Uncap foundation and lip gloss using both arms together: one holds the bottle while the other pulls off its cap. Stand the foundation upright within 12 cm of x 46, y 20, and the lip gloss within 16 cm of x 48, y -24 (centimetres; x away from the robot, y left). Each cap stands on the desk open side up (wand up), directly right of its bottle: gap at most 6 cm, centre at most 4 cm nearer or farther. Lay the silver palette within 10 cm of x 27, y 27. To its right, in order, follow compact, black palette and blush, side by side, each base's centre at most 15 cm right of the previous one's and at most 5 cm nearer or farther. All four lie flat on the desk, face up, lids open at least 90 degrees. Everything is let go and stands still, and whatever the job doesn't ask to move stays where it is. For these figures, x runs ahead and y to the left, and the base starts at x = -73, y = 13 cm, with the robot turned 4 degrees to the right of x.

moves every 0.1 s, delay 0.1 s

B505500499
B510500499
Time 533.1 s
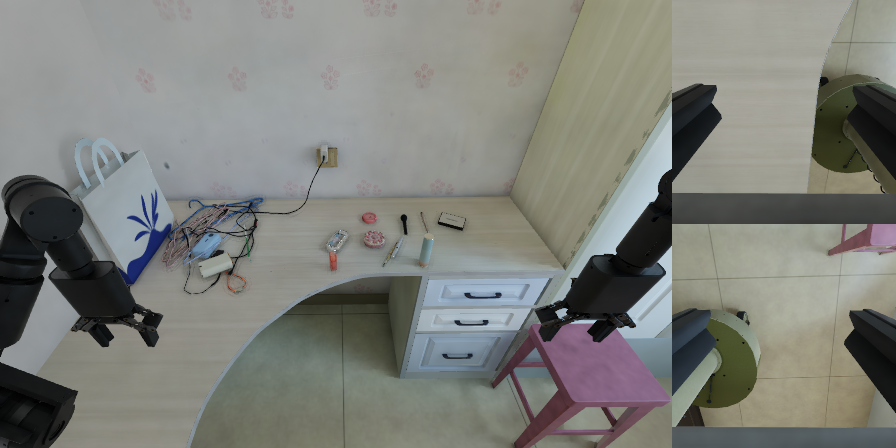C539 R609639334501600503600499497078e632603293 L397645337501600496600499499078e379609297 E500539

B515500499
B518500500
B519500500
B519500499
B519500499
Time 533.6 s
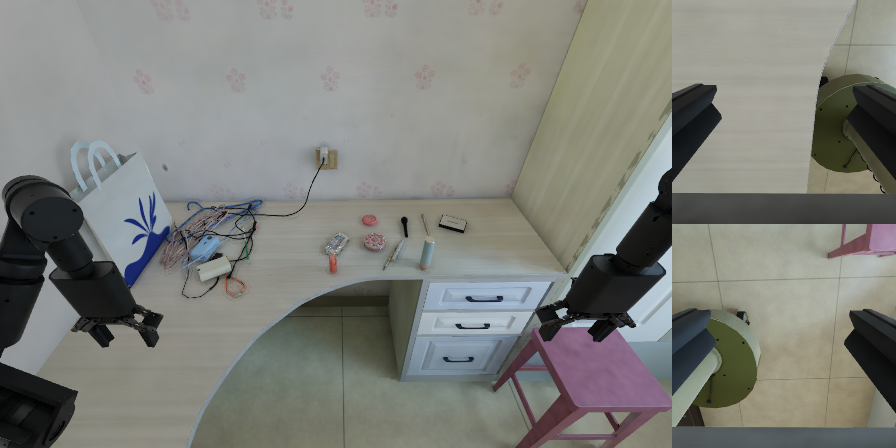C539 R605644334501600503600499497078e628609292 L393650336501600496600499500078e375614295 E500539

B519499500
B519499500
B519499499
B519499499
B519499500
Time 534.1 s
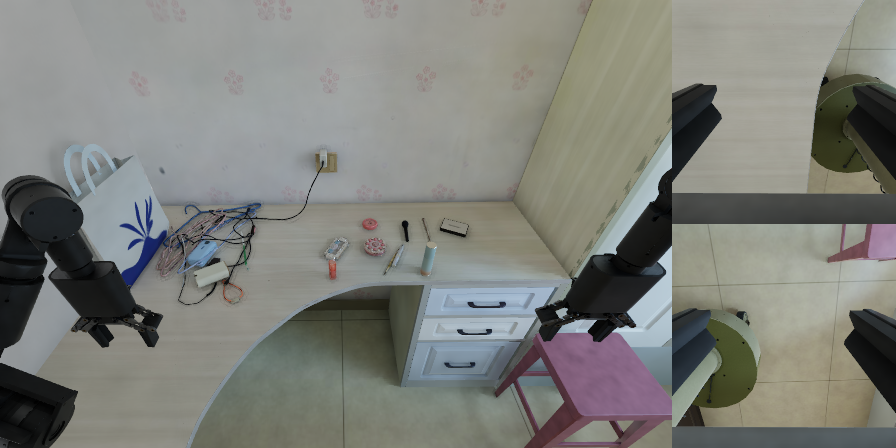C539 R609644336501600503600499497078e632608293 L397650339500600496600499499078e378614298 E500539

B519499500
B519499500
B519499499
B519499499
B519499500
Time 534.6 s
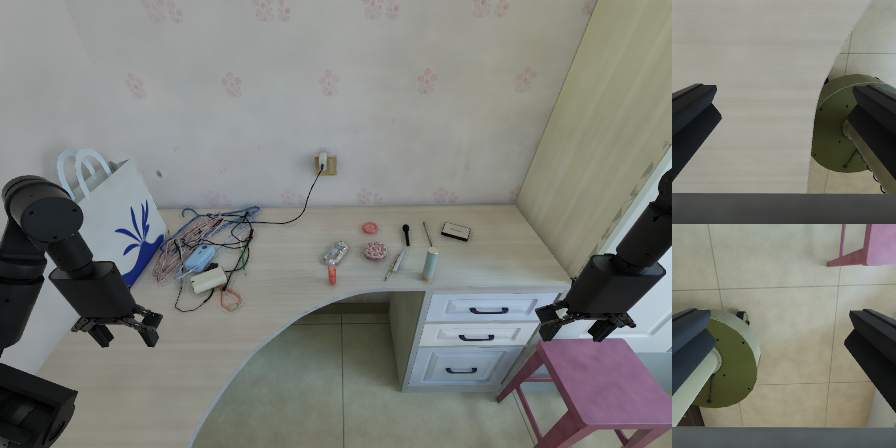C539 R607642336501600503600499496078e630606293 L395648339500600496600499499078e376611299 E500539

B519499500
B519498500
B519498499
B519498499
B519498500
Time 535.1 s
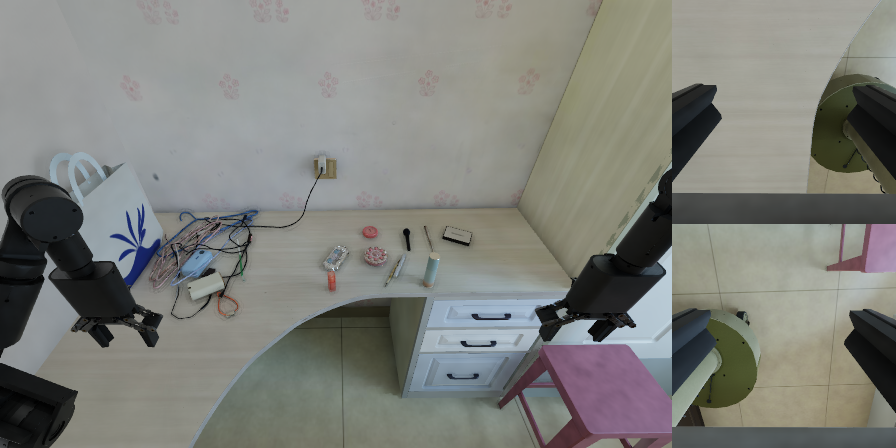C539 R605642335501600503600499497078e629607292 L393648336501600496600499500078e375612296 E500539

B519499500
B519499500
B519499499
B519499499
B519499499
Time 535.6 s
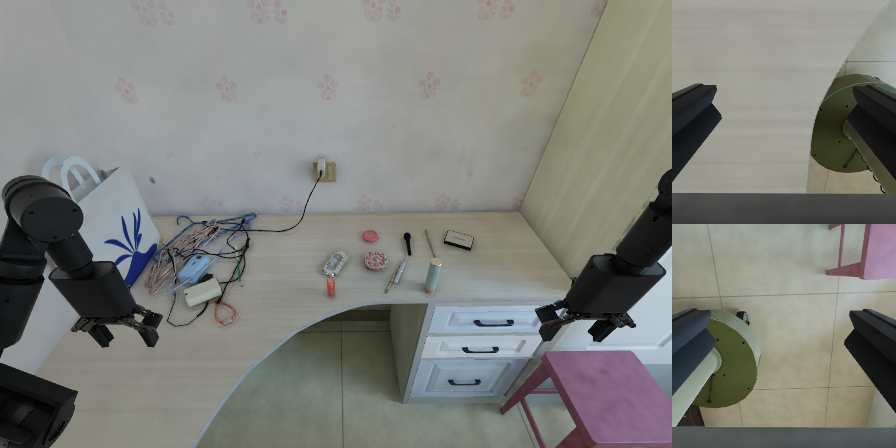C538 R610640334501600503600499498078e634604291 L398645334501600496600499500078e380609293 E500539

B519498500
B520498500
B520498500
B520499500
B519499500
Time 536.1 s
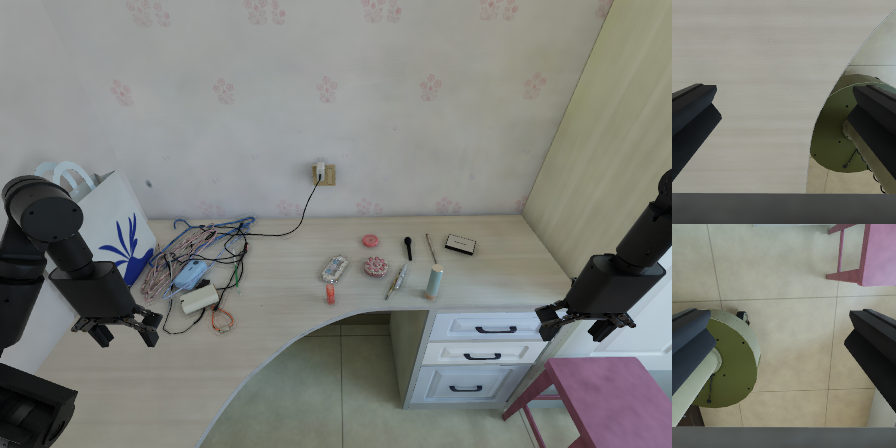C539 R607642336501600503600499497078e631607293 L395648339500600496600499499078e377612298 E500539

B519499499
B519499499
B519499500
B519498500
B519498500
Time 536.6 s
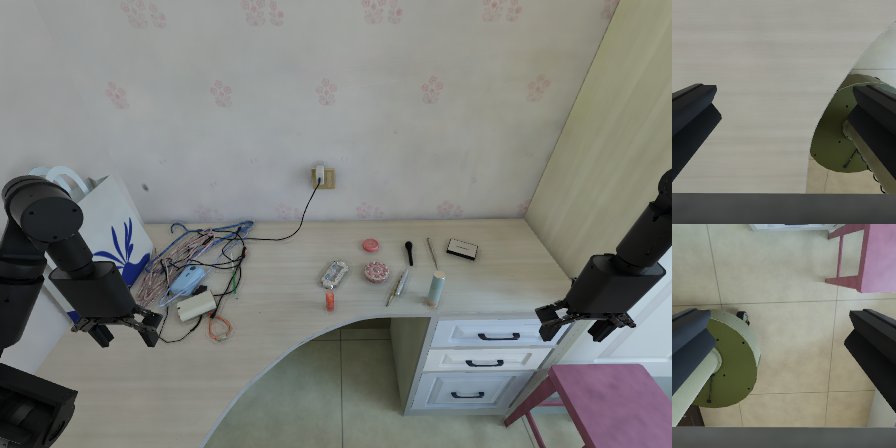C539 R610641338501600503600499498078e635605296 L398647337501600496600499501078e381610297 E500539

B519498499
B519499499
B519499500
B519499500
B519499500
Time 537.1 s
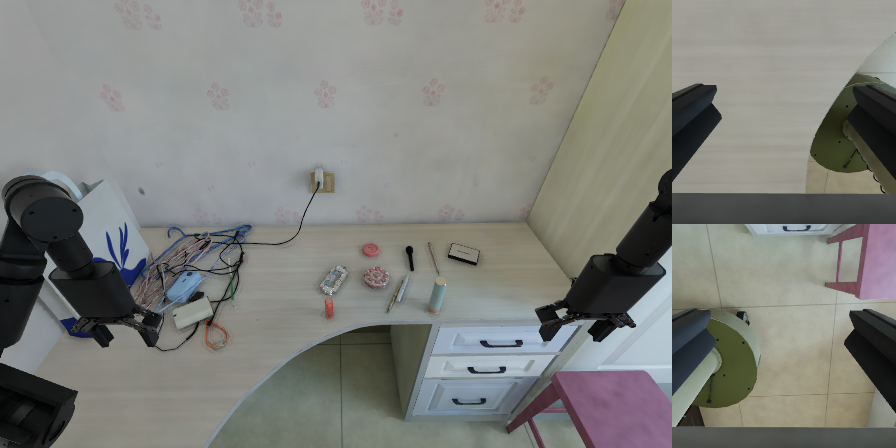C539 R607642334501600503600499496078e631606292 L396648339500600496600499498078e377611298 E500539

B519498499
B519498499
B519498500
B519499500
B519499499
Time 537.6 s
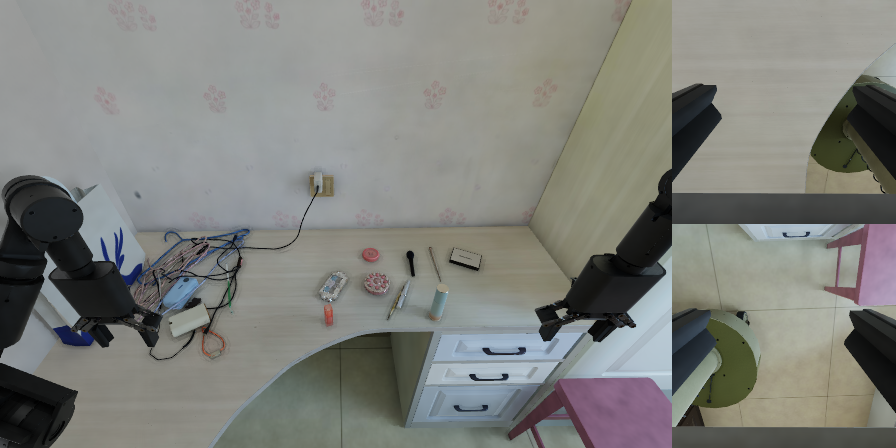C539 R607645332501600503600499497078e630609290 L395651334501600496600499500078e377615293 E500539

B519499499
B520499500
B520498500
B520498500
B519498499
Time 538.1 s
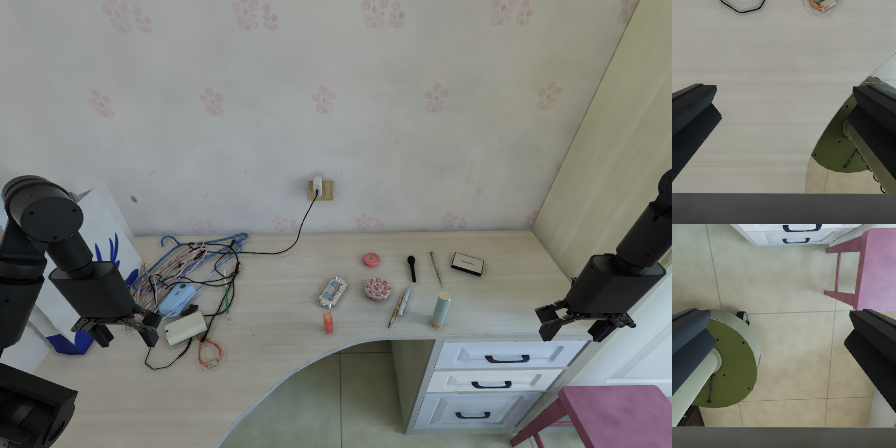C539 R609642334501600503600499497078e632606291 L397648337500600496600499499078e378612296 E500539

B519499500
B519499500
B519499499
B519499499
B519498500
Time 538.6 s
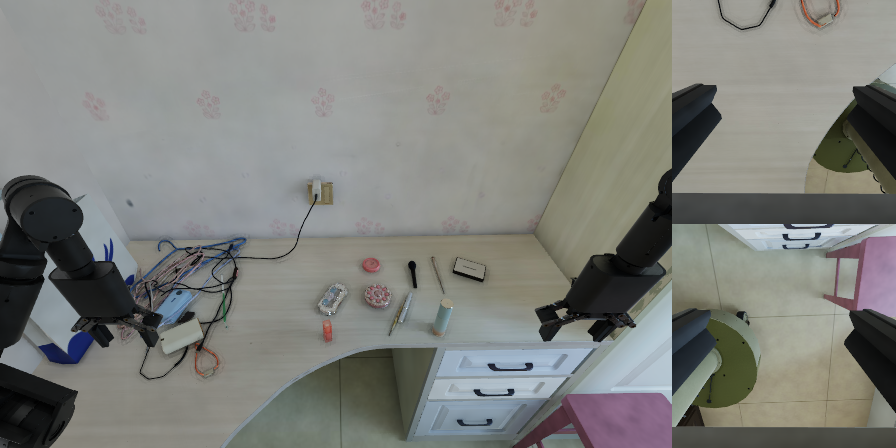C538 R609641336501600503600499496078e632605294 L397647340500600496600499498078e378611300 E500539

B519498500
B519498500
B519499499
B519499499
B519499500
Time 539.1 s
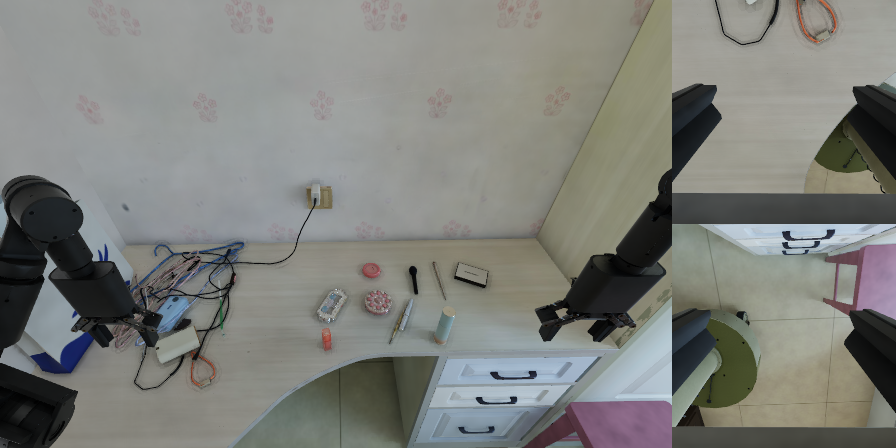C539 R612641337501600503600499498078e636605295 L400647338501600496600499500078e382611297 E500539

B519499500
B519498499
B519498499
B519498500
B519499500
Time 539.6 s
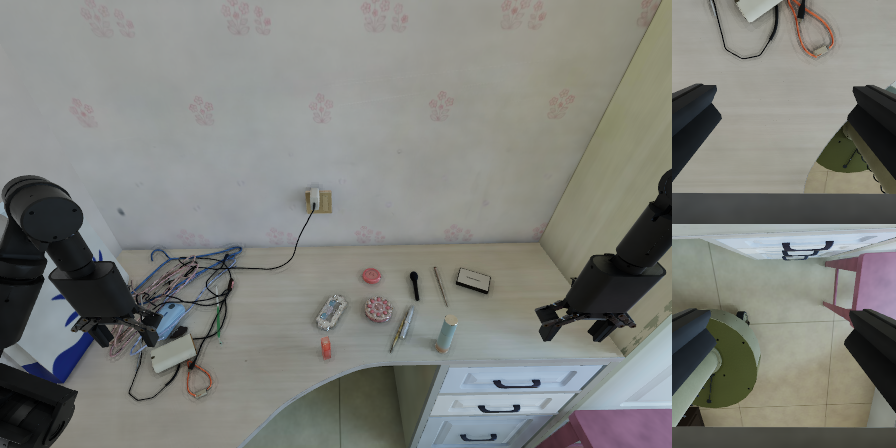C539 R610641337501600503600499497078e634606294 L398647339500600496600499499078e380611299 E500539

B519499499
B519499499
B519499499
B520498500
B520498500
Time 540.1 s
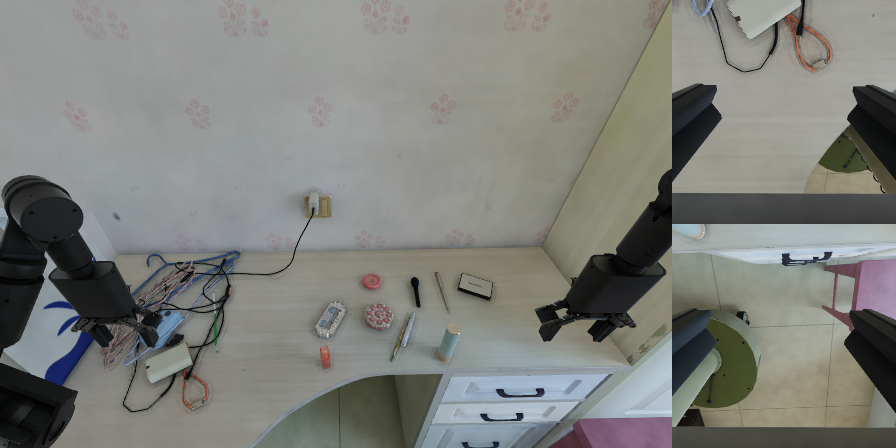C539 R607644336501600503600499497078e631608294 L395650338501600496600499500078e377614297 E500539

B520498500
B519498500
B519499500
B519499499
B519499499
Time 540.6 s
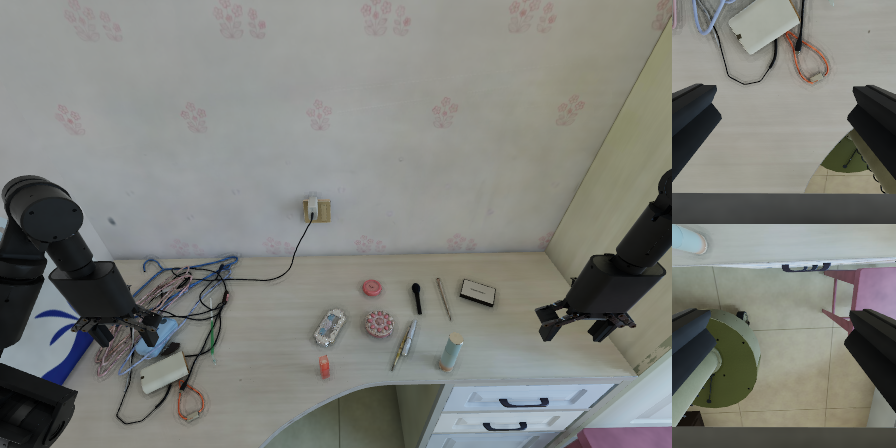C539 R611640338501600503600499498078e635604295 L399646338501600496600499500078e381610297 E500539

B519499500
B519499500
B519498500
B519498499
B519498499
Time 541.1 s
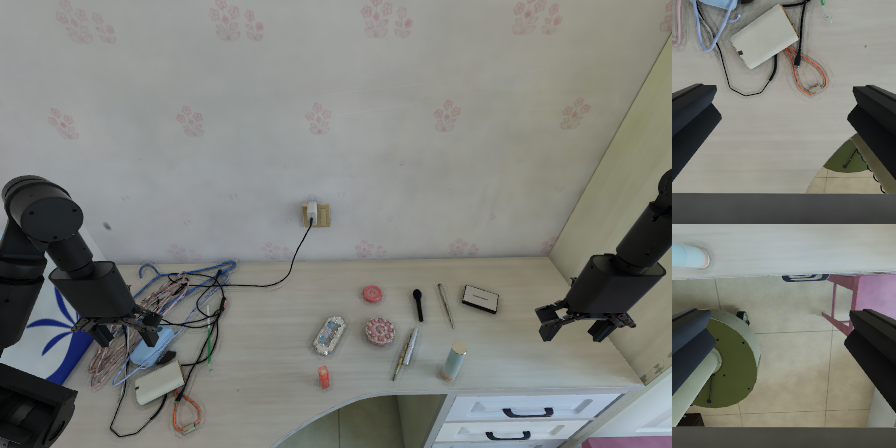C538 R608642338501600503600499497078e632606296 L396648340501600496600499499078e378612300 E500539

B519498500
B519499500
B519499500
B519499499
B519499499
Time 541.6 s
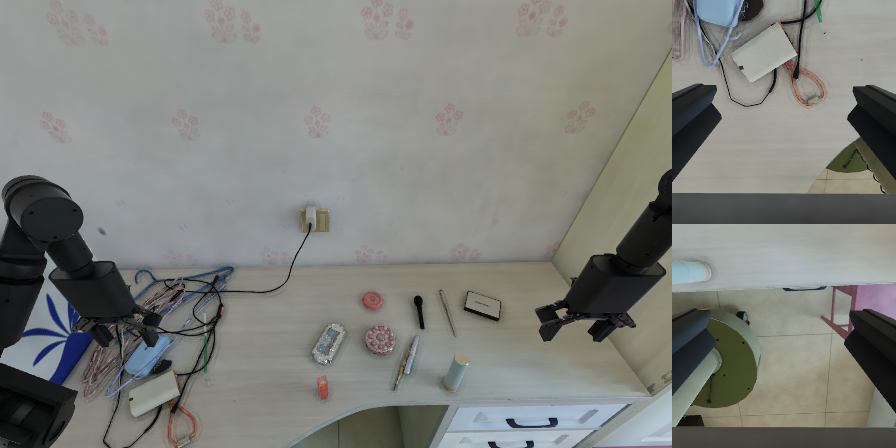C539 R610641335501600503600499497078e634606293 L398647337500600496600499499078e380611297 E500539

B519498500
B519498500
B520498500
B520499499
B520499499
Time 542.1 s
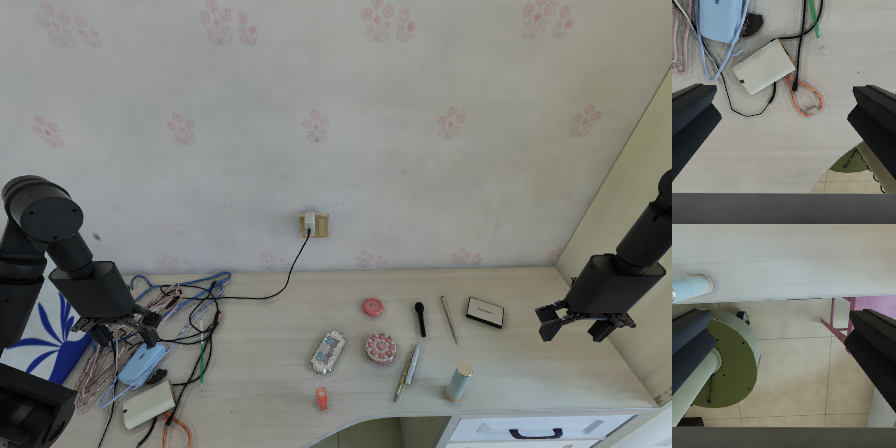C539 R604642336501600503600499497078e628606293 L392647338500600496600499499078e374611298 E500539

B519499500
B519499500
B519498500
B519498500
B519498500
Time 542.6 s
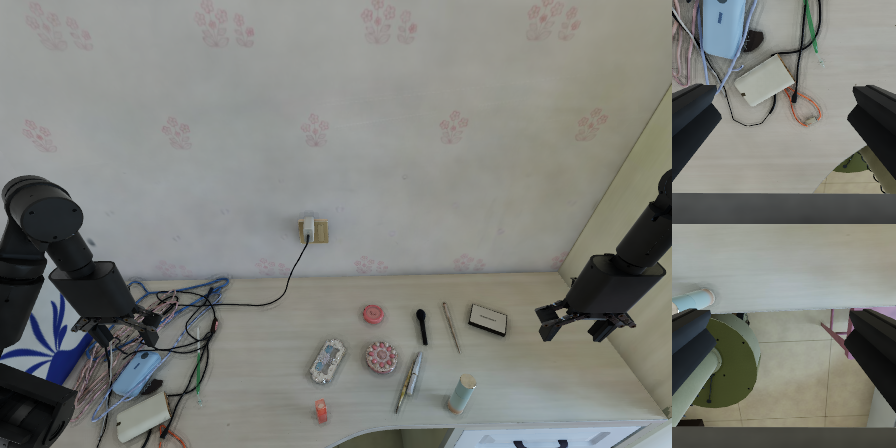C538 R607641335501600503600499497078e631605293 L395647338500600496600499499078e377611297 E500539

B519498499
B519499499
B519499499
B519499500
B519499500
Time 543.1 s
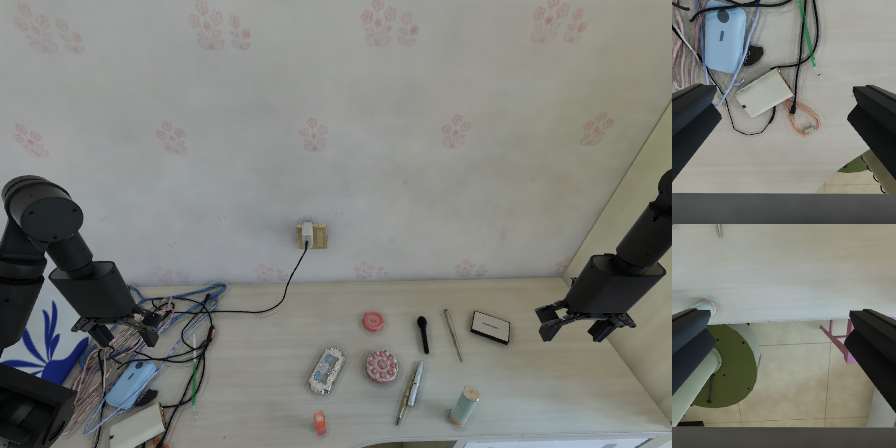C538 R610638335501600503600499496078e634602293 L399643338500600496600499499078e380607298 E500539

B519498500
B519498499
B519498499
B519499500
B519499500
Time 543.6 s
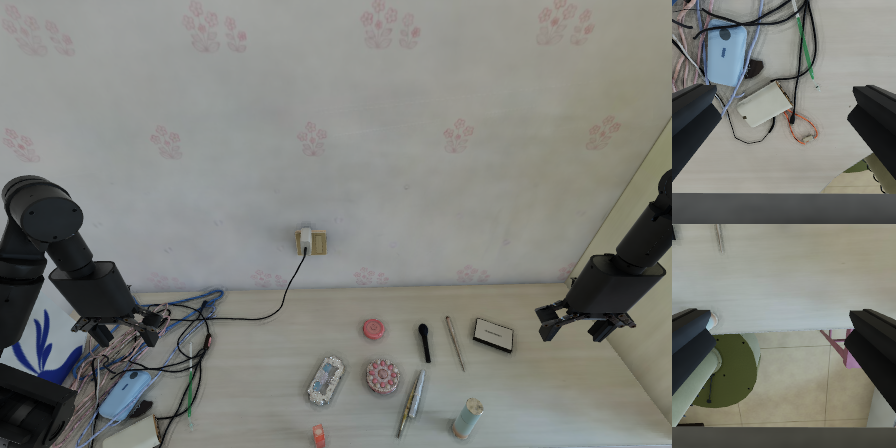C538 R607639336501600503600499497078e630603293 L395645338500600496600499499078e376609298 E500539

B520499500
B520499500
B520498499
B519498499
B519498499
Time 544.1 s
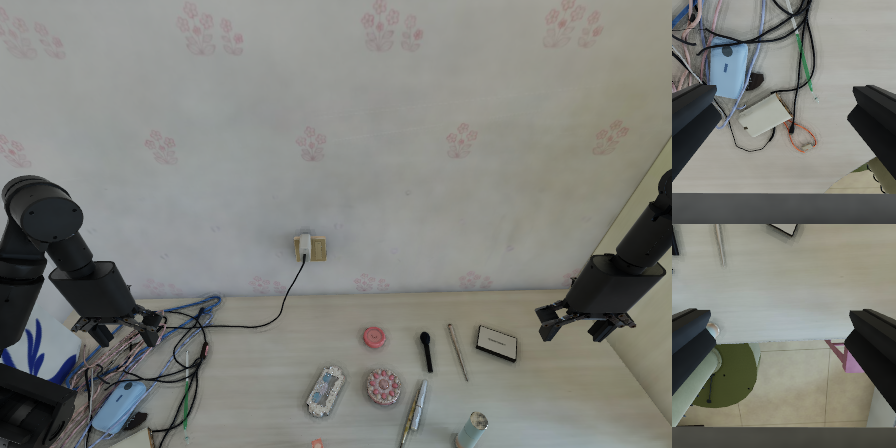C539 R611642336501600503600499497078e635606294 L399648337501600496600499500078e381611297 E500539

B519498500
B519499500
B519499500
B519499499
B519499499
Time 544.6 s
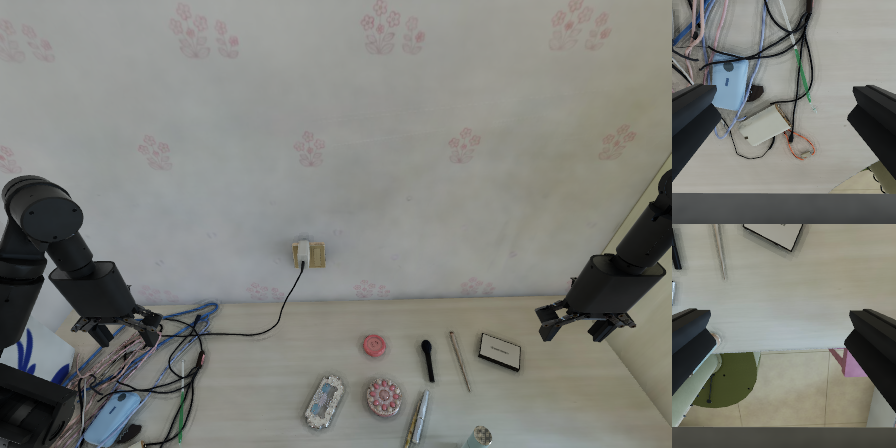C539 R608645337501600503600499497078e632609294 L397650340500600496600499499078e378614299 E500539

B519498500
B514498500
B509498500
hold
hold
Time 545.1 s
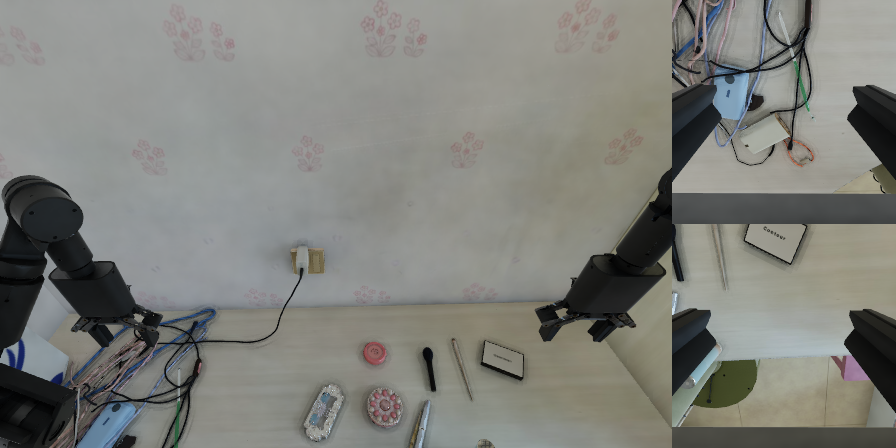C539 R607641335501600503600499498078e631605292 L395646336501600496600499500078e377610295 E500539

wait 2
R496503497502494503488
R493507493503487505488
R488513487505479509491
R483517483507472512500e535511463
R481520480507468514500e539509455
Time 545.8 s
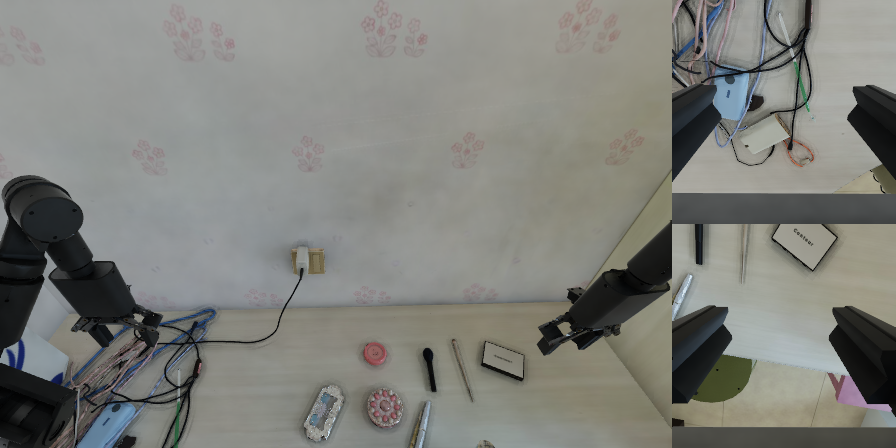C539 R602644331489599508597509523064e635610284 L395646336501600496600499500078e377610295 E500539

R481520478508466514500
R481520478508467515500
R481520478507467515500
R481520478507467515500
R481519479508467514500
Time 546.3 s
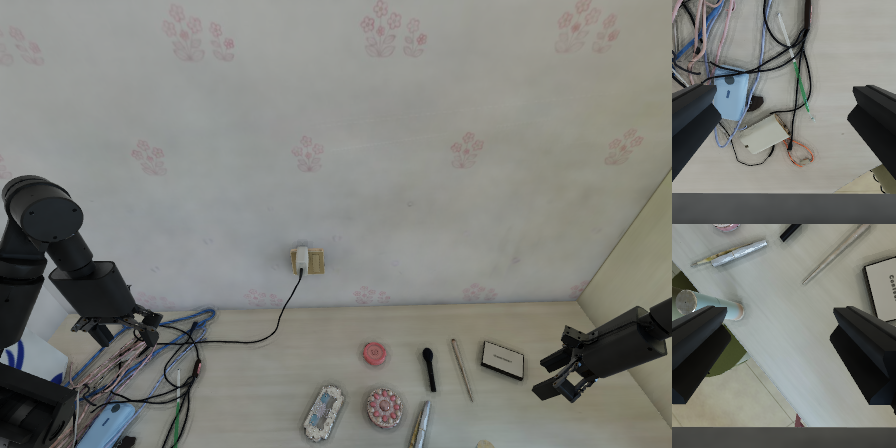C539 R591655321457590506557522579064e648616263 L395646336501600496600499500078e377610295 E500539

R480519479508467515500
R480519478507467515500
R480519478507467515500
R480519478507467515500
R482517480507469513500
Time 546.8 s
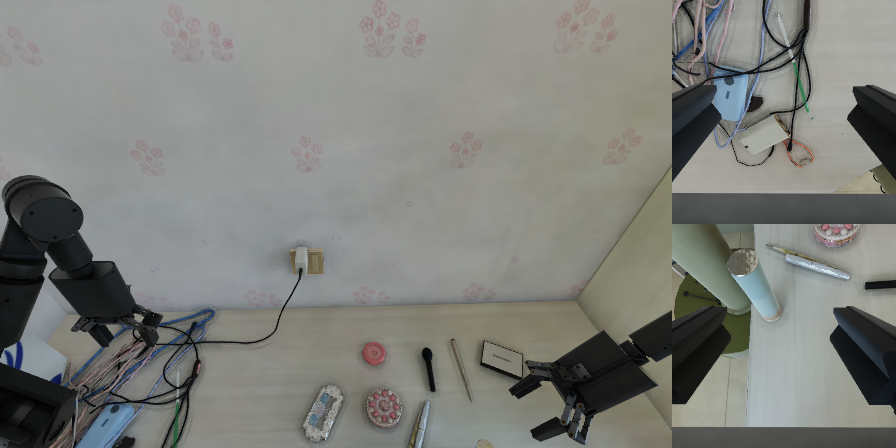C539 R581665309437576484491514599064e646619258 L395646336501600496600499500078e377610295 E500539

R483516482506472512500
R487511488504480508500
R491507492502487505500
R496503497501494503500
hold
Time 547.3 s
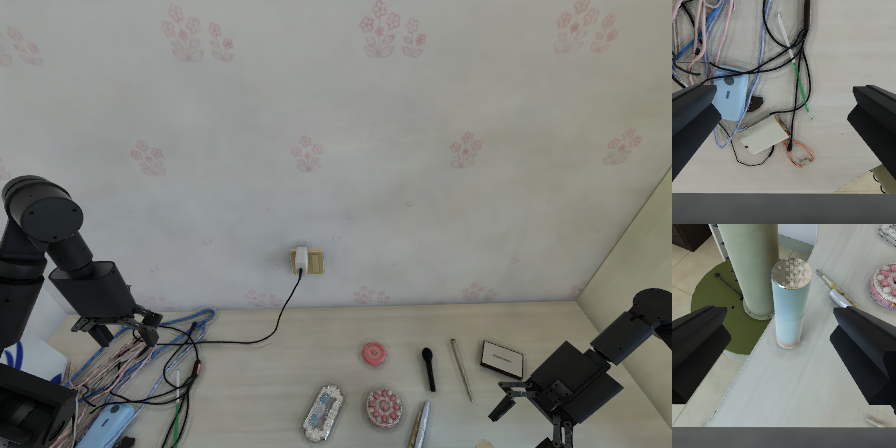C539 R574671302435567464452500588064e640620265 L395646336501600496600499500078e377610295 E500539

hold
hold
hold
R496510499500500500486
R491521498501500500486
R486530497501499500489
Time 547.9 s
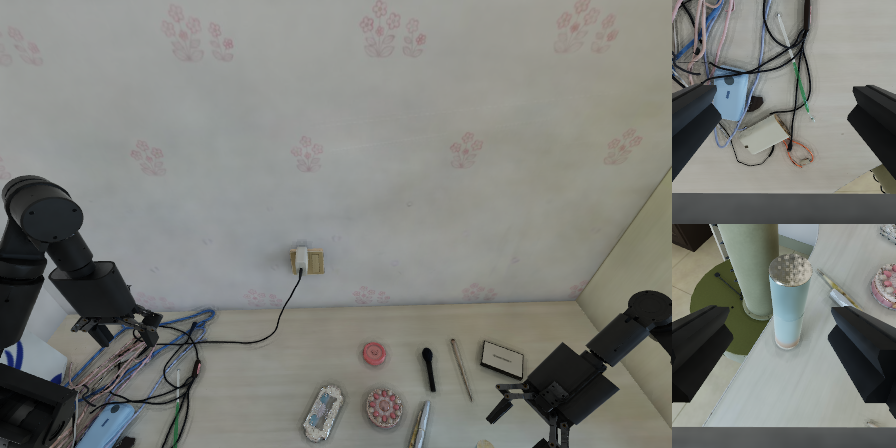C539 R573674302435567464452500588055e639621265 L395646336501600496600499500078e377610295 E500539

R483537496
R483533494
R483528493
R485521493
R488514493
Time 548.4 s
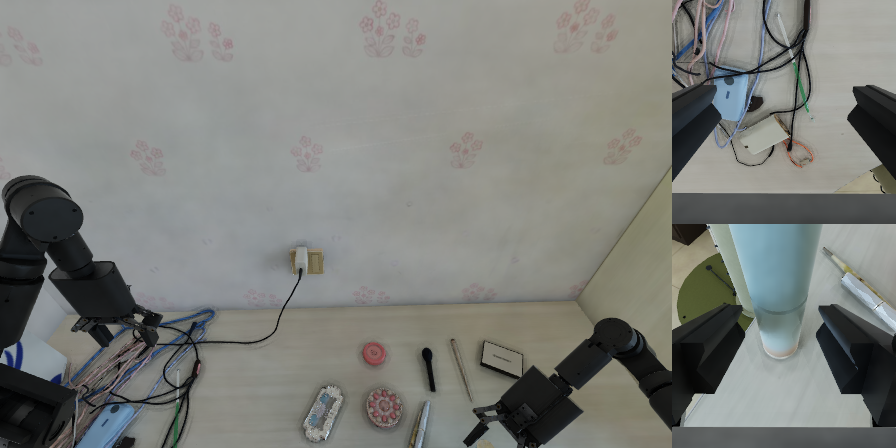C539 R565690300435567464451500587048e632626262 L395646336501600496600499500078e377610295 E500539

R493507495
R498502498
hold
hold
R500500501500500500494
R500500500500500500494
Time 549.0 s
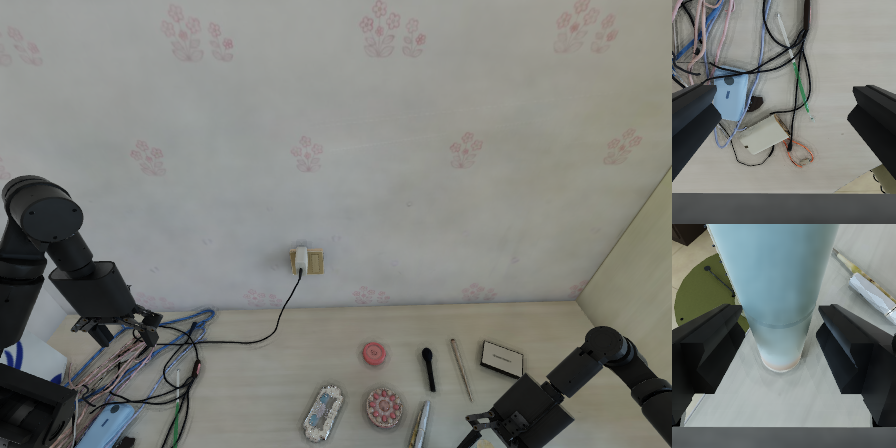C539 R562693298435567464451500587048e630627261 L395646336501600496600499500078e377610295 E500539

R500500500500500500489
R500500500500500500489
R500500500500500500489
R500500500500500500489
R500500500500500500489
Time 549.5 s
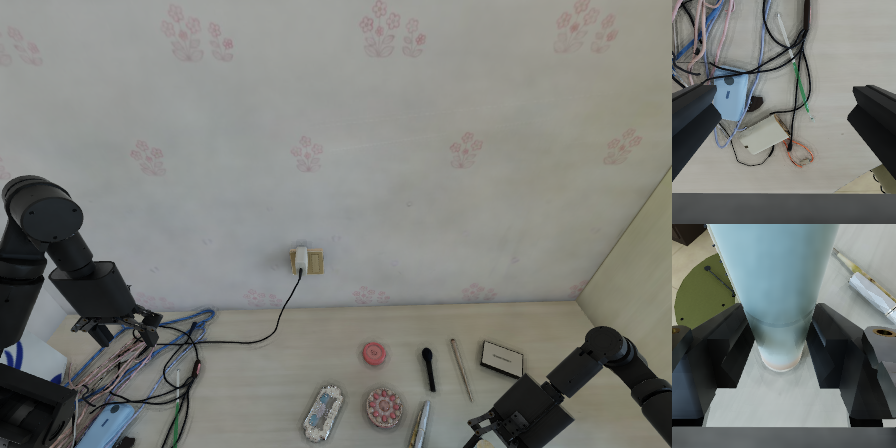C539 R562693298435567464451500587033e630627261 L395646336501600496600499500078e377610295 E500539

R500500500500500500494
R500500501500500500494
R500500500500500500494
R500488500500500500504 L511501497497498496484
R500476500 L522501494494496491484
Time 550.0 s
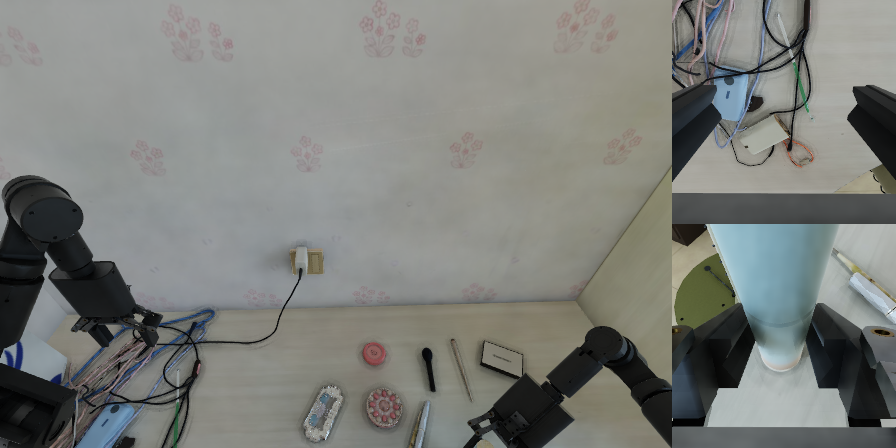C539 R562692298435567464451500587032e630627261 L395646336502600495600498500077e377610295 E500539

R488464503502501502500 L539502490489494484488
R478457506505502504500 L552502486485492479500e511499503
R460466510510503508500 L560501484482490475500e507502500
R444478513513505511500 L561501484480489472500
R437482514513506512500 L563502484480489471500
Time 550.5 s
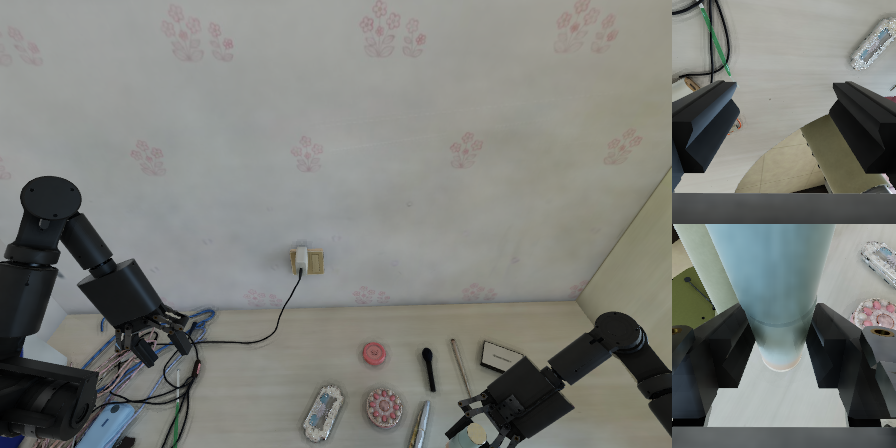C539 R549676302429565474455486588032e629629258 L419647329538589473592467520060e384612296 E500539

R436482515514506511500 L563502484480489472500
R437483516514506511500 L561501484480489472500e515520482
R436483516514506512500 L562501484479488471500e516523477
R436483515514506512500 L561501484479488472500
R436483514514506512500 L562501484480489472500
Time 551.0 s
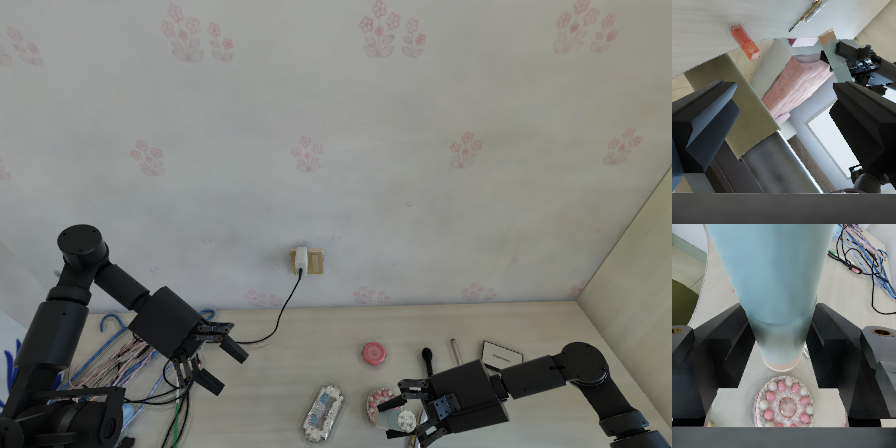C539 R512666312414551501473452583032e611637247 L456648319585536461553440559060e395622286 E500539

R440483514513506511500 L557501486482490475500
R445485513511506510500 L551501487483491478500
R460489509508504507500 L537500490488493485500
R474492506505502505500 L524500494493496491500
R487496503502501503500 L512500497497498495500e500503495
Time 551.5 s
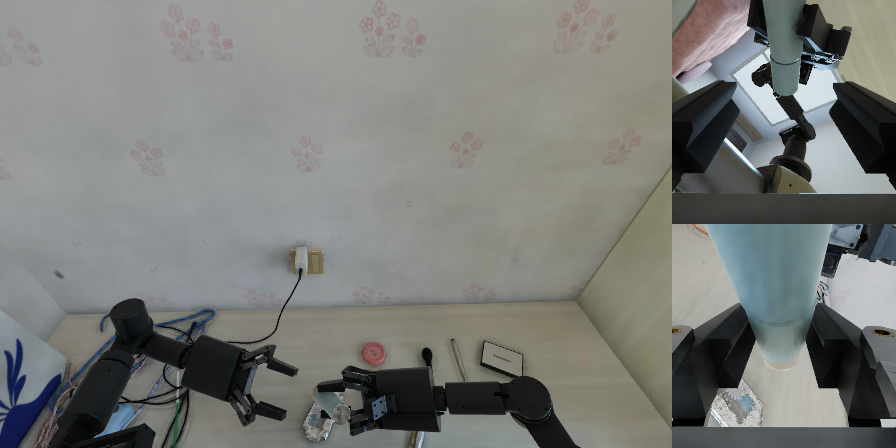C539 R488660317408536515487435575032e595640239 L478649313595498469525444579060e406629275 E500539

R496498501 L503500499e496502497
hold
hold
hold
L513500495500501500489
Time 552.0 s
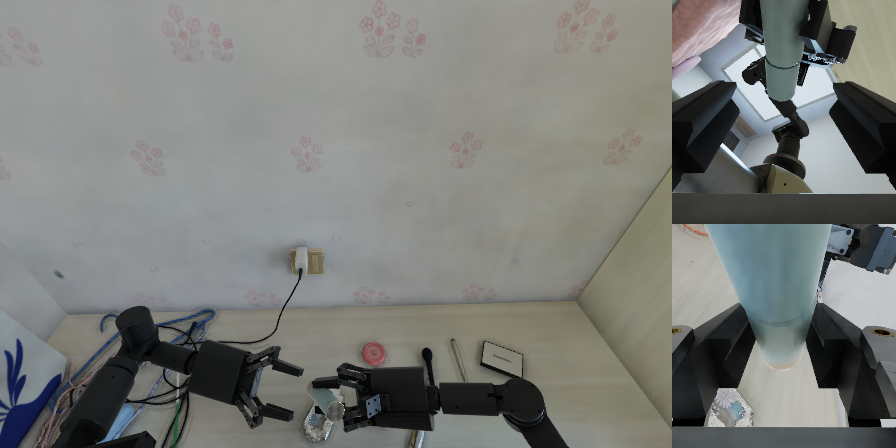C539 R487659318408534517489433574032e593640239 L480649313595494471522445580060e407630273 E500539

L525500491500501500489
L533499489500500500490
L536500488
L530500489e506506486
L523499492e497506490
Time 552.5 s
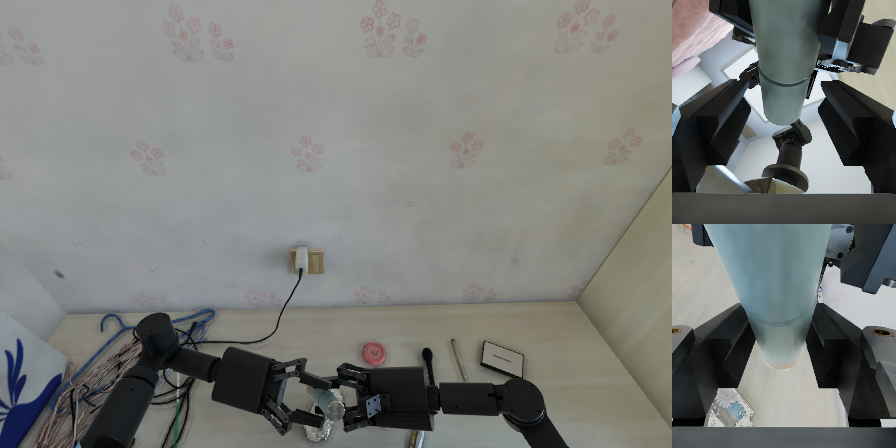C539 R487659318408534517489433574032e593640239 L494648309595495470522445580046e415632269 E500539

L511500495
L503500498
hold
hold
L500500500500500500495
L500500500500500500495
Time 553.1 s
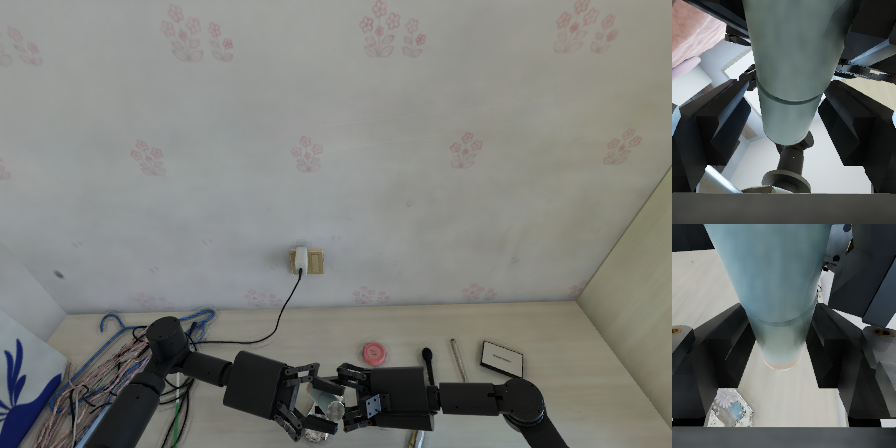C539 R487659318408534517489434574032e593640239 L499648307595495470522445580046e414633266 E500539

L500500500500500500495
L500500500500500500489e486502501
L500500500500500500489e486502501
L499501500500500500489
L500500500500500500489
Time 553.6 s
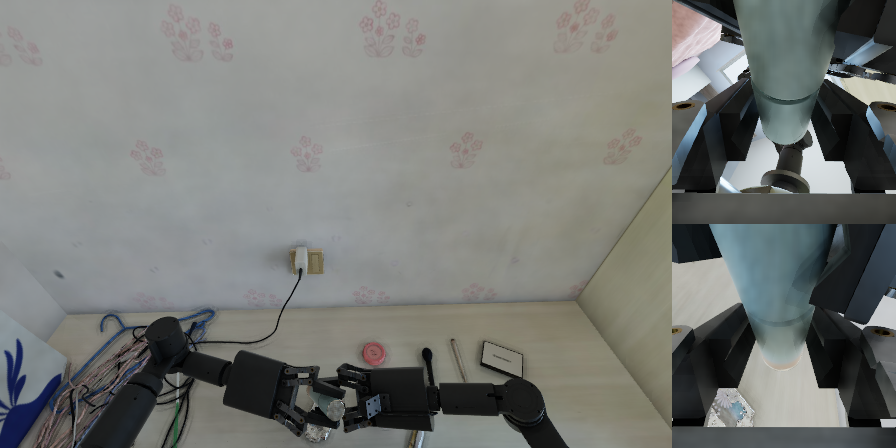C539 R487659318408534516489434574032e593640239 L498648307595494471522444580032e412634265 E500539

L500500500500500500495
L504491493500500500495
L509482486500500500495
L507479483500500500505
L504478483e488508481
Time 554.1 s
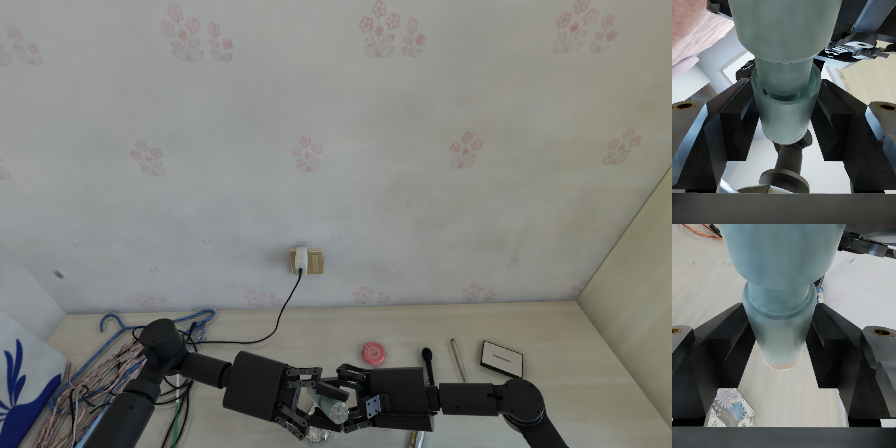C539 R487659317407534516489434574032e593640239 L500643304596495471522445581032e412635262 E500539

L494488493504501501500e475505496
L485498503508502502500
R505505508495505498500 L489511517519502505500
R509509516490509497500 L496522526527503508500
R515516527483515497500 L499530534533503511500e483487535
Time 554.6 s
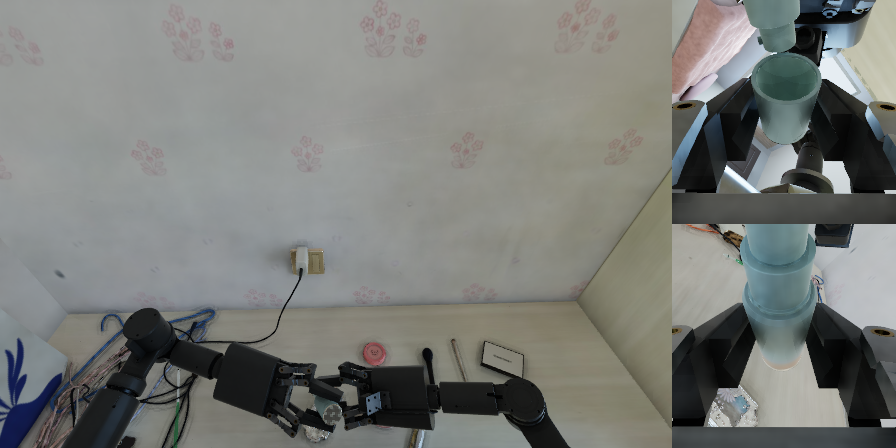C539 R488661320409537520491438578032e592639239 L497642305594506468527430567032e406635263 E500539

R518519534476521496500 L498535540537503512500e483487531
R521522539474524495500 L498534539537504512500
R523525541474524494500 L499533538536503512500
R522523539475522494500 L499532538537503512500
R519520537477520495500 L498532536538504512500
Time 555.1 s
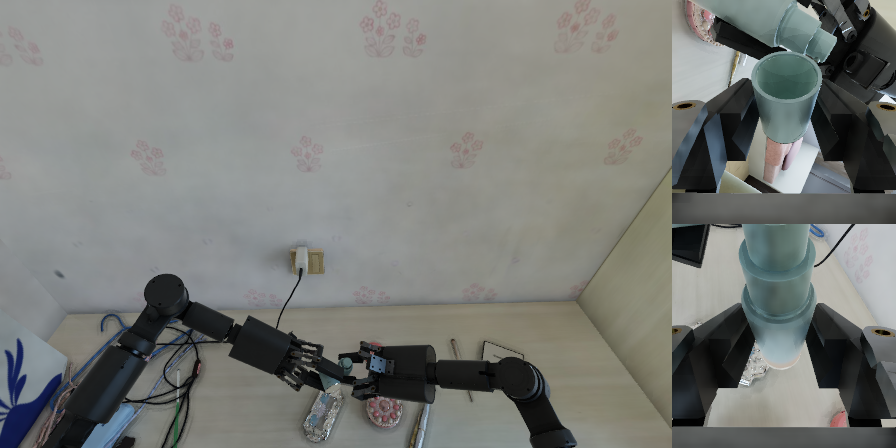C539 R500674341426559533529484594032e583638245 L496662328586548484549413500032e401631275 E500539

R514514527483515496500 L498532536538504512500
R509508518490509498500 L499532536537504511500
R504504508495504499500e504498512 L500532536537504511500
R501500503e509500506 L499533536537504511500
L499534536537504511500e495509480
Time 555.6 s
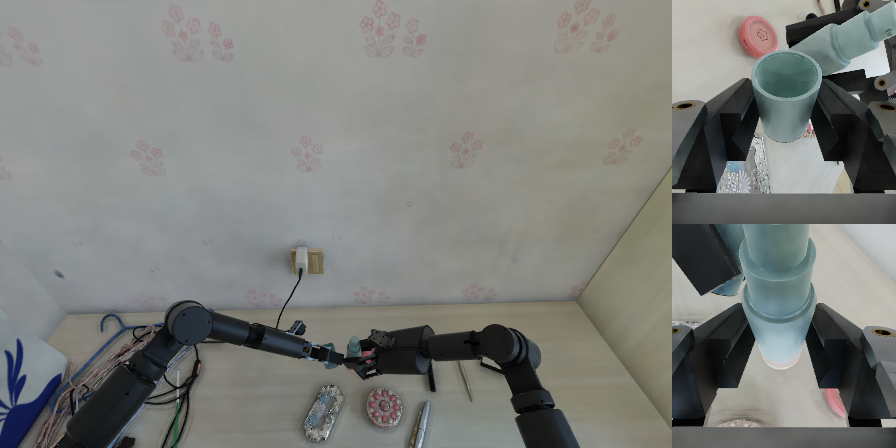C539 R504678349433567532543500590032e578635254 L495678350574564521562447442032e401634269 E500539

L500532537537503511500
L500531532534503511500
L501528528530504509500
L502524516518503505500
Re507501501 L502522504506501501500
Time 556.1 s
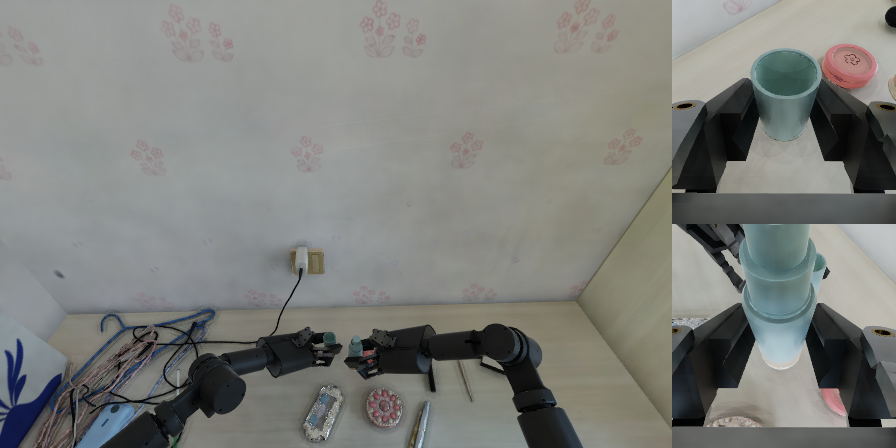C539 R505679349434568532543499590032e579636255 L494693366565557551564496423032e401637261 E500539

Re507501501 L502513500
L502502499
L502500498
L502500498
L502500498
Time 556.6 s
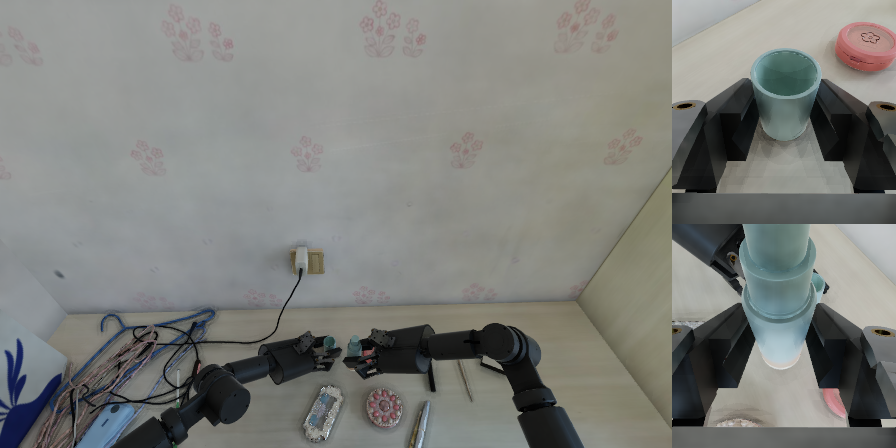C539 R504678349433567532543500590032e580636255 L494698366564555553564499423032e401637261 E500539

L502501498
hold
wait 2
L500501499
L500502500
L500502500
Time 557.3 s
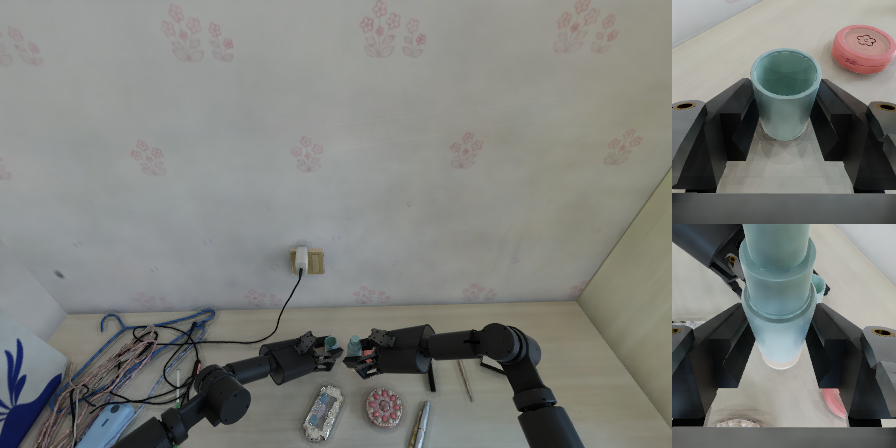C539 R504678349433567532543500590032e581636255 L495698366565555553563499423032e401637261 E500539

L500502500
L500502500
L500503500
L500502500
L500502500
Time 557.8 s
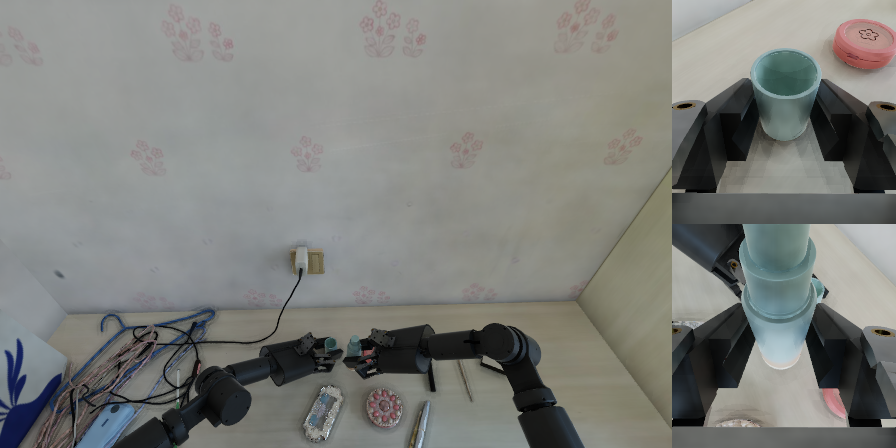C539 R504678349433567532543500590032e581636255 L495699366565555553563499423032e401637261 E500539

L500502499
L500502499
L500503500501499500500
L500503500
L500502500e496499503
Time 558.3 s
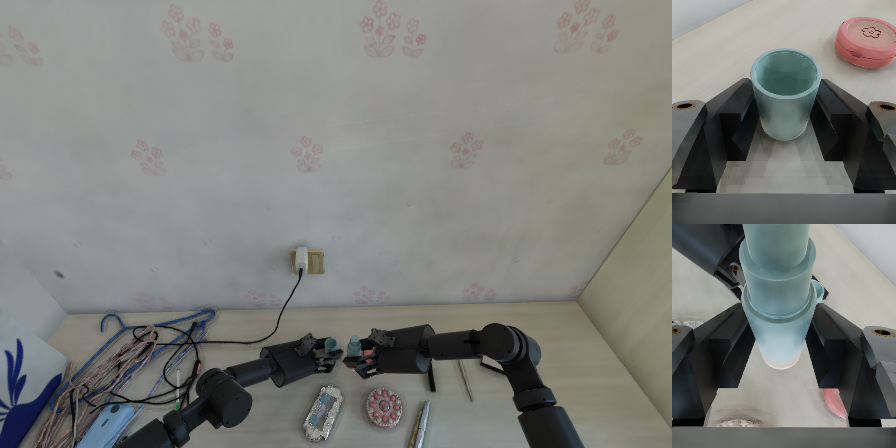C539 R504678349433567532543500590032e581636255 L495700366565554554564500423032e402637261 E500539

L500502500e495499505
L500500500
L500500500
hold
hold
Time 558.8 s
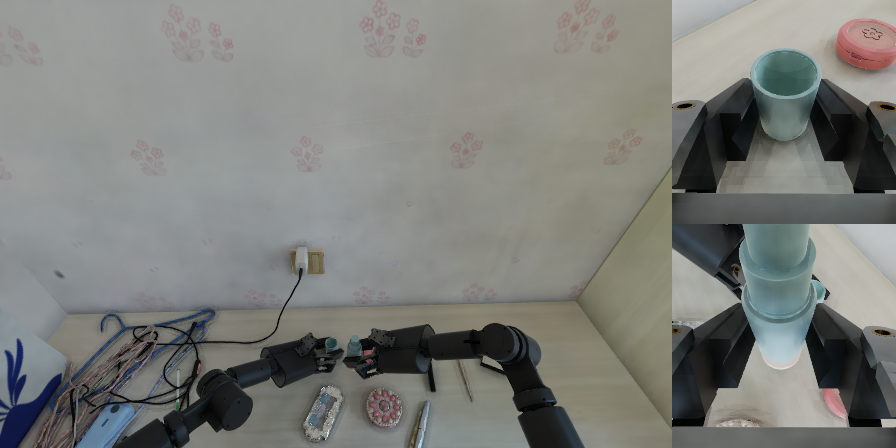C539 R504678349433567532543500590032e581636255 L495700367565554554564500423032e401637262 E500539

L500500500500500500526
L500500500500500500526
L500500500500500500521
L500500500500500500506
hold
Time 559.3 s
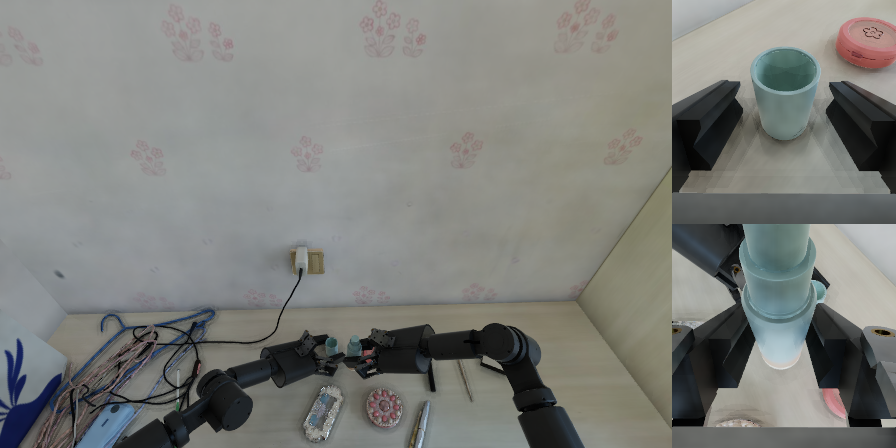C539 R504678349433567532543500590032e581636255 L495700367565554554564500423056e400637261 E500539

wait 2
L492493493
L483486486
L476483480498500502500
L473480477496500504500
L481486476495502506500
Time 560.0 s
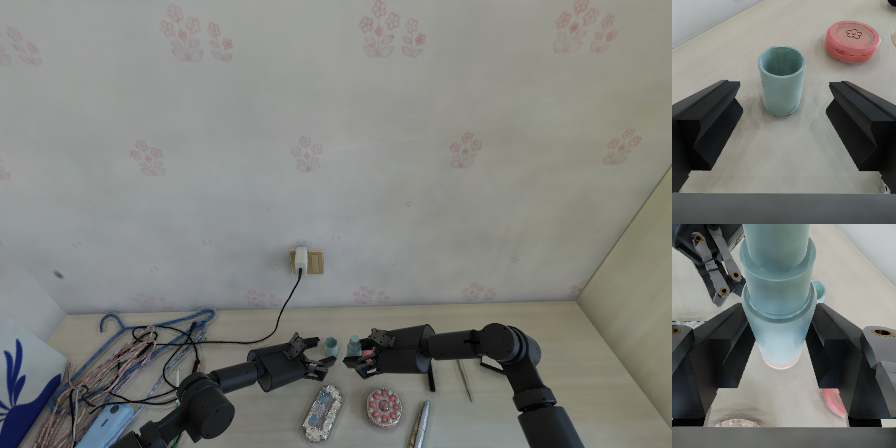C539 R504678349433567532543500590032e581636255 L488694360564556553564500423056e394638255 E500539

L489492476495504507500
L492496460497509503500
L491499445499513500500
R489501505 L491501436500514498500
R479501510 L491501431501515497500
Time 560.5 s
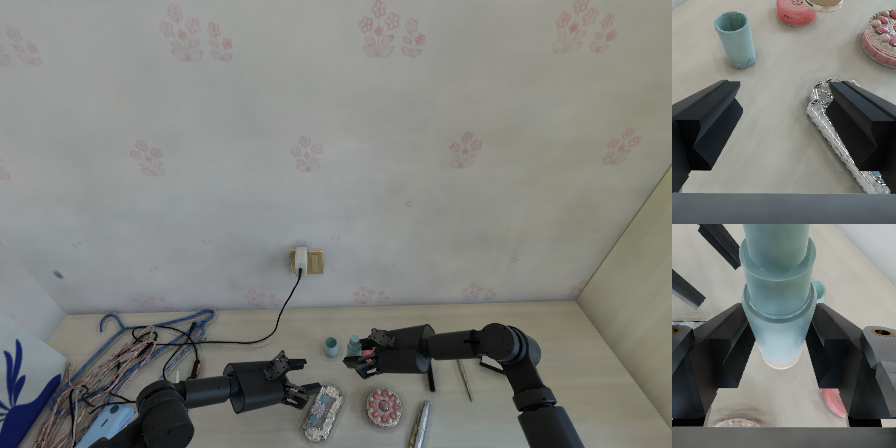C539 R504679350434568532543500590032e580635257 L481690339567562540552500414056e379637249 E500539

R464500517e486489521 L490502430501516496500
R451499523e481483530 L490502431501516496500
R446499526 L491501435501514496500
R445500526 L492501439501513497500
R461512519 L493501455500510498500
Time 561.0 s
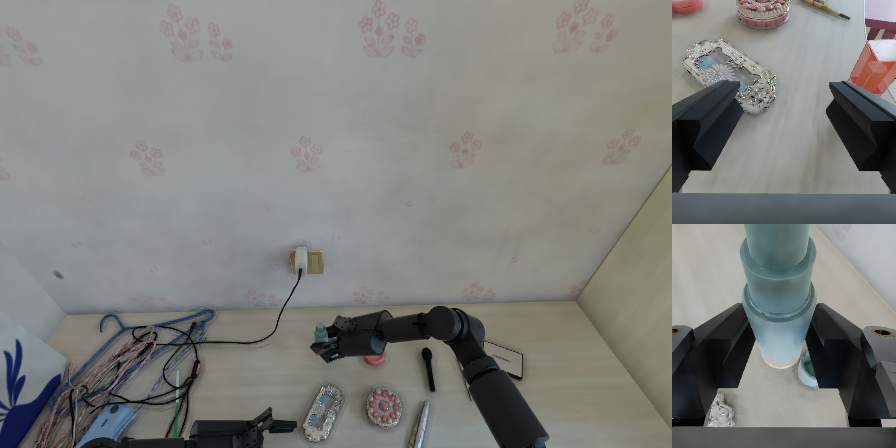C539 R482680360434568532544500590032e570628268 L476690303580556521525500403056e354627242 E500539

R476523511e497486522 L495501470500507498500e482485505
R490528505e507493516 L498500487
R499525504 L499500497
R500518501
R500511500
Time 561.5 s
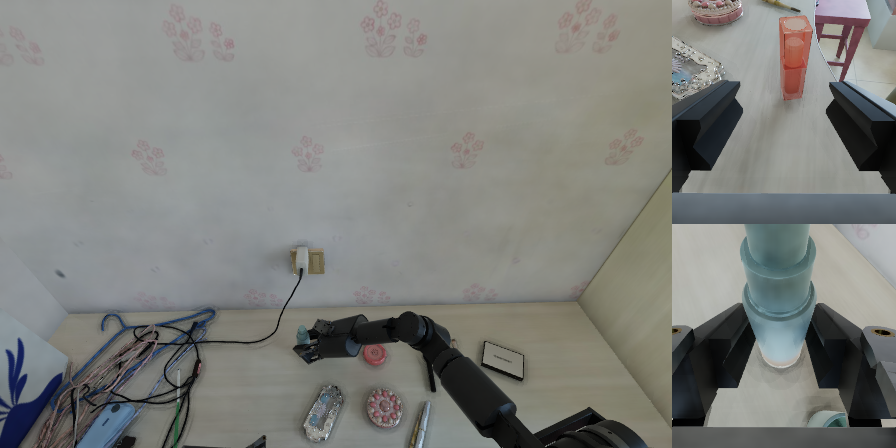C539 R473692364434568532543500590032e566621277 L475691293583554514516500401056e347621243 E500539

R500504501
Re505500503
Re505500503
hold
hold
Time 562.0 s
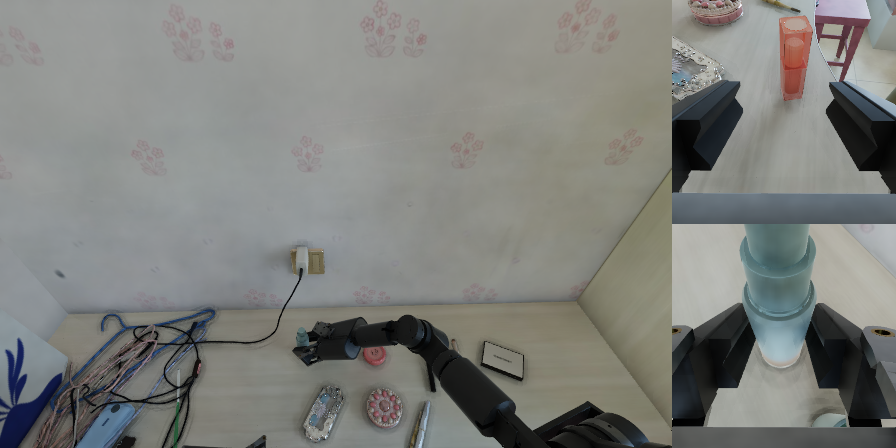C539 R472693364433567532543500590032e567620278 L475691293583554514516500401056e348622242 E500539

hold
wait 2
R500500500500500501526 L510506500500499501481
R500500500500500501526 L520512499500499501481
R500500500500500500521 L526515499500500500486
R500500500500500500506 L528516501
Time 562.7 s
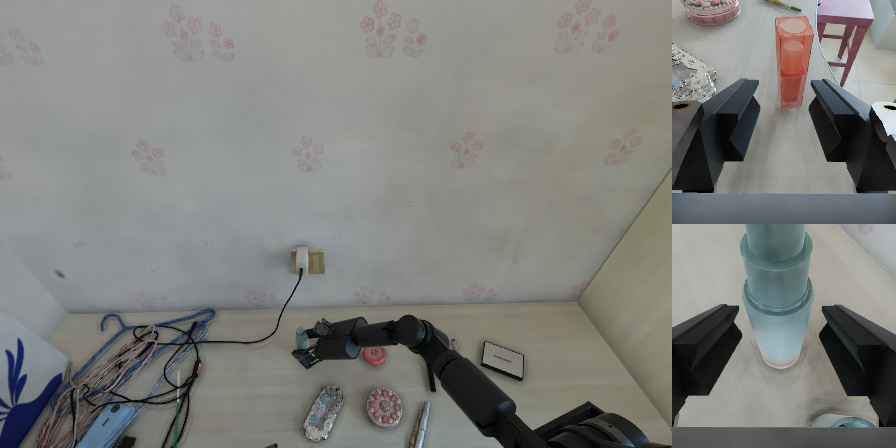C539 R472693365433567532543500590054e568621278 L480694292582555514517500402033e353626240 E500539

R508492496e516507498 L523514502
R516484492e527514494 L518511503e523513496
R524479488500499497500 L510505502e516509493
R528475486498499494500 L503500501
R522482490497499491500
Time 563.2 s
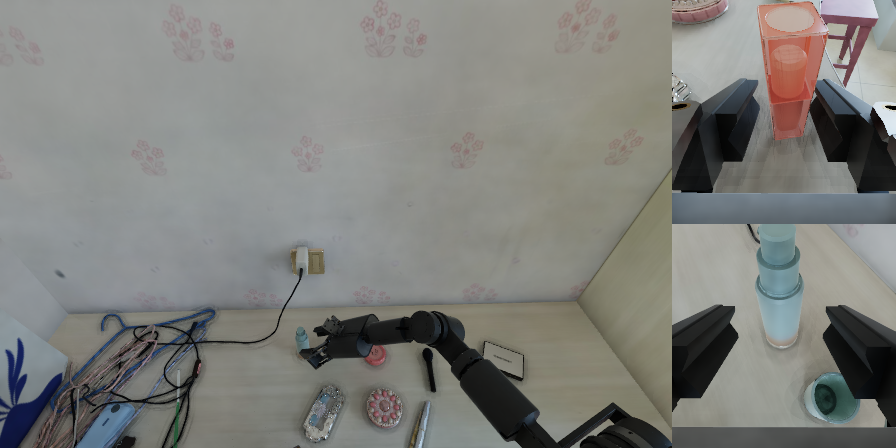C539 R481684360435570531544501590056e576625276 L489699293583555514517500401035e364633239 E500539

R513490494496499489500
R505495498497499494500
R500497501
hold
hold
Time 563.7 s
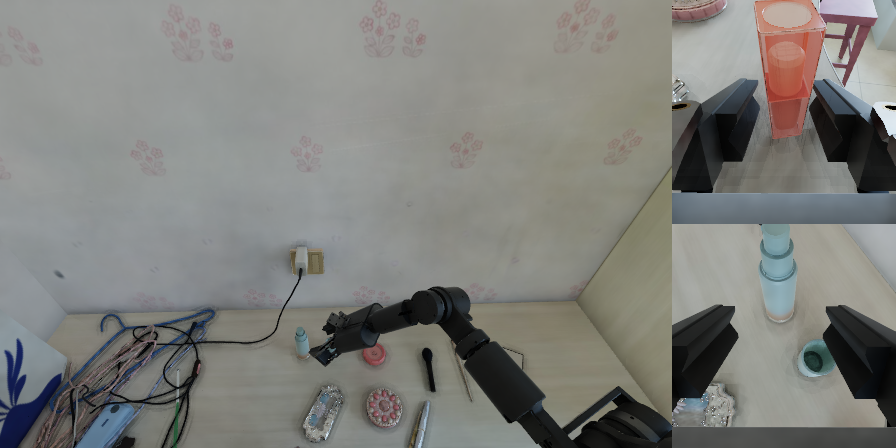C539 R485681359442576528543500590056e577623279 L489699293583555514517500401035e364633239 E500539

hold
L500500500500500500494
L500500500500500500494
L500500500500500500494
L500500500500500500489
L500500500500500500489
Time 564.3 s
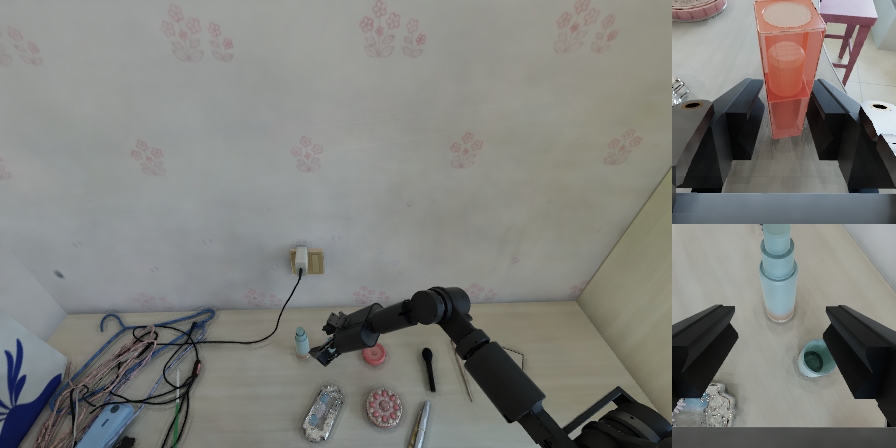C539 R485681359442576528543500590056e577623279 L489699293583555514517500401027e364633239 E500539

L500500500500500500489
L500500500500500500490
L500500500500500500494
R505497495494502502500 L500489500500500500494
R509494490487504504500 L501478501500500500494
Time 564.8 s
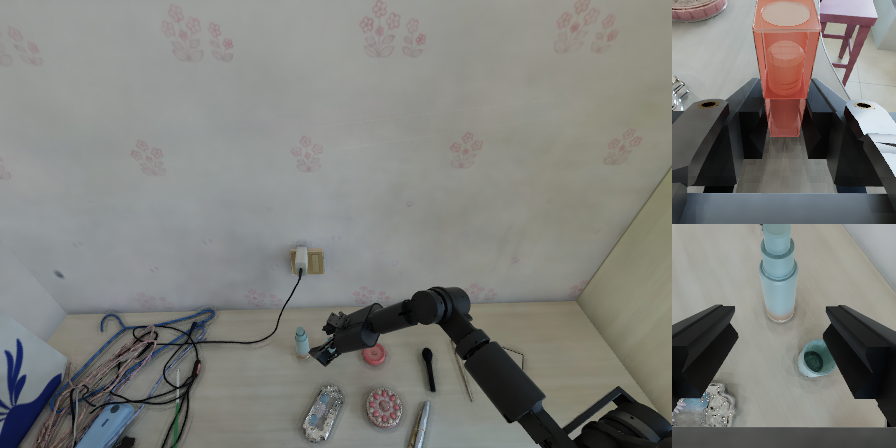C539 R485681358441577526543502590056e578623280 L489698293583555514517500401019e364633239 E500539

R516489483477506506500 L511469510508502499504
R522485478470508509500 L521462520516503497500
R525483475467510511500 L531461528522503495500
R527482473464510511500 L537461533527504493500
R526482474465509511500 L538462533527504493500
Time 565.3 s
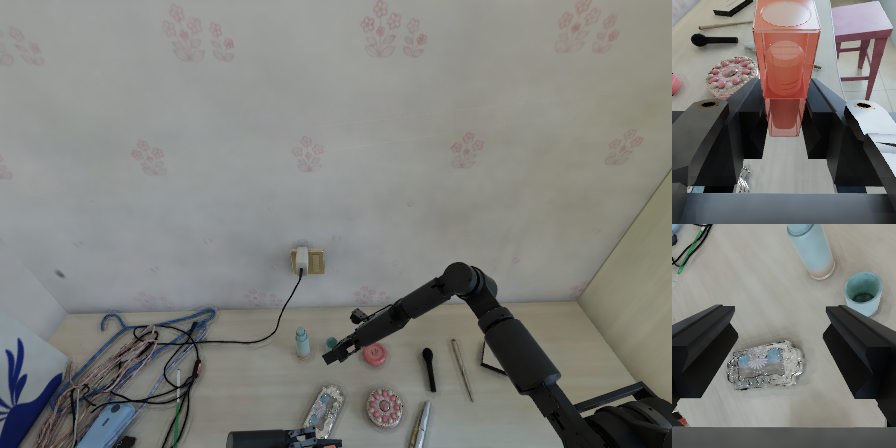C539 R495675347431573497551551569056e582620285 L500680302586545524513525404019e370635238 E500539

R526481475464510511500 L538461535528504494500e522506522
R527482474463510511500 L536463532526504494500
R526482475465510511500 L531467528522504494500
R526481476464510512500 L523475521516503496500
R526482475464510512500 L515484514510502498500e510499516
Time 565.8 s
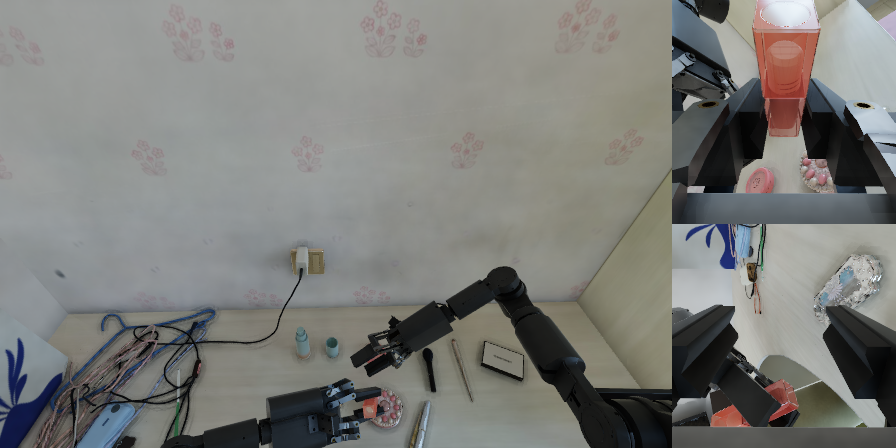C539 R509665333415543470543590509056e589619289 L518662318592521532512564424019e378637251 E500539

R527482475464510511500 L507492507505501499500
R528482474464510511500 L502497502
R526483476467509511500
R524485478470508510500
R517490484478506507500
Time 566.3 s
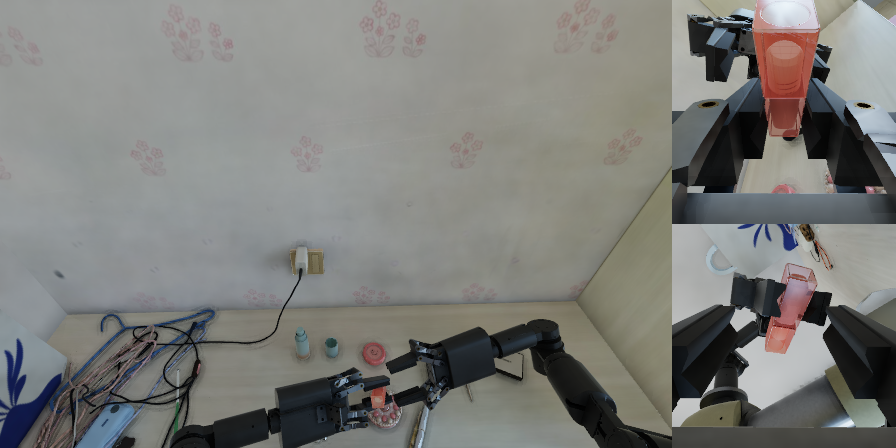C539 R523655319404503471520581444056e595626281 L521659321593518532511569429019e381637255 E500539

R511494489486504505500
R505497495493502502500
hold
hold
hold
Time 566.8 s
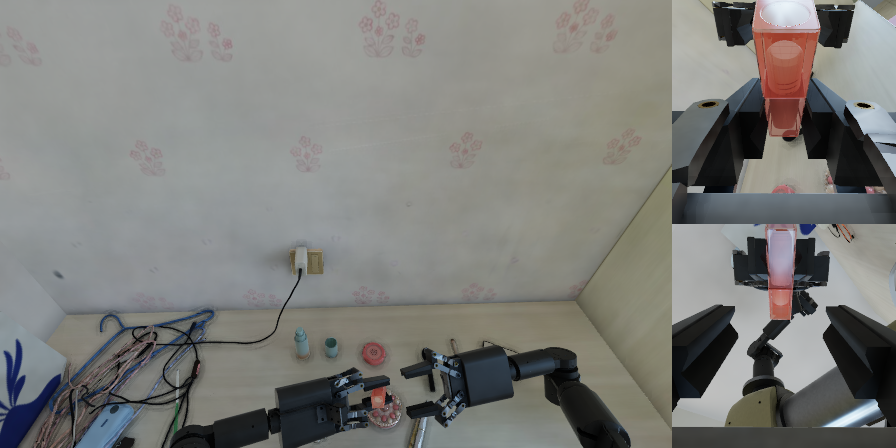C539 R527653315403493476512570430056e596630275 L521659321593518532511569429019e381637255 E500539

hold
R491501499500500500487
R482501498500500500487
R476501497500500501490
R475501496
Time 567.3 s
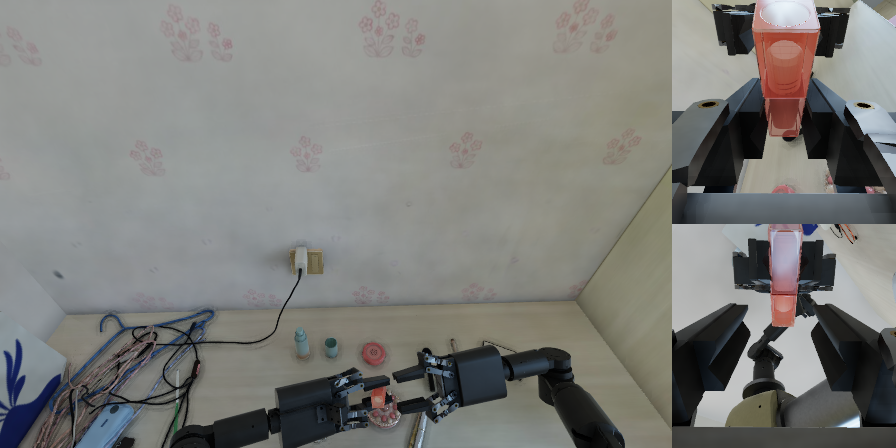C539 R523653315403493477512570430041e594631274 L521659321593518532511569429019e381637255 E500539

R479500495
R483499496
R491499498
R497500499
hold
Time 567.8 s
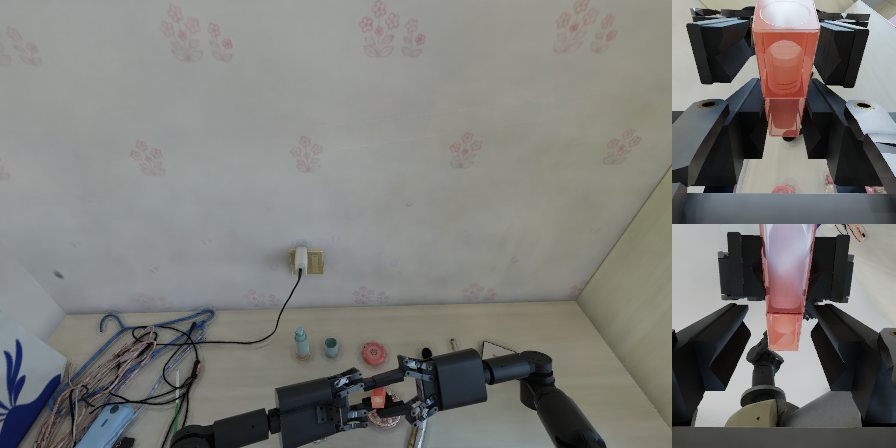C539 R514652314403492476511570430041e588631271 L521659321593518532511569429019e381637255 E500539

hold
R500500500500500500495
R500500500499500500495
R500500500500500500495
R500500500500500500489
R500500500500500500489
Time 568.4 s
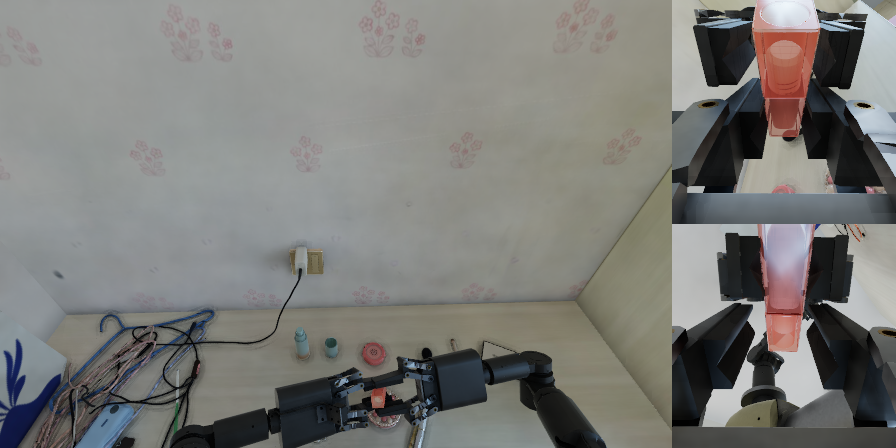C539 R514652314403492476511570430034e588631271 L521659321593518532511569429019e381637255 E500539

R500500500500500500489
R500500500500500500489
R500500500500500500489
R500500500500500500490
R500500500500500500495
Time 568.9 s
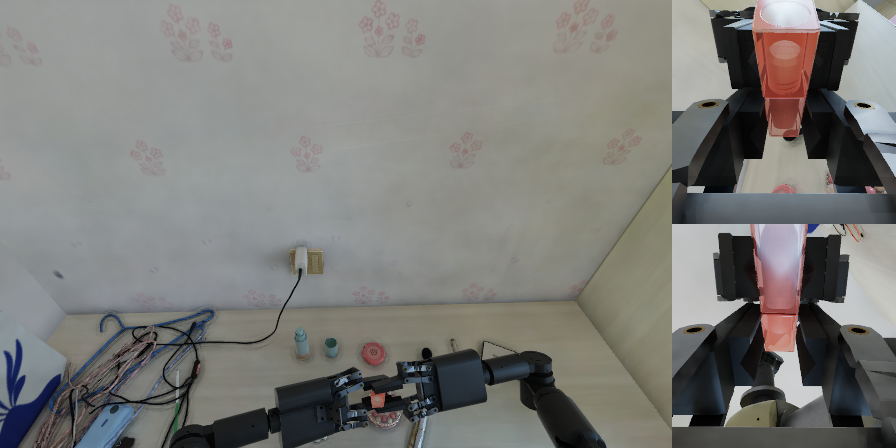C539 R514653314403492476512570429020e588631271 L521659321593518532512569429019e381637255 E500539

R500500500500500500495
R500500500500500500495
R498492492500500500505
R495484484
R493479478
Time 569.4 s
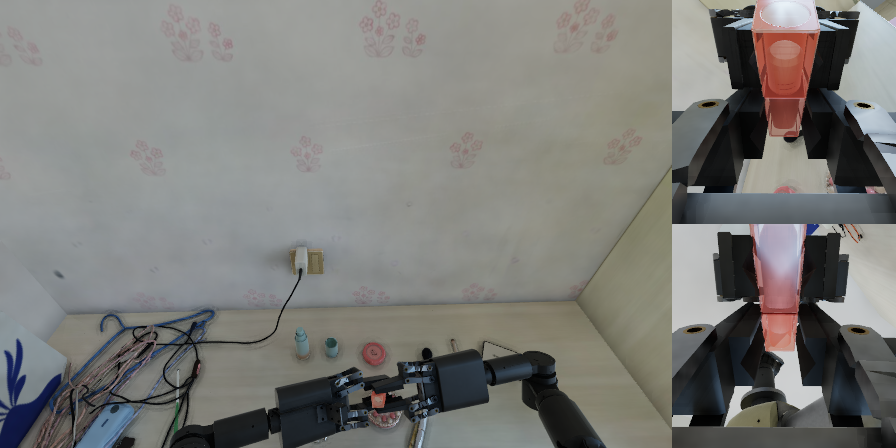C539 R514651313403494478512570429020e587633268 L521658320593517532512569429019e381637255 E500539

R492474471
R502479478500499500500
R513485486
R517498503509500498500
R517508516517500496500
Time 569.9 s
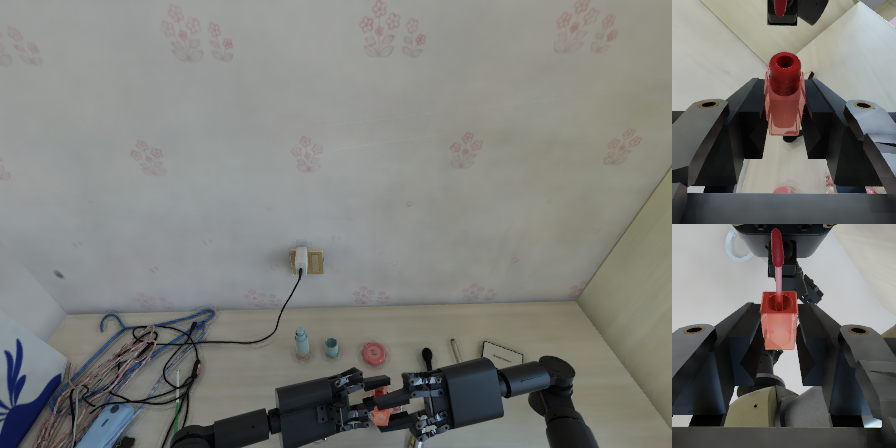C539 R515641302403493476512572432020e583636258 L521659321593518532512569429019e382637254 E500539

R516518531526499493500 L502504512495496500500e516506489
R516526541533499491500 L505508524490493500500e530509485
R517528546535500490500 L510513539482489499500
R517529546536500490500 L512516553477485499500
R516529546536499490500 L514517560474483500500
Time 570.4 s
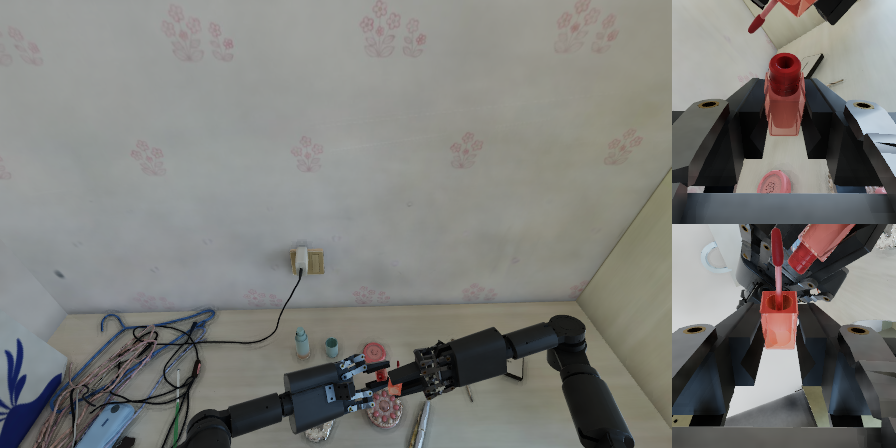C539 R523652321404520479524595481019e594632270 L524664334588525540522553418019e396639251 E500539

R516528546536499490500 L515518562472482500500
R517527546536500490500 L515517563473482499500
R517528545537500490500 L515517562474482500500e543472553
R516528545537500490500 L513523551479486500500e514472562
R516528545536500490500 L509530544486490502500
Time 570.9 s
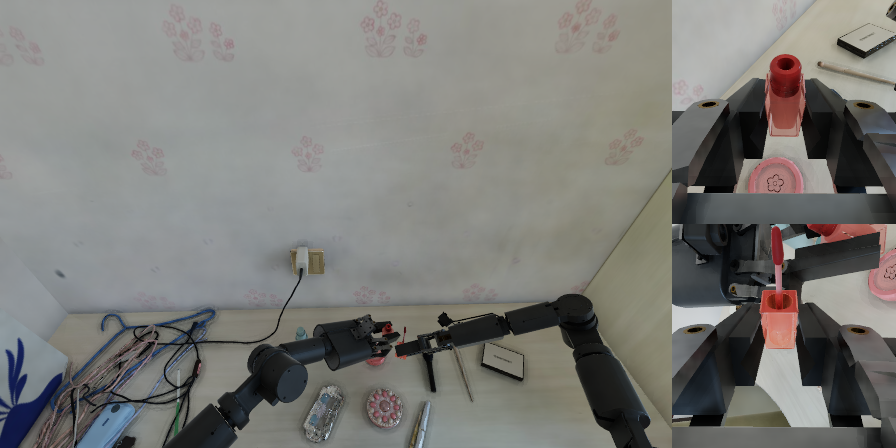C539 R533668348411546506542574552019e601630274 L532677368572550548552506415019e429630265 E500539

R516528545536500491500 L505535525492494501500
R517528546536500491500 L502534511
R516527545535500491500 L500533503
R515527544534501492500 L500530501
R512531533525501494500 L501518502
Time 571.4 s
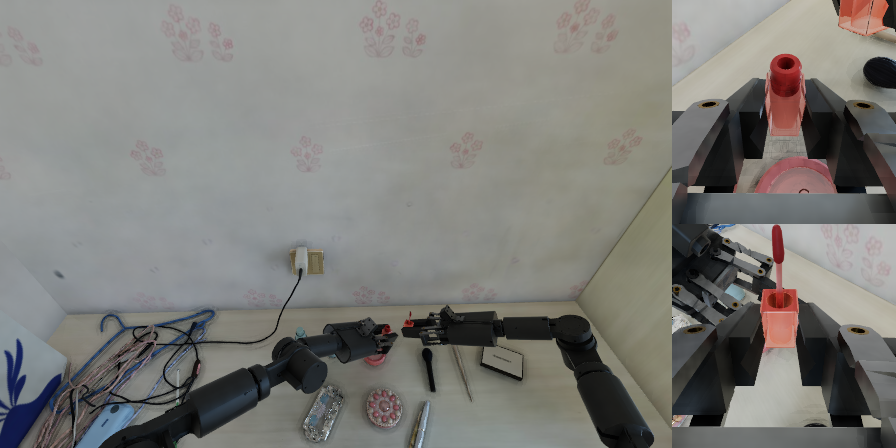C539 R541682371420548535549521584019e602631272 L533696374569555547556500417019e430621282 E500539

R508535524517501496500 L499510502
R504529513508501499500 L500503502
R501523504
R500511501
hold
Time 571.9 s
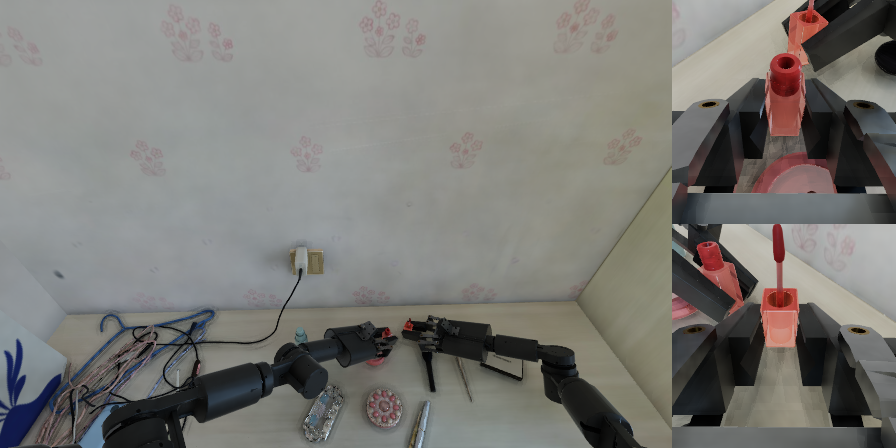C539 R544698378422543546551500586020e599628278 L533699374569554548557500418019e431616288 E500539

hold
hold
hold
R500501500
R500502500
R500503500
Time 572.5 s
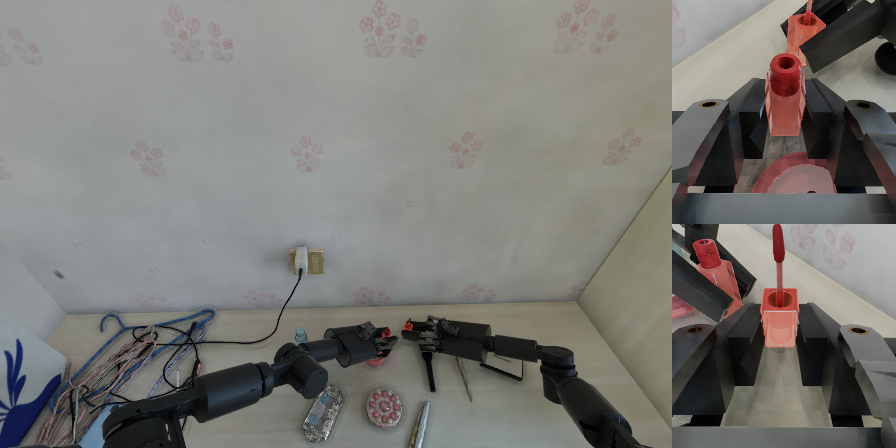C539 R544698379422543546551500586020e599628278 L533699374569554548557500418019e431616288 E500539

R500503500
R500502500
R500502500
R500502500
R500501500
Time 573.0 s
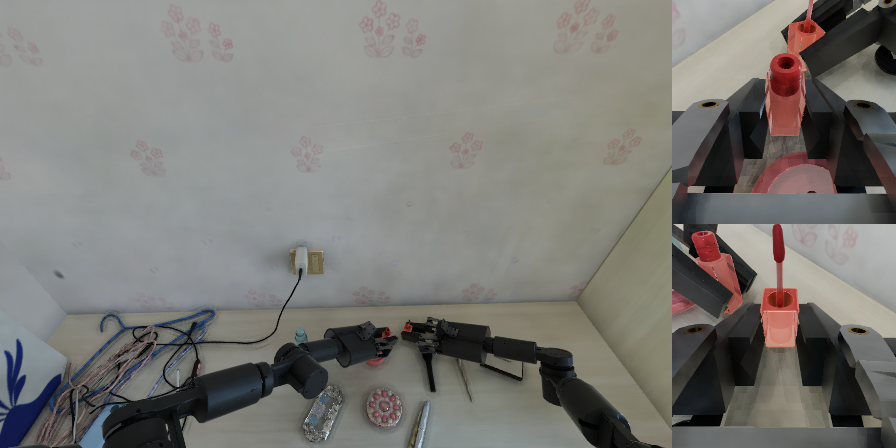C539 R544699378422543546551500586020e599627279 L533699374569554548557500418019e431616288 E500539

R500502500
R500503500
R500502500
R500502500
R500502500
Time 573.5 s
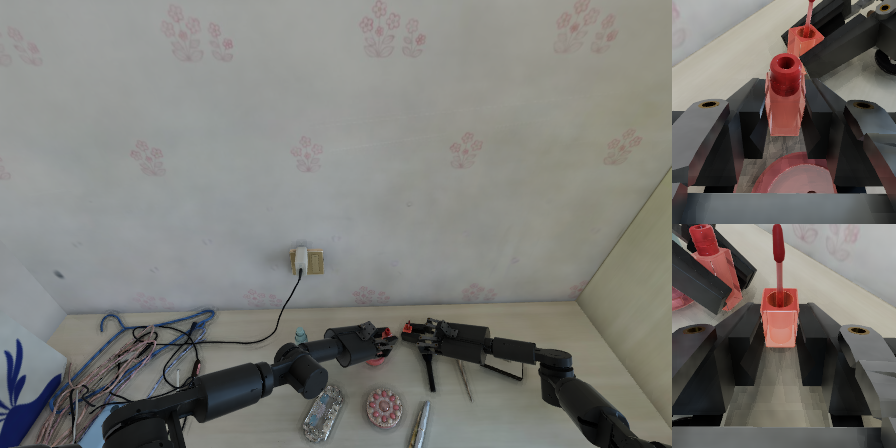C539 R544700378422543546551500586020e599627280 L533699374569554548557500418019e431616288 E500539

R500502500
R500503500
R500502500
R500500500
hold
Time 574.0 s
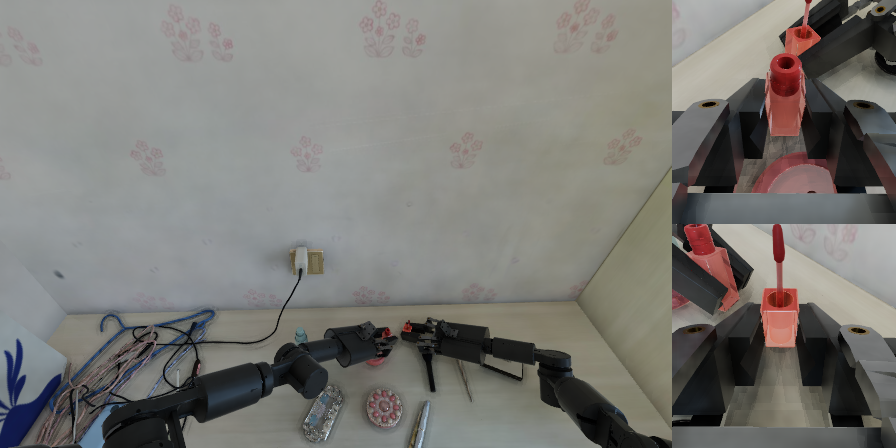C539 R544700379422542546551500586020e599626281 L533699374569554548557500418019e431616288 E500539

hold
hold
hold
R500500500500500500534 L500500500499500500540
R500500500500500500534 L500500500499500500540
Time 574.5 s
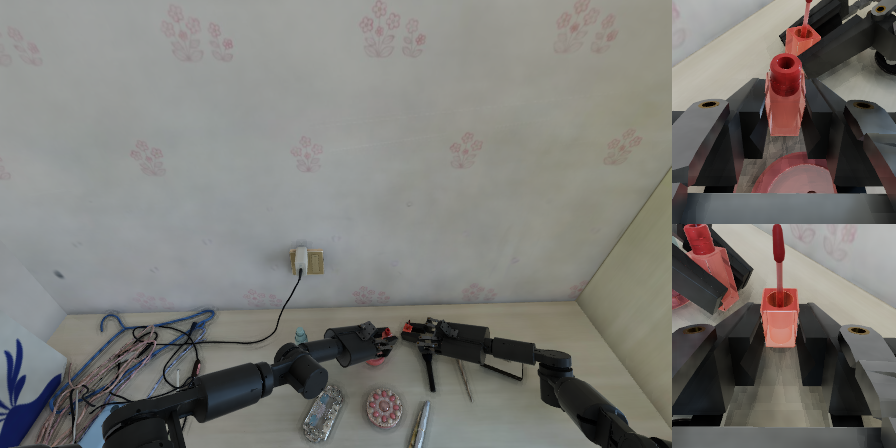C539 R544700379422542546551500586026e599626281 L533699374569554547556500417026e431616288 E500539

R500500500500500500527 L500500500500500500540
R500501500500500500509 L500500500500500500527
L500500500500500500514
L500500500500500500507
hold
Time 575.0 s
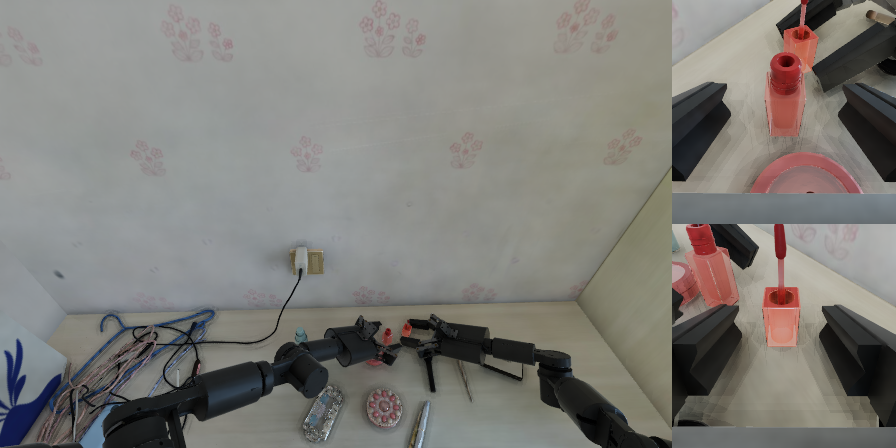C539 R544700379422542546551500586052e600626280 L533699374569554547556500417070e431617287 E500539

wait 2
R510494494 L492493494
R521489488 L483487488
R527481482498500497500 L474477484499499502500
R531473479496500494500 L469472479496500505500
R521476483496499492500 L469472474490497511500e480512489
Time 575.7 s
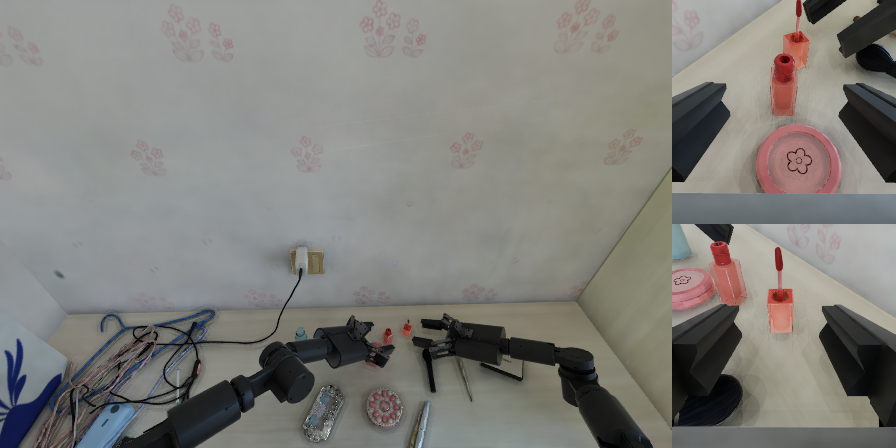C539 R553693374423545546552501585052e604631271 L525691369568557546557499418070e423628276 E500539

R511478491496499490500 L473465474486493516500e495498506
R504489497497499494500 L467477462483487518500
R501498499 L462485452481482517500
L461495448479481517500e519492504
L460500447478480517500e517487513
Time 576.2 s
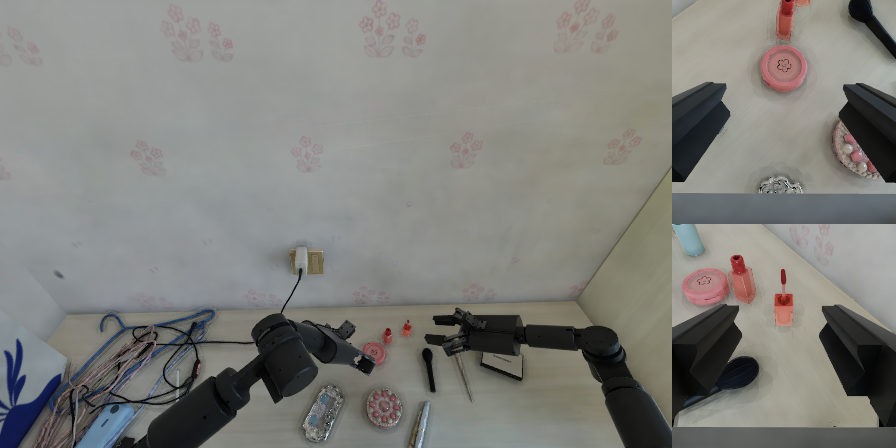C539 R557686371427554542551501586052e609633265 L507679349538585536576494435070e425629273 E500539

L462508452481482516500
L466514456483484515500
L478513469488489510500e505494506
L486511481493494506500
L493507491497497503500
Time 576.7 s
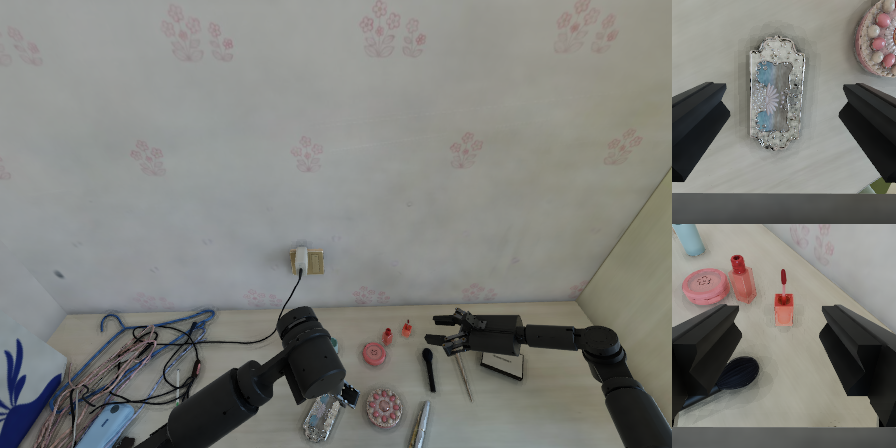C539 R557686371427554542551501586052e609633265 L490684328508599514592499461070e432625276 E500539

L498502497
hold
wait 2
L501512505500503500500
L501525509500507500500
L500530508500506500500
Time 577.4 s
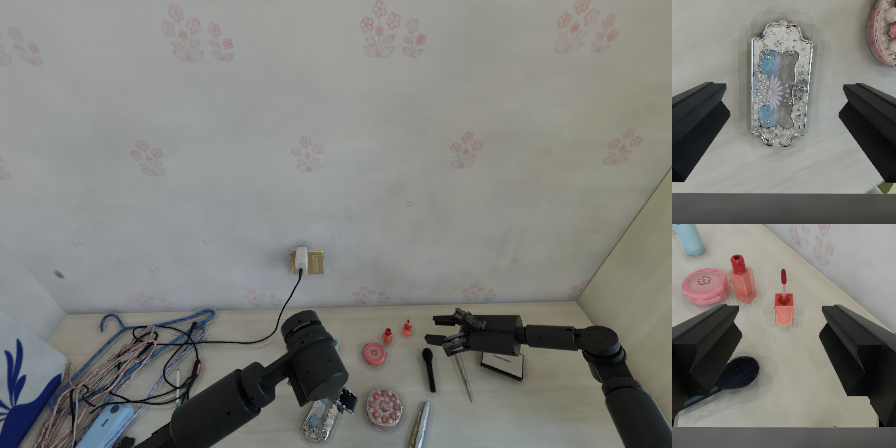C539 R557686371427554542551501586052e609633265 L490689327506599513591500459070e431625277 E500539

L501529506500504500500e489499509
L501520503e491498508
L499510501
L500504500
hold
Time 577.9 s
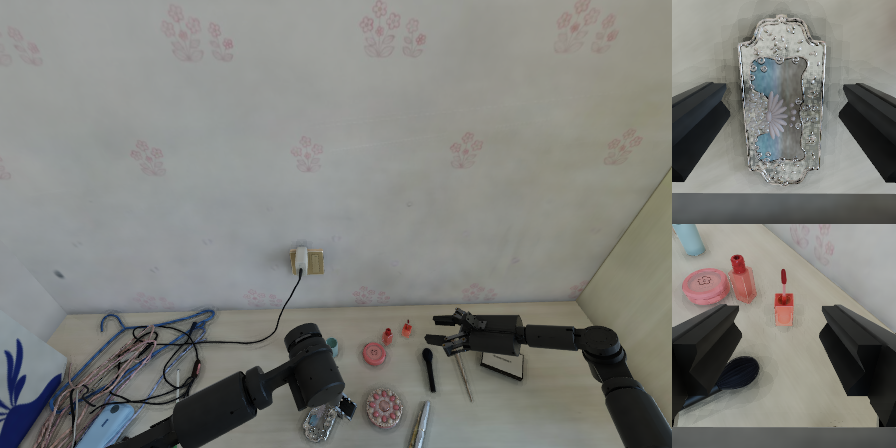C539 R557686371427554542551501586052e609633265 L490699329507599512589499454070e427625279 E500539

hold
hold
L499504500
L498507499
L498505500
hold
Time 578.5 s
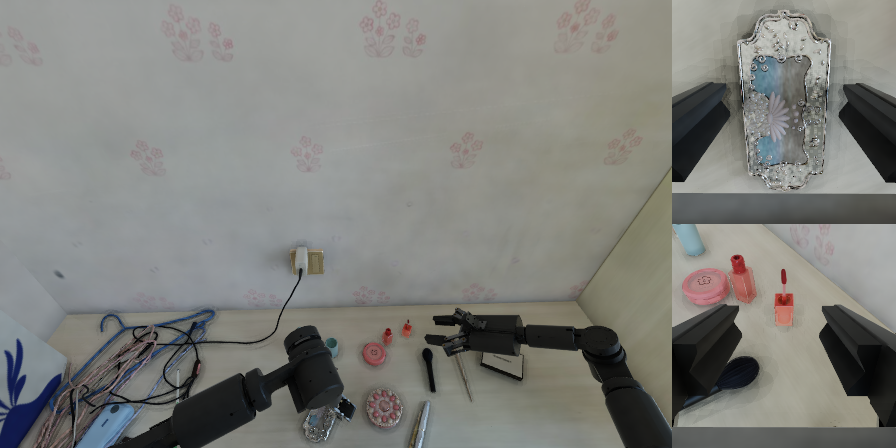C539 R557686371427554542551501586052e609633265 L490701329507599512589499454070e427625279 E500539

hold
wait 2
L501500500500499500495
L501500500500499500495
L500500499500500500495
L500500500500500500491
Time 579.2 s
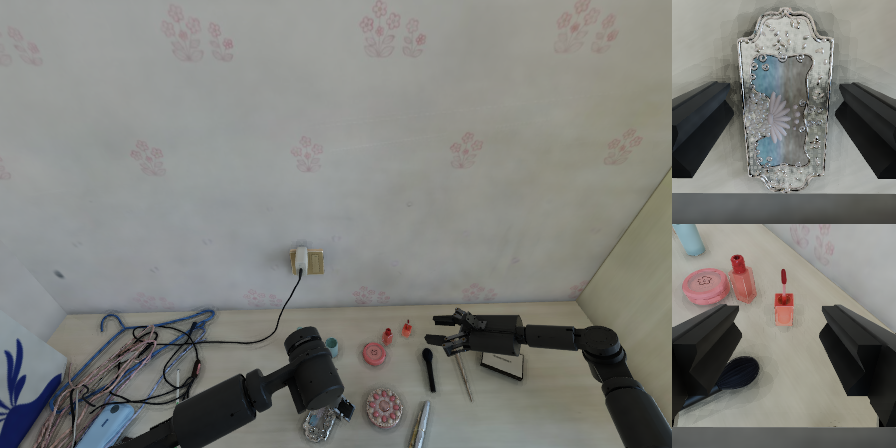C539 R557686371427554542551501586052e609633265 L490701329507599512589500455066e427625279 E500539

L500500500500500500491
L500500500500500500491
L500500500500500500491
L501499500500500500495
L500500500500500500495
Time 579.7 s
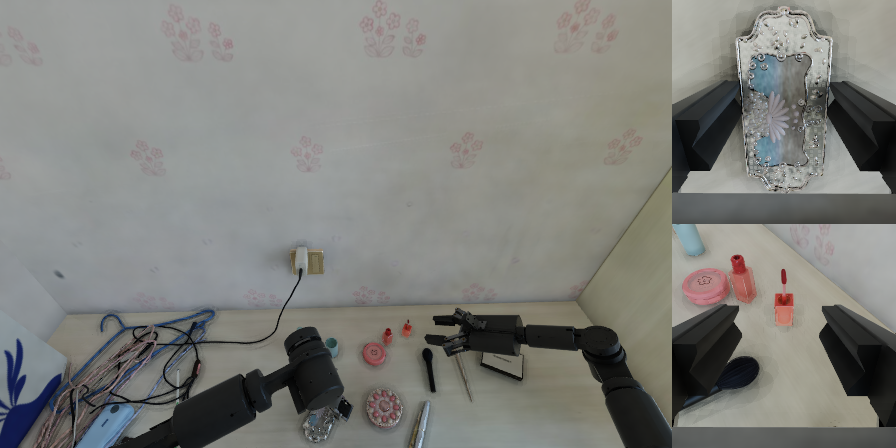C539 R557686371427554542551501586052e609633265 L490701329507599512589500455057e427625279 E500539

L500500500500500500495
L499489500502500504505
L499477500504500507500
L495468499505500509500
L488465498506500511500
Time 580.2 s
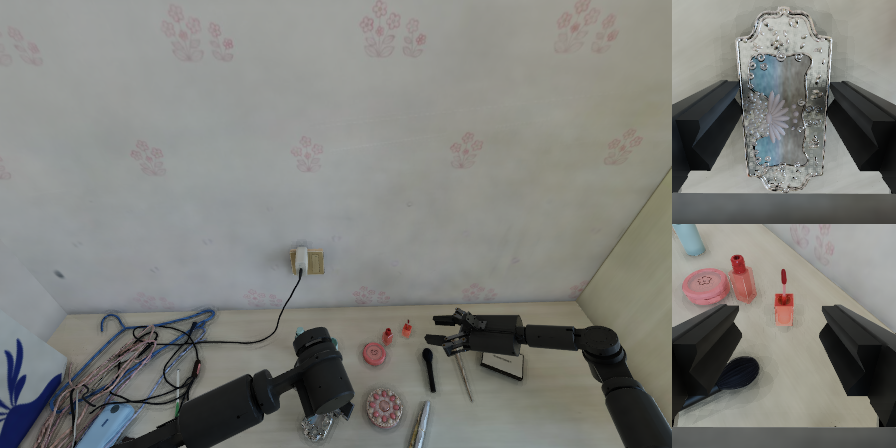C539 R557686371427554542551501586052e609633265 L489695328499599515589508455056e430624279 E500539

L480468498506500512500
L473473497506500512500
L463483495507500512500
L455491494507500512500
L449495493506500512500
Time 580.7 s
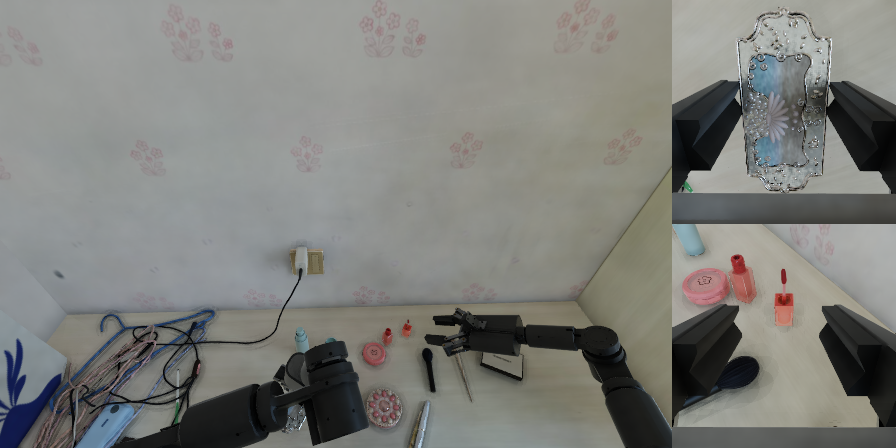C539 R557686371427554542551501586052e609633265 L474682327478594528584532457056e432623278 E500539

L445497491505500512500
L447502491505500511500
L448507492505499511500
L461519494504499508500
L472530495503500506500e484514473
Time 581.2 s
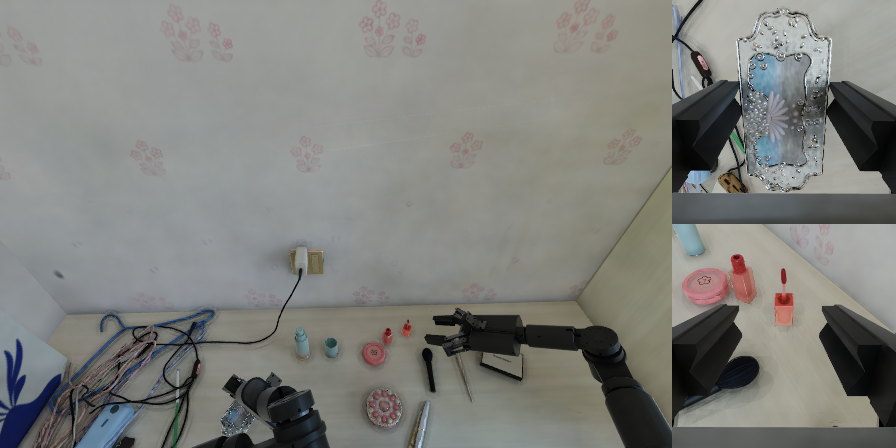C539 R557686371427554542551501586052e609633265 L445684323459583537575554462056e422634265 E500539

L485530497502500503500e493510475
L494526498
L498520499
L499513500e506502487
L500506500e507501488
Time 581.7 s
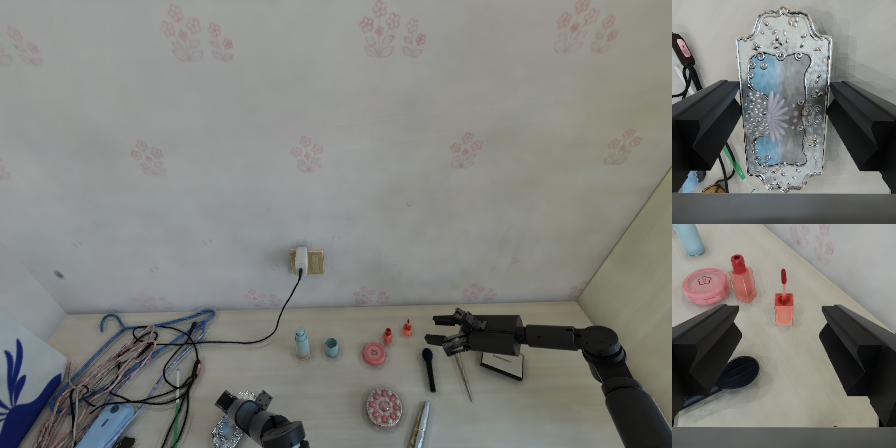C539 R557686371427554542551501586052e609633265 L441696323456581539573557463056e418637257 E500539

L500502499
hold
hold
L500500500500500501514
L500500500500500501514
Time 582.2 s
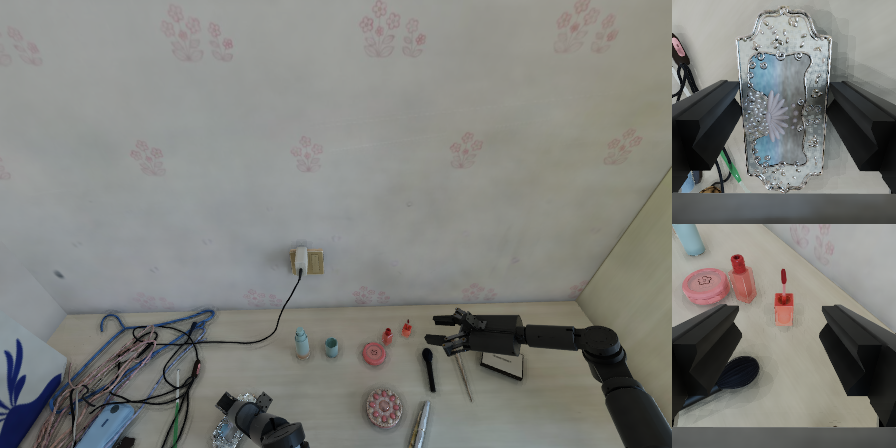C539 R557686371427554542551501586052e609633265 L441697323456581539573557463057e419638254 E500539

L500500500500500500512
L500500500500500500505e506501490
L505490495e512500488
L511481490
L508480493496500493500
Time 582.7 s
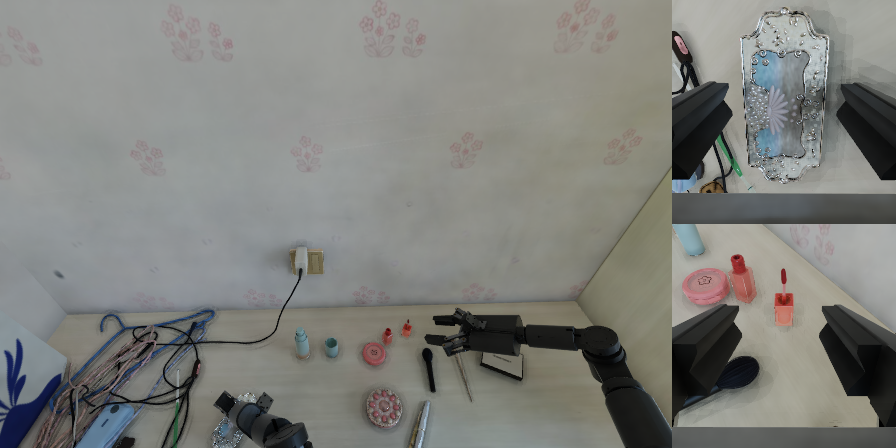C539 R557686371427554542551501586052e609633265 L443693321456581539573557463068e421638252 E500539

L503482496492501488500
L495485500487500480500
L489488503483500474500
L487489505481500470500
L487489506480499468500e473493532
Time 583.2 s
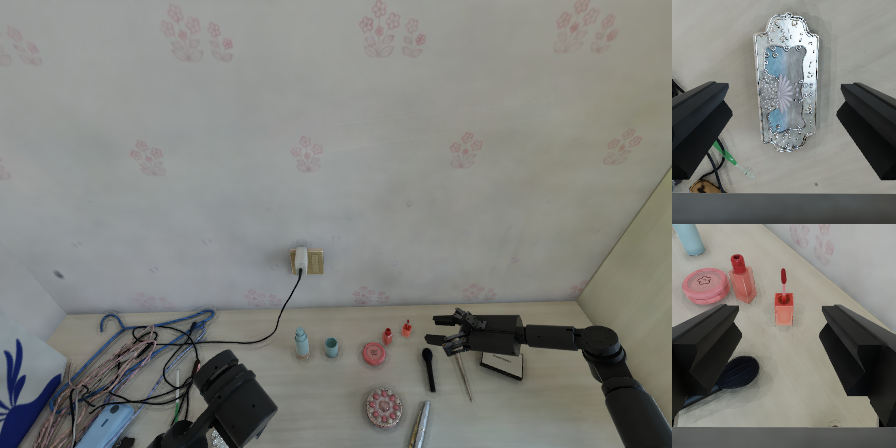C539 R557686371427554542551501586052e609633265 L441686320487598517586520452068e417637256 E500539

L487493507480499468500e466490536
L487498506480500468500
L486502508480499468500
L486506509480499468500
L489505510483499470500e455472539
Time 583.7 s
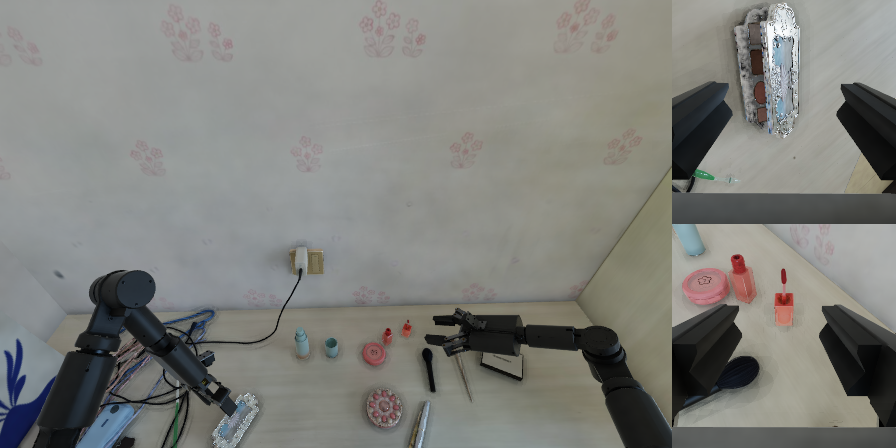C539 R557686371427554542551501586052e609633265 L434685322545587478576450458068e401630275 E500539

L489506508484499473500
L490505506488499481500
L492503506492499487500
L497503503496499494500
L499501502
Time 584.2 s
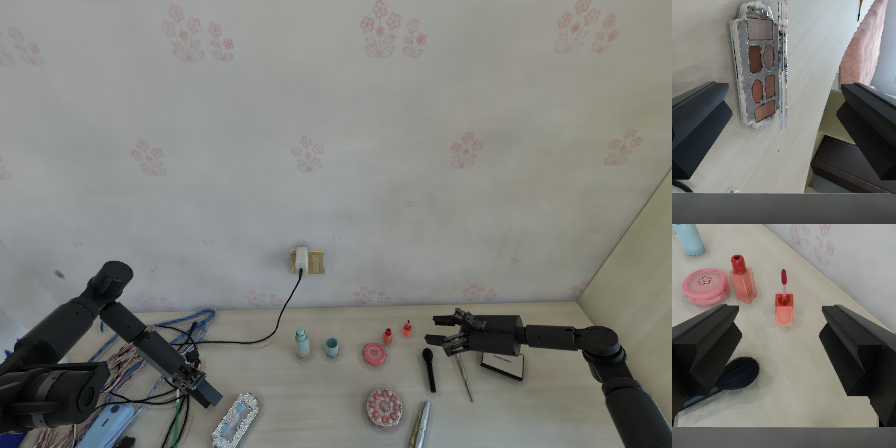C539 R557686371427554542551501586052e609633265 L429688326572558462552419474068e384611296 E500539

L501502499
L501503499
L501503498
L501503498
L501502498
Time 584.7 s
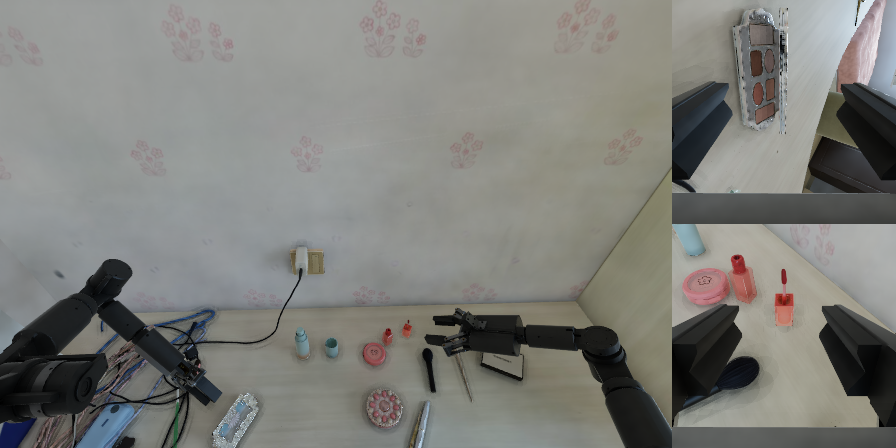C539 R557686371427554542551501586052e609633265 L429687326573557462552418475068e383609298 E500539

hold
hold
hold
L500500500500500500460
L500500501500500500460
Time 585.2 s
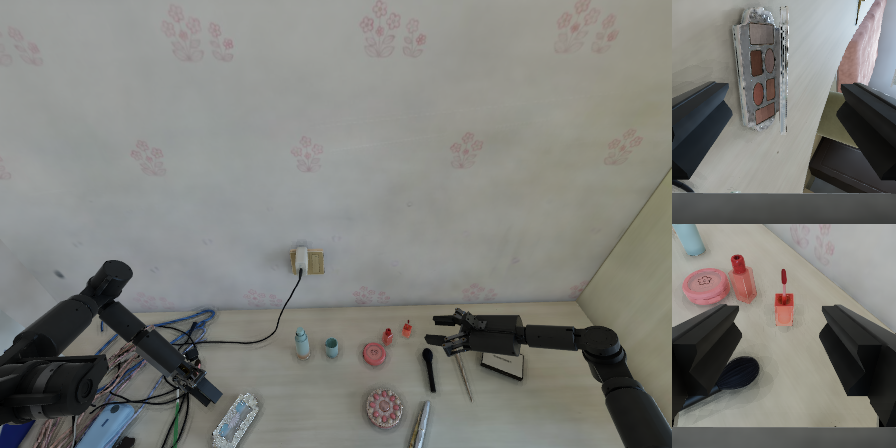C539 R557686371427554542551501586052e609633265 L429688326573557462551418474064e383609297 E500539

L500500500500500500465
L500500500500500500485
L505505496
L511510494501500500505
L514513492
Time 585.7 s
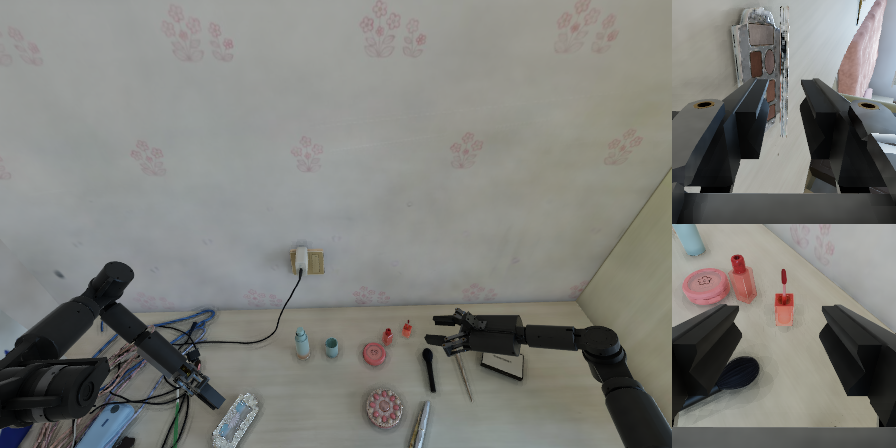C539 R557686371427554542551501586052e609633265 L431689325573558462551418474022e384611296 E500539

L514513491
L512511492
L511509494
L506505497
L502501499
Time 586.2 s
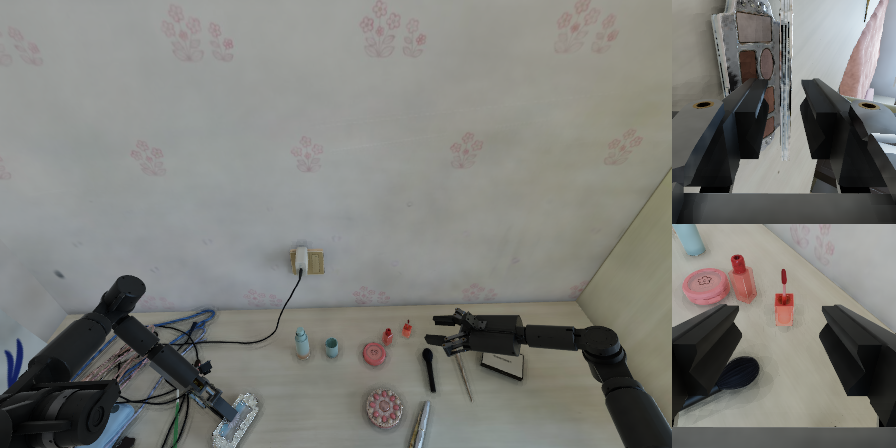C539 R557686371427554542551501586052e609633265 L437694321573557462551418474022e388617291 E500539

hold
hold
hold
L500500500500500500495
L500500500500500500495
L500500500500500500495
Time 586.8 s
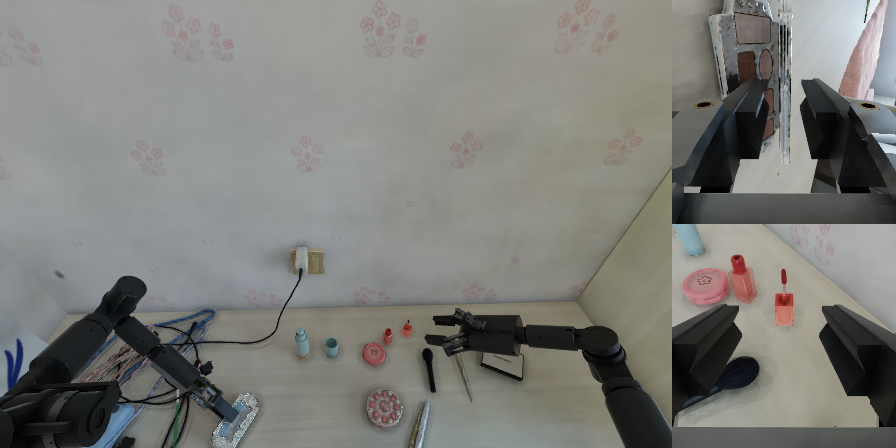C539 R557686371427554542551501586052e609633265 L438694321573558462551418474020e388617291 E500539

L500500500500500500492
L500500500500500500492
L500500500500500500493
L500500500500500500495
L500500500500500500495
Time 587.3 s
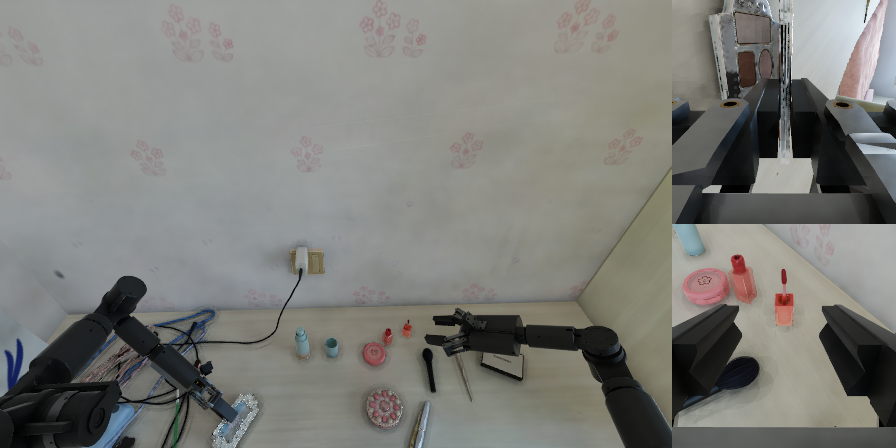C539 R557686371427554542551501586052e609634265 L438694321573557462551418474006e388618290 E500539

L500500500500500500495
L500500500500500500505
R497499493496503497525 L500496499502498504500
R493498486492506493525 L501493499504495509500
R489499475487509486519 L503494495505494511500
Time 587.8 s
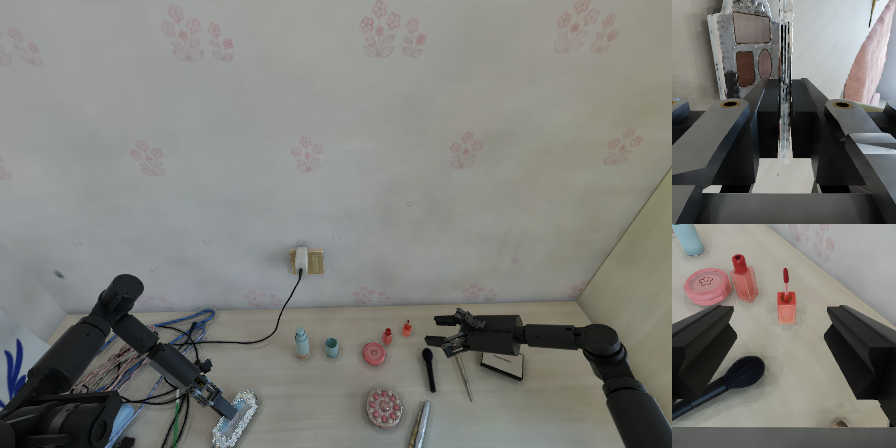C539 R557686369431559542554503584064e608634264 L437693322571562466556422474006e390621286 E500539

R487498468482513483505 L502495494505493513500
R484498463480514480500 L502494497506494513500
R485498462478514478500 L503497496505494513500
R483493463478515478500 L503498498504493513500
R482493462478516478500 L503498498504493513500
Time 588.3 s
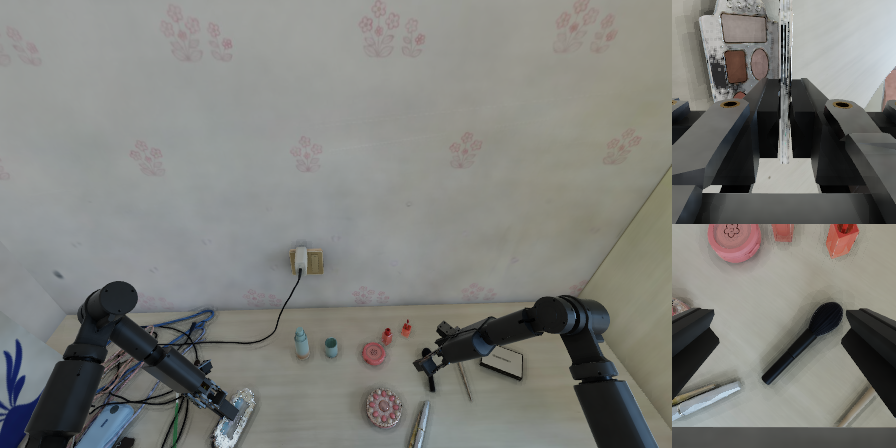C539 R549685350467591526577510563076e598633265 L438690321557580481576440475006e401633270 E500539

R483492466480514480500 L504498498504493514500e509508483
R484492470482512483500 L504498498503493514500e506506485
R488494478487508488500 L503499498503494514500
R491496485492505492500 L504499499503493514500
R496498493496503496500 L504499499503493514500
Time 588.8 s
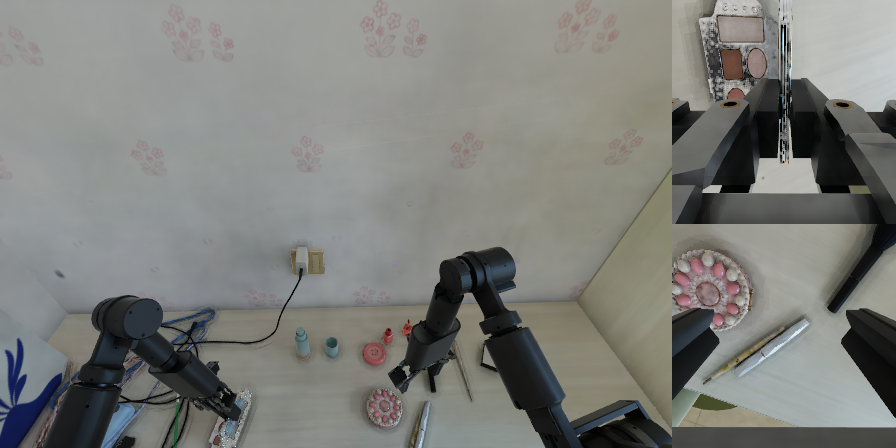C539 R541682334499600499590502543076e575623279 L440689320535593493592464484006e408636263 E500539

R498499499e506497507 L502499500502493514500e502501500
Re510499506 L504499500501494514500e498500505
L503500501501494514500
L503500502501493514500
L504499502501494515500
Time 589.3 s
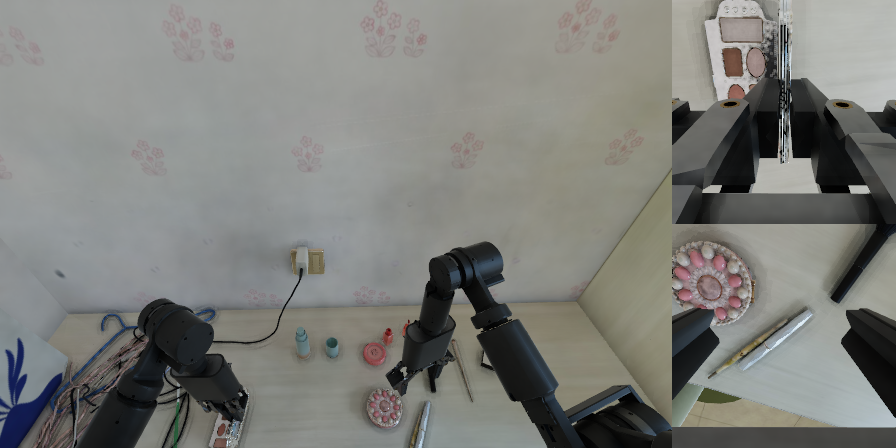C539 R541682333501600497591500541076e575621281 L441689320510599499599490496006e413636263 E500539

L504499502500494515500e505493518
L504500503500493514500e501491522
Re508499504 L501503502500495510500
Re509499505 L502504502500497507500
L501502501500498504500
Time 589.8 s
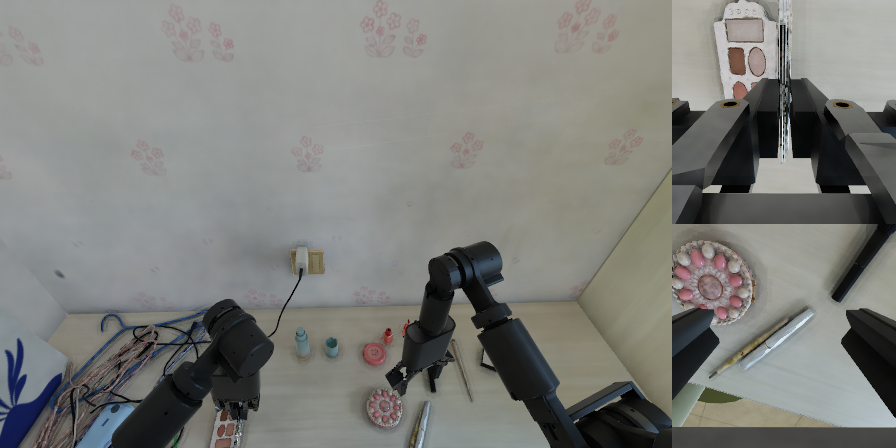C539 R541682333501600497591500541076e576621282 L443690321485599499599515507006e417632270 E500539

Le495498506
Le493499505
hold
hold
hold
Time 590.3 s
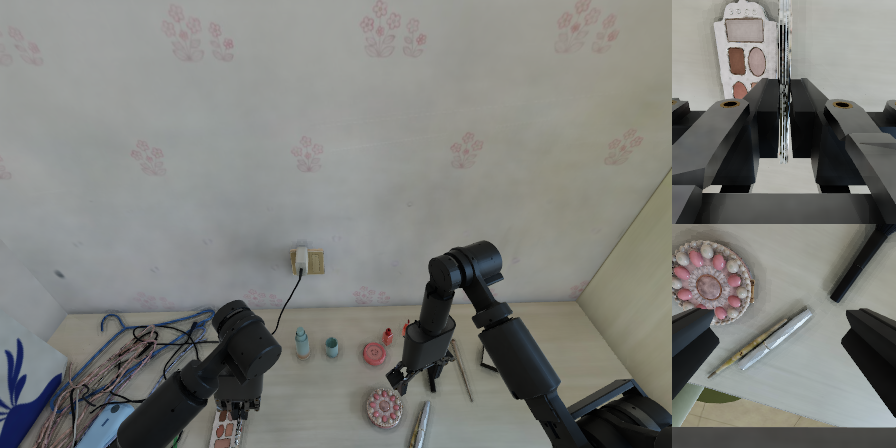C539 R541682333501600497591500541076e577621282 L443690321484599499598516508006e417632272 E500539

hold
hold
R492503490506502502500 L500500500500500500525
R484506481512504504500 L500500500500500500525
R476512469517505506500 L500500500500500500520
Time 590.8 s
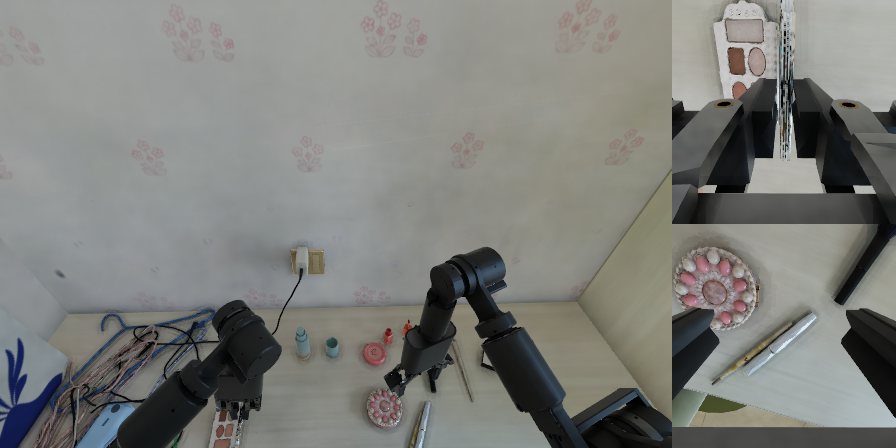C539 R538683331499600503592499539076e579624277 L443690321484599499598516508018e417631272 E500539

R470514463521507508500 L500500500500500500505e487498509
R475512467517505507500 L502487500e489494516
R483508476512503505500e519512463 L503474501
R493504490506502502500e515504489 L505472501
R499502496 L505475500
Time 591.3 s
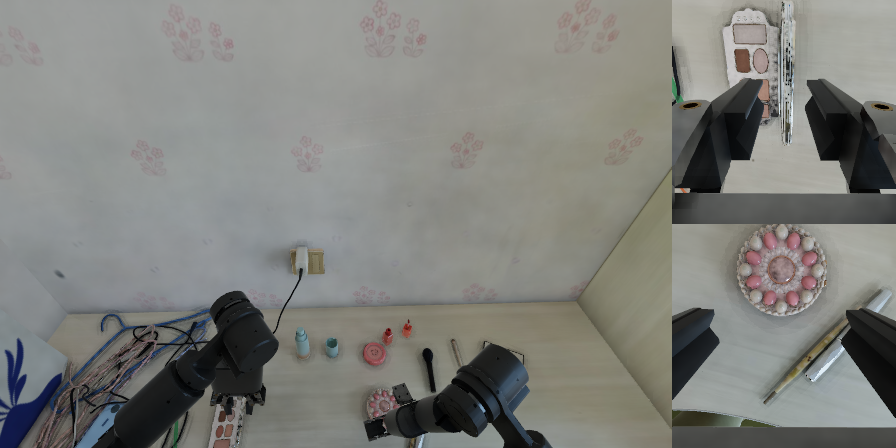C539 R527688317490594532596500529076e585636251 L444684322484599499598516508029e416630276 E500539

L503486500e496493513
L501496500e492496509
hold
hold
hold
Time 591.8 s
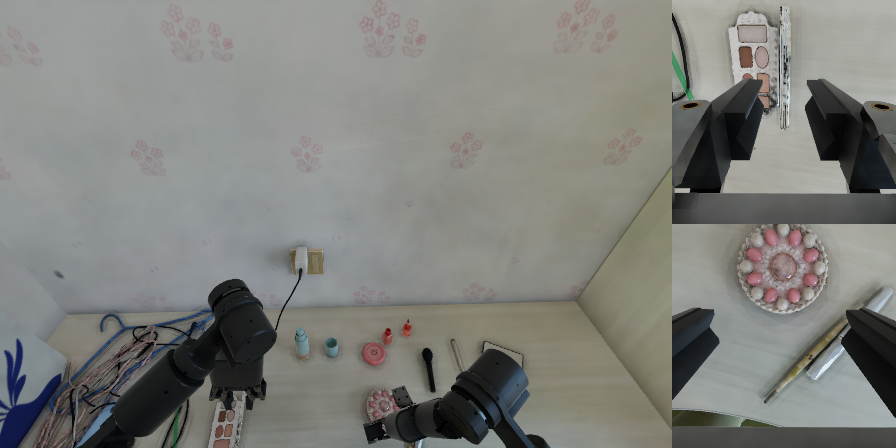C539 R527688317490594532596500529076e586637251 L445678321484599499598516508029e416627280 E500539

R499511505
R499523509500499500500
R499527507
R499528505500499500500
R499518503e509500503
R501510500e508500504
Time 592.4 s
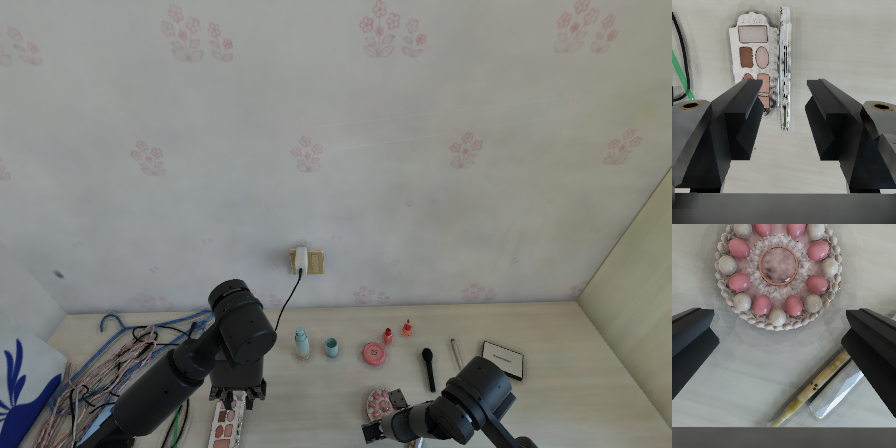C539 R526700320490594532595499530076e588637250 L445678321484599499598516508029e416627280 E500539

R501504501
hold
hold
hold
R496502505
R493504510500499501500
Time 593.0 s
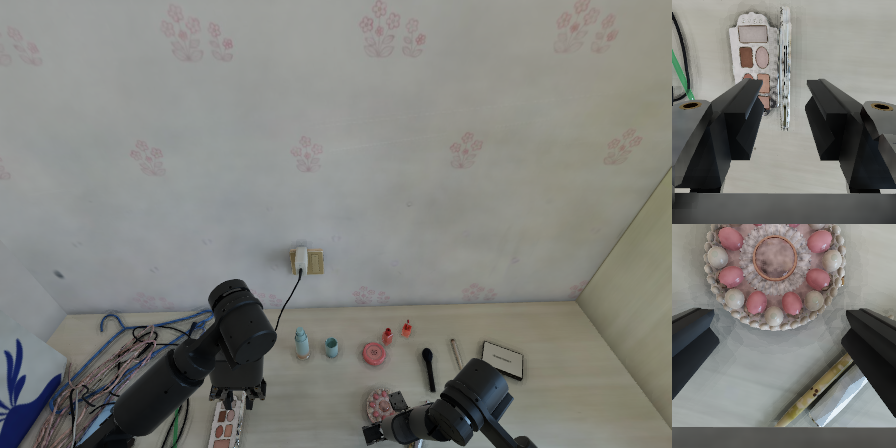C539 R527702321491594533595499530076e589637251 L445678321484599499598516508029e416627280 E500539

R494502513
R496501513
R497500508
R499499502
hold
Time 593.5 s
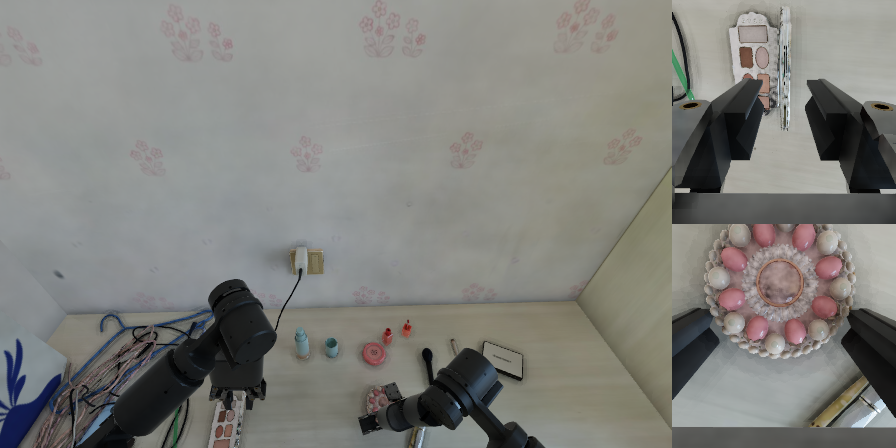C539 R525703326490594532595500531076e588636255 L445678321484599499598516508029e416627280 E500539

hold
R500500500500500500495
R500500500500500500495
R500500500500500500495
R500500500500500500507
hold
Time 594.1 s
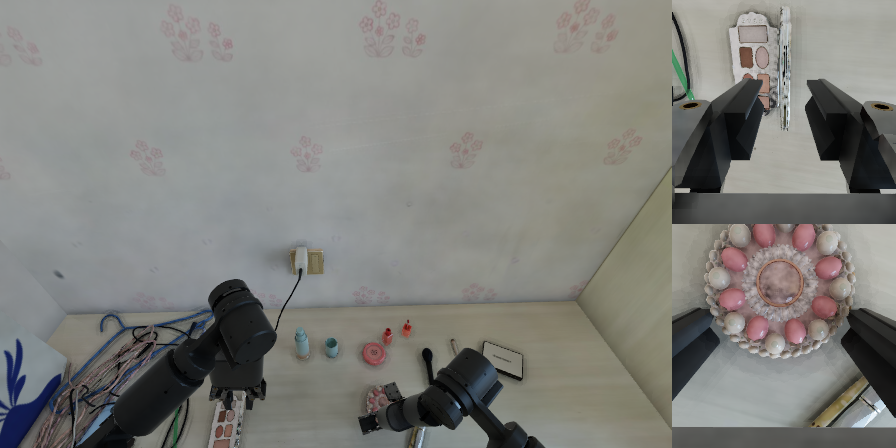C539 R525703326490594533595500531075e588636255 L445678321484599499598516508029e416627280 E500539

hold
hold
hold
R500498501498495504500 L513501501499498493500
R501495501496491509500 L526503502499496486500
R504493502493488514500 L543505504498493477500
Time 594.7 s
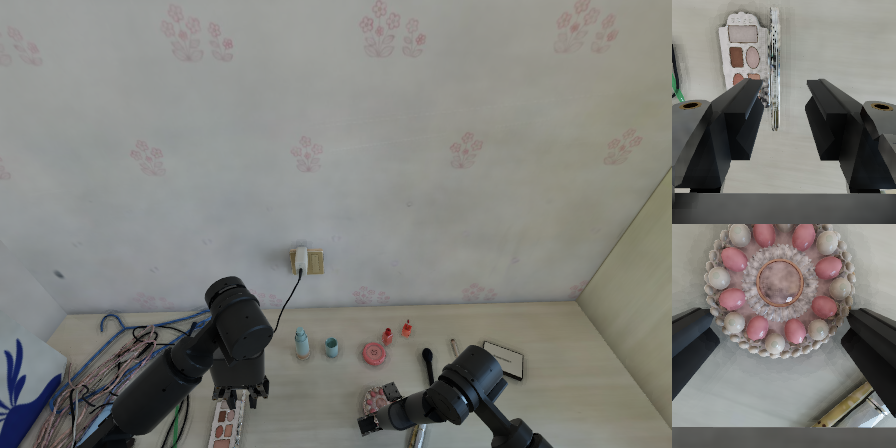C539 R524702325483594529593505536075e591636256 L449679322491600498599509510029e415628279 E500539

R503491501491484517500 L555507505497490469500e486508489
R506492503490483517500 L561507506496489465500e480512483
R505492504489483517500 L562507505496489463500
R503492503487484516500 L564506506496488463500
R504492505486484515500 L564506505496488463500e491514465
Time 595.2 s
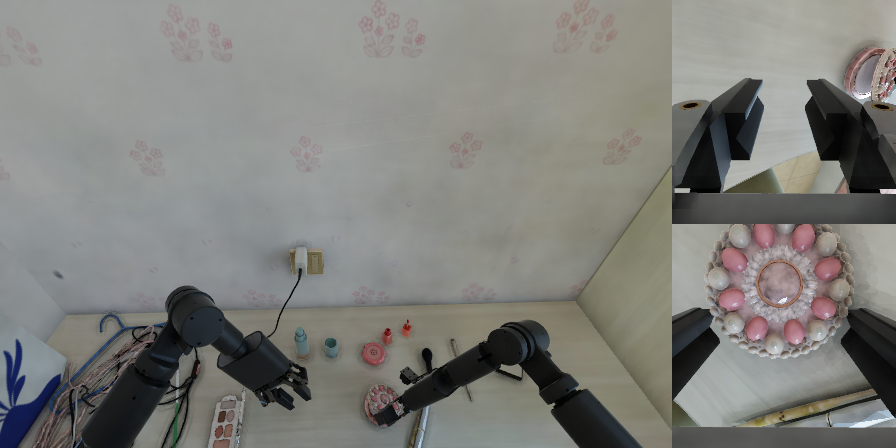C539 R526698326450587502571539559075e607632266 L479682325550586497583453528029e411633269 E500539

R502494504489488511500 L559505505496489466500e490511471
R501496504492493508500 L555505505496489468500
R499497502496496504500 L540503504497492477500
L526502502498495485500e496501496
L513501502499497493500e492501501
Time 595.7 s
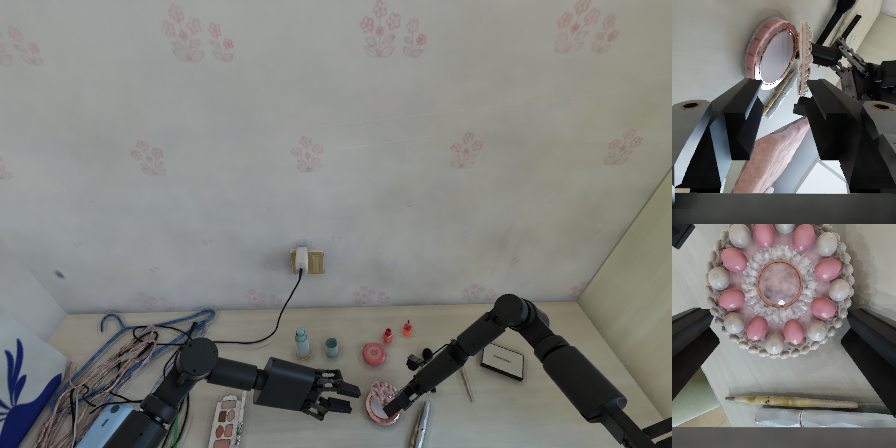C539 R527696328439577481553557562075e605625279 L507685327588548504541420543029e411638256 E500539

L502501500
hold
hold
hold
R500500499500501500514
hold
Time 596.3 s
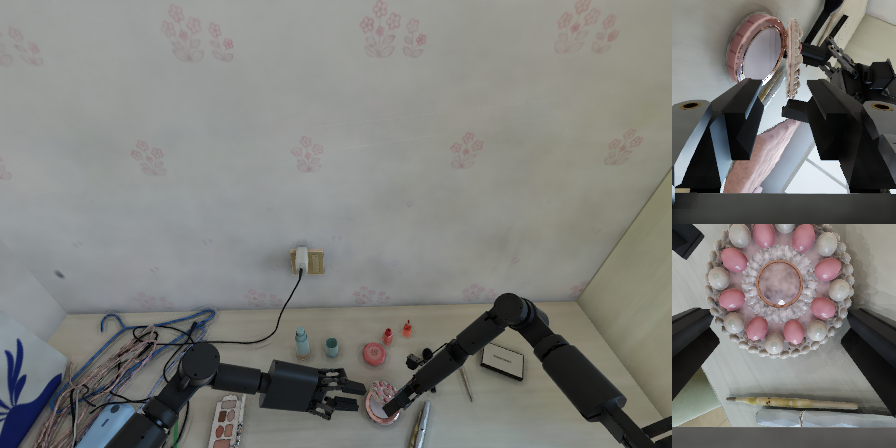C539 R527696328439577481553558562076e605625279 L509685328589544506537419545029e409638256 E500539

hold
hold
hold
R505500497
R509501493
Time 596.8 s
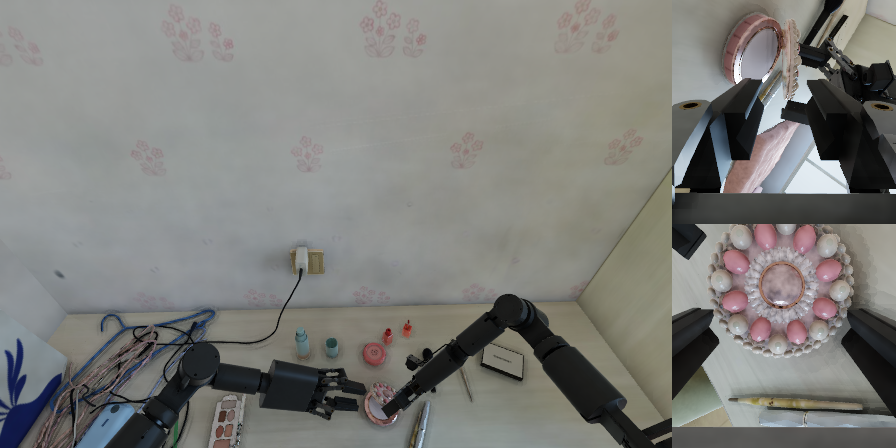C539 R527696327439577481553558562076e606626279 L509685328589544506537419545029e409638256 E500539

R511502491
R510501491
R506500495
hold
hold
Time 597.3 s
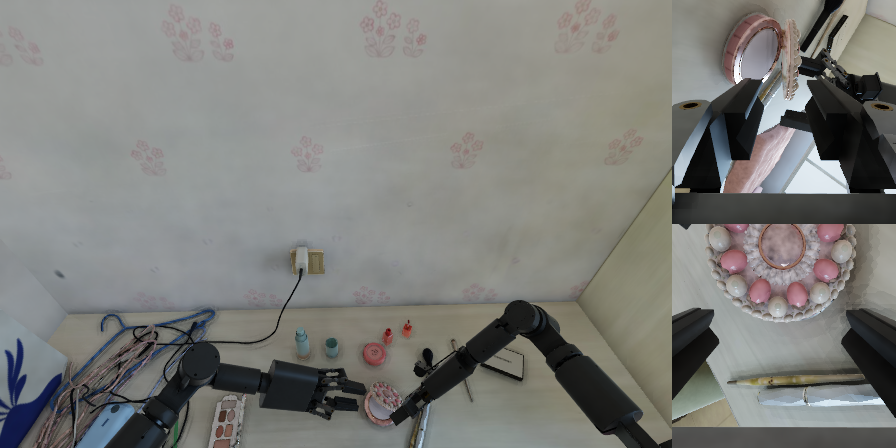C539 R530696324439577481553558562076e610627275 L509685328589544506537419545029e409638256 E500539

hold
R506492502 L500500500500500500495
R513484504 L500500500500500500495
R526478509502498498500
R536475513503497496500 Le485500506
R548484520505495491500 Le483500507
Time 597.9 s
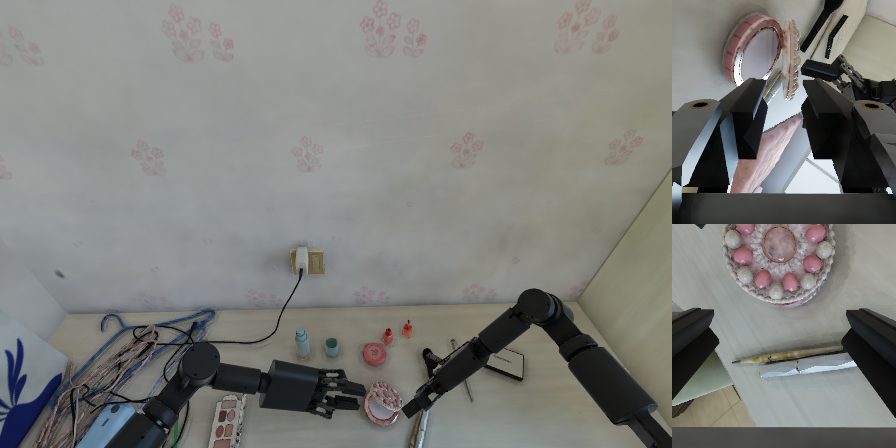C539 R538689326441578481553556564076e614625277 L509685327589544506537419545024e409638256 E500539

R556494524507493487500
R559498526508492485500
R558499525508492485500
R558499526508492485500 L508503501e491498509
R560500526508492484500 L515506502e496497512
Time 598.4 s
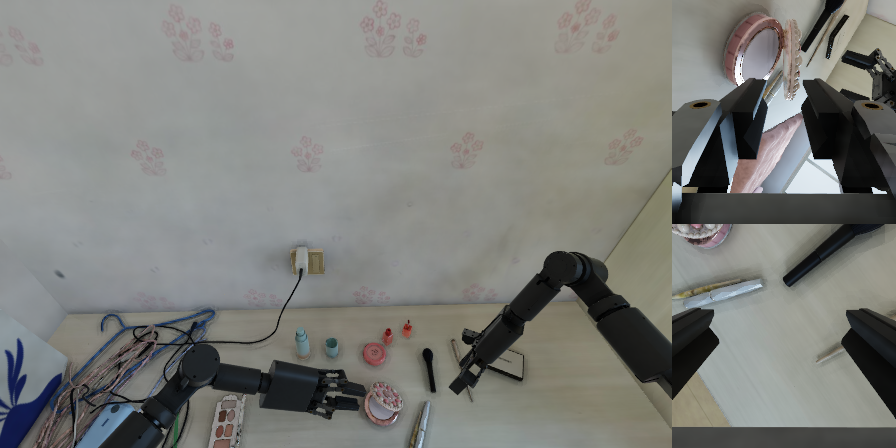C539 R568686338464592486554534577076e624615286 L510685328589545506538419544024e406638258 E500539

R559500525508492484500 L518508501501501499500
R559499526509491484500 L520508501
R554499524508492486500 L517507501
R550499522507494488500 L514506501
R535499515505496491500 L507504501e493498509
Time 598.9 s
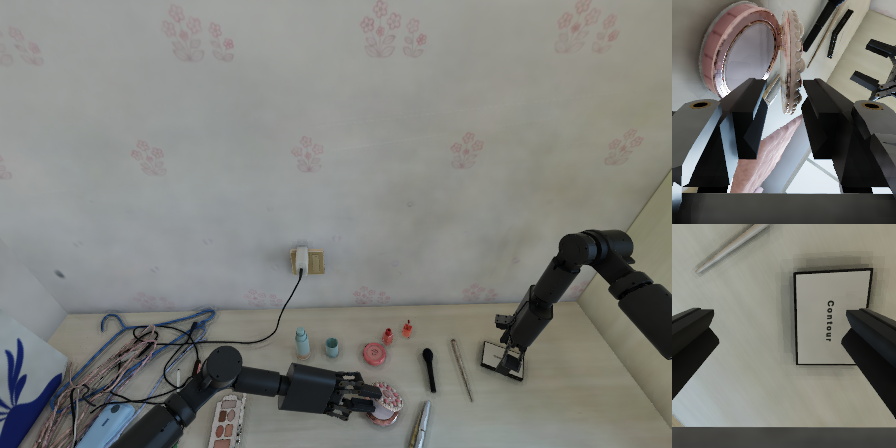C539 R598686351492600496547507588076e630607290 L519689328590544505537418544024e409636262 E500539

R524499510503497494500 L502501501e487498509
R511500505501498497500
R503500501
hold
hold
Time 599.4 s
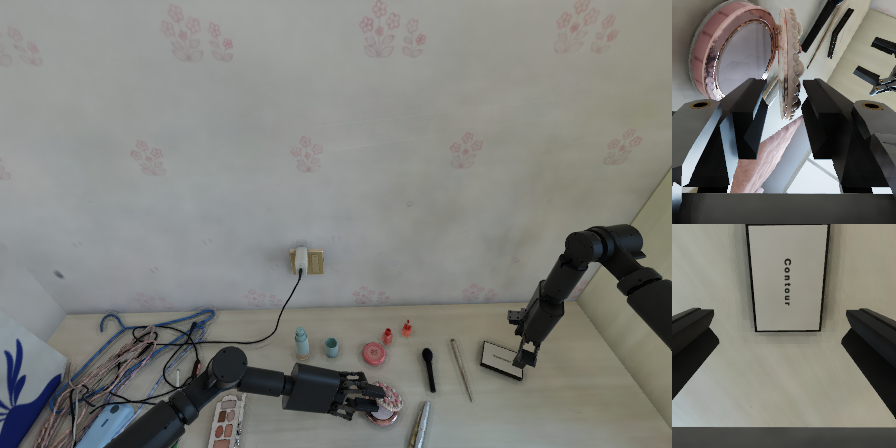C539 R607686355500600500544500590076e633605290 L520689328590544506537418543024e407636264 E500539

L500500500500500500495
L500500500500500500495
L500500500500500500490
L500500500500500500491
L500500500500500500492e491499505
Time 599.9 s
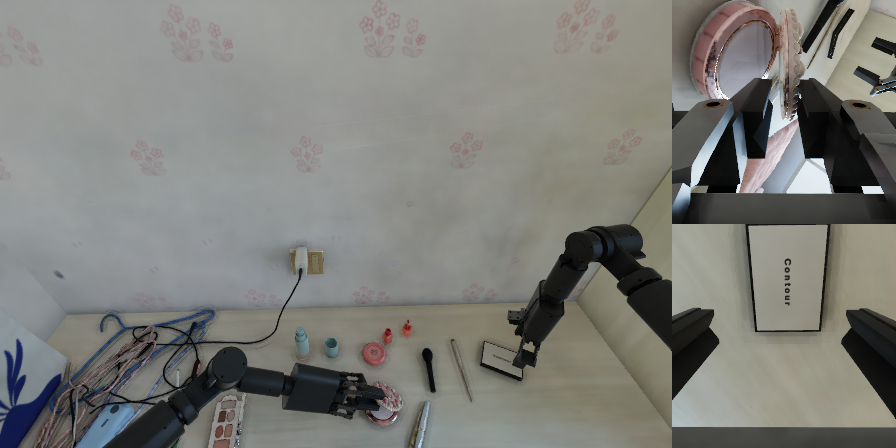C539 R607686355500600500544500590076e633605290 L520690328590544506537418543014e407636265 E500539

L500500500500500500495e490498506
L499500500500500500495
L500500500500500500495
L500500500500500500495
L500500500500500500505
hold
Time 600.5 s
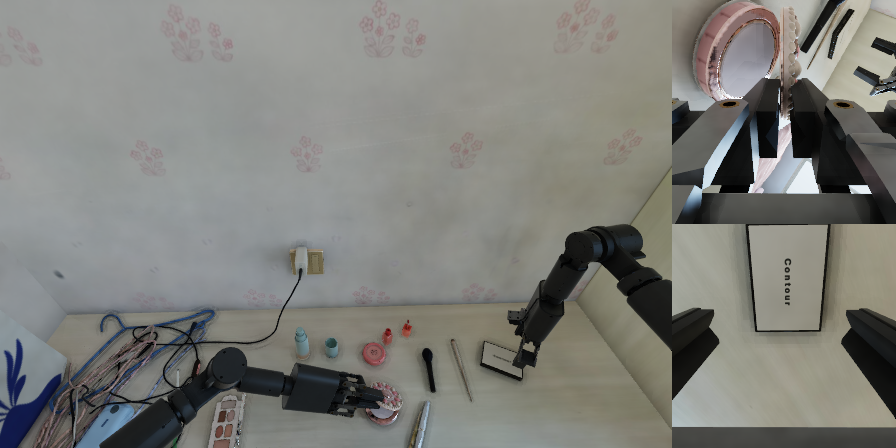C539 R607686355500600500544500590076e633605290 L520690328590544506537418543007e405635267 E500539

L501488502495500504500
L503477504490500509500
L499471507488499512500
L494471507486498513500
L488473508485497513500
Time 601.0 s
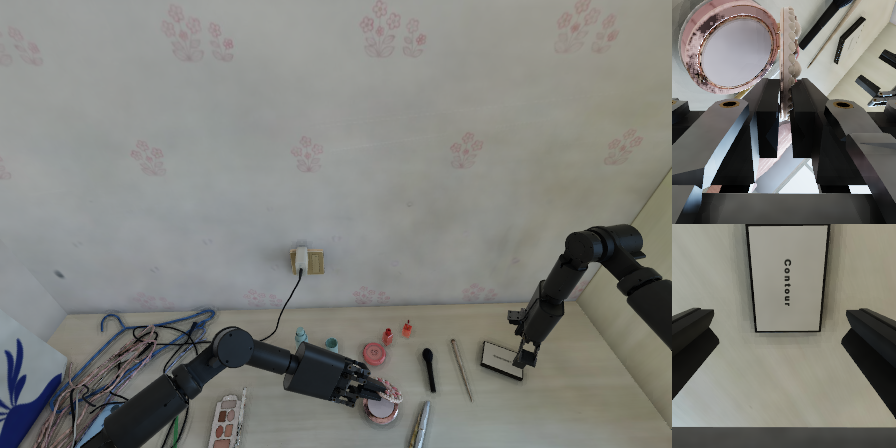C539 R607686355500600500544500590076e633605290 L520680330583556499546433558007e405631275 E500539

L483476507485496513500e498477536
L474482507484494512500e492478531
L466487507484492512500
L458493506483490511500
L452496505483489510500
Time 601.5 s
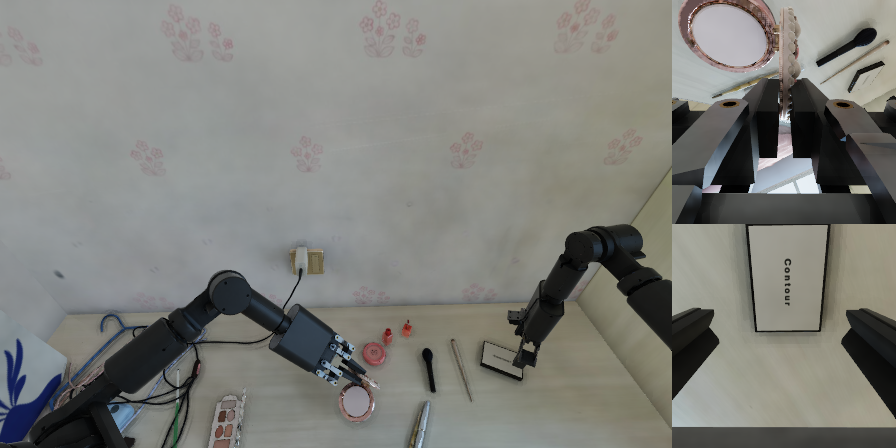C539 R607686355500600500544500590076e633605290 L506671333569571487549467581007e404622289 E500539

L446498505482487510500
L442500506481487509500
L442502506482487507500
L444504504483487506500
L451513503485489505500
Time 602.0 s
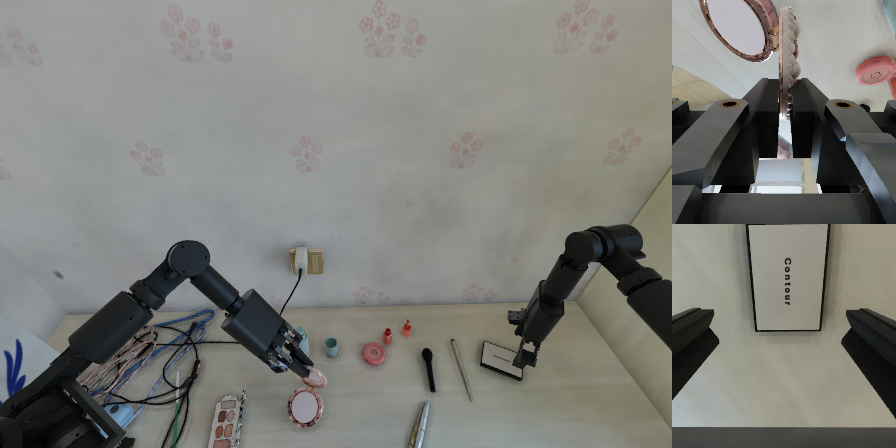C539 R607686355500600500544500590076e633605290 L477671336561576477530505595007e393617294 E500539

L458521504487491504500
L473524503492494502500
L486526501496497501500
L494521500
L498514500
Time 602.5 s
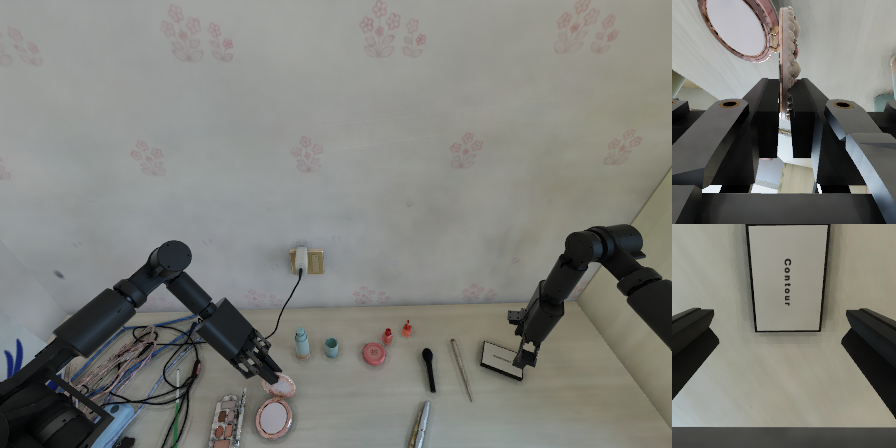C539 R607686355500600500544500590076e633605290 L461683337560575472518522596007e388614295 E500539

L500507501
hold
hold
hold
R499513503 L500500500500500500524
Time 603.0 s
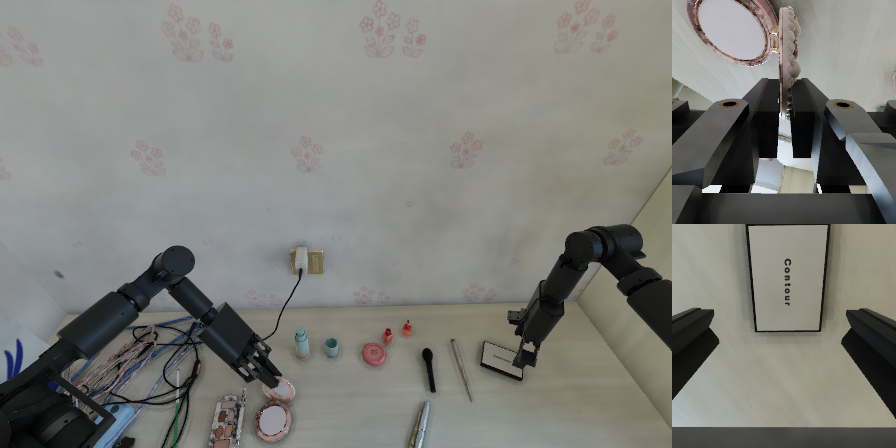C539 R607686355500600500544500590076e632605290 L461685337560575471518523596007e388615295 E500539

R498527506 L500499500500500500524
R498531504500499500500 L500500500500500500520
R498532503 L500500500500500500505
R499522501 L492490504
R499512500 L484480507
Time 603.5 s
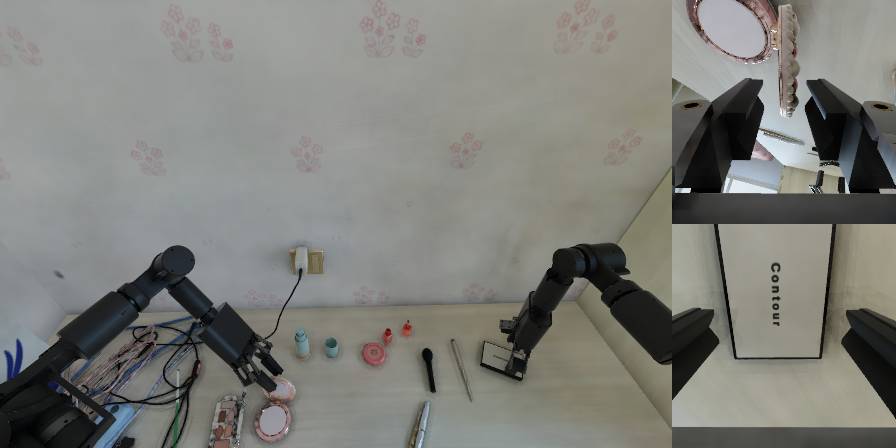C539 R607699357500600500544500590076e628608290 L460685337560575471518523596029e388614295 E500539

R500505500 L483478509
L485481508
L491489505
L497497501
hold
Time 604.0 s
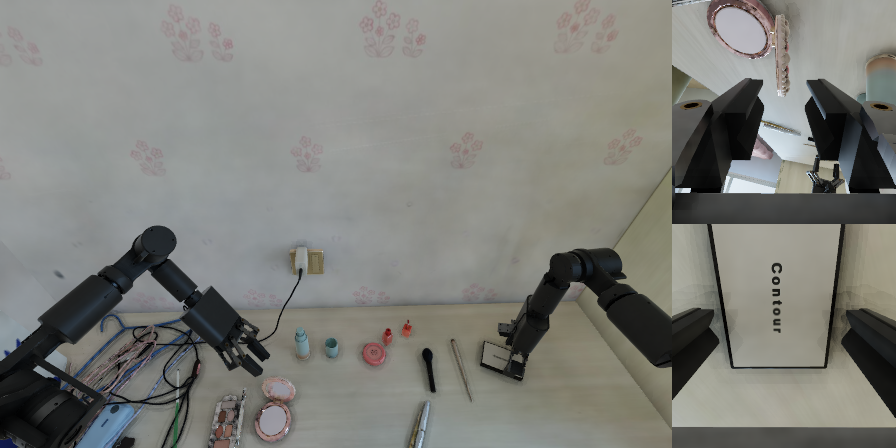C539 R607701357500600500544500590076e627609290 L454676341560575472517522596029e384610298 E500539

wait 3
R498505500500499500500
R496509500
R498506500
hold
hold
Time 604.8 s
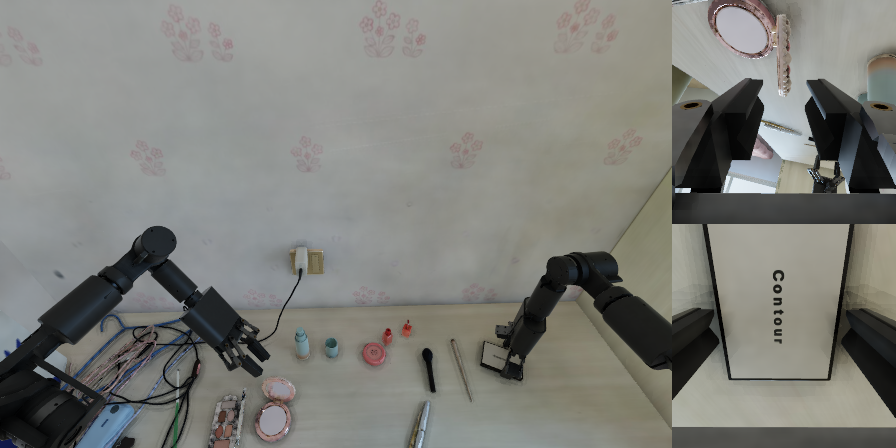C539 R606703357500600500543500590076e626609290 L454676341560575472518522596029e384610298 E500539

hold
hold
R500501500
R500502500
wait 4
R500500500500500501495
R500500500500500501495
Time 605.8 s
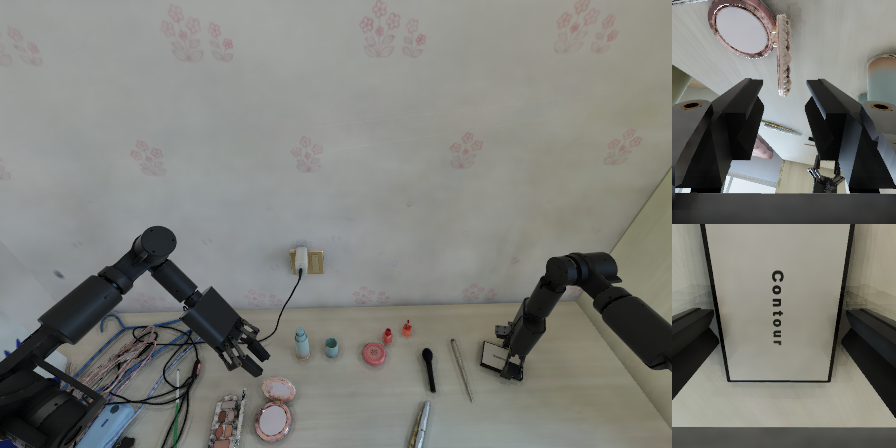C539 R606704357500600500543500590076e626609290 L454676341560575472518522596029e384610298 E500539

R501501500500500500495
R500500500500500500491
R500500500500500500491
R500500500500500500495
R499488500496500502495
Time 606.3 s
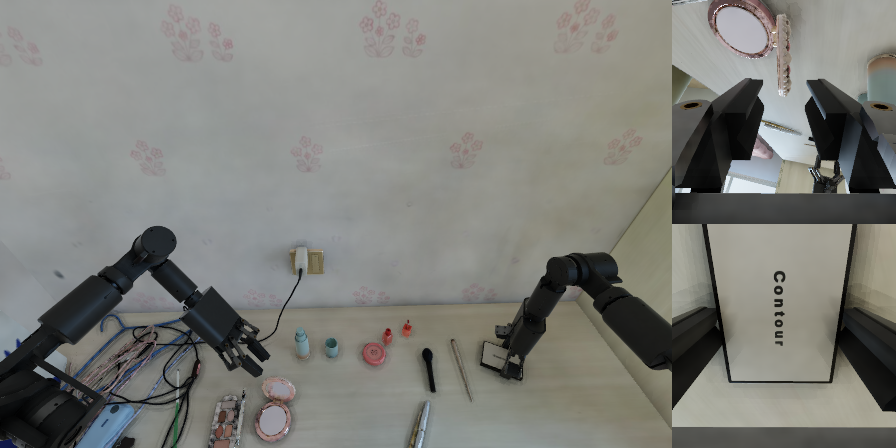C539 R606704357500600500543500590071e625608292 L454676341560575472518522596029e384610298 E500539

R498476499493500503495
R484467495490503505505
R472461491488505507500
R458466486488507507500
R449474482489509506500
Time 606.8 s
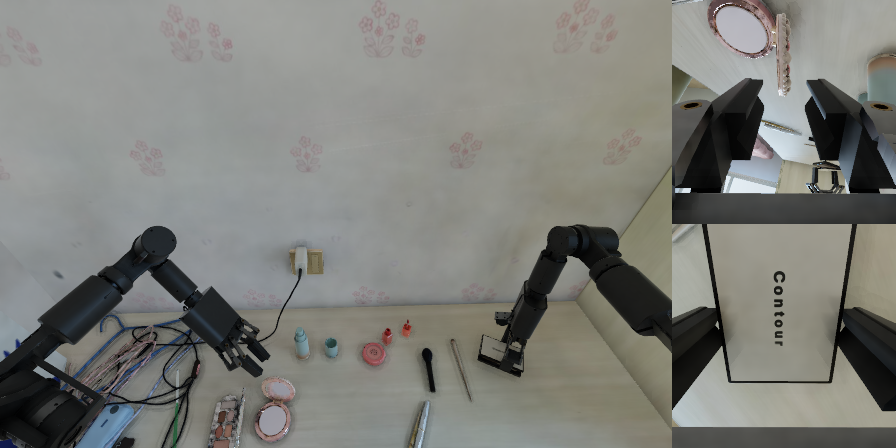C539 R596688353490598482548521585070e619602299 L454676341560575472518522596029e384610298 E500539

R442484479490509506500
R440491478492509506500
R439495477493510506500
R440497477493510506500
R442498477494509506500 L511502498506503498500
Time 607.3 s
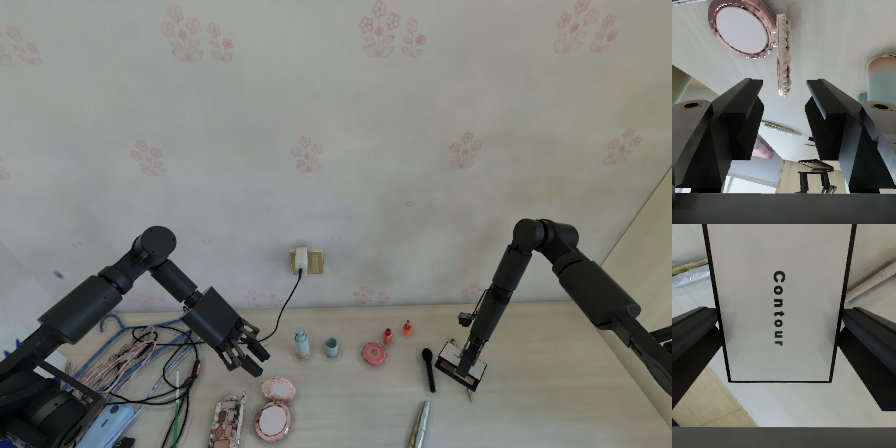C539 R568683343477593471559537572070e609604300 L454676341560575472518522596029e384611297 E500539

R443498478495509506500 L521504495512507495500
R446499479495509505500 L533508489520511491500
R447500479495508505500 L544510486527514488500
R450504480496508505500 L549513484531516487500
R453508482496508505500 L549514484531517487500
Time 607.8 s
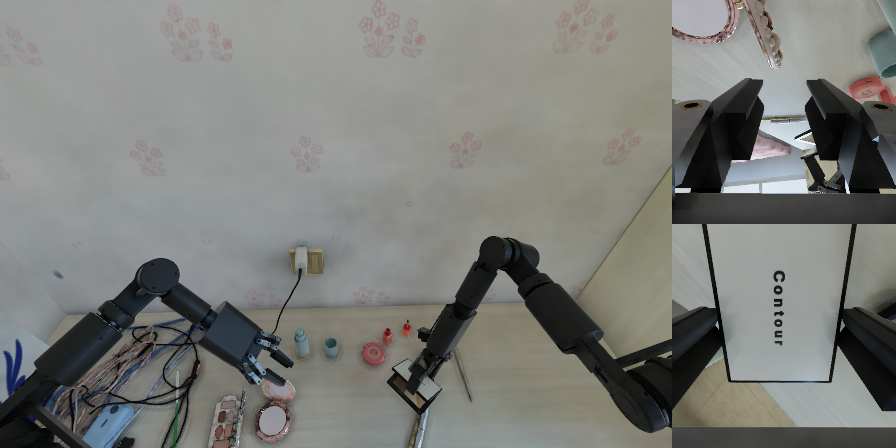C539 R539683332463587468567549557070e598612295 L470679337568572486537483592029e385622285 E500539

R459518484496506504500 L552512483532517486500
R468525486497505503500 L551512483532516486500
R480527491498504502500 L549511484529515487500
R490526495 L546510485526514488500
R496519498 L533507488519510492500e518508485
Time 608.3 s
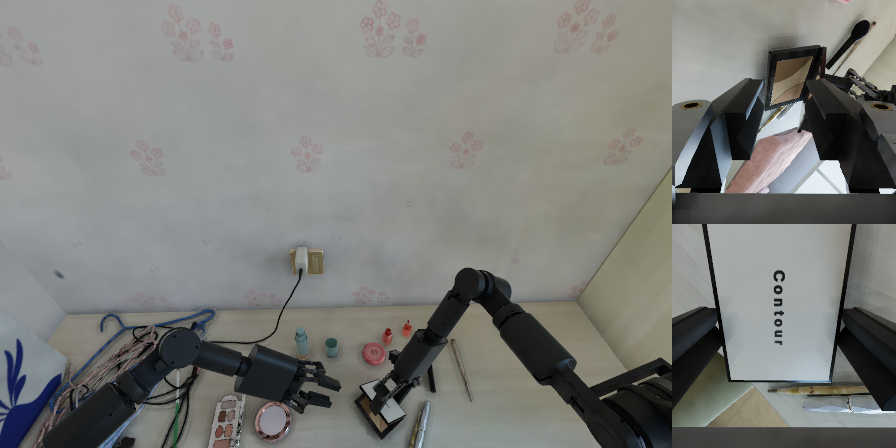C539 R522694325455583468569556547070e590618289 L497685329583556502549427548029e390634267 E500539

R498513500 L523504492512506494500e515505490
R500506500 L511503496505503497500
L503500500
hold
hold
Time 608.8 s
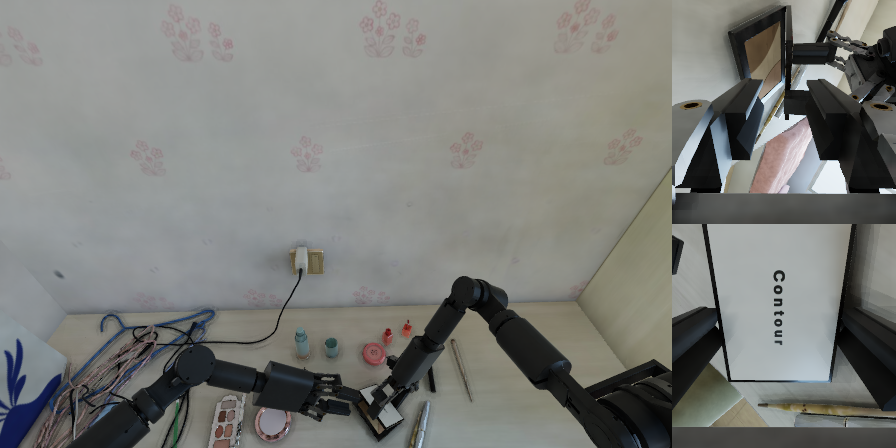C539 R521699325454583468569556547070e588618289 L505687326587550502547418532029e394636263 E500539

hold
R500500500500500501514 L500500500500500500496
R500500500500500501508
R500500500500500500507
L500500500
R504491504
R509483507
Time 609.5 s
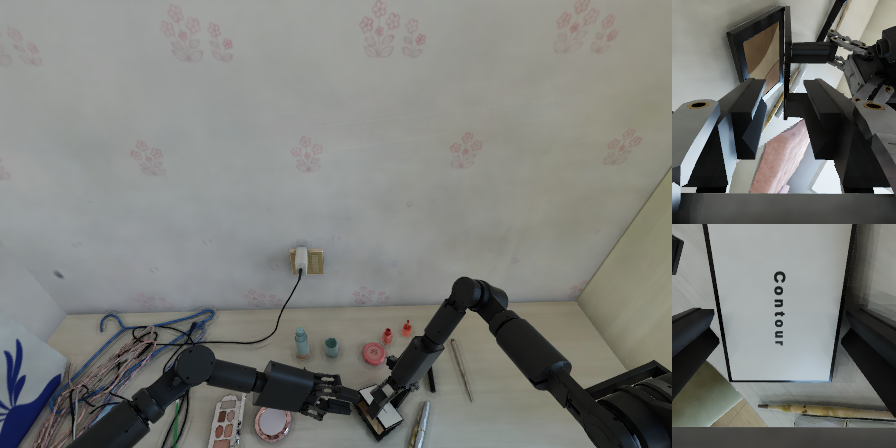C539 R521698325454583468568556547076e589617290 L505687326587550502546418532025e395636263 E500539

R513475515502502498500
R516470520504504496500
R509479529508509491500 L509503499
R500492535511514486500 L518507499501501500500
R493499540515517482500 L521509499
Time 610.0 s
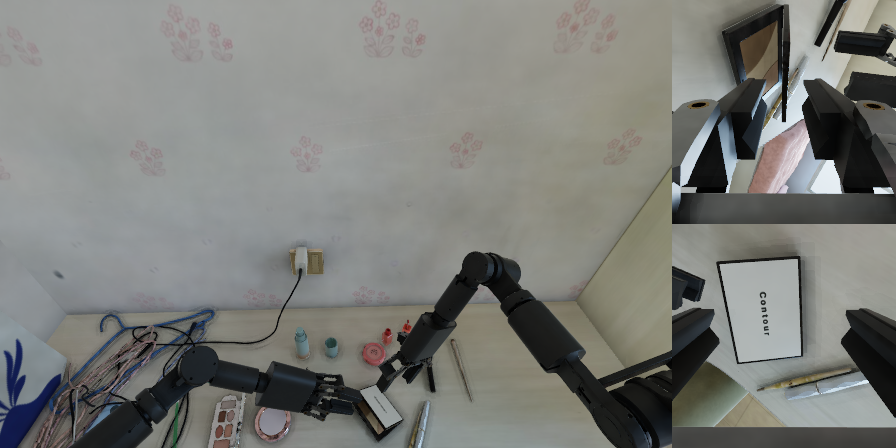C539 R527688336461590480579544542076e591616291 L508688326587550502546418533025e396636263 E500539

R491501544517519480500 L521509500
R490501541516517481500 L519509500
R491501536514515483500 L516508500
R493500525510511488500 L508504500
R494499517506507493500 L502500500
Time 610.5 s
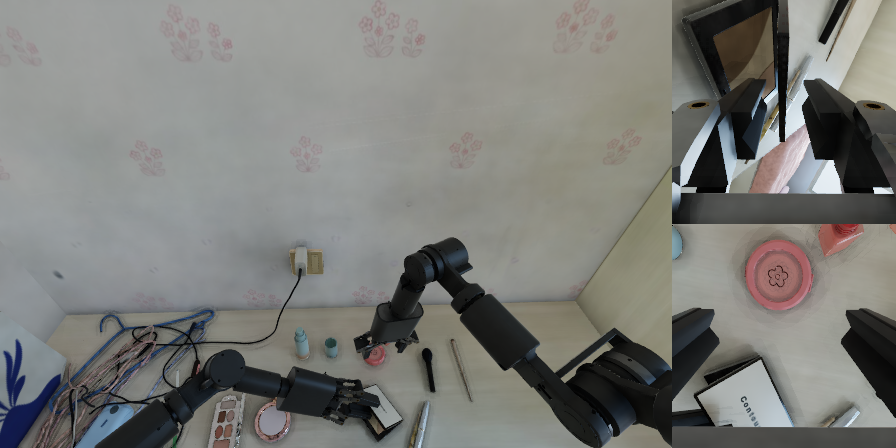C539 R523688356491599513598506520076e577611293 L517692325587549502546417532025e403636265 E500539

R496500507503503497500
R499499503 Le495499502
R500500500e502497503 Le496499503
hold
hold
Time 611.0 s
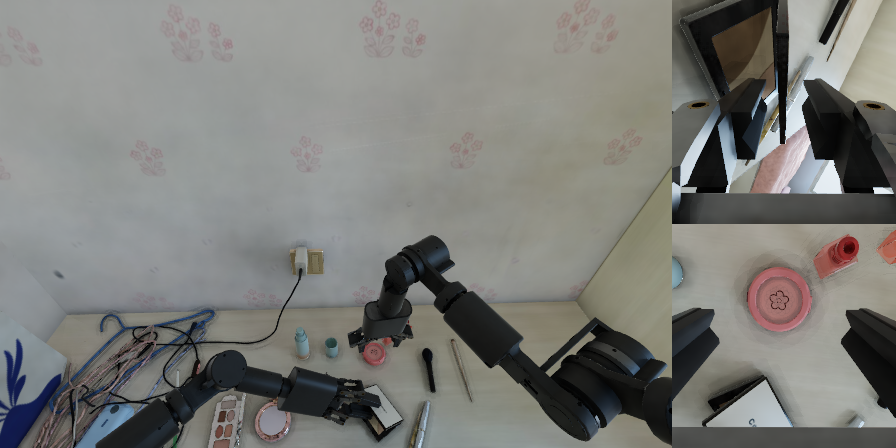C539 R521688359497598518599500516076e572608293 L517693326587550502546417532025e403636266 E500539

hold
hold
L500500500500500500495
L500500501500500500495
L500500500500500500490
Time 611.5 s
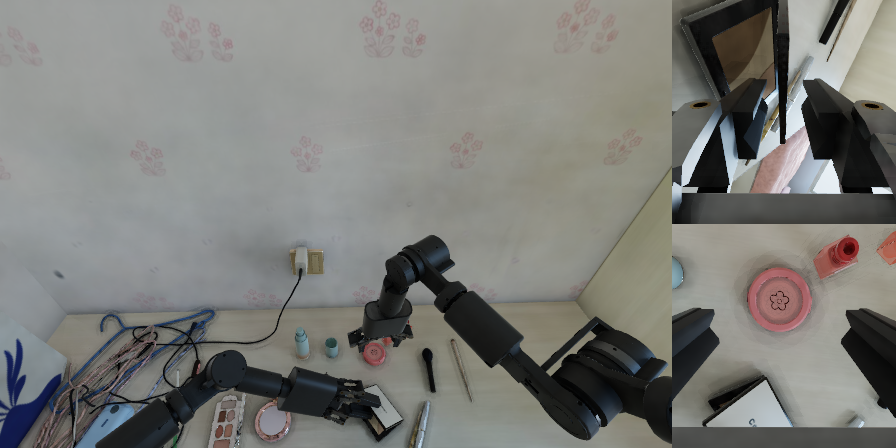C539 R522688360497598518599500516076e573608294 L517692326587550502547417532021e403635266 E500539

L500500500500500500491
L500500500500500500492
L500500500500500500494
L500500500500500500495e495499503
L500500500500500500495e495499503
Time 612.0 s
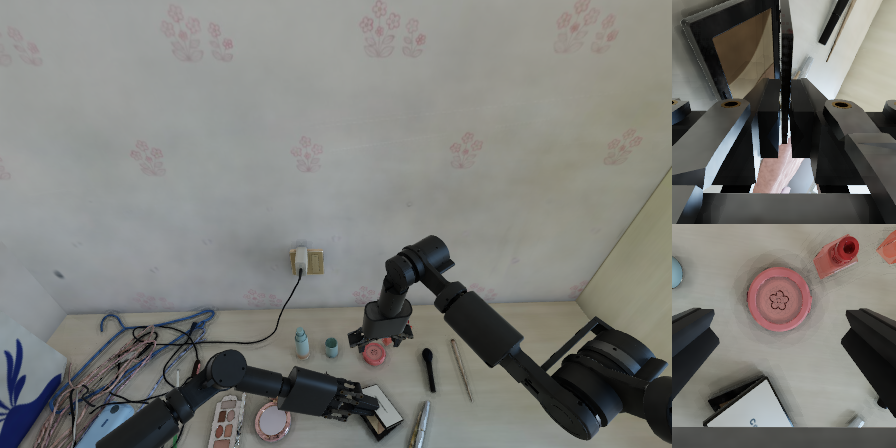C539 R522688359497598518599500516076e573608294 L517693326587550502547417532005e403635266 E500539

hold
hold
hold
L502489501497500505505
L503479502494500509500
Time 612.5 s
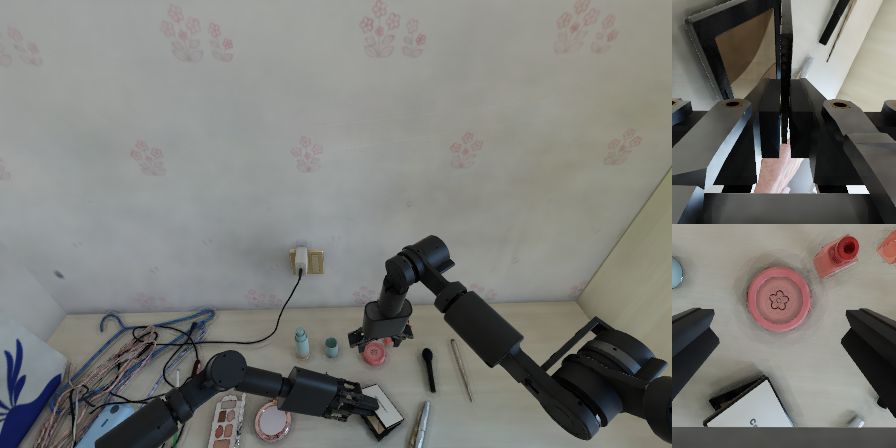C539 R522688360497598518599500516076e573608294 L517692325586551502548419533005e403635268 E500539

L502476505493499512500
L501474505491497513500
L499475505491495513500
L497479505491493513500
L494482506490491513500e509484525
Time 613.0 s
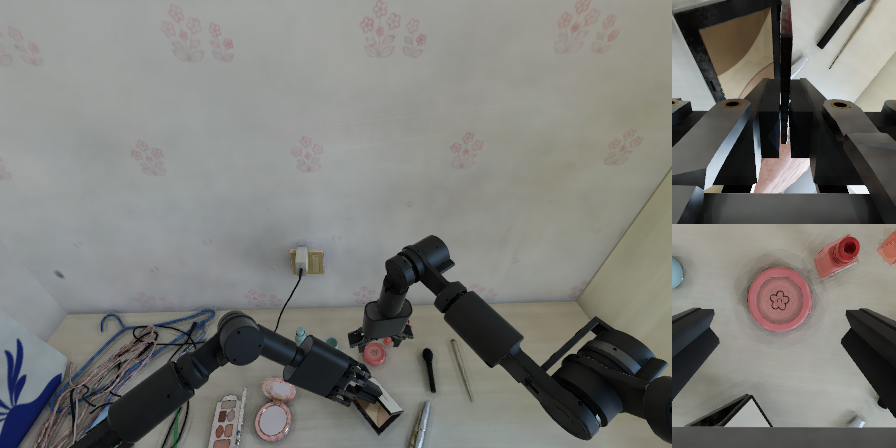C539 R522688360497598518599500516076e573608294 L517680327573569496560439551005e407629278 E500539

L492485506489489512500e506482525
L487489506489486512500
L484492507488484511500
L480495507487482509500
L478497507487480509500e496491512
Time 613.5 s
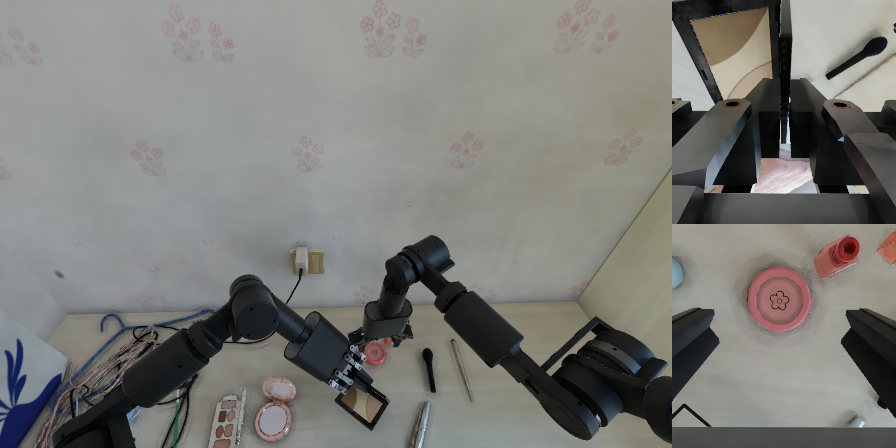C539 R522688360497598518599500516076e573608294 L511673330557582496554467578005e412623287 E500539

L475499507486479508500e491491512
L472499508486478506500
L469502507485477505500
L468504507484478504500
L469513507485479503500e483499502
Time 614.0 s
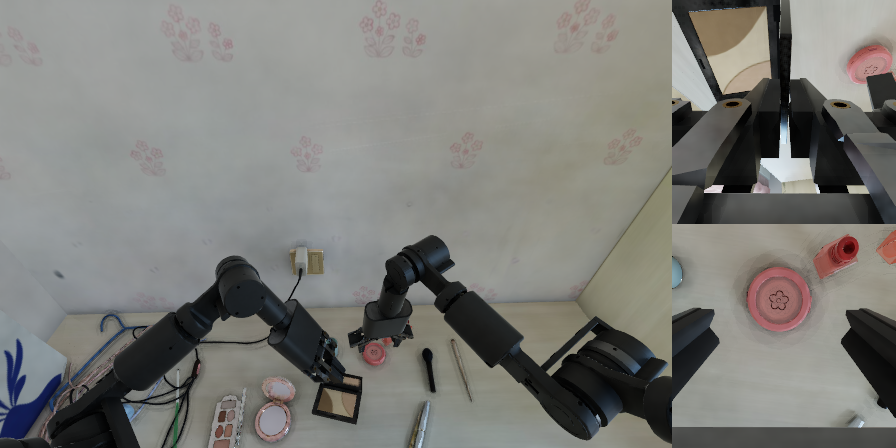C539 R522688360497598518599500516076e573608294 L496674334548587494518497598005e410621290 E500539

L471521506486480502500e481502499
L480526504491487501500
L490528501495494500500
L496521500498497500500
L499514500
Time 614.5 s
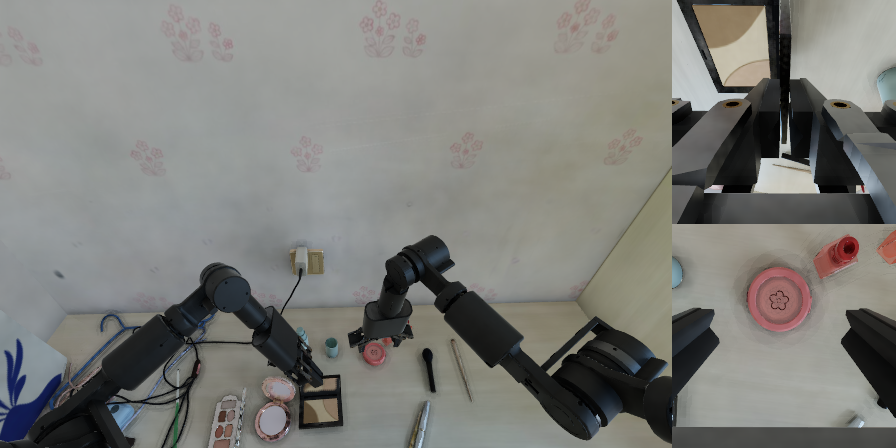C539 R522688360497598518599500516076e573608294 L485685337548587490493515599005e405622289 E500539

L500507500
L500502500
hold
hold
hold
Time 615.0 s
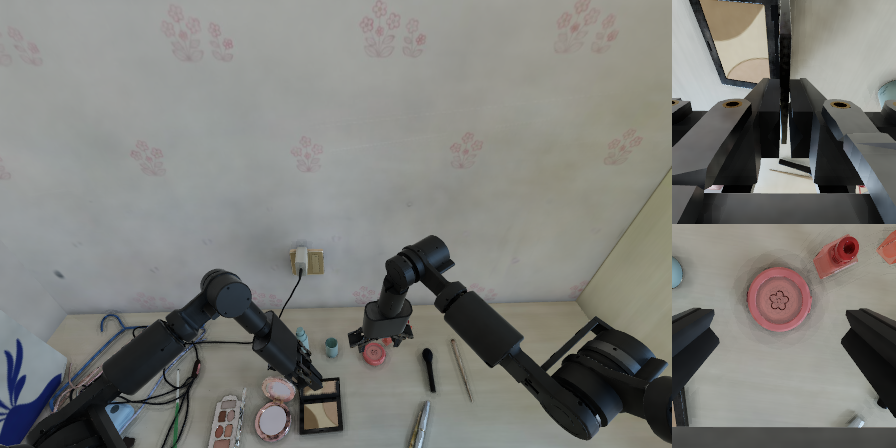C539 R522688360497598518599500516076e572608294 L485688337548587490492516598005e404623288 E500539

hold
R498510505499505500495 L499500500500500500526
R496520510499510500495 L500500500500500500526
R498523507499508499495 L500500500500500500521
R498521505500504499500 L500500500500500500505
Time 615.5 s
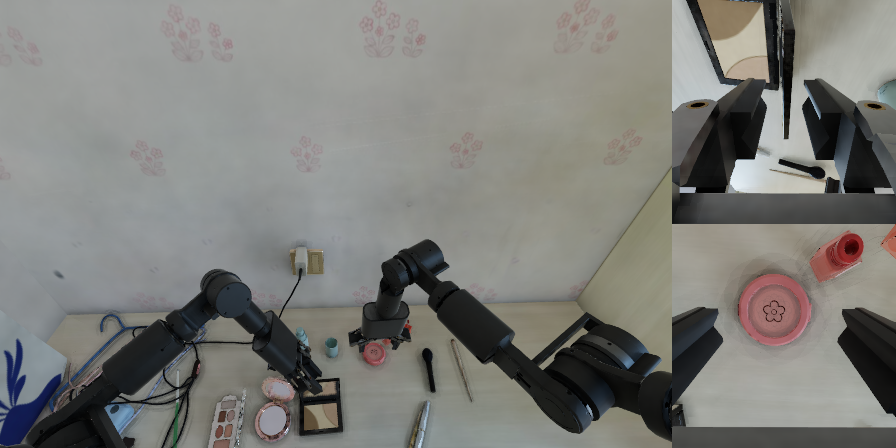C539 R522694362499599517600500507071e569605295 L485688337548587490492515598027e404623288 E500539

R499515503 L493489502e491495506
R499509501 L487477503e486493508
R499504500 L486475504
L487477502
L493487501
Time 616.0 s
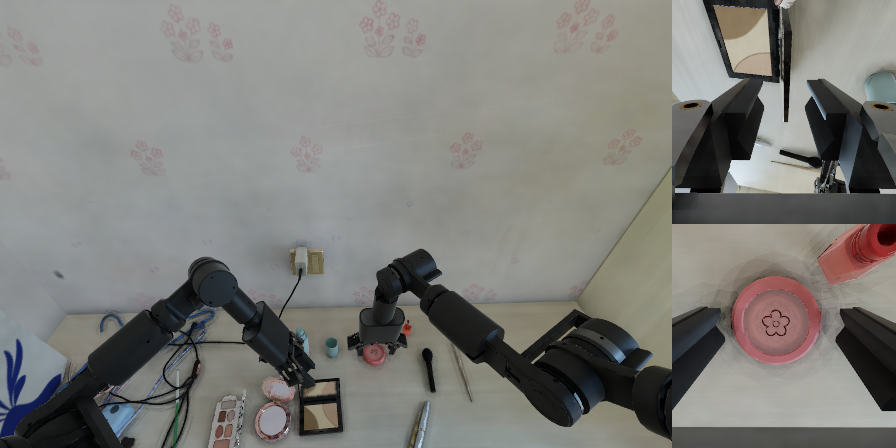C539 R521700363500599517600499504070e566602295 L481679338548587490492515599029e400621290 E500539

Re504498503 L498497501
Re504498503
hold
hold
hold
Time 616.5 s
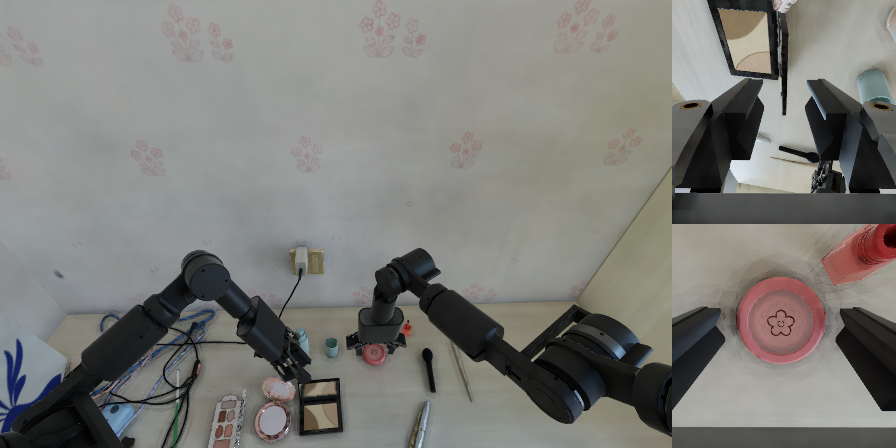C539 R521700363500599517600499504070e566602296 L479677338548587491492515599029e399620291 E500539

hold
hold
hold
hold
R501503500
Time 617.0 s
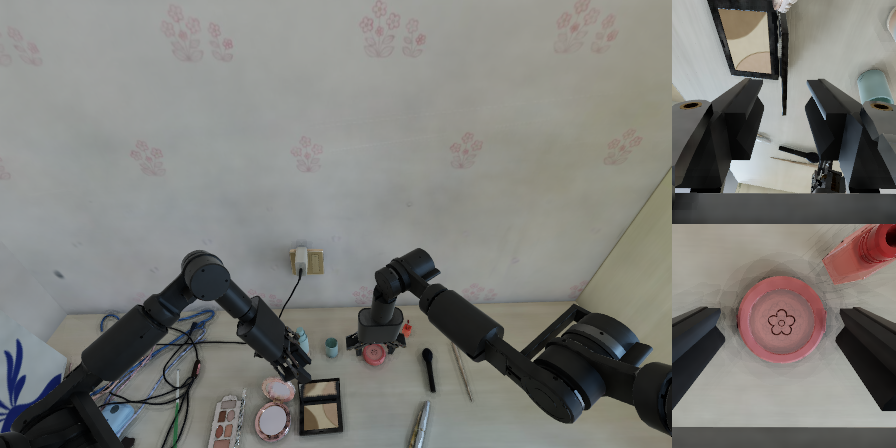C539 R520700363500599517600499505070e566602296 L479677338548587491492515599029e399620291 E500539

R501506500
R501504500
hold
hold
hold
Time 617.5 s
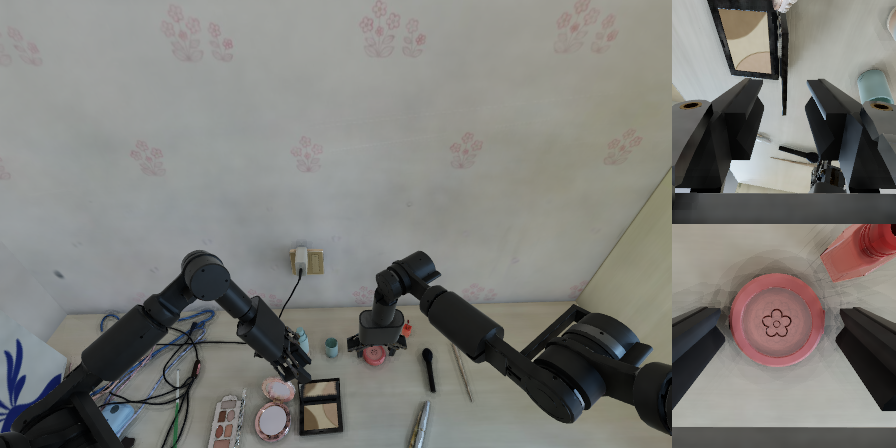C539 R521702363500599517600499504070e566602296 L479677338548587491492515599029e399620291 E500539

R500500500500500501495
R500500500500500501495
R501501500500500500495
R500500500500500500491
R499499500500500500491
R500500500500500500491
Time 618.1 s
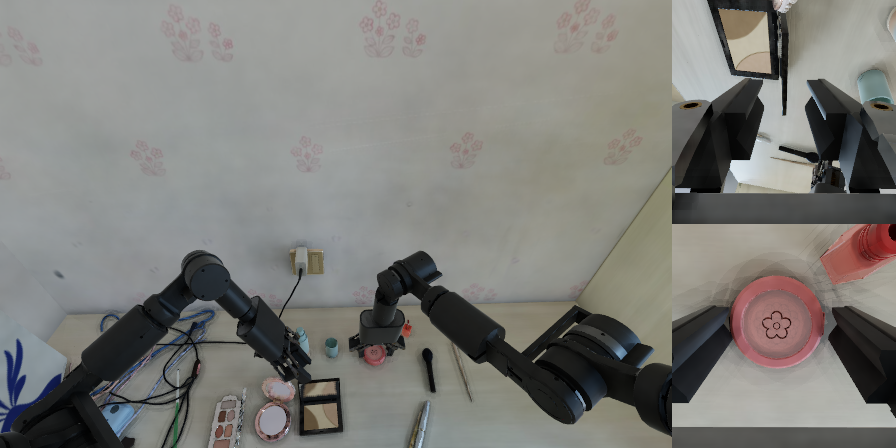C539 R521702363500599517600500504060e567602296 L479677338548587491492515599029e399620291 E500539

R500500500500500500491
R500500500500500500495
R500500500500500500495
R500500500500500500495
R500487499500500501505 L502500499503506500472
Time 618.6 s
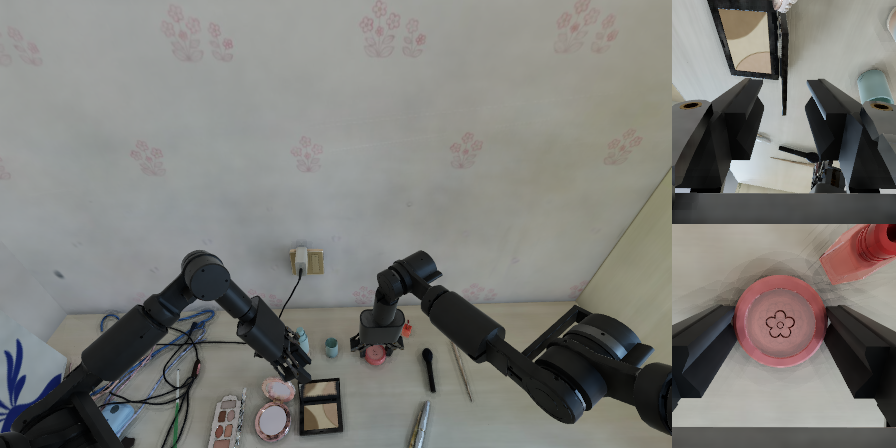C539 R521701363500599517600500504056e567603296 L479677338548587491492515599029e399620291 E500539

R500475498 L503500498507511500472
R498463489500500505500 L505501496512518499482
R497452481500500509500 L508502495517525499500
R497464464498499519500 L509503494519528500500
R495476454498499529500 L509502494520529499500
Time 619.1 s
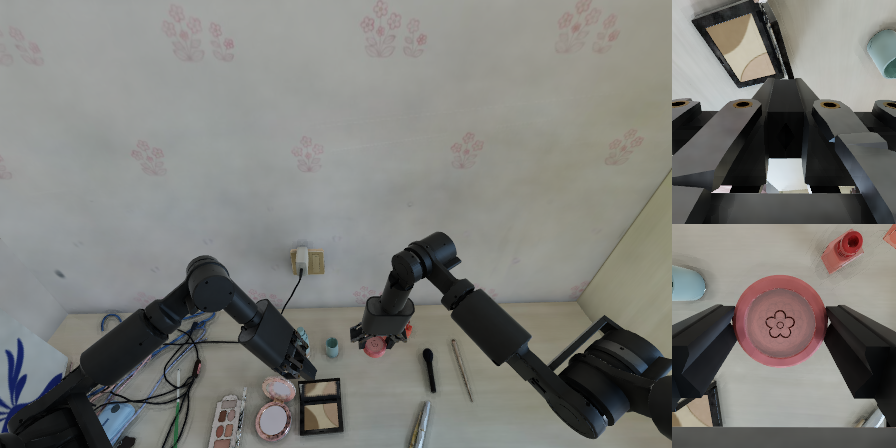C539 R519683357487598517599513505056e579611291 L482677336546588494525494597000e397620291 E500539

R499488448497499534500 L509502494521529499500
R498493448497499538500 L509502493521530499500
R499501453497499535500 L509502493520530500500
R499506459496500531500 L509502494520529500500e500508491
R500518470497501521500 L509502495521530499500e501511487
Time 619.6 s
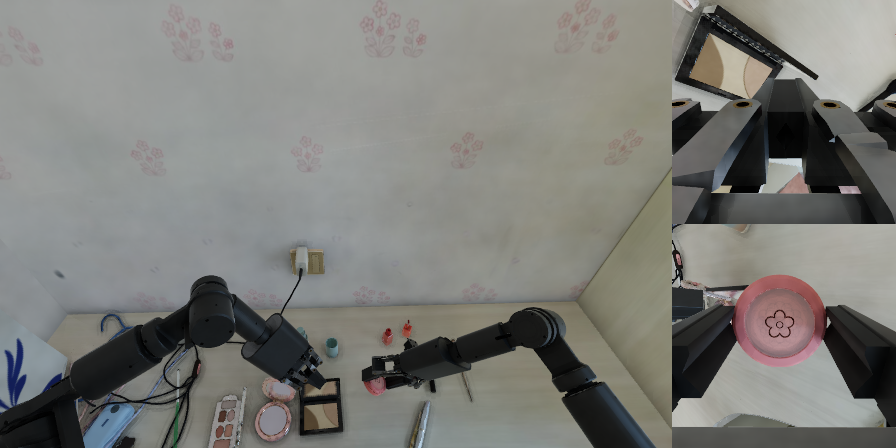C539 R516678332431571512572569507056e607633263 L488678333547588502572461558000e392620291 E500539

R499531478497501512500 L510502493520530499500
R499530485498500506500 L510502493520529499500
R499523490499500503500 L509502494520529499500e498508489
R499512496 L509502494520529499500e501511486
R500503499 L511502493520529499500
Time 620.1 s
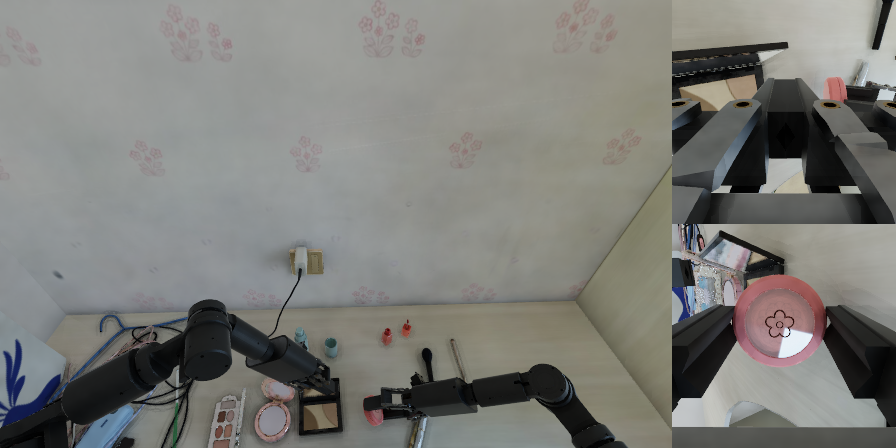C539 R516690323420559511559580505056e610637248 L493679330552585508585449490000e391624286 E500539

L510502494521530499500
L509502493520530499500e498505492
L509502494520529499500e502508489
L510502492520529499500
L509502493520530499500
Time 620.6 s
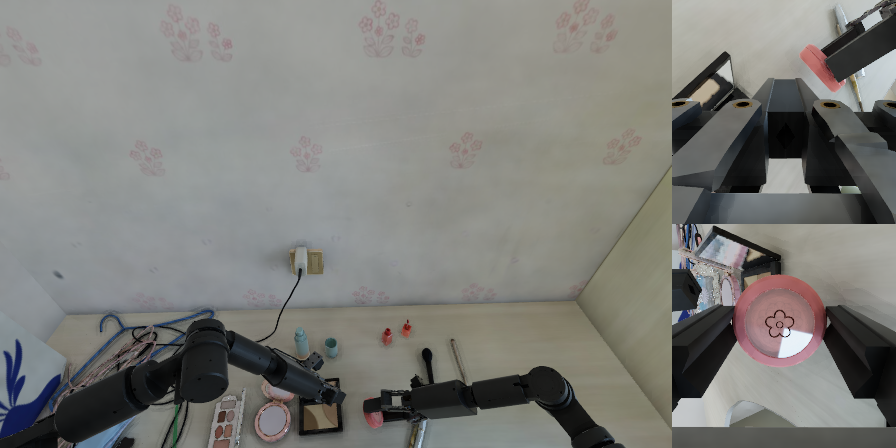C539 R516691323420558510559581504056e610638248 L498680326559580509560464428000e389626283 E500539

L509501494520530499500e500501498
L509501494518526500500e506506493
L509502493516523499500
L506501496512517499500
L503501498507511500500e508506493
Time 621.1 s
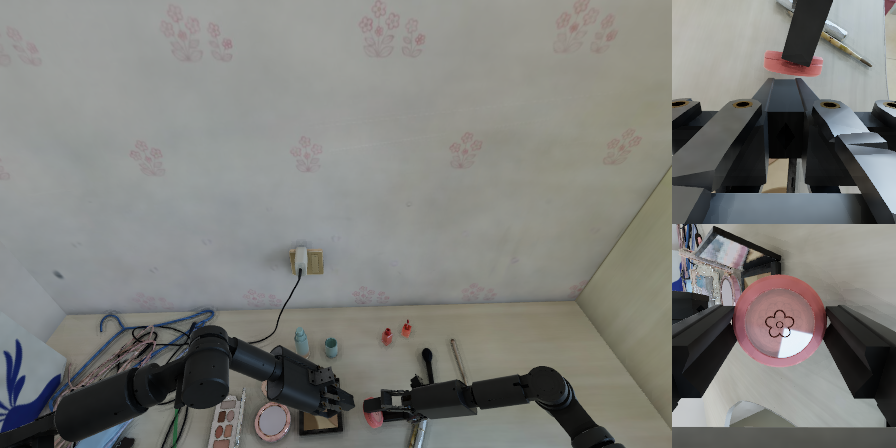C539 R516691323419558510559581504056e610638248 L503681323564577506515495401000e387625283 E500539

L502500499503505500500e510509490
hold
hold
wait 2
L505505499
L511511499501500500500
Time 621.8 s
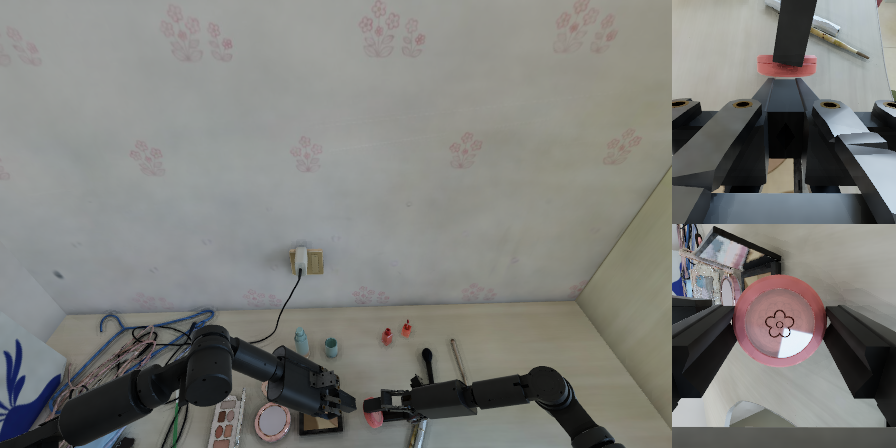C539 R516691323419558510559581504056e610638248 L504681322564576504508499400000e390627281 E500539

L511511499e521513484
L509510499e523514480
L506505500
L502502500
hold
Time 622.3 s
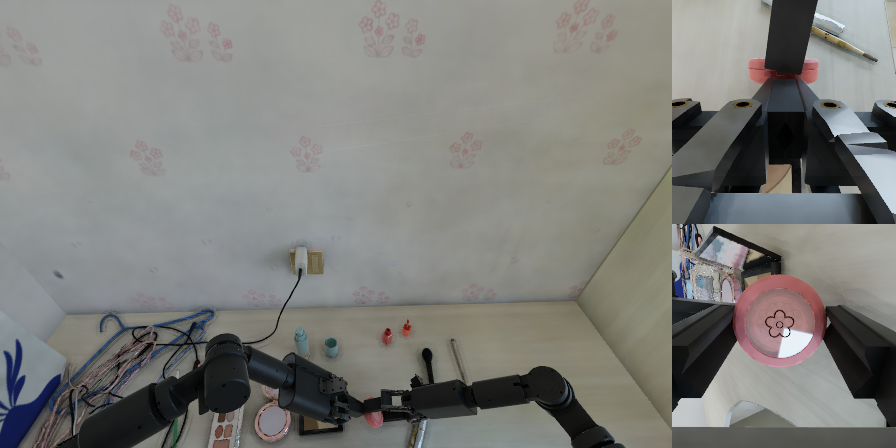C539 R516691323419558510559581504056e610638248 L508686321564576505508499400000e397631276 E500539

hold
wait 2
L501501500
L501502500e511505490
L501502500e513507488
L502503498
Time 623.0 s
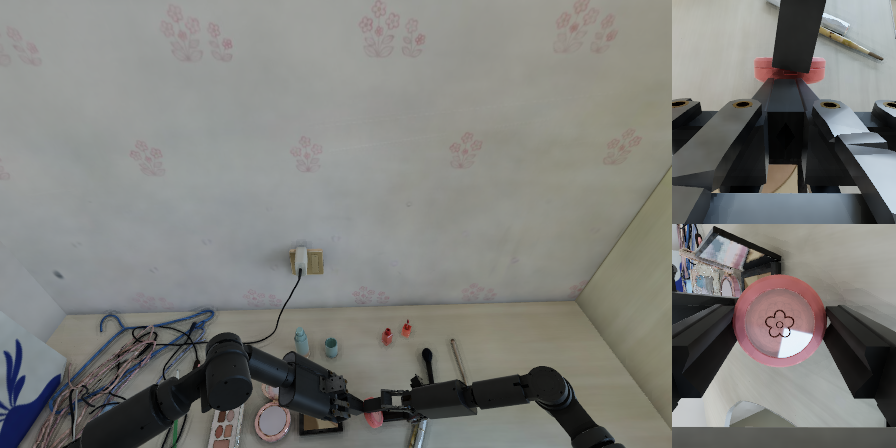C539 R516691323419558510559581504056e610638248 L508686322564576505508500400000e398632274 E500539

L502501499
L500500500
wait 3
L500503500
L499505500
L495509499
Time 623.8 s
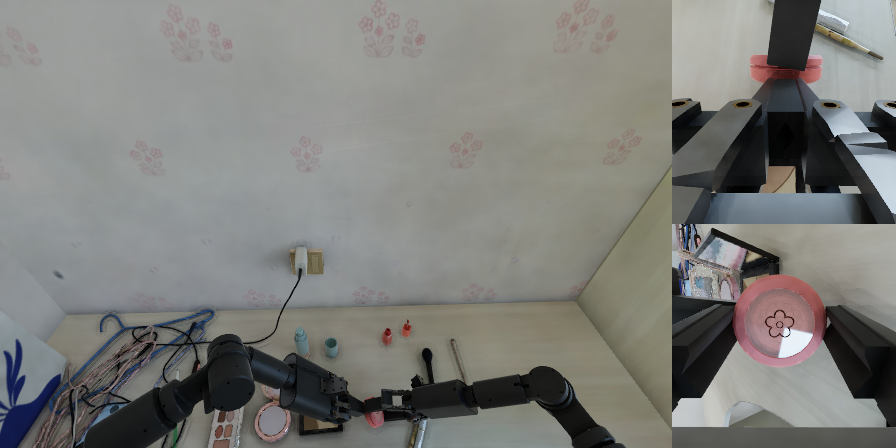C539 R516691323420559511559580504056e610638248 L508687322564576505508500400000e400633272 E500539

L491512499e500505488
L491514499e502506487
L494514498
L496515499
L497516500
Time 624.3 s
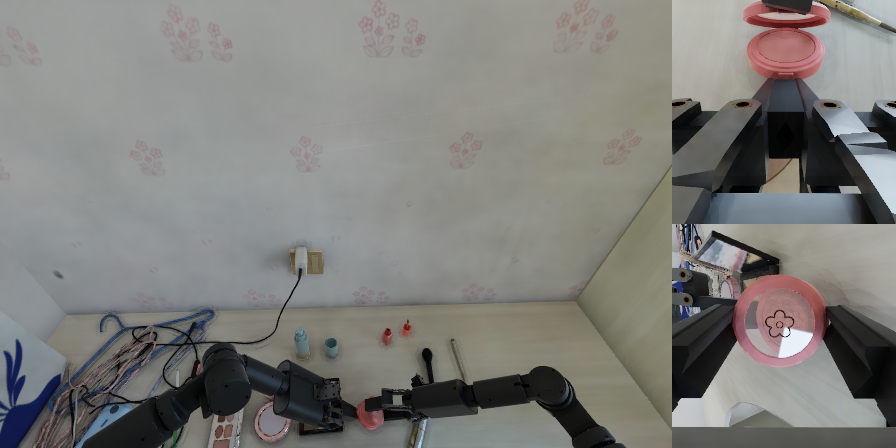C539 R516691323420559511559580504056e610638248 L505694322564577505508500400000e399635268 E500539

L496510499
L493505499
L495502500
hold
hold
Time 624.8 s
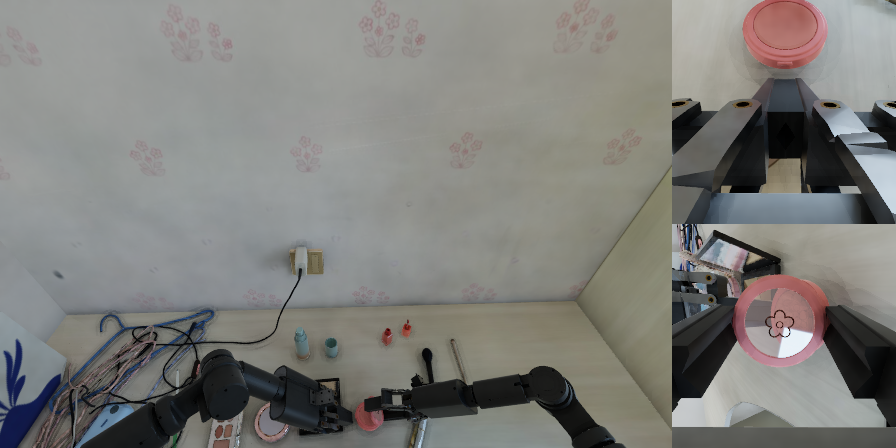C539 R516691323420558511559581504056e610638248 L502699322564577505508500400000e397635267 E500539

hold
R499505501500500499500 L501498500500500495500
R499511501500500497500 L502496500501500489500
R499513500500500496500 L504496500501499487500
R499512500500500497500 L506496500500499486500
R499506500 L511498500500500492500
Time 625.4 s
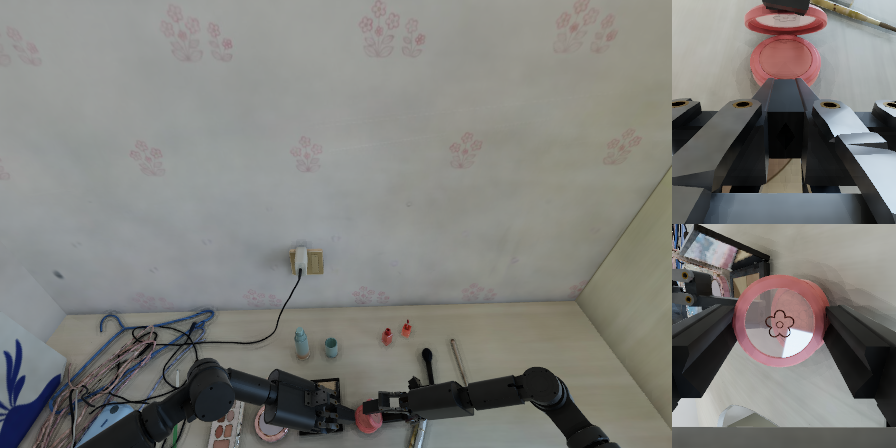C539 R515695323422561511562578505056e609638248 L504696322575565506507501400000e393636264 E500539

L514500501
L511503501
L505506501
L501505500
hold
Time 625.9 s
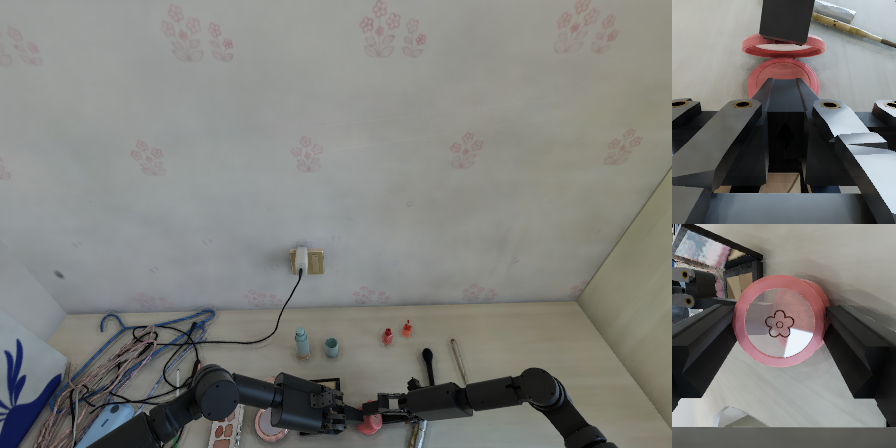C539 R516696323422562511563578505056e608638248 L509698322578562506508500400000e395636264 E500539

hold
hold
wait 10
R500500500500500500514
R500500500500500500513
R500500500501500500511
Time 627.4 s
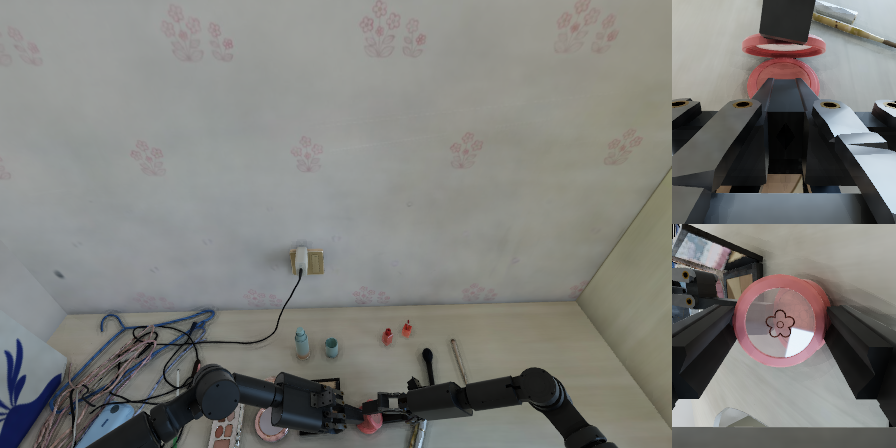C539 R515696323422562511563578505061e608638248 L509698322578562506508500400000e395636264 E500539

hold
hold
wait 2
R500504501501500493500
R499508502501500485500
R502506502503499476500
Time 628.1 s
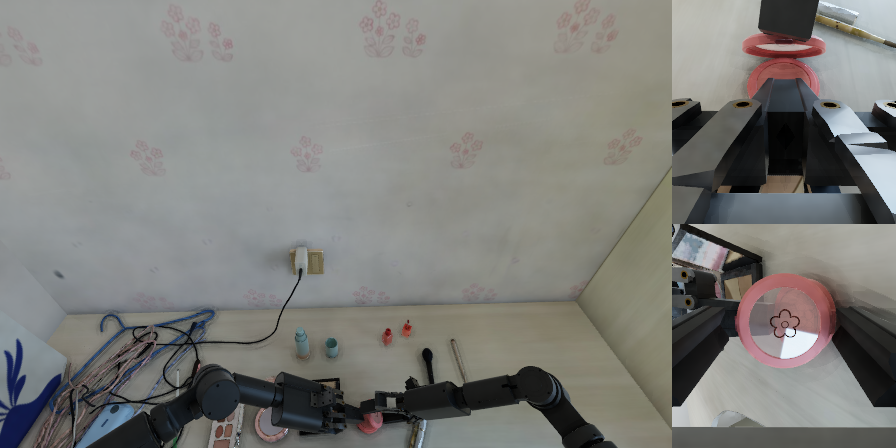C539 R515696324426567512567574504067e607637250 L509698322578562506508500400000e395636264 E500539

R505501503504499471500
R508497503504499470500
R509494503504499469500
R513491504503499474500
R516488504503499480500
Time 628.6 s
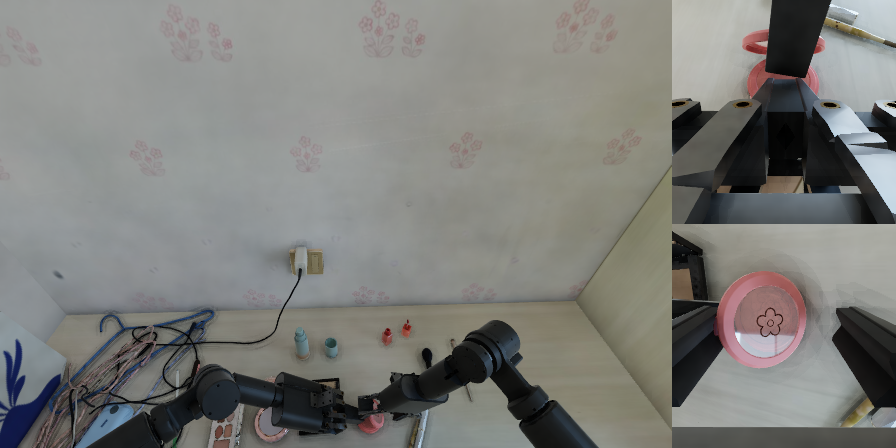C539 R519697324470594514595529507067e595634263 L509698322578562506508500400000e395636264 E500539

R521490503502500489500
R523492502501500496500
R523497502500500500500
R520501502499500503500 L500500500
R512501501
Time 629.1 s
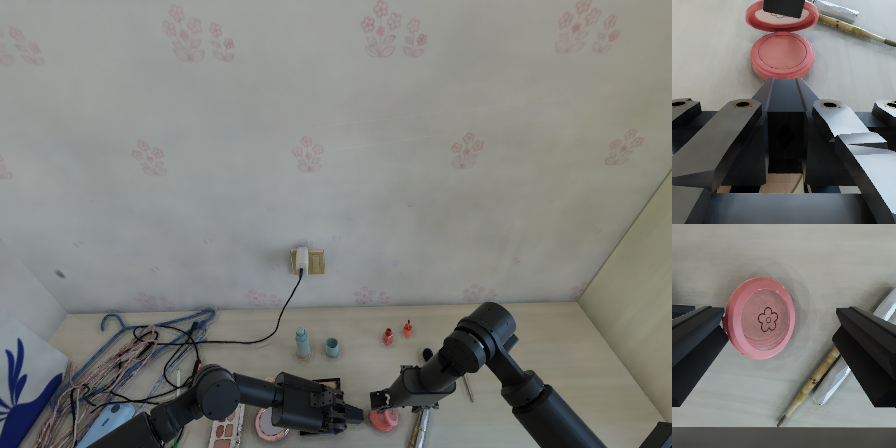C539 R530693325483597516598516508067e594632268 L509698322578562506508500400000e395636264 E500539

R503500500
L500501500
hold
hold
hold
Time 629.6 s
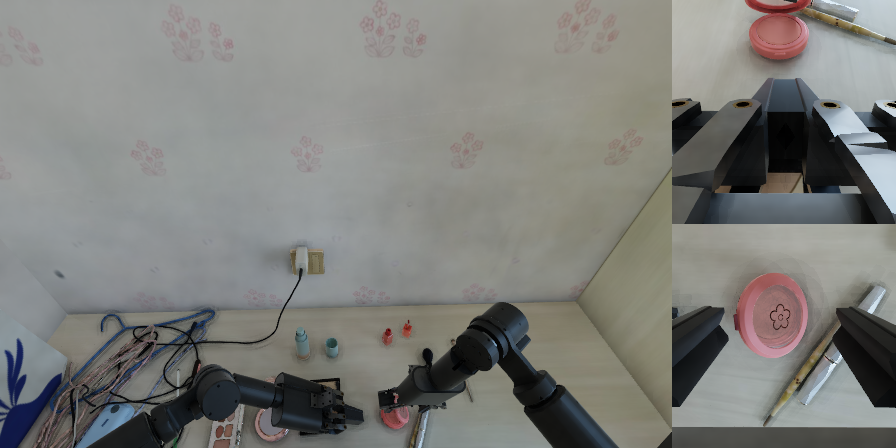C539 R533694325483597516598516507067e597632267 L509698322578562506508500400000e396636264 E500539

hold
L508497502500498499500
L516494503499496499500
L522495503499497499500
L525497504
L525499504
L524500504
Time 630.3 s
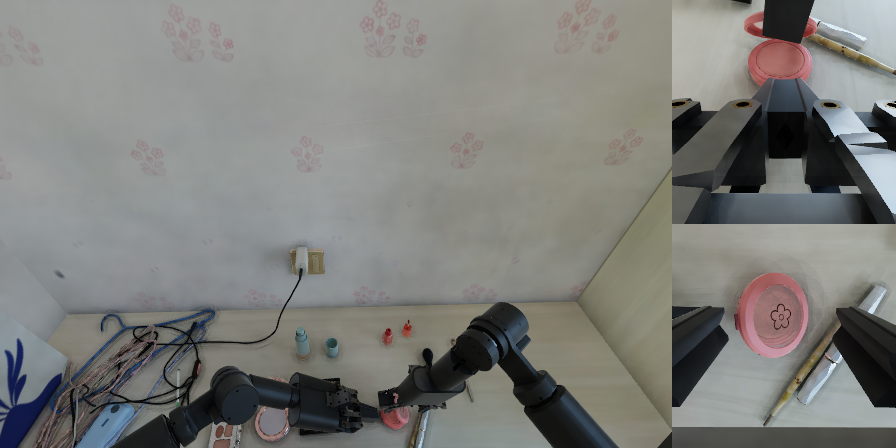C539 R533694325483597516598517507067e597632267 L518697323579561508512499401000e402637264 E500539

L518501502
L513501502
L507500501
L502499500e497499503
Le495499503
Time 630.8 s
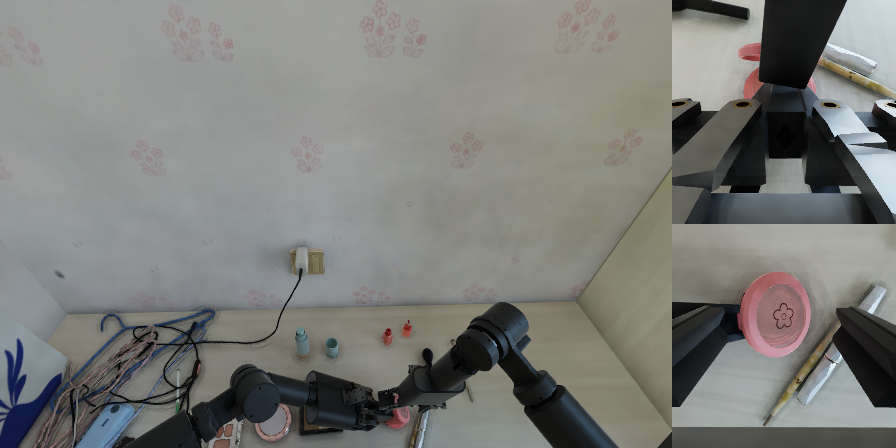C539 R533694325483597516598517507067e597632267 L526697324579561508512499401000e409635266 E500539

hold
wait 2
L500501500
L500502500
L500503500
L500502500
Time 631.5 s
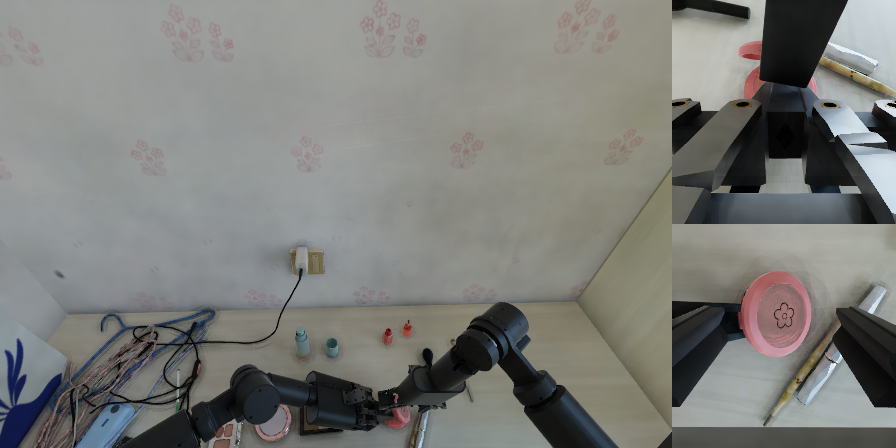C539 R533694325483597516598517507067e597632267 L526697324579561509512499401000e408635267 E500539

L500502500
L500503500
L500503500
L500500500
hold
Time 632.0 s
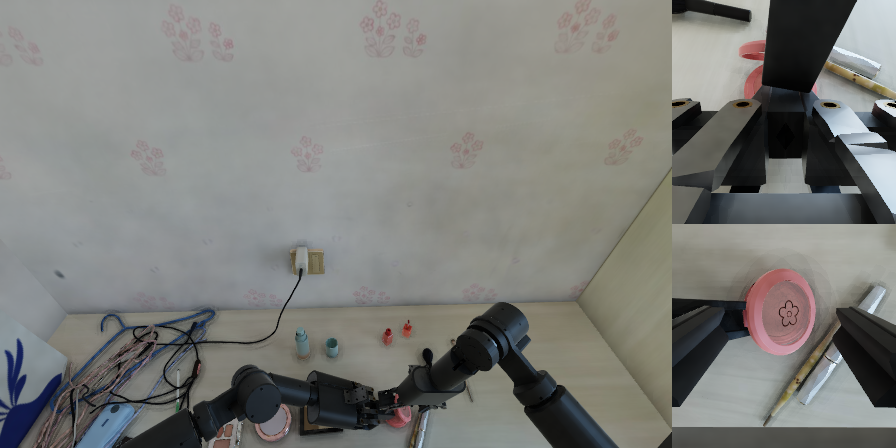C539 R533694325483597516598516507067e597632267 L526698325579560509512499401000e408635267 E500539

hold
hold
hold
hold
hold
L500500500
hold
hold
L501500500
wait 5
R503502502
R507505503
R512503504500500499500
R515501505500501498500
R521498506500500499500
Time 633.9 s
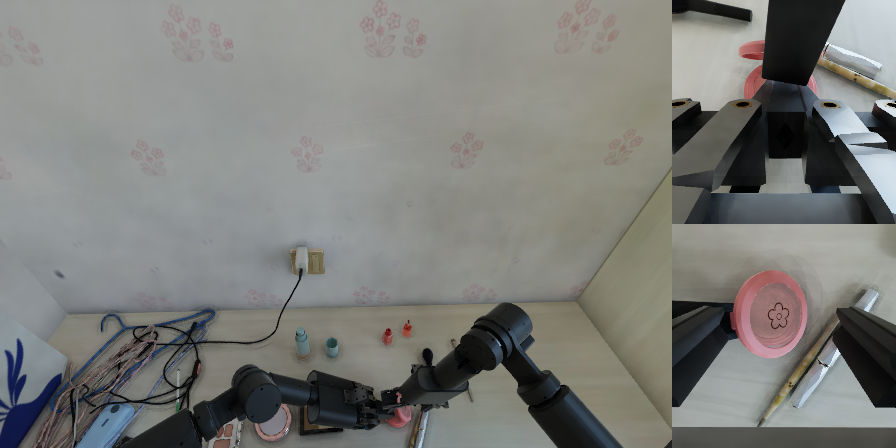C539 R535694326483597516598516508067e600632267 L526698325579560509512499401000e409635267 E500539

R524495505500500501500
R524498504500501504500
R521502503500500506500
R512502501499500503500 L499501500
R503501500
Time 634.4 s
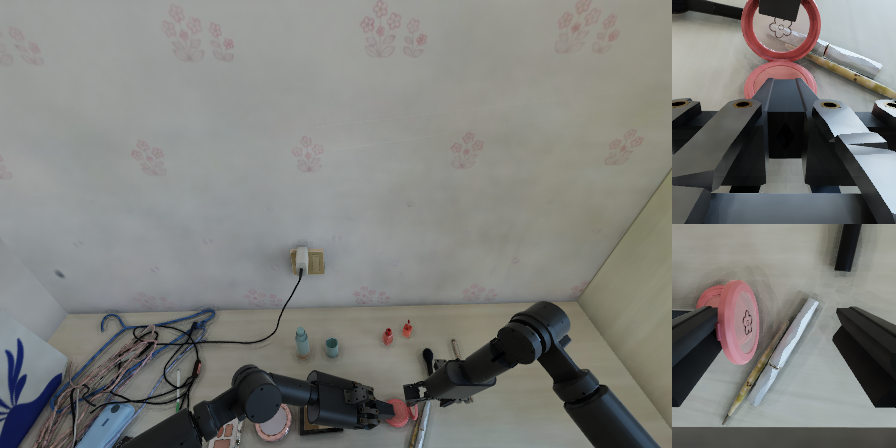C539 R547694329478596515598521507067e609632265 L526698325579560509512499401000e409635267 E500539

hold
hold
hold
R493496498500499500460
R485493497500497501460
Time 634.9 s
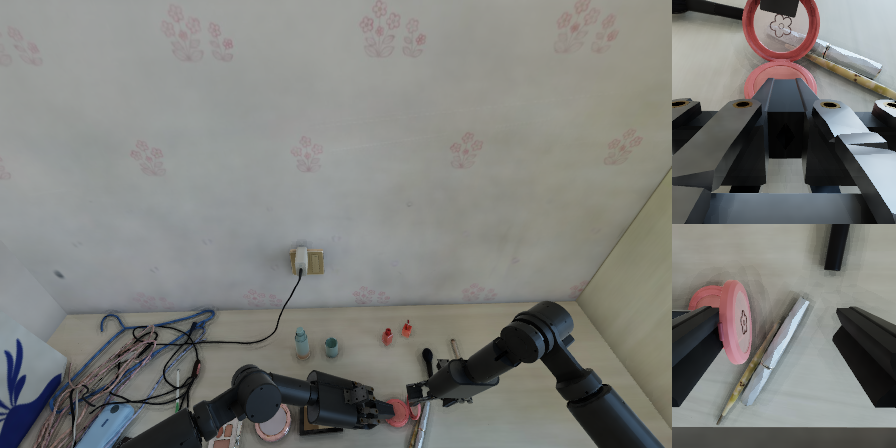C539 R547694329478596515598521507063e610632266 L526698325579560509512499401000e408635267 E500539

R483493497500497501465
R485493498500497500484
R491496498
R497498500
hold
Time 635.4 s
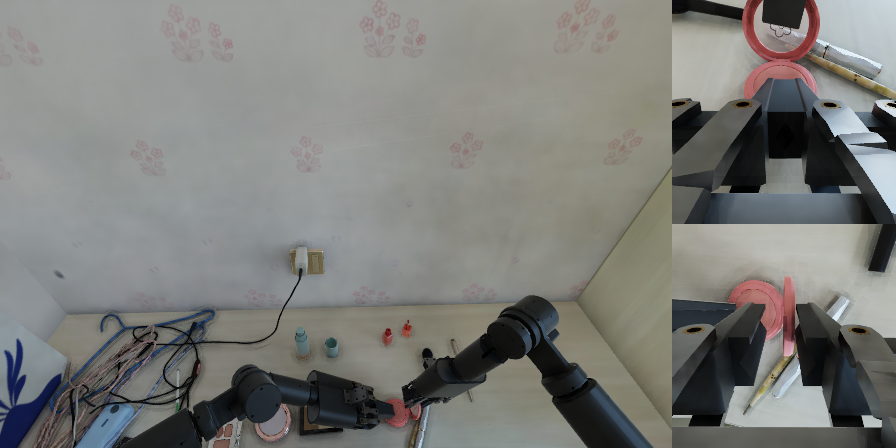C539 R539691327476596514597522512020e606631268 L526698325579560509512499401000e408635267 E500539

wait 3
R502501500500500500495 L497493500500500500506
R503501500500500500495 L495485499
R502500500500500500495 L484479498
R501500500500500500493 L474476497
R500500500500500500494 L471475497
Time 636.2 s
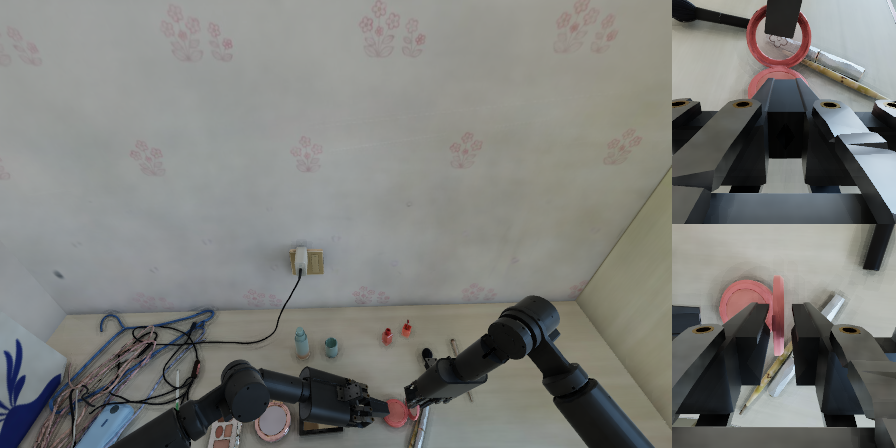C539 R540691327477596514597522512013e606631268 L521691324579561509512499401000e404636266 E500539

R500500500500500501495 L470477496
R500500500500500501495 L478483497
R500500500500500500495 L485488498
R499500500500500500495e504497504 L493494499
R499500501500500500506e504497504 L498498500
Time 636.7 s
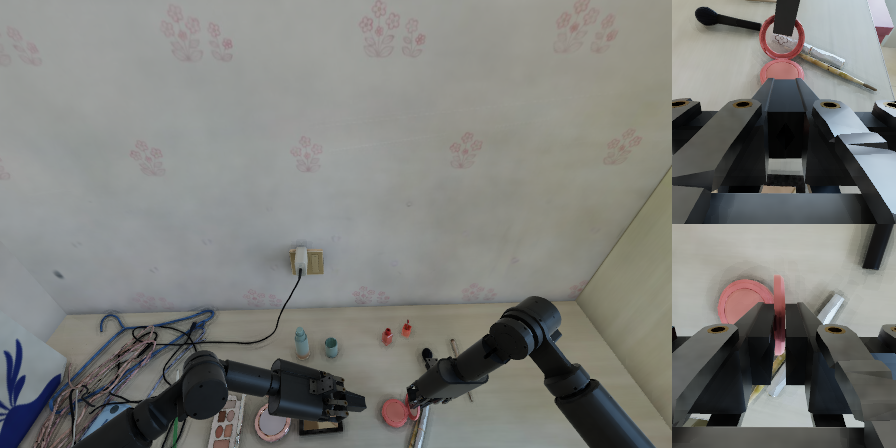C539 R540691327476596514597522512006e607631268 L509682323579561509512500401000e393636264 E500539

R501500501
hold
hold
hold
R497495500 L490495501
R495490500 L479491501
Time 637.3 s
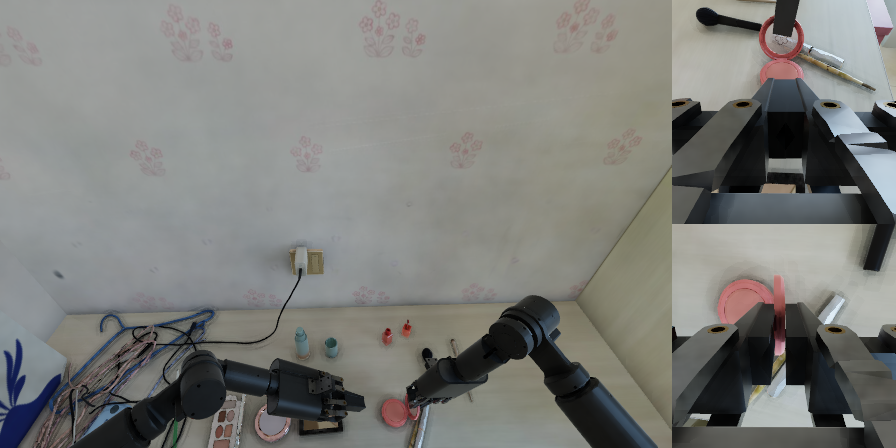C539 R540691327476596514597522512006e607631269 L508682323579561509512499401000e391636264 E500539

R486493499 L461487503
R478498499 L448484504
R475499499 L441487505
R474499499 L437488505
R479502499 L437490506
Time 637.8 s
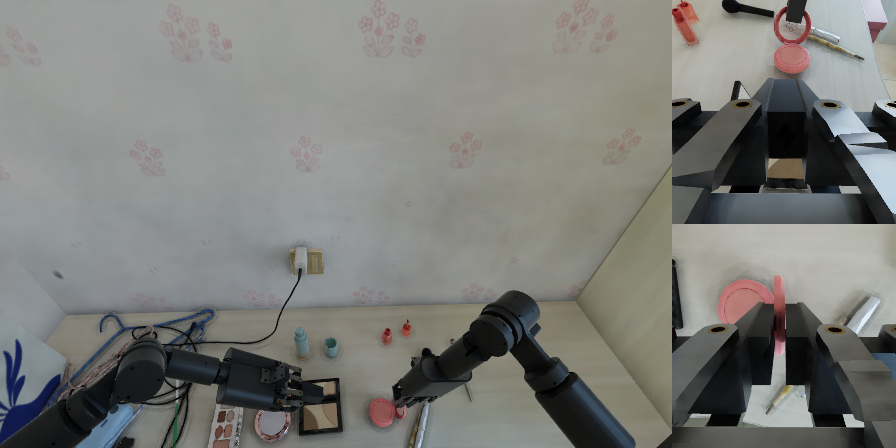C539 R531689327476596514597522512006e600630271 L484675325579561509512499401000e373631263 E500539

R484503499 L437492506
R492505500 L441493505
R497506500 L445493505
R500504500 L462495503
L473496502
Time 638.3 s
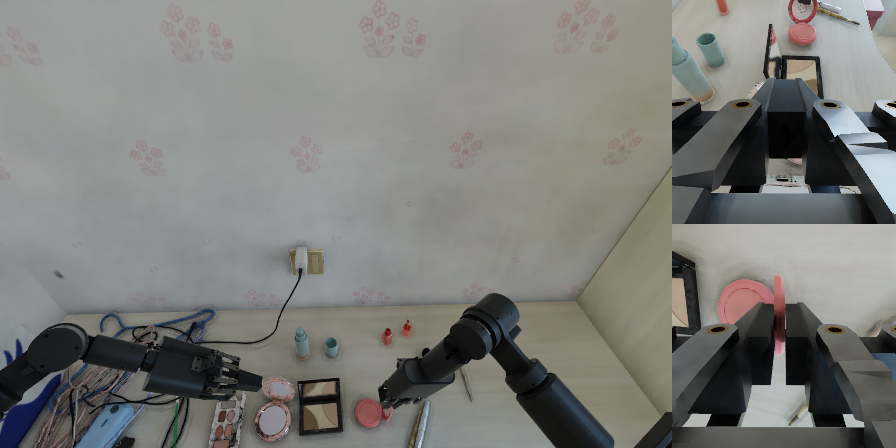C539 R525691327476596514597522512006e595630271 L453670329579561509512500401000e352621259 E500539

L488498500
L496500501
hold
hold
hold
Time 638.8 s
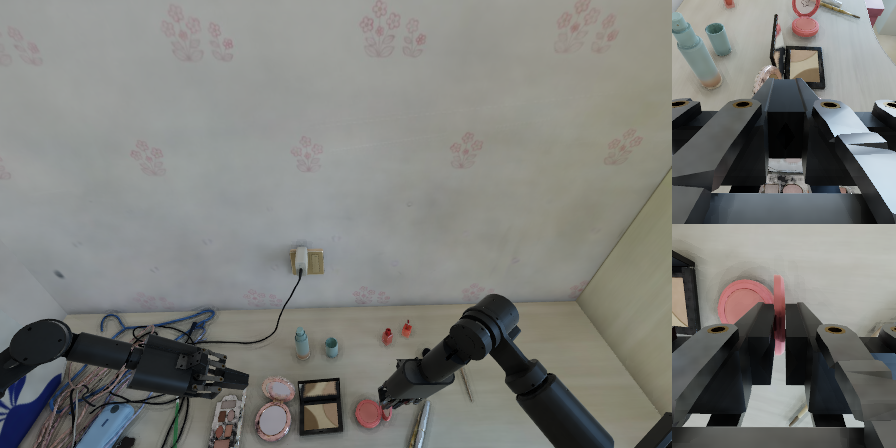C539 R525691327476596514597522512006e595630271 L448670329579561509512499401000e349618258 E500539

R500500500500500500529 L501499500500500500540
R500500500500500500529 L501499500500500500540
R500500500500500500522 L500500500500500500540
R499499500500500500505 L500500500500500500533
R503488498 L500500500500500500520
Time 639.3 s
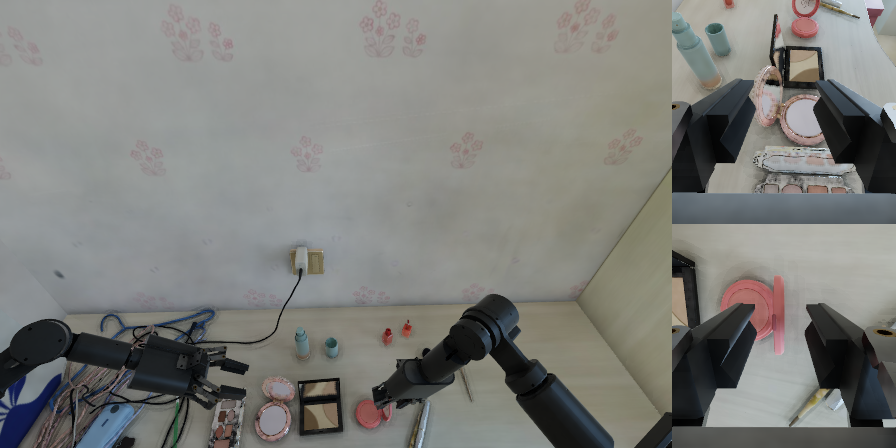C539 R525691327476596514597522512033e596630271 L448670329579561509512499401044e349618258 E500539

R507477496 L500500500500500500511
R519467497
R533463497
R545469499
R551477500
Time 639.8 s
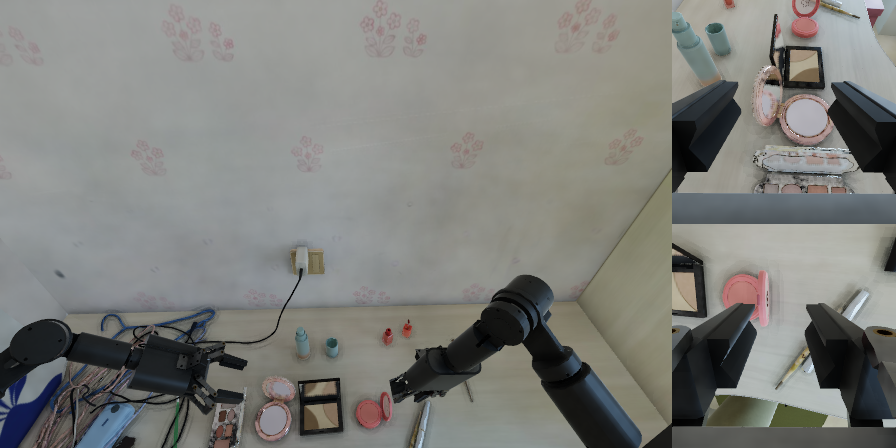C539 R535677325476596514597522512033e602628274 L448670329579561509512499401058e349618258 E500539

R541486500
R527491500e529491504
R513495500e518493504
R505498501
hold
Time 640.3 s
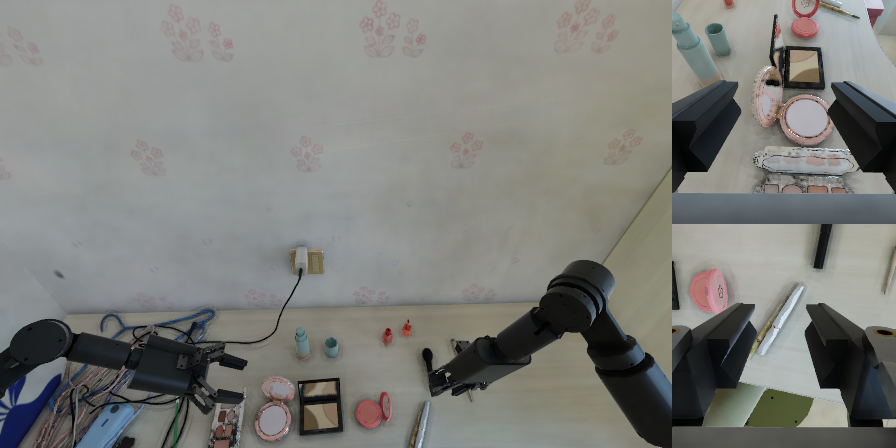C539 R551671325477596514597522511033e616626275 L448670329579561509512499401058e349618258 E500539

hold
hold
hold
hold
hold
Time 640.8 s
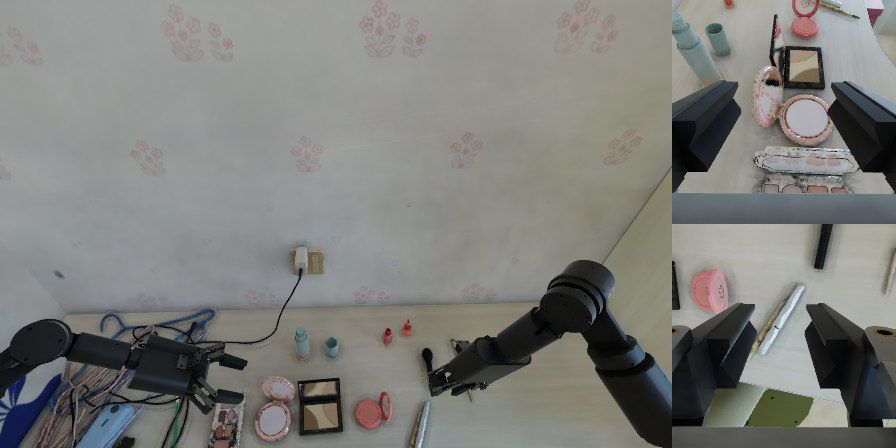C539 R551671325477596514597522512033e616626275 L448670329579561509512499401058e349618258 E500539

hold
hold
hold
hold
hold
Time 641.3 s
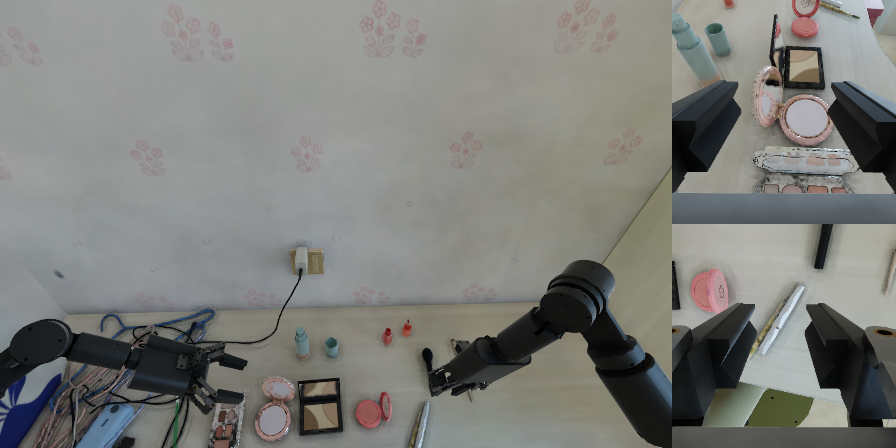C539 R551671325477596514597522512033e616626275 L448670329579561509512499401058e349618258 E500539

hold
hold
hold
hold
hold
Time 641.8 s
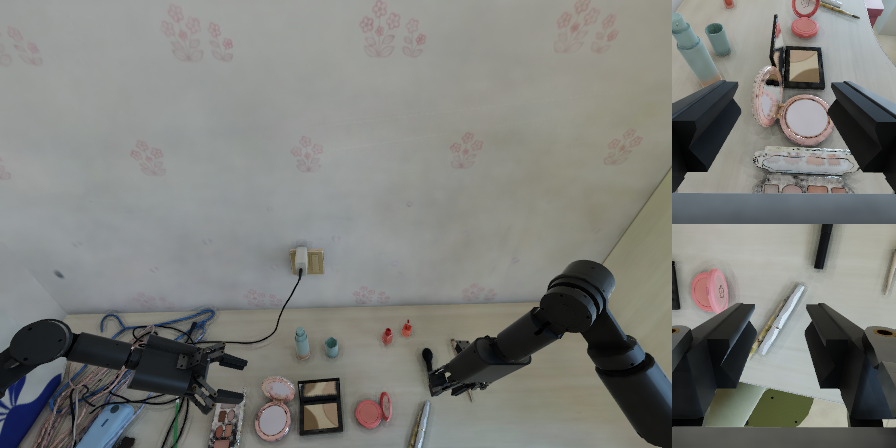C539 R551671325477596514597522512033e616626275 L448670329579561509512499401058e349618258 E500539

done
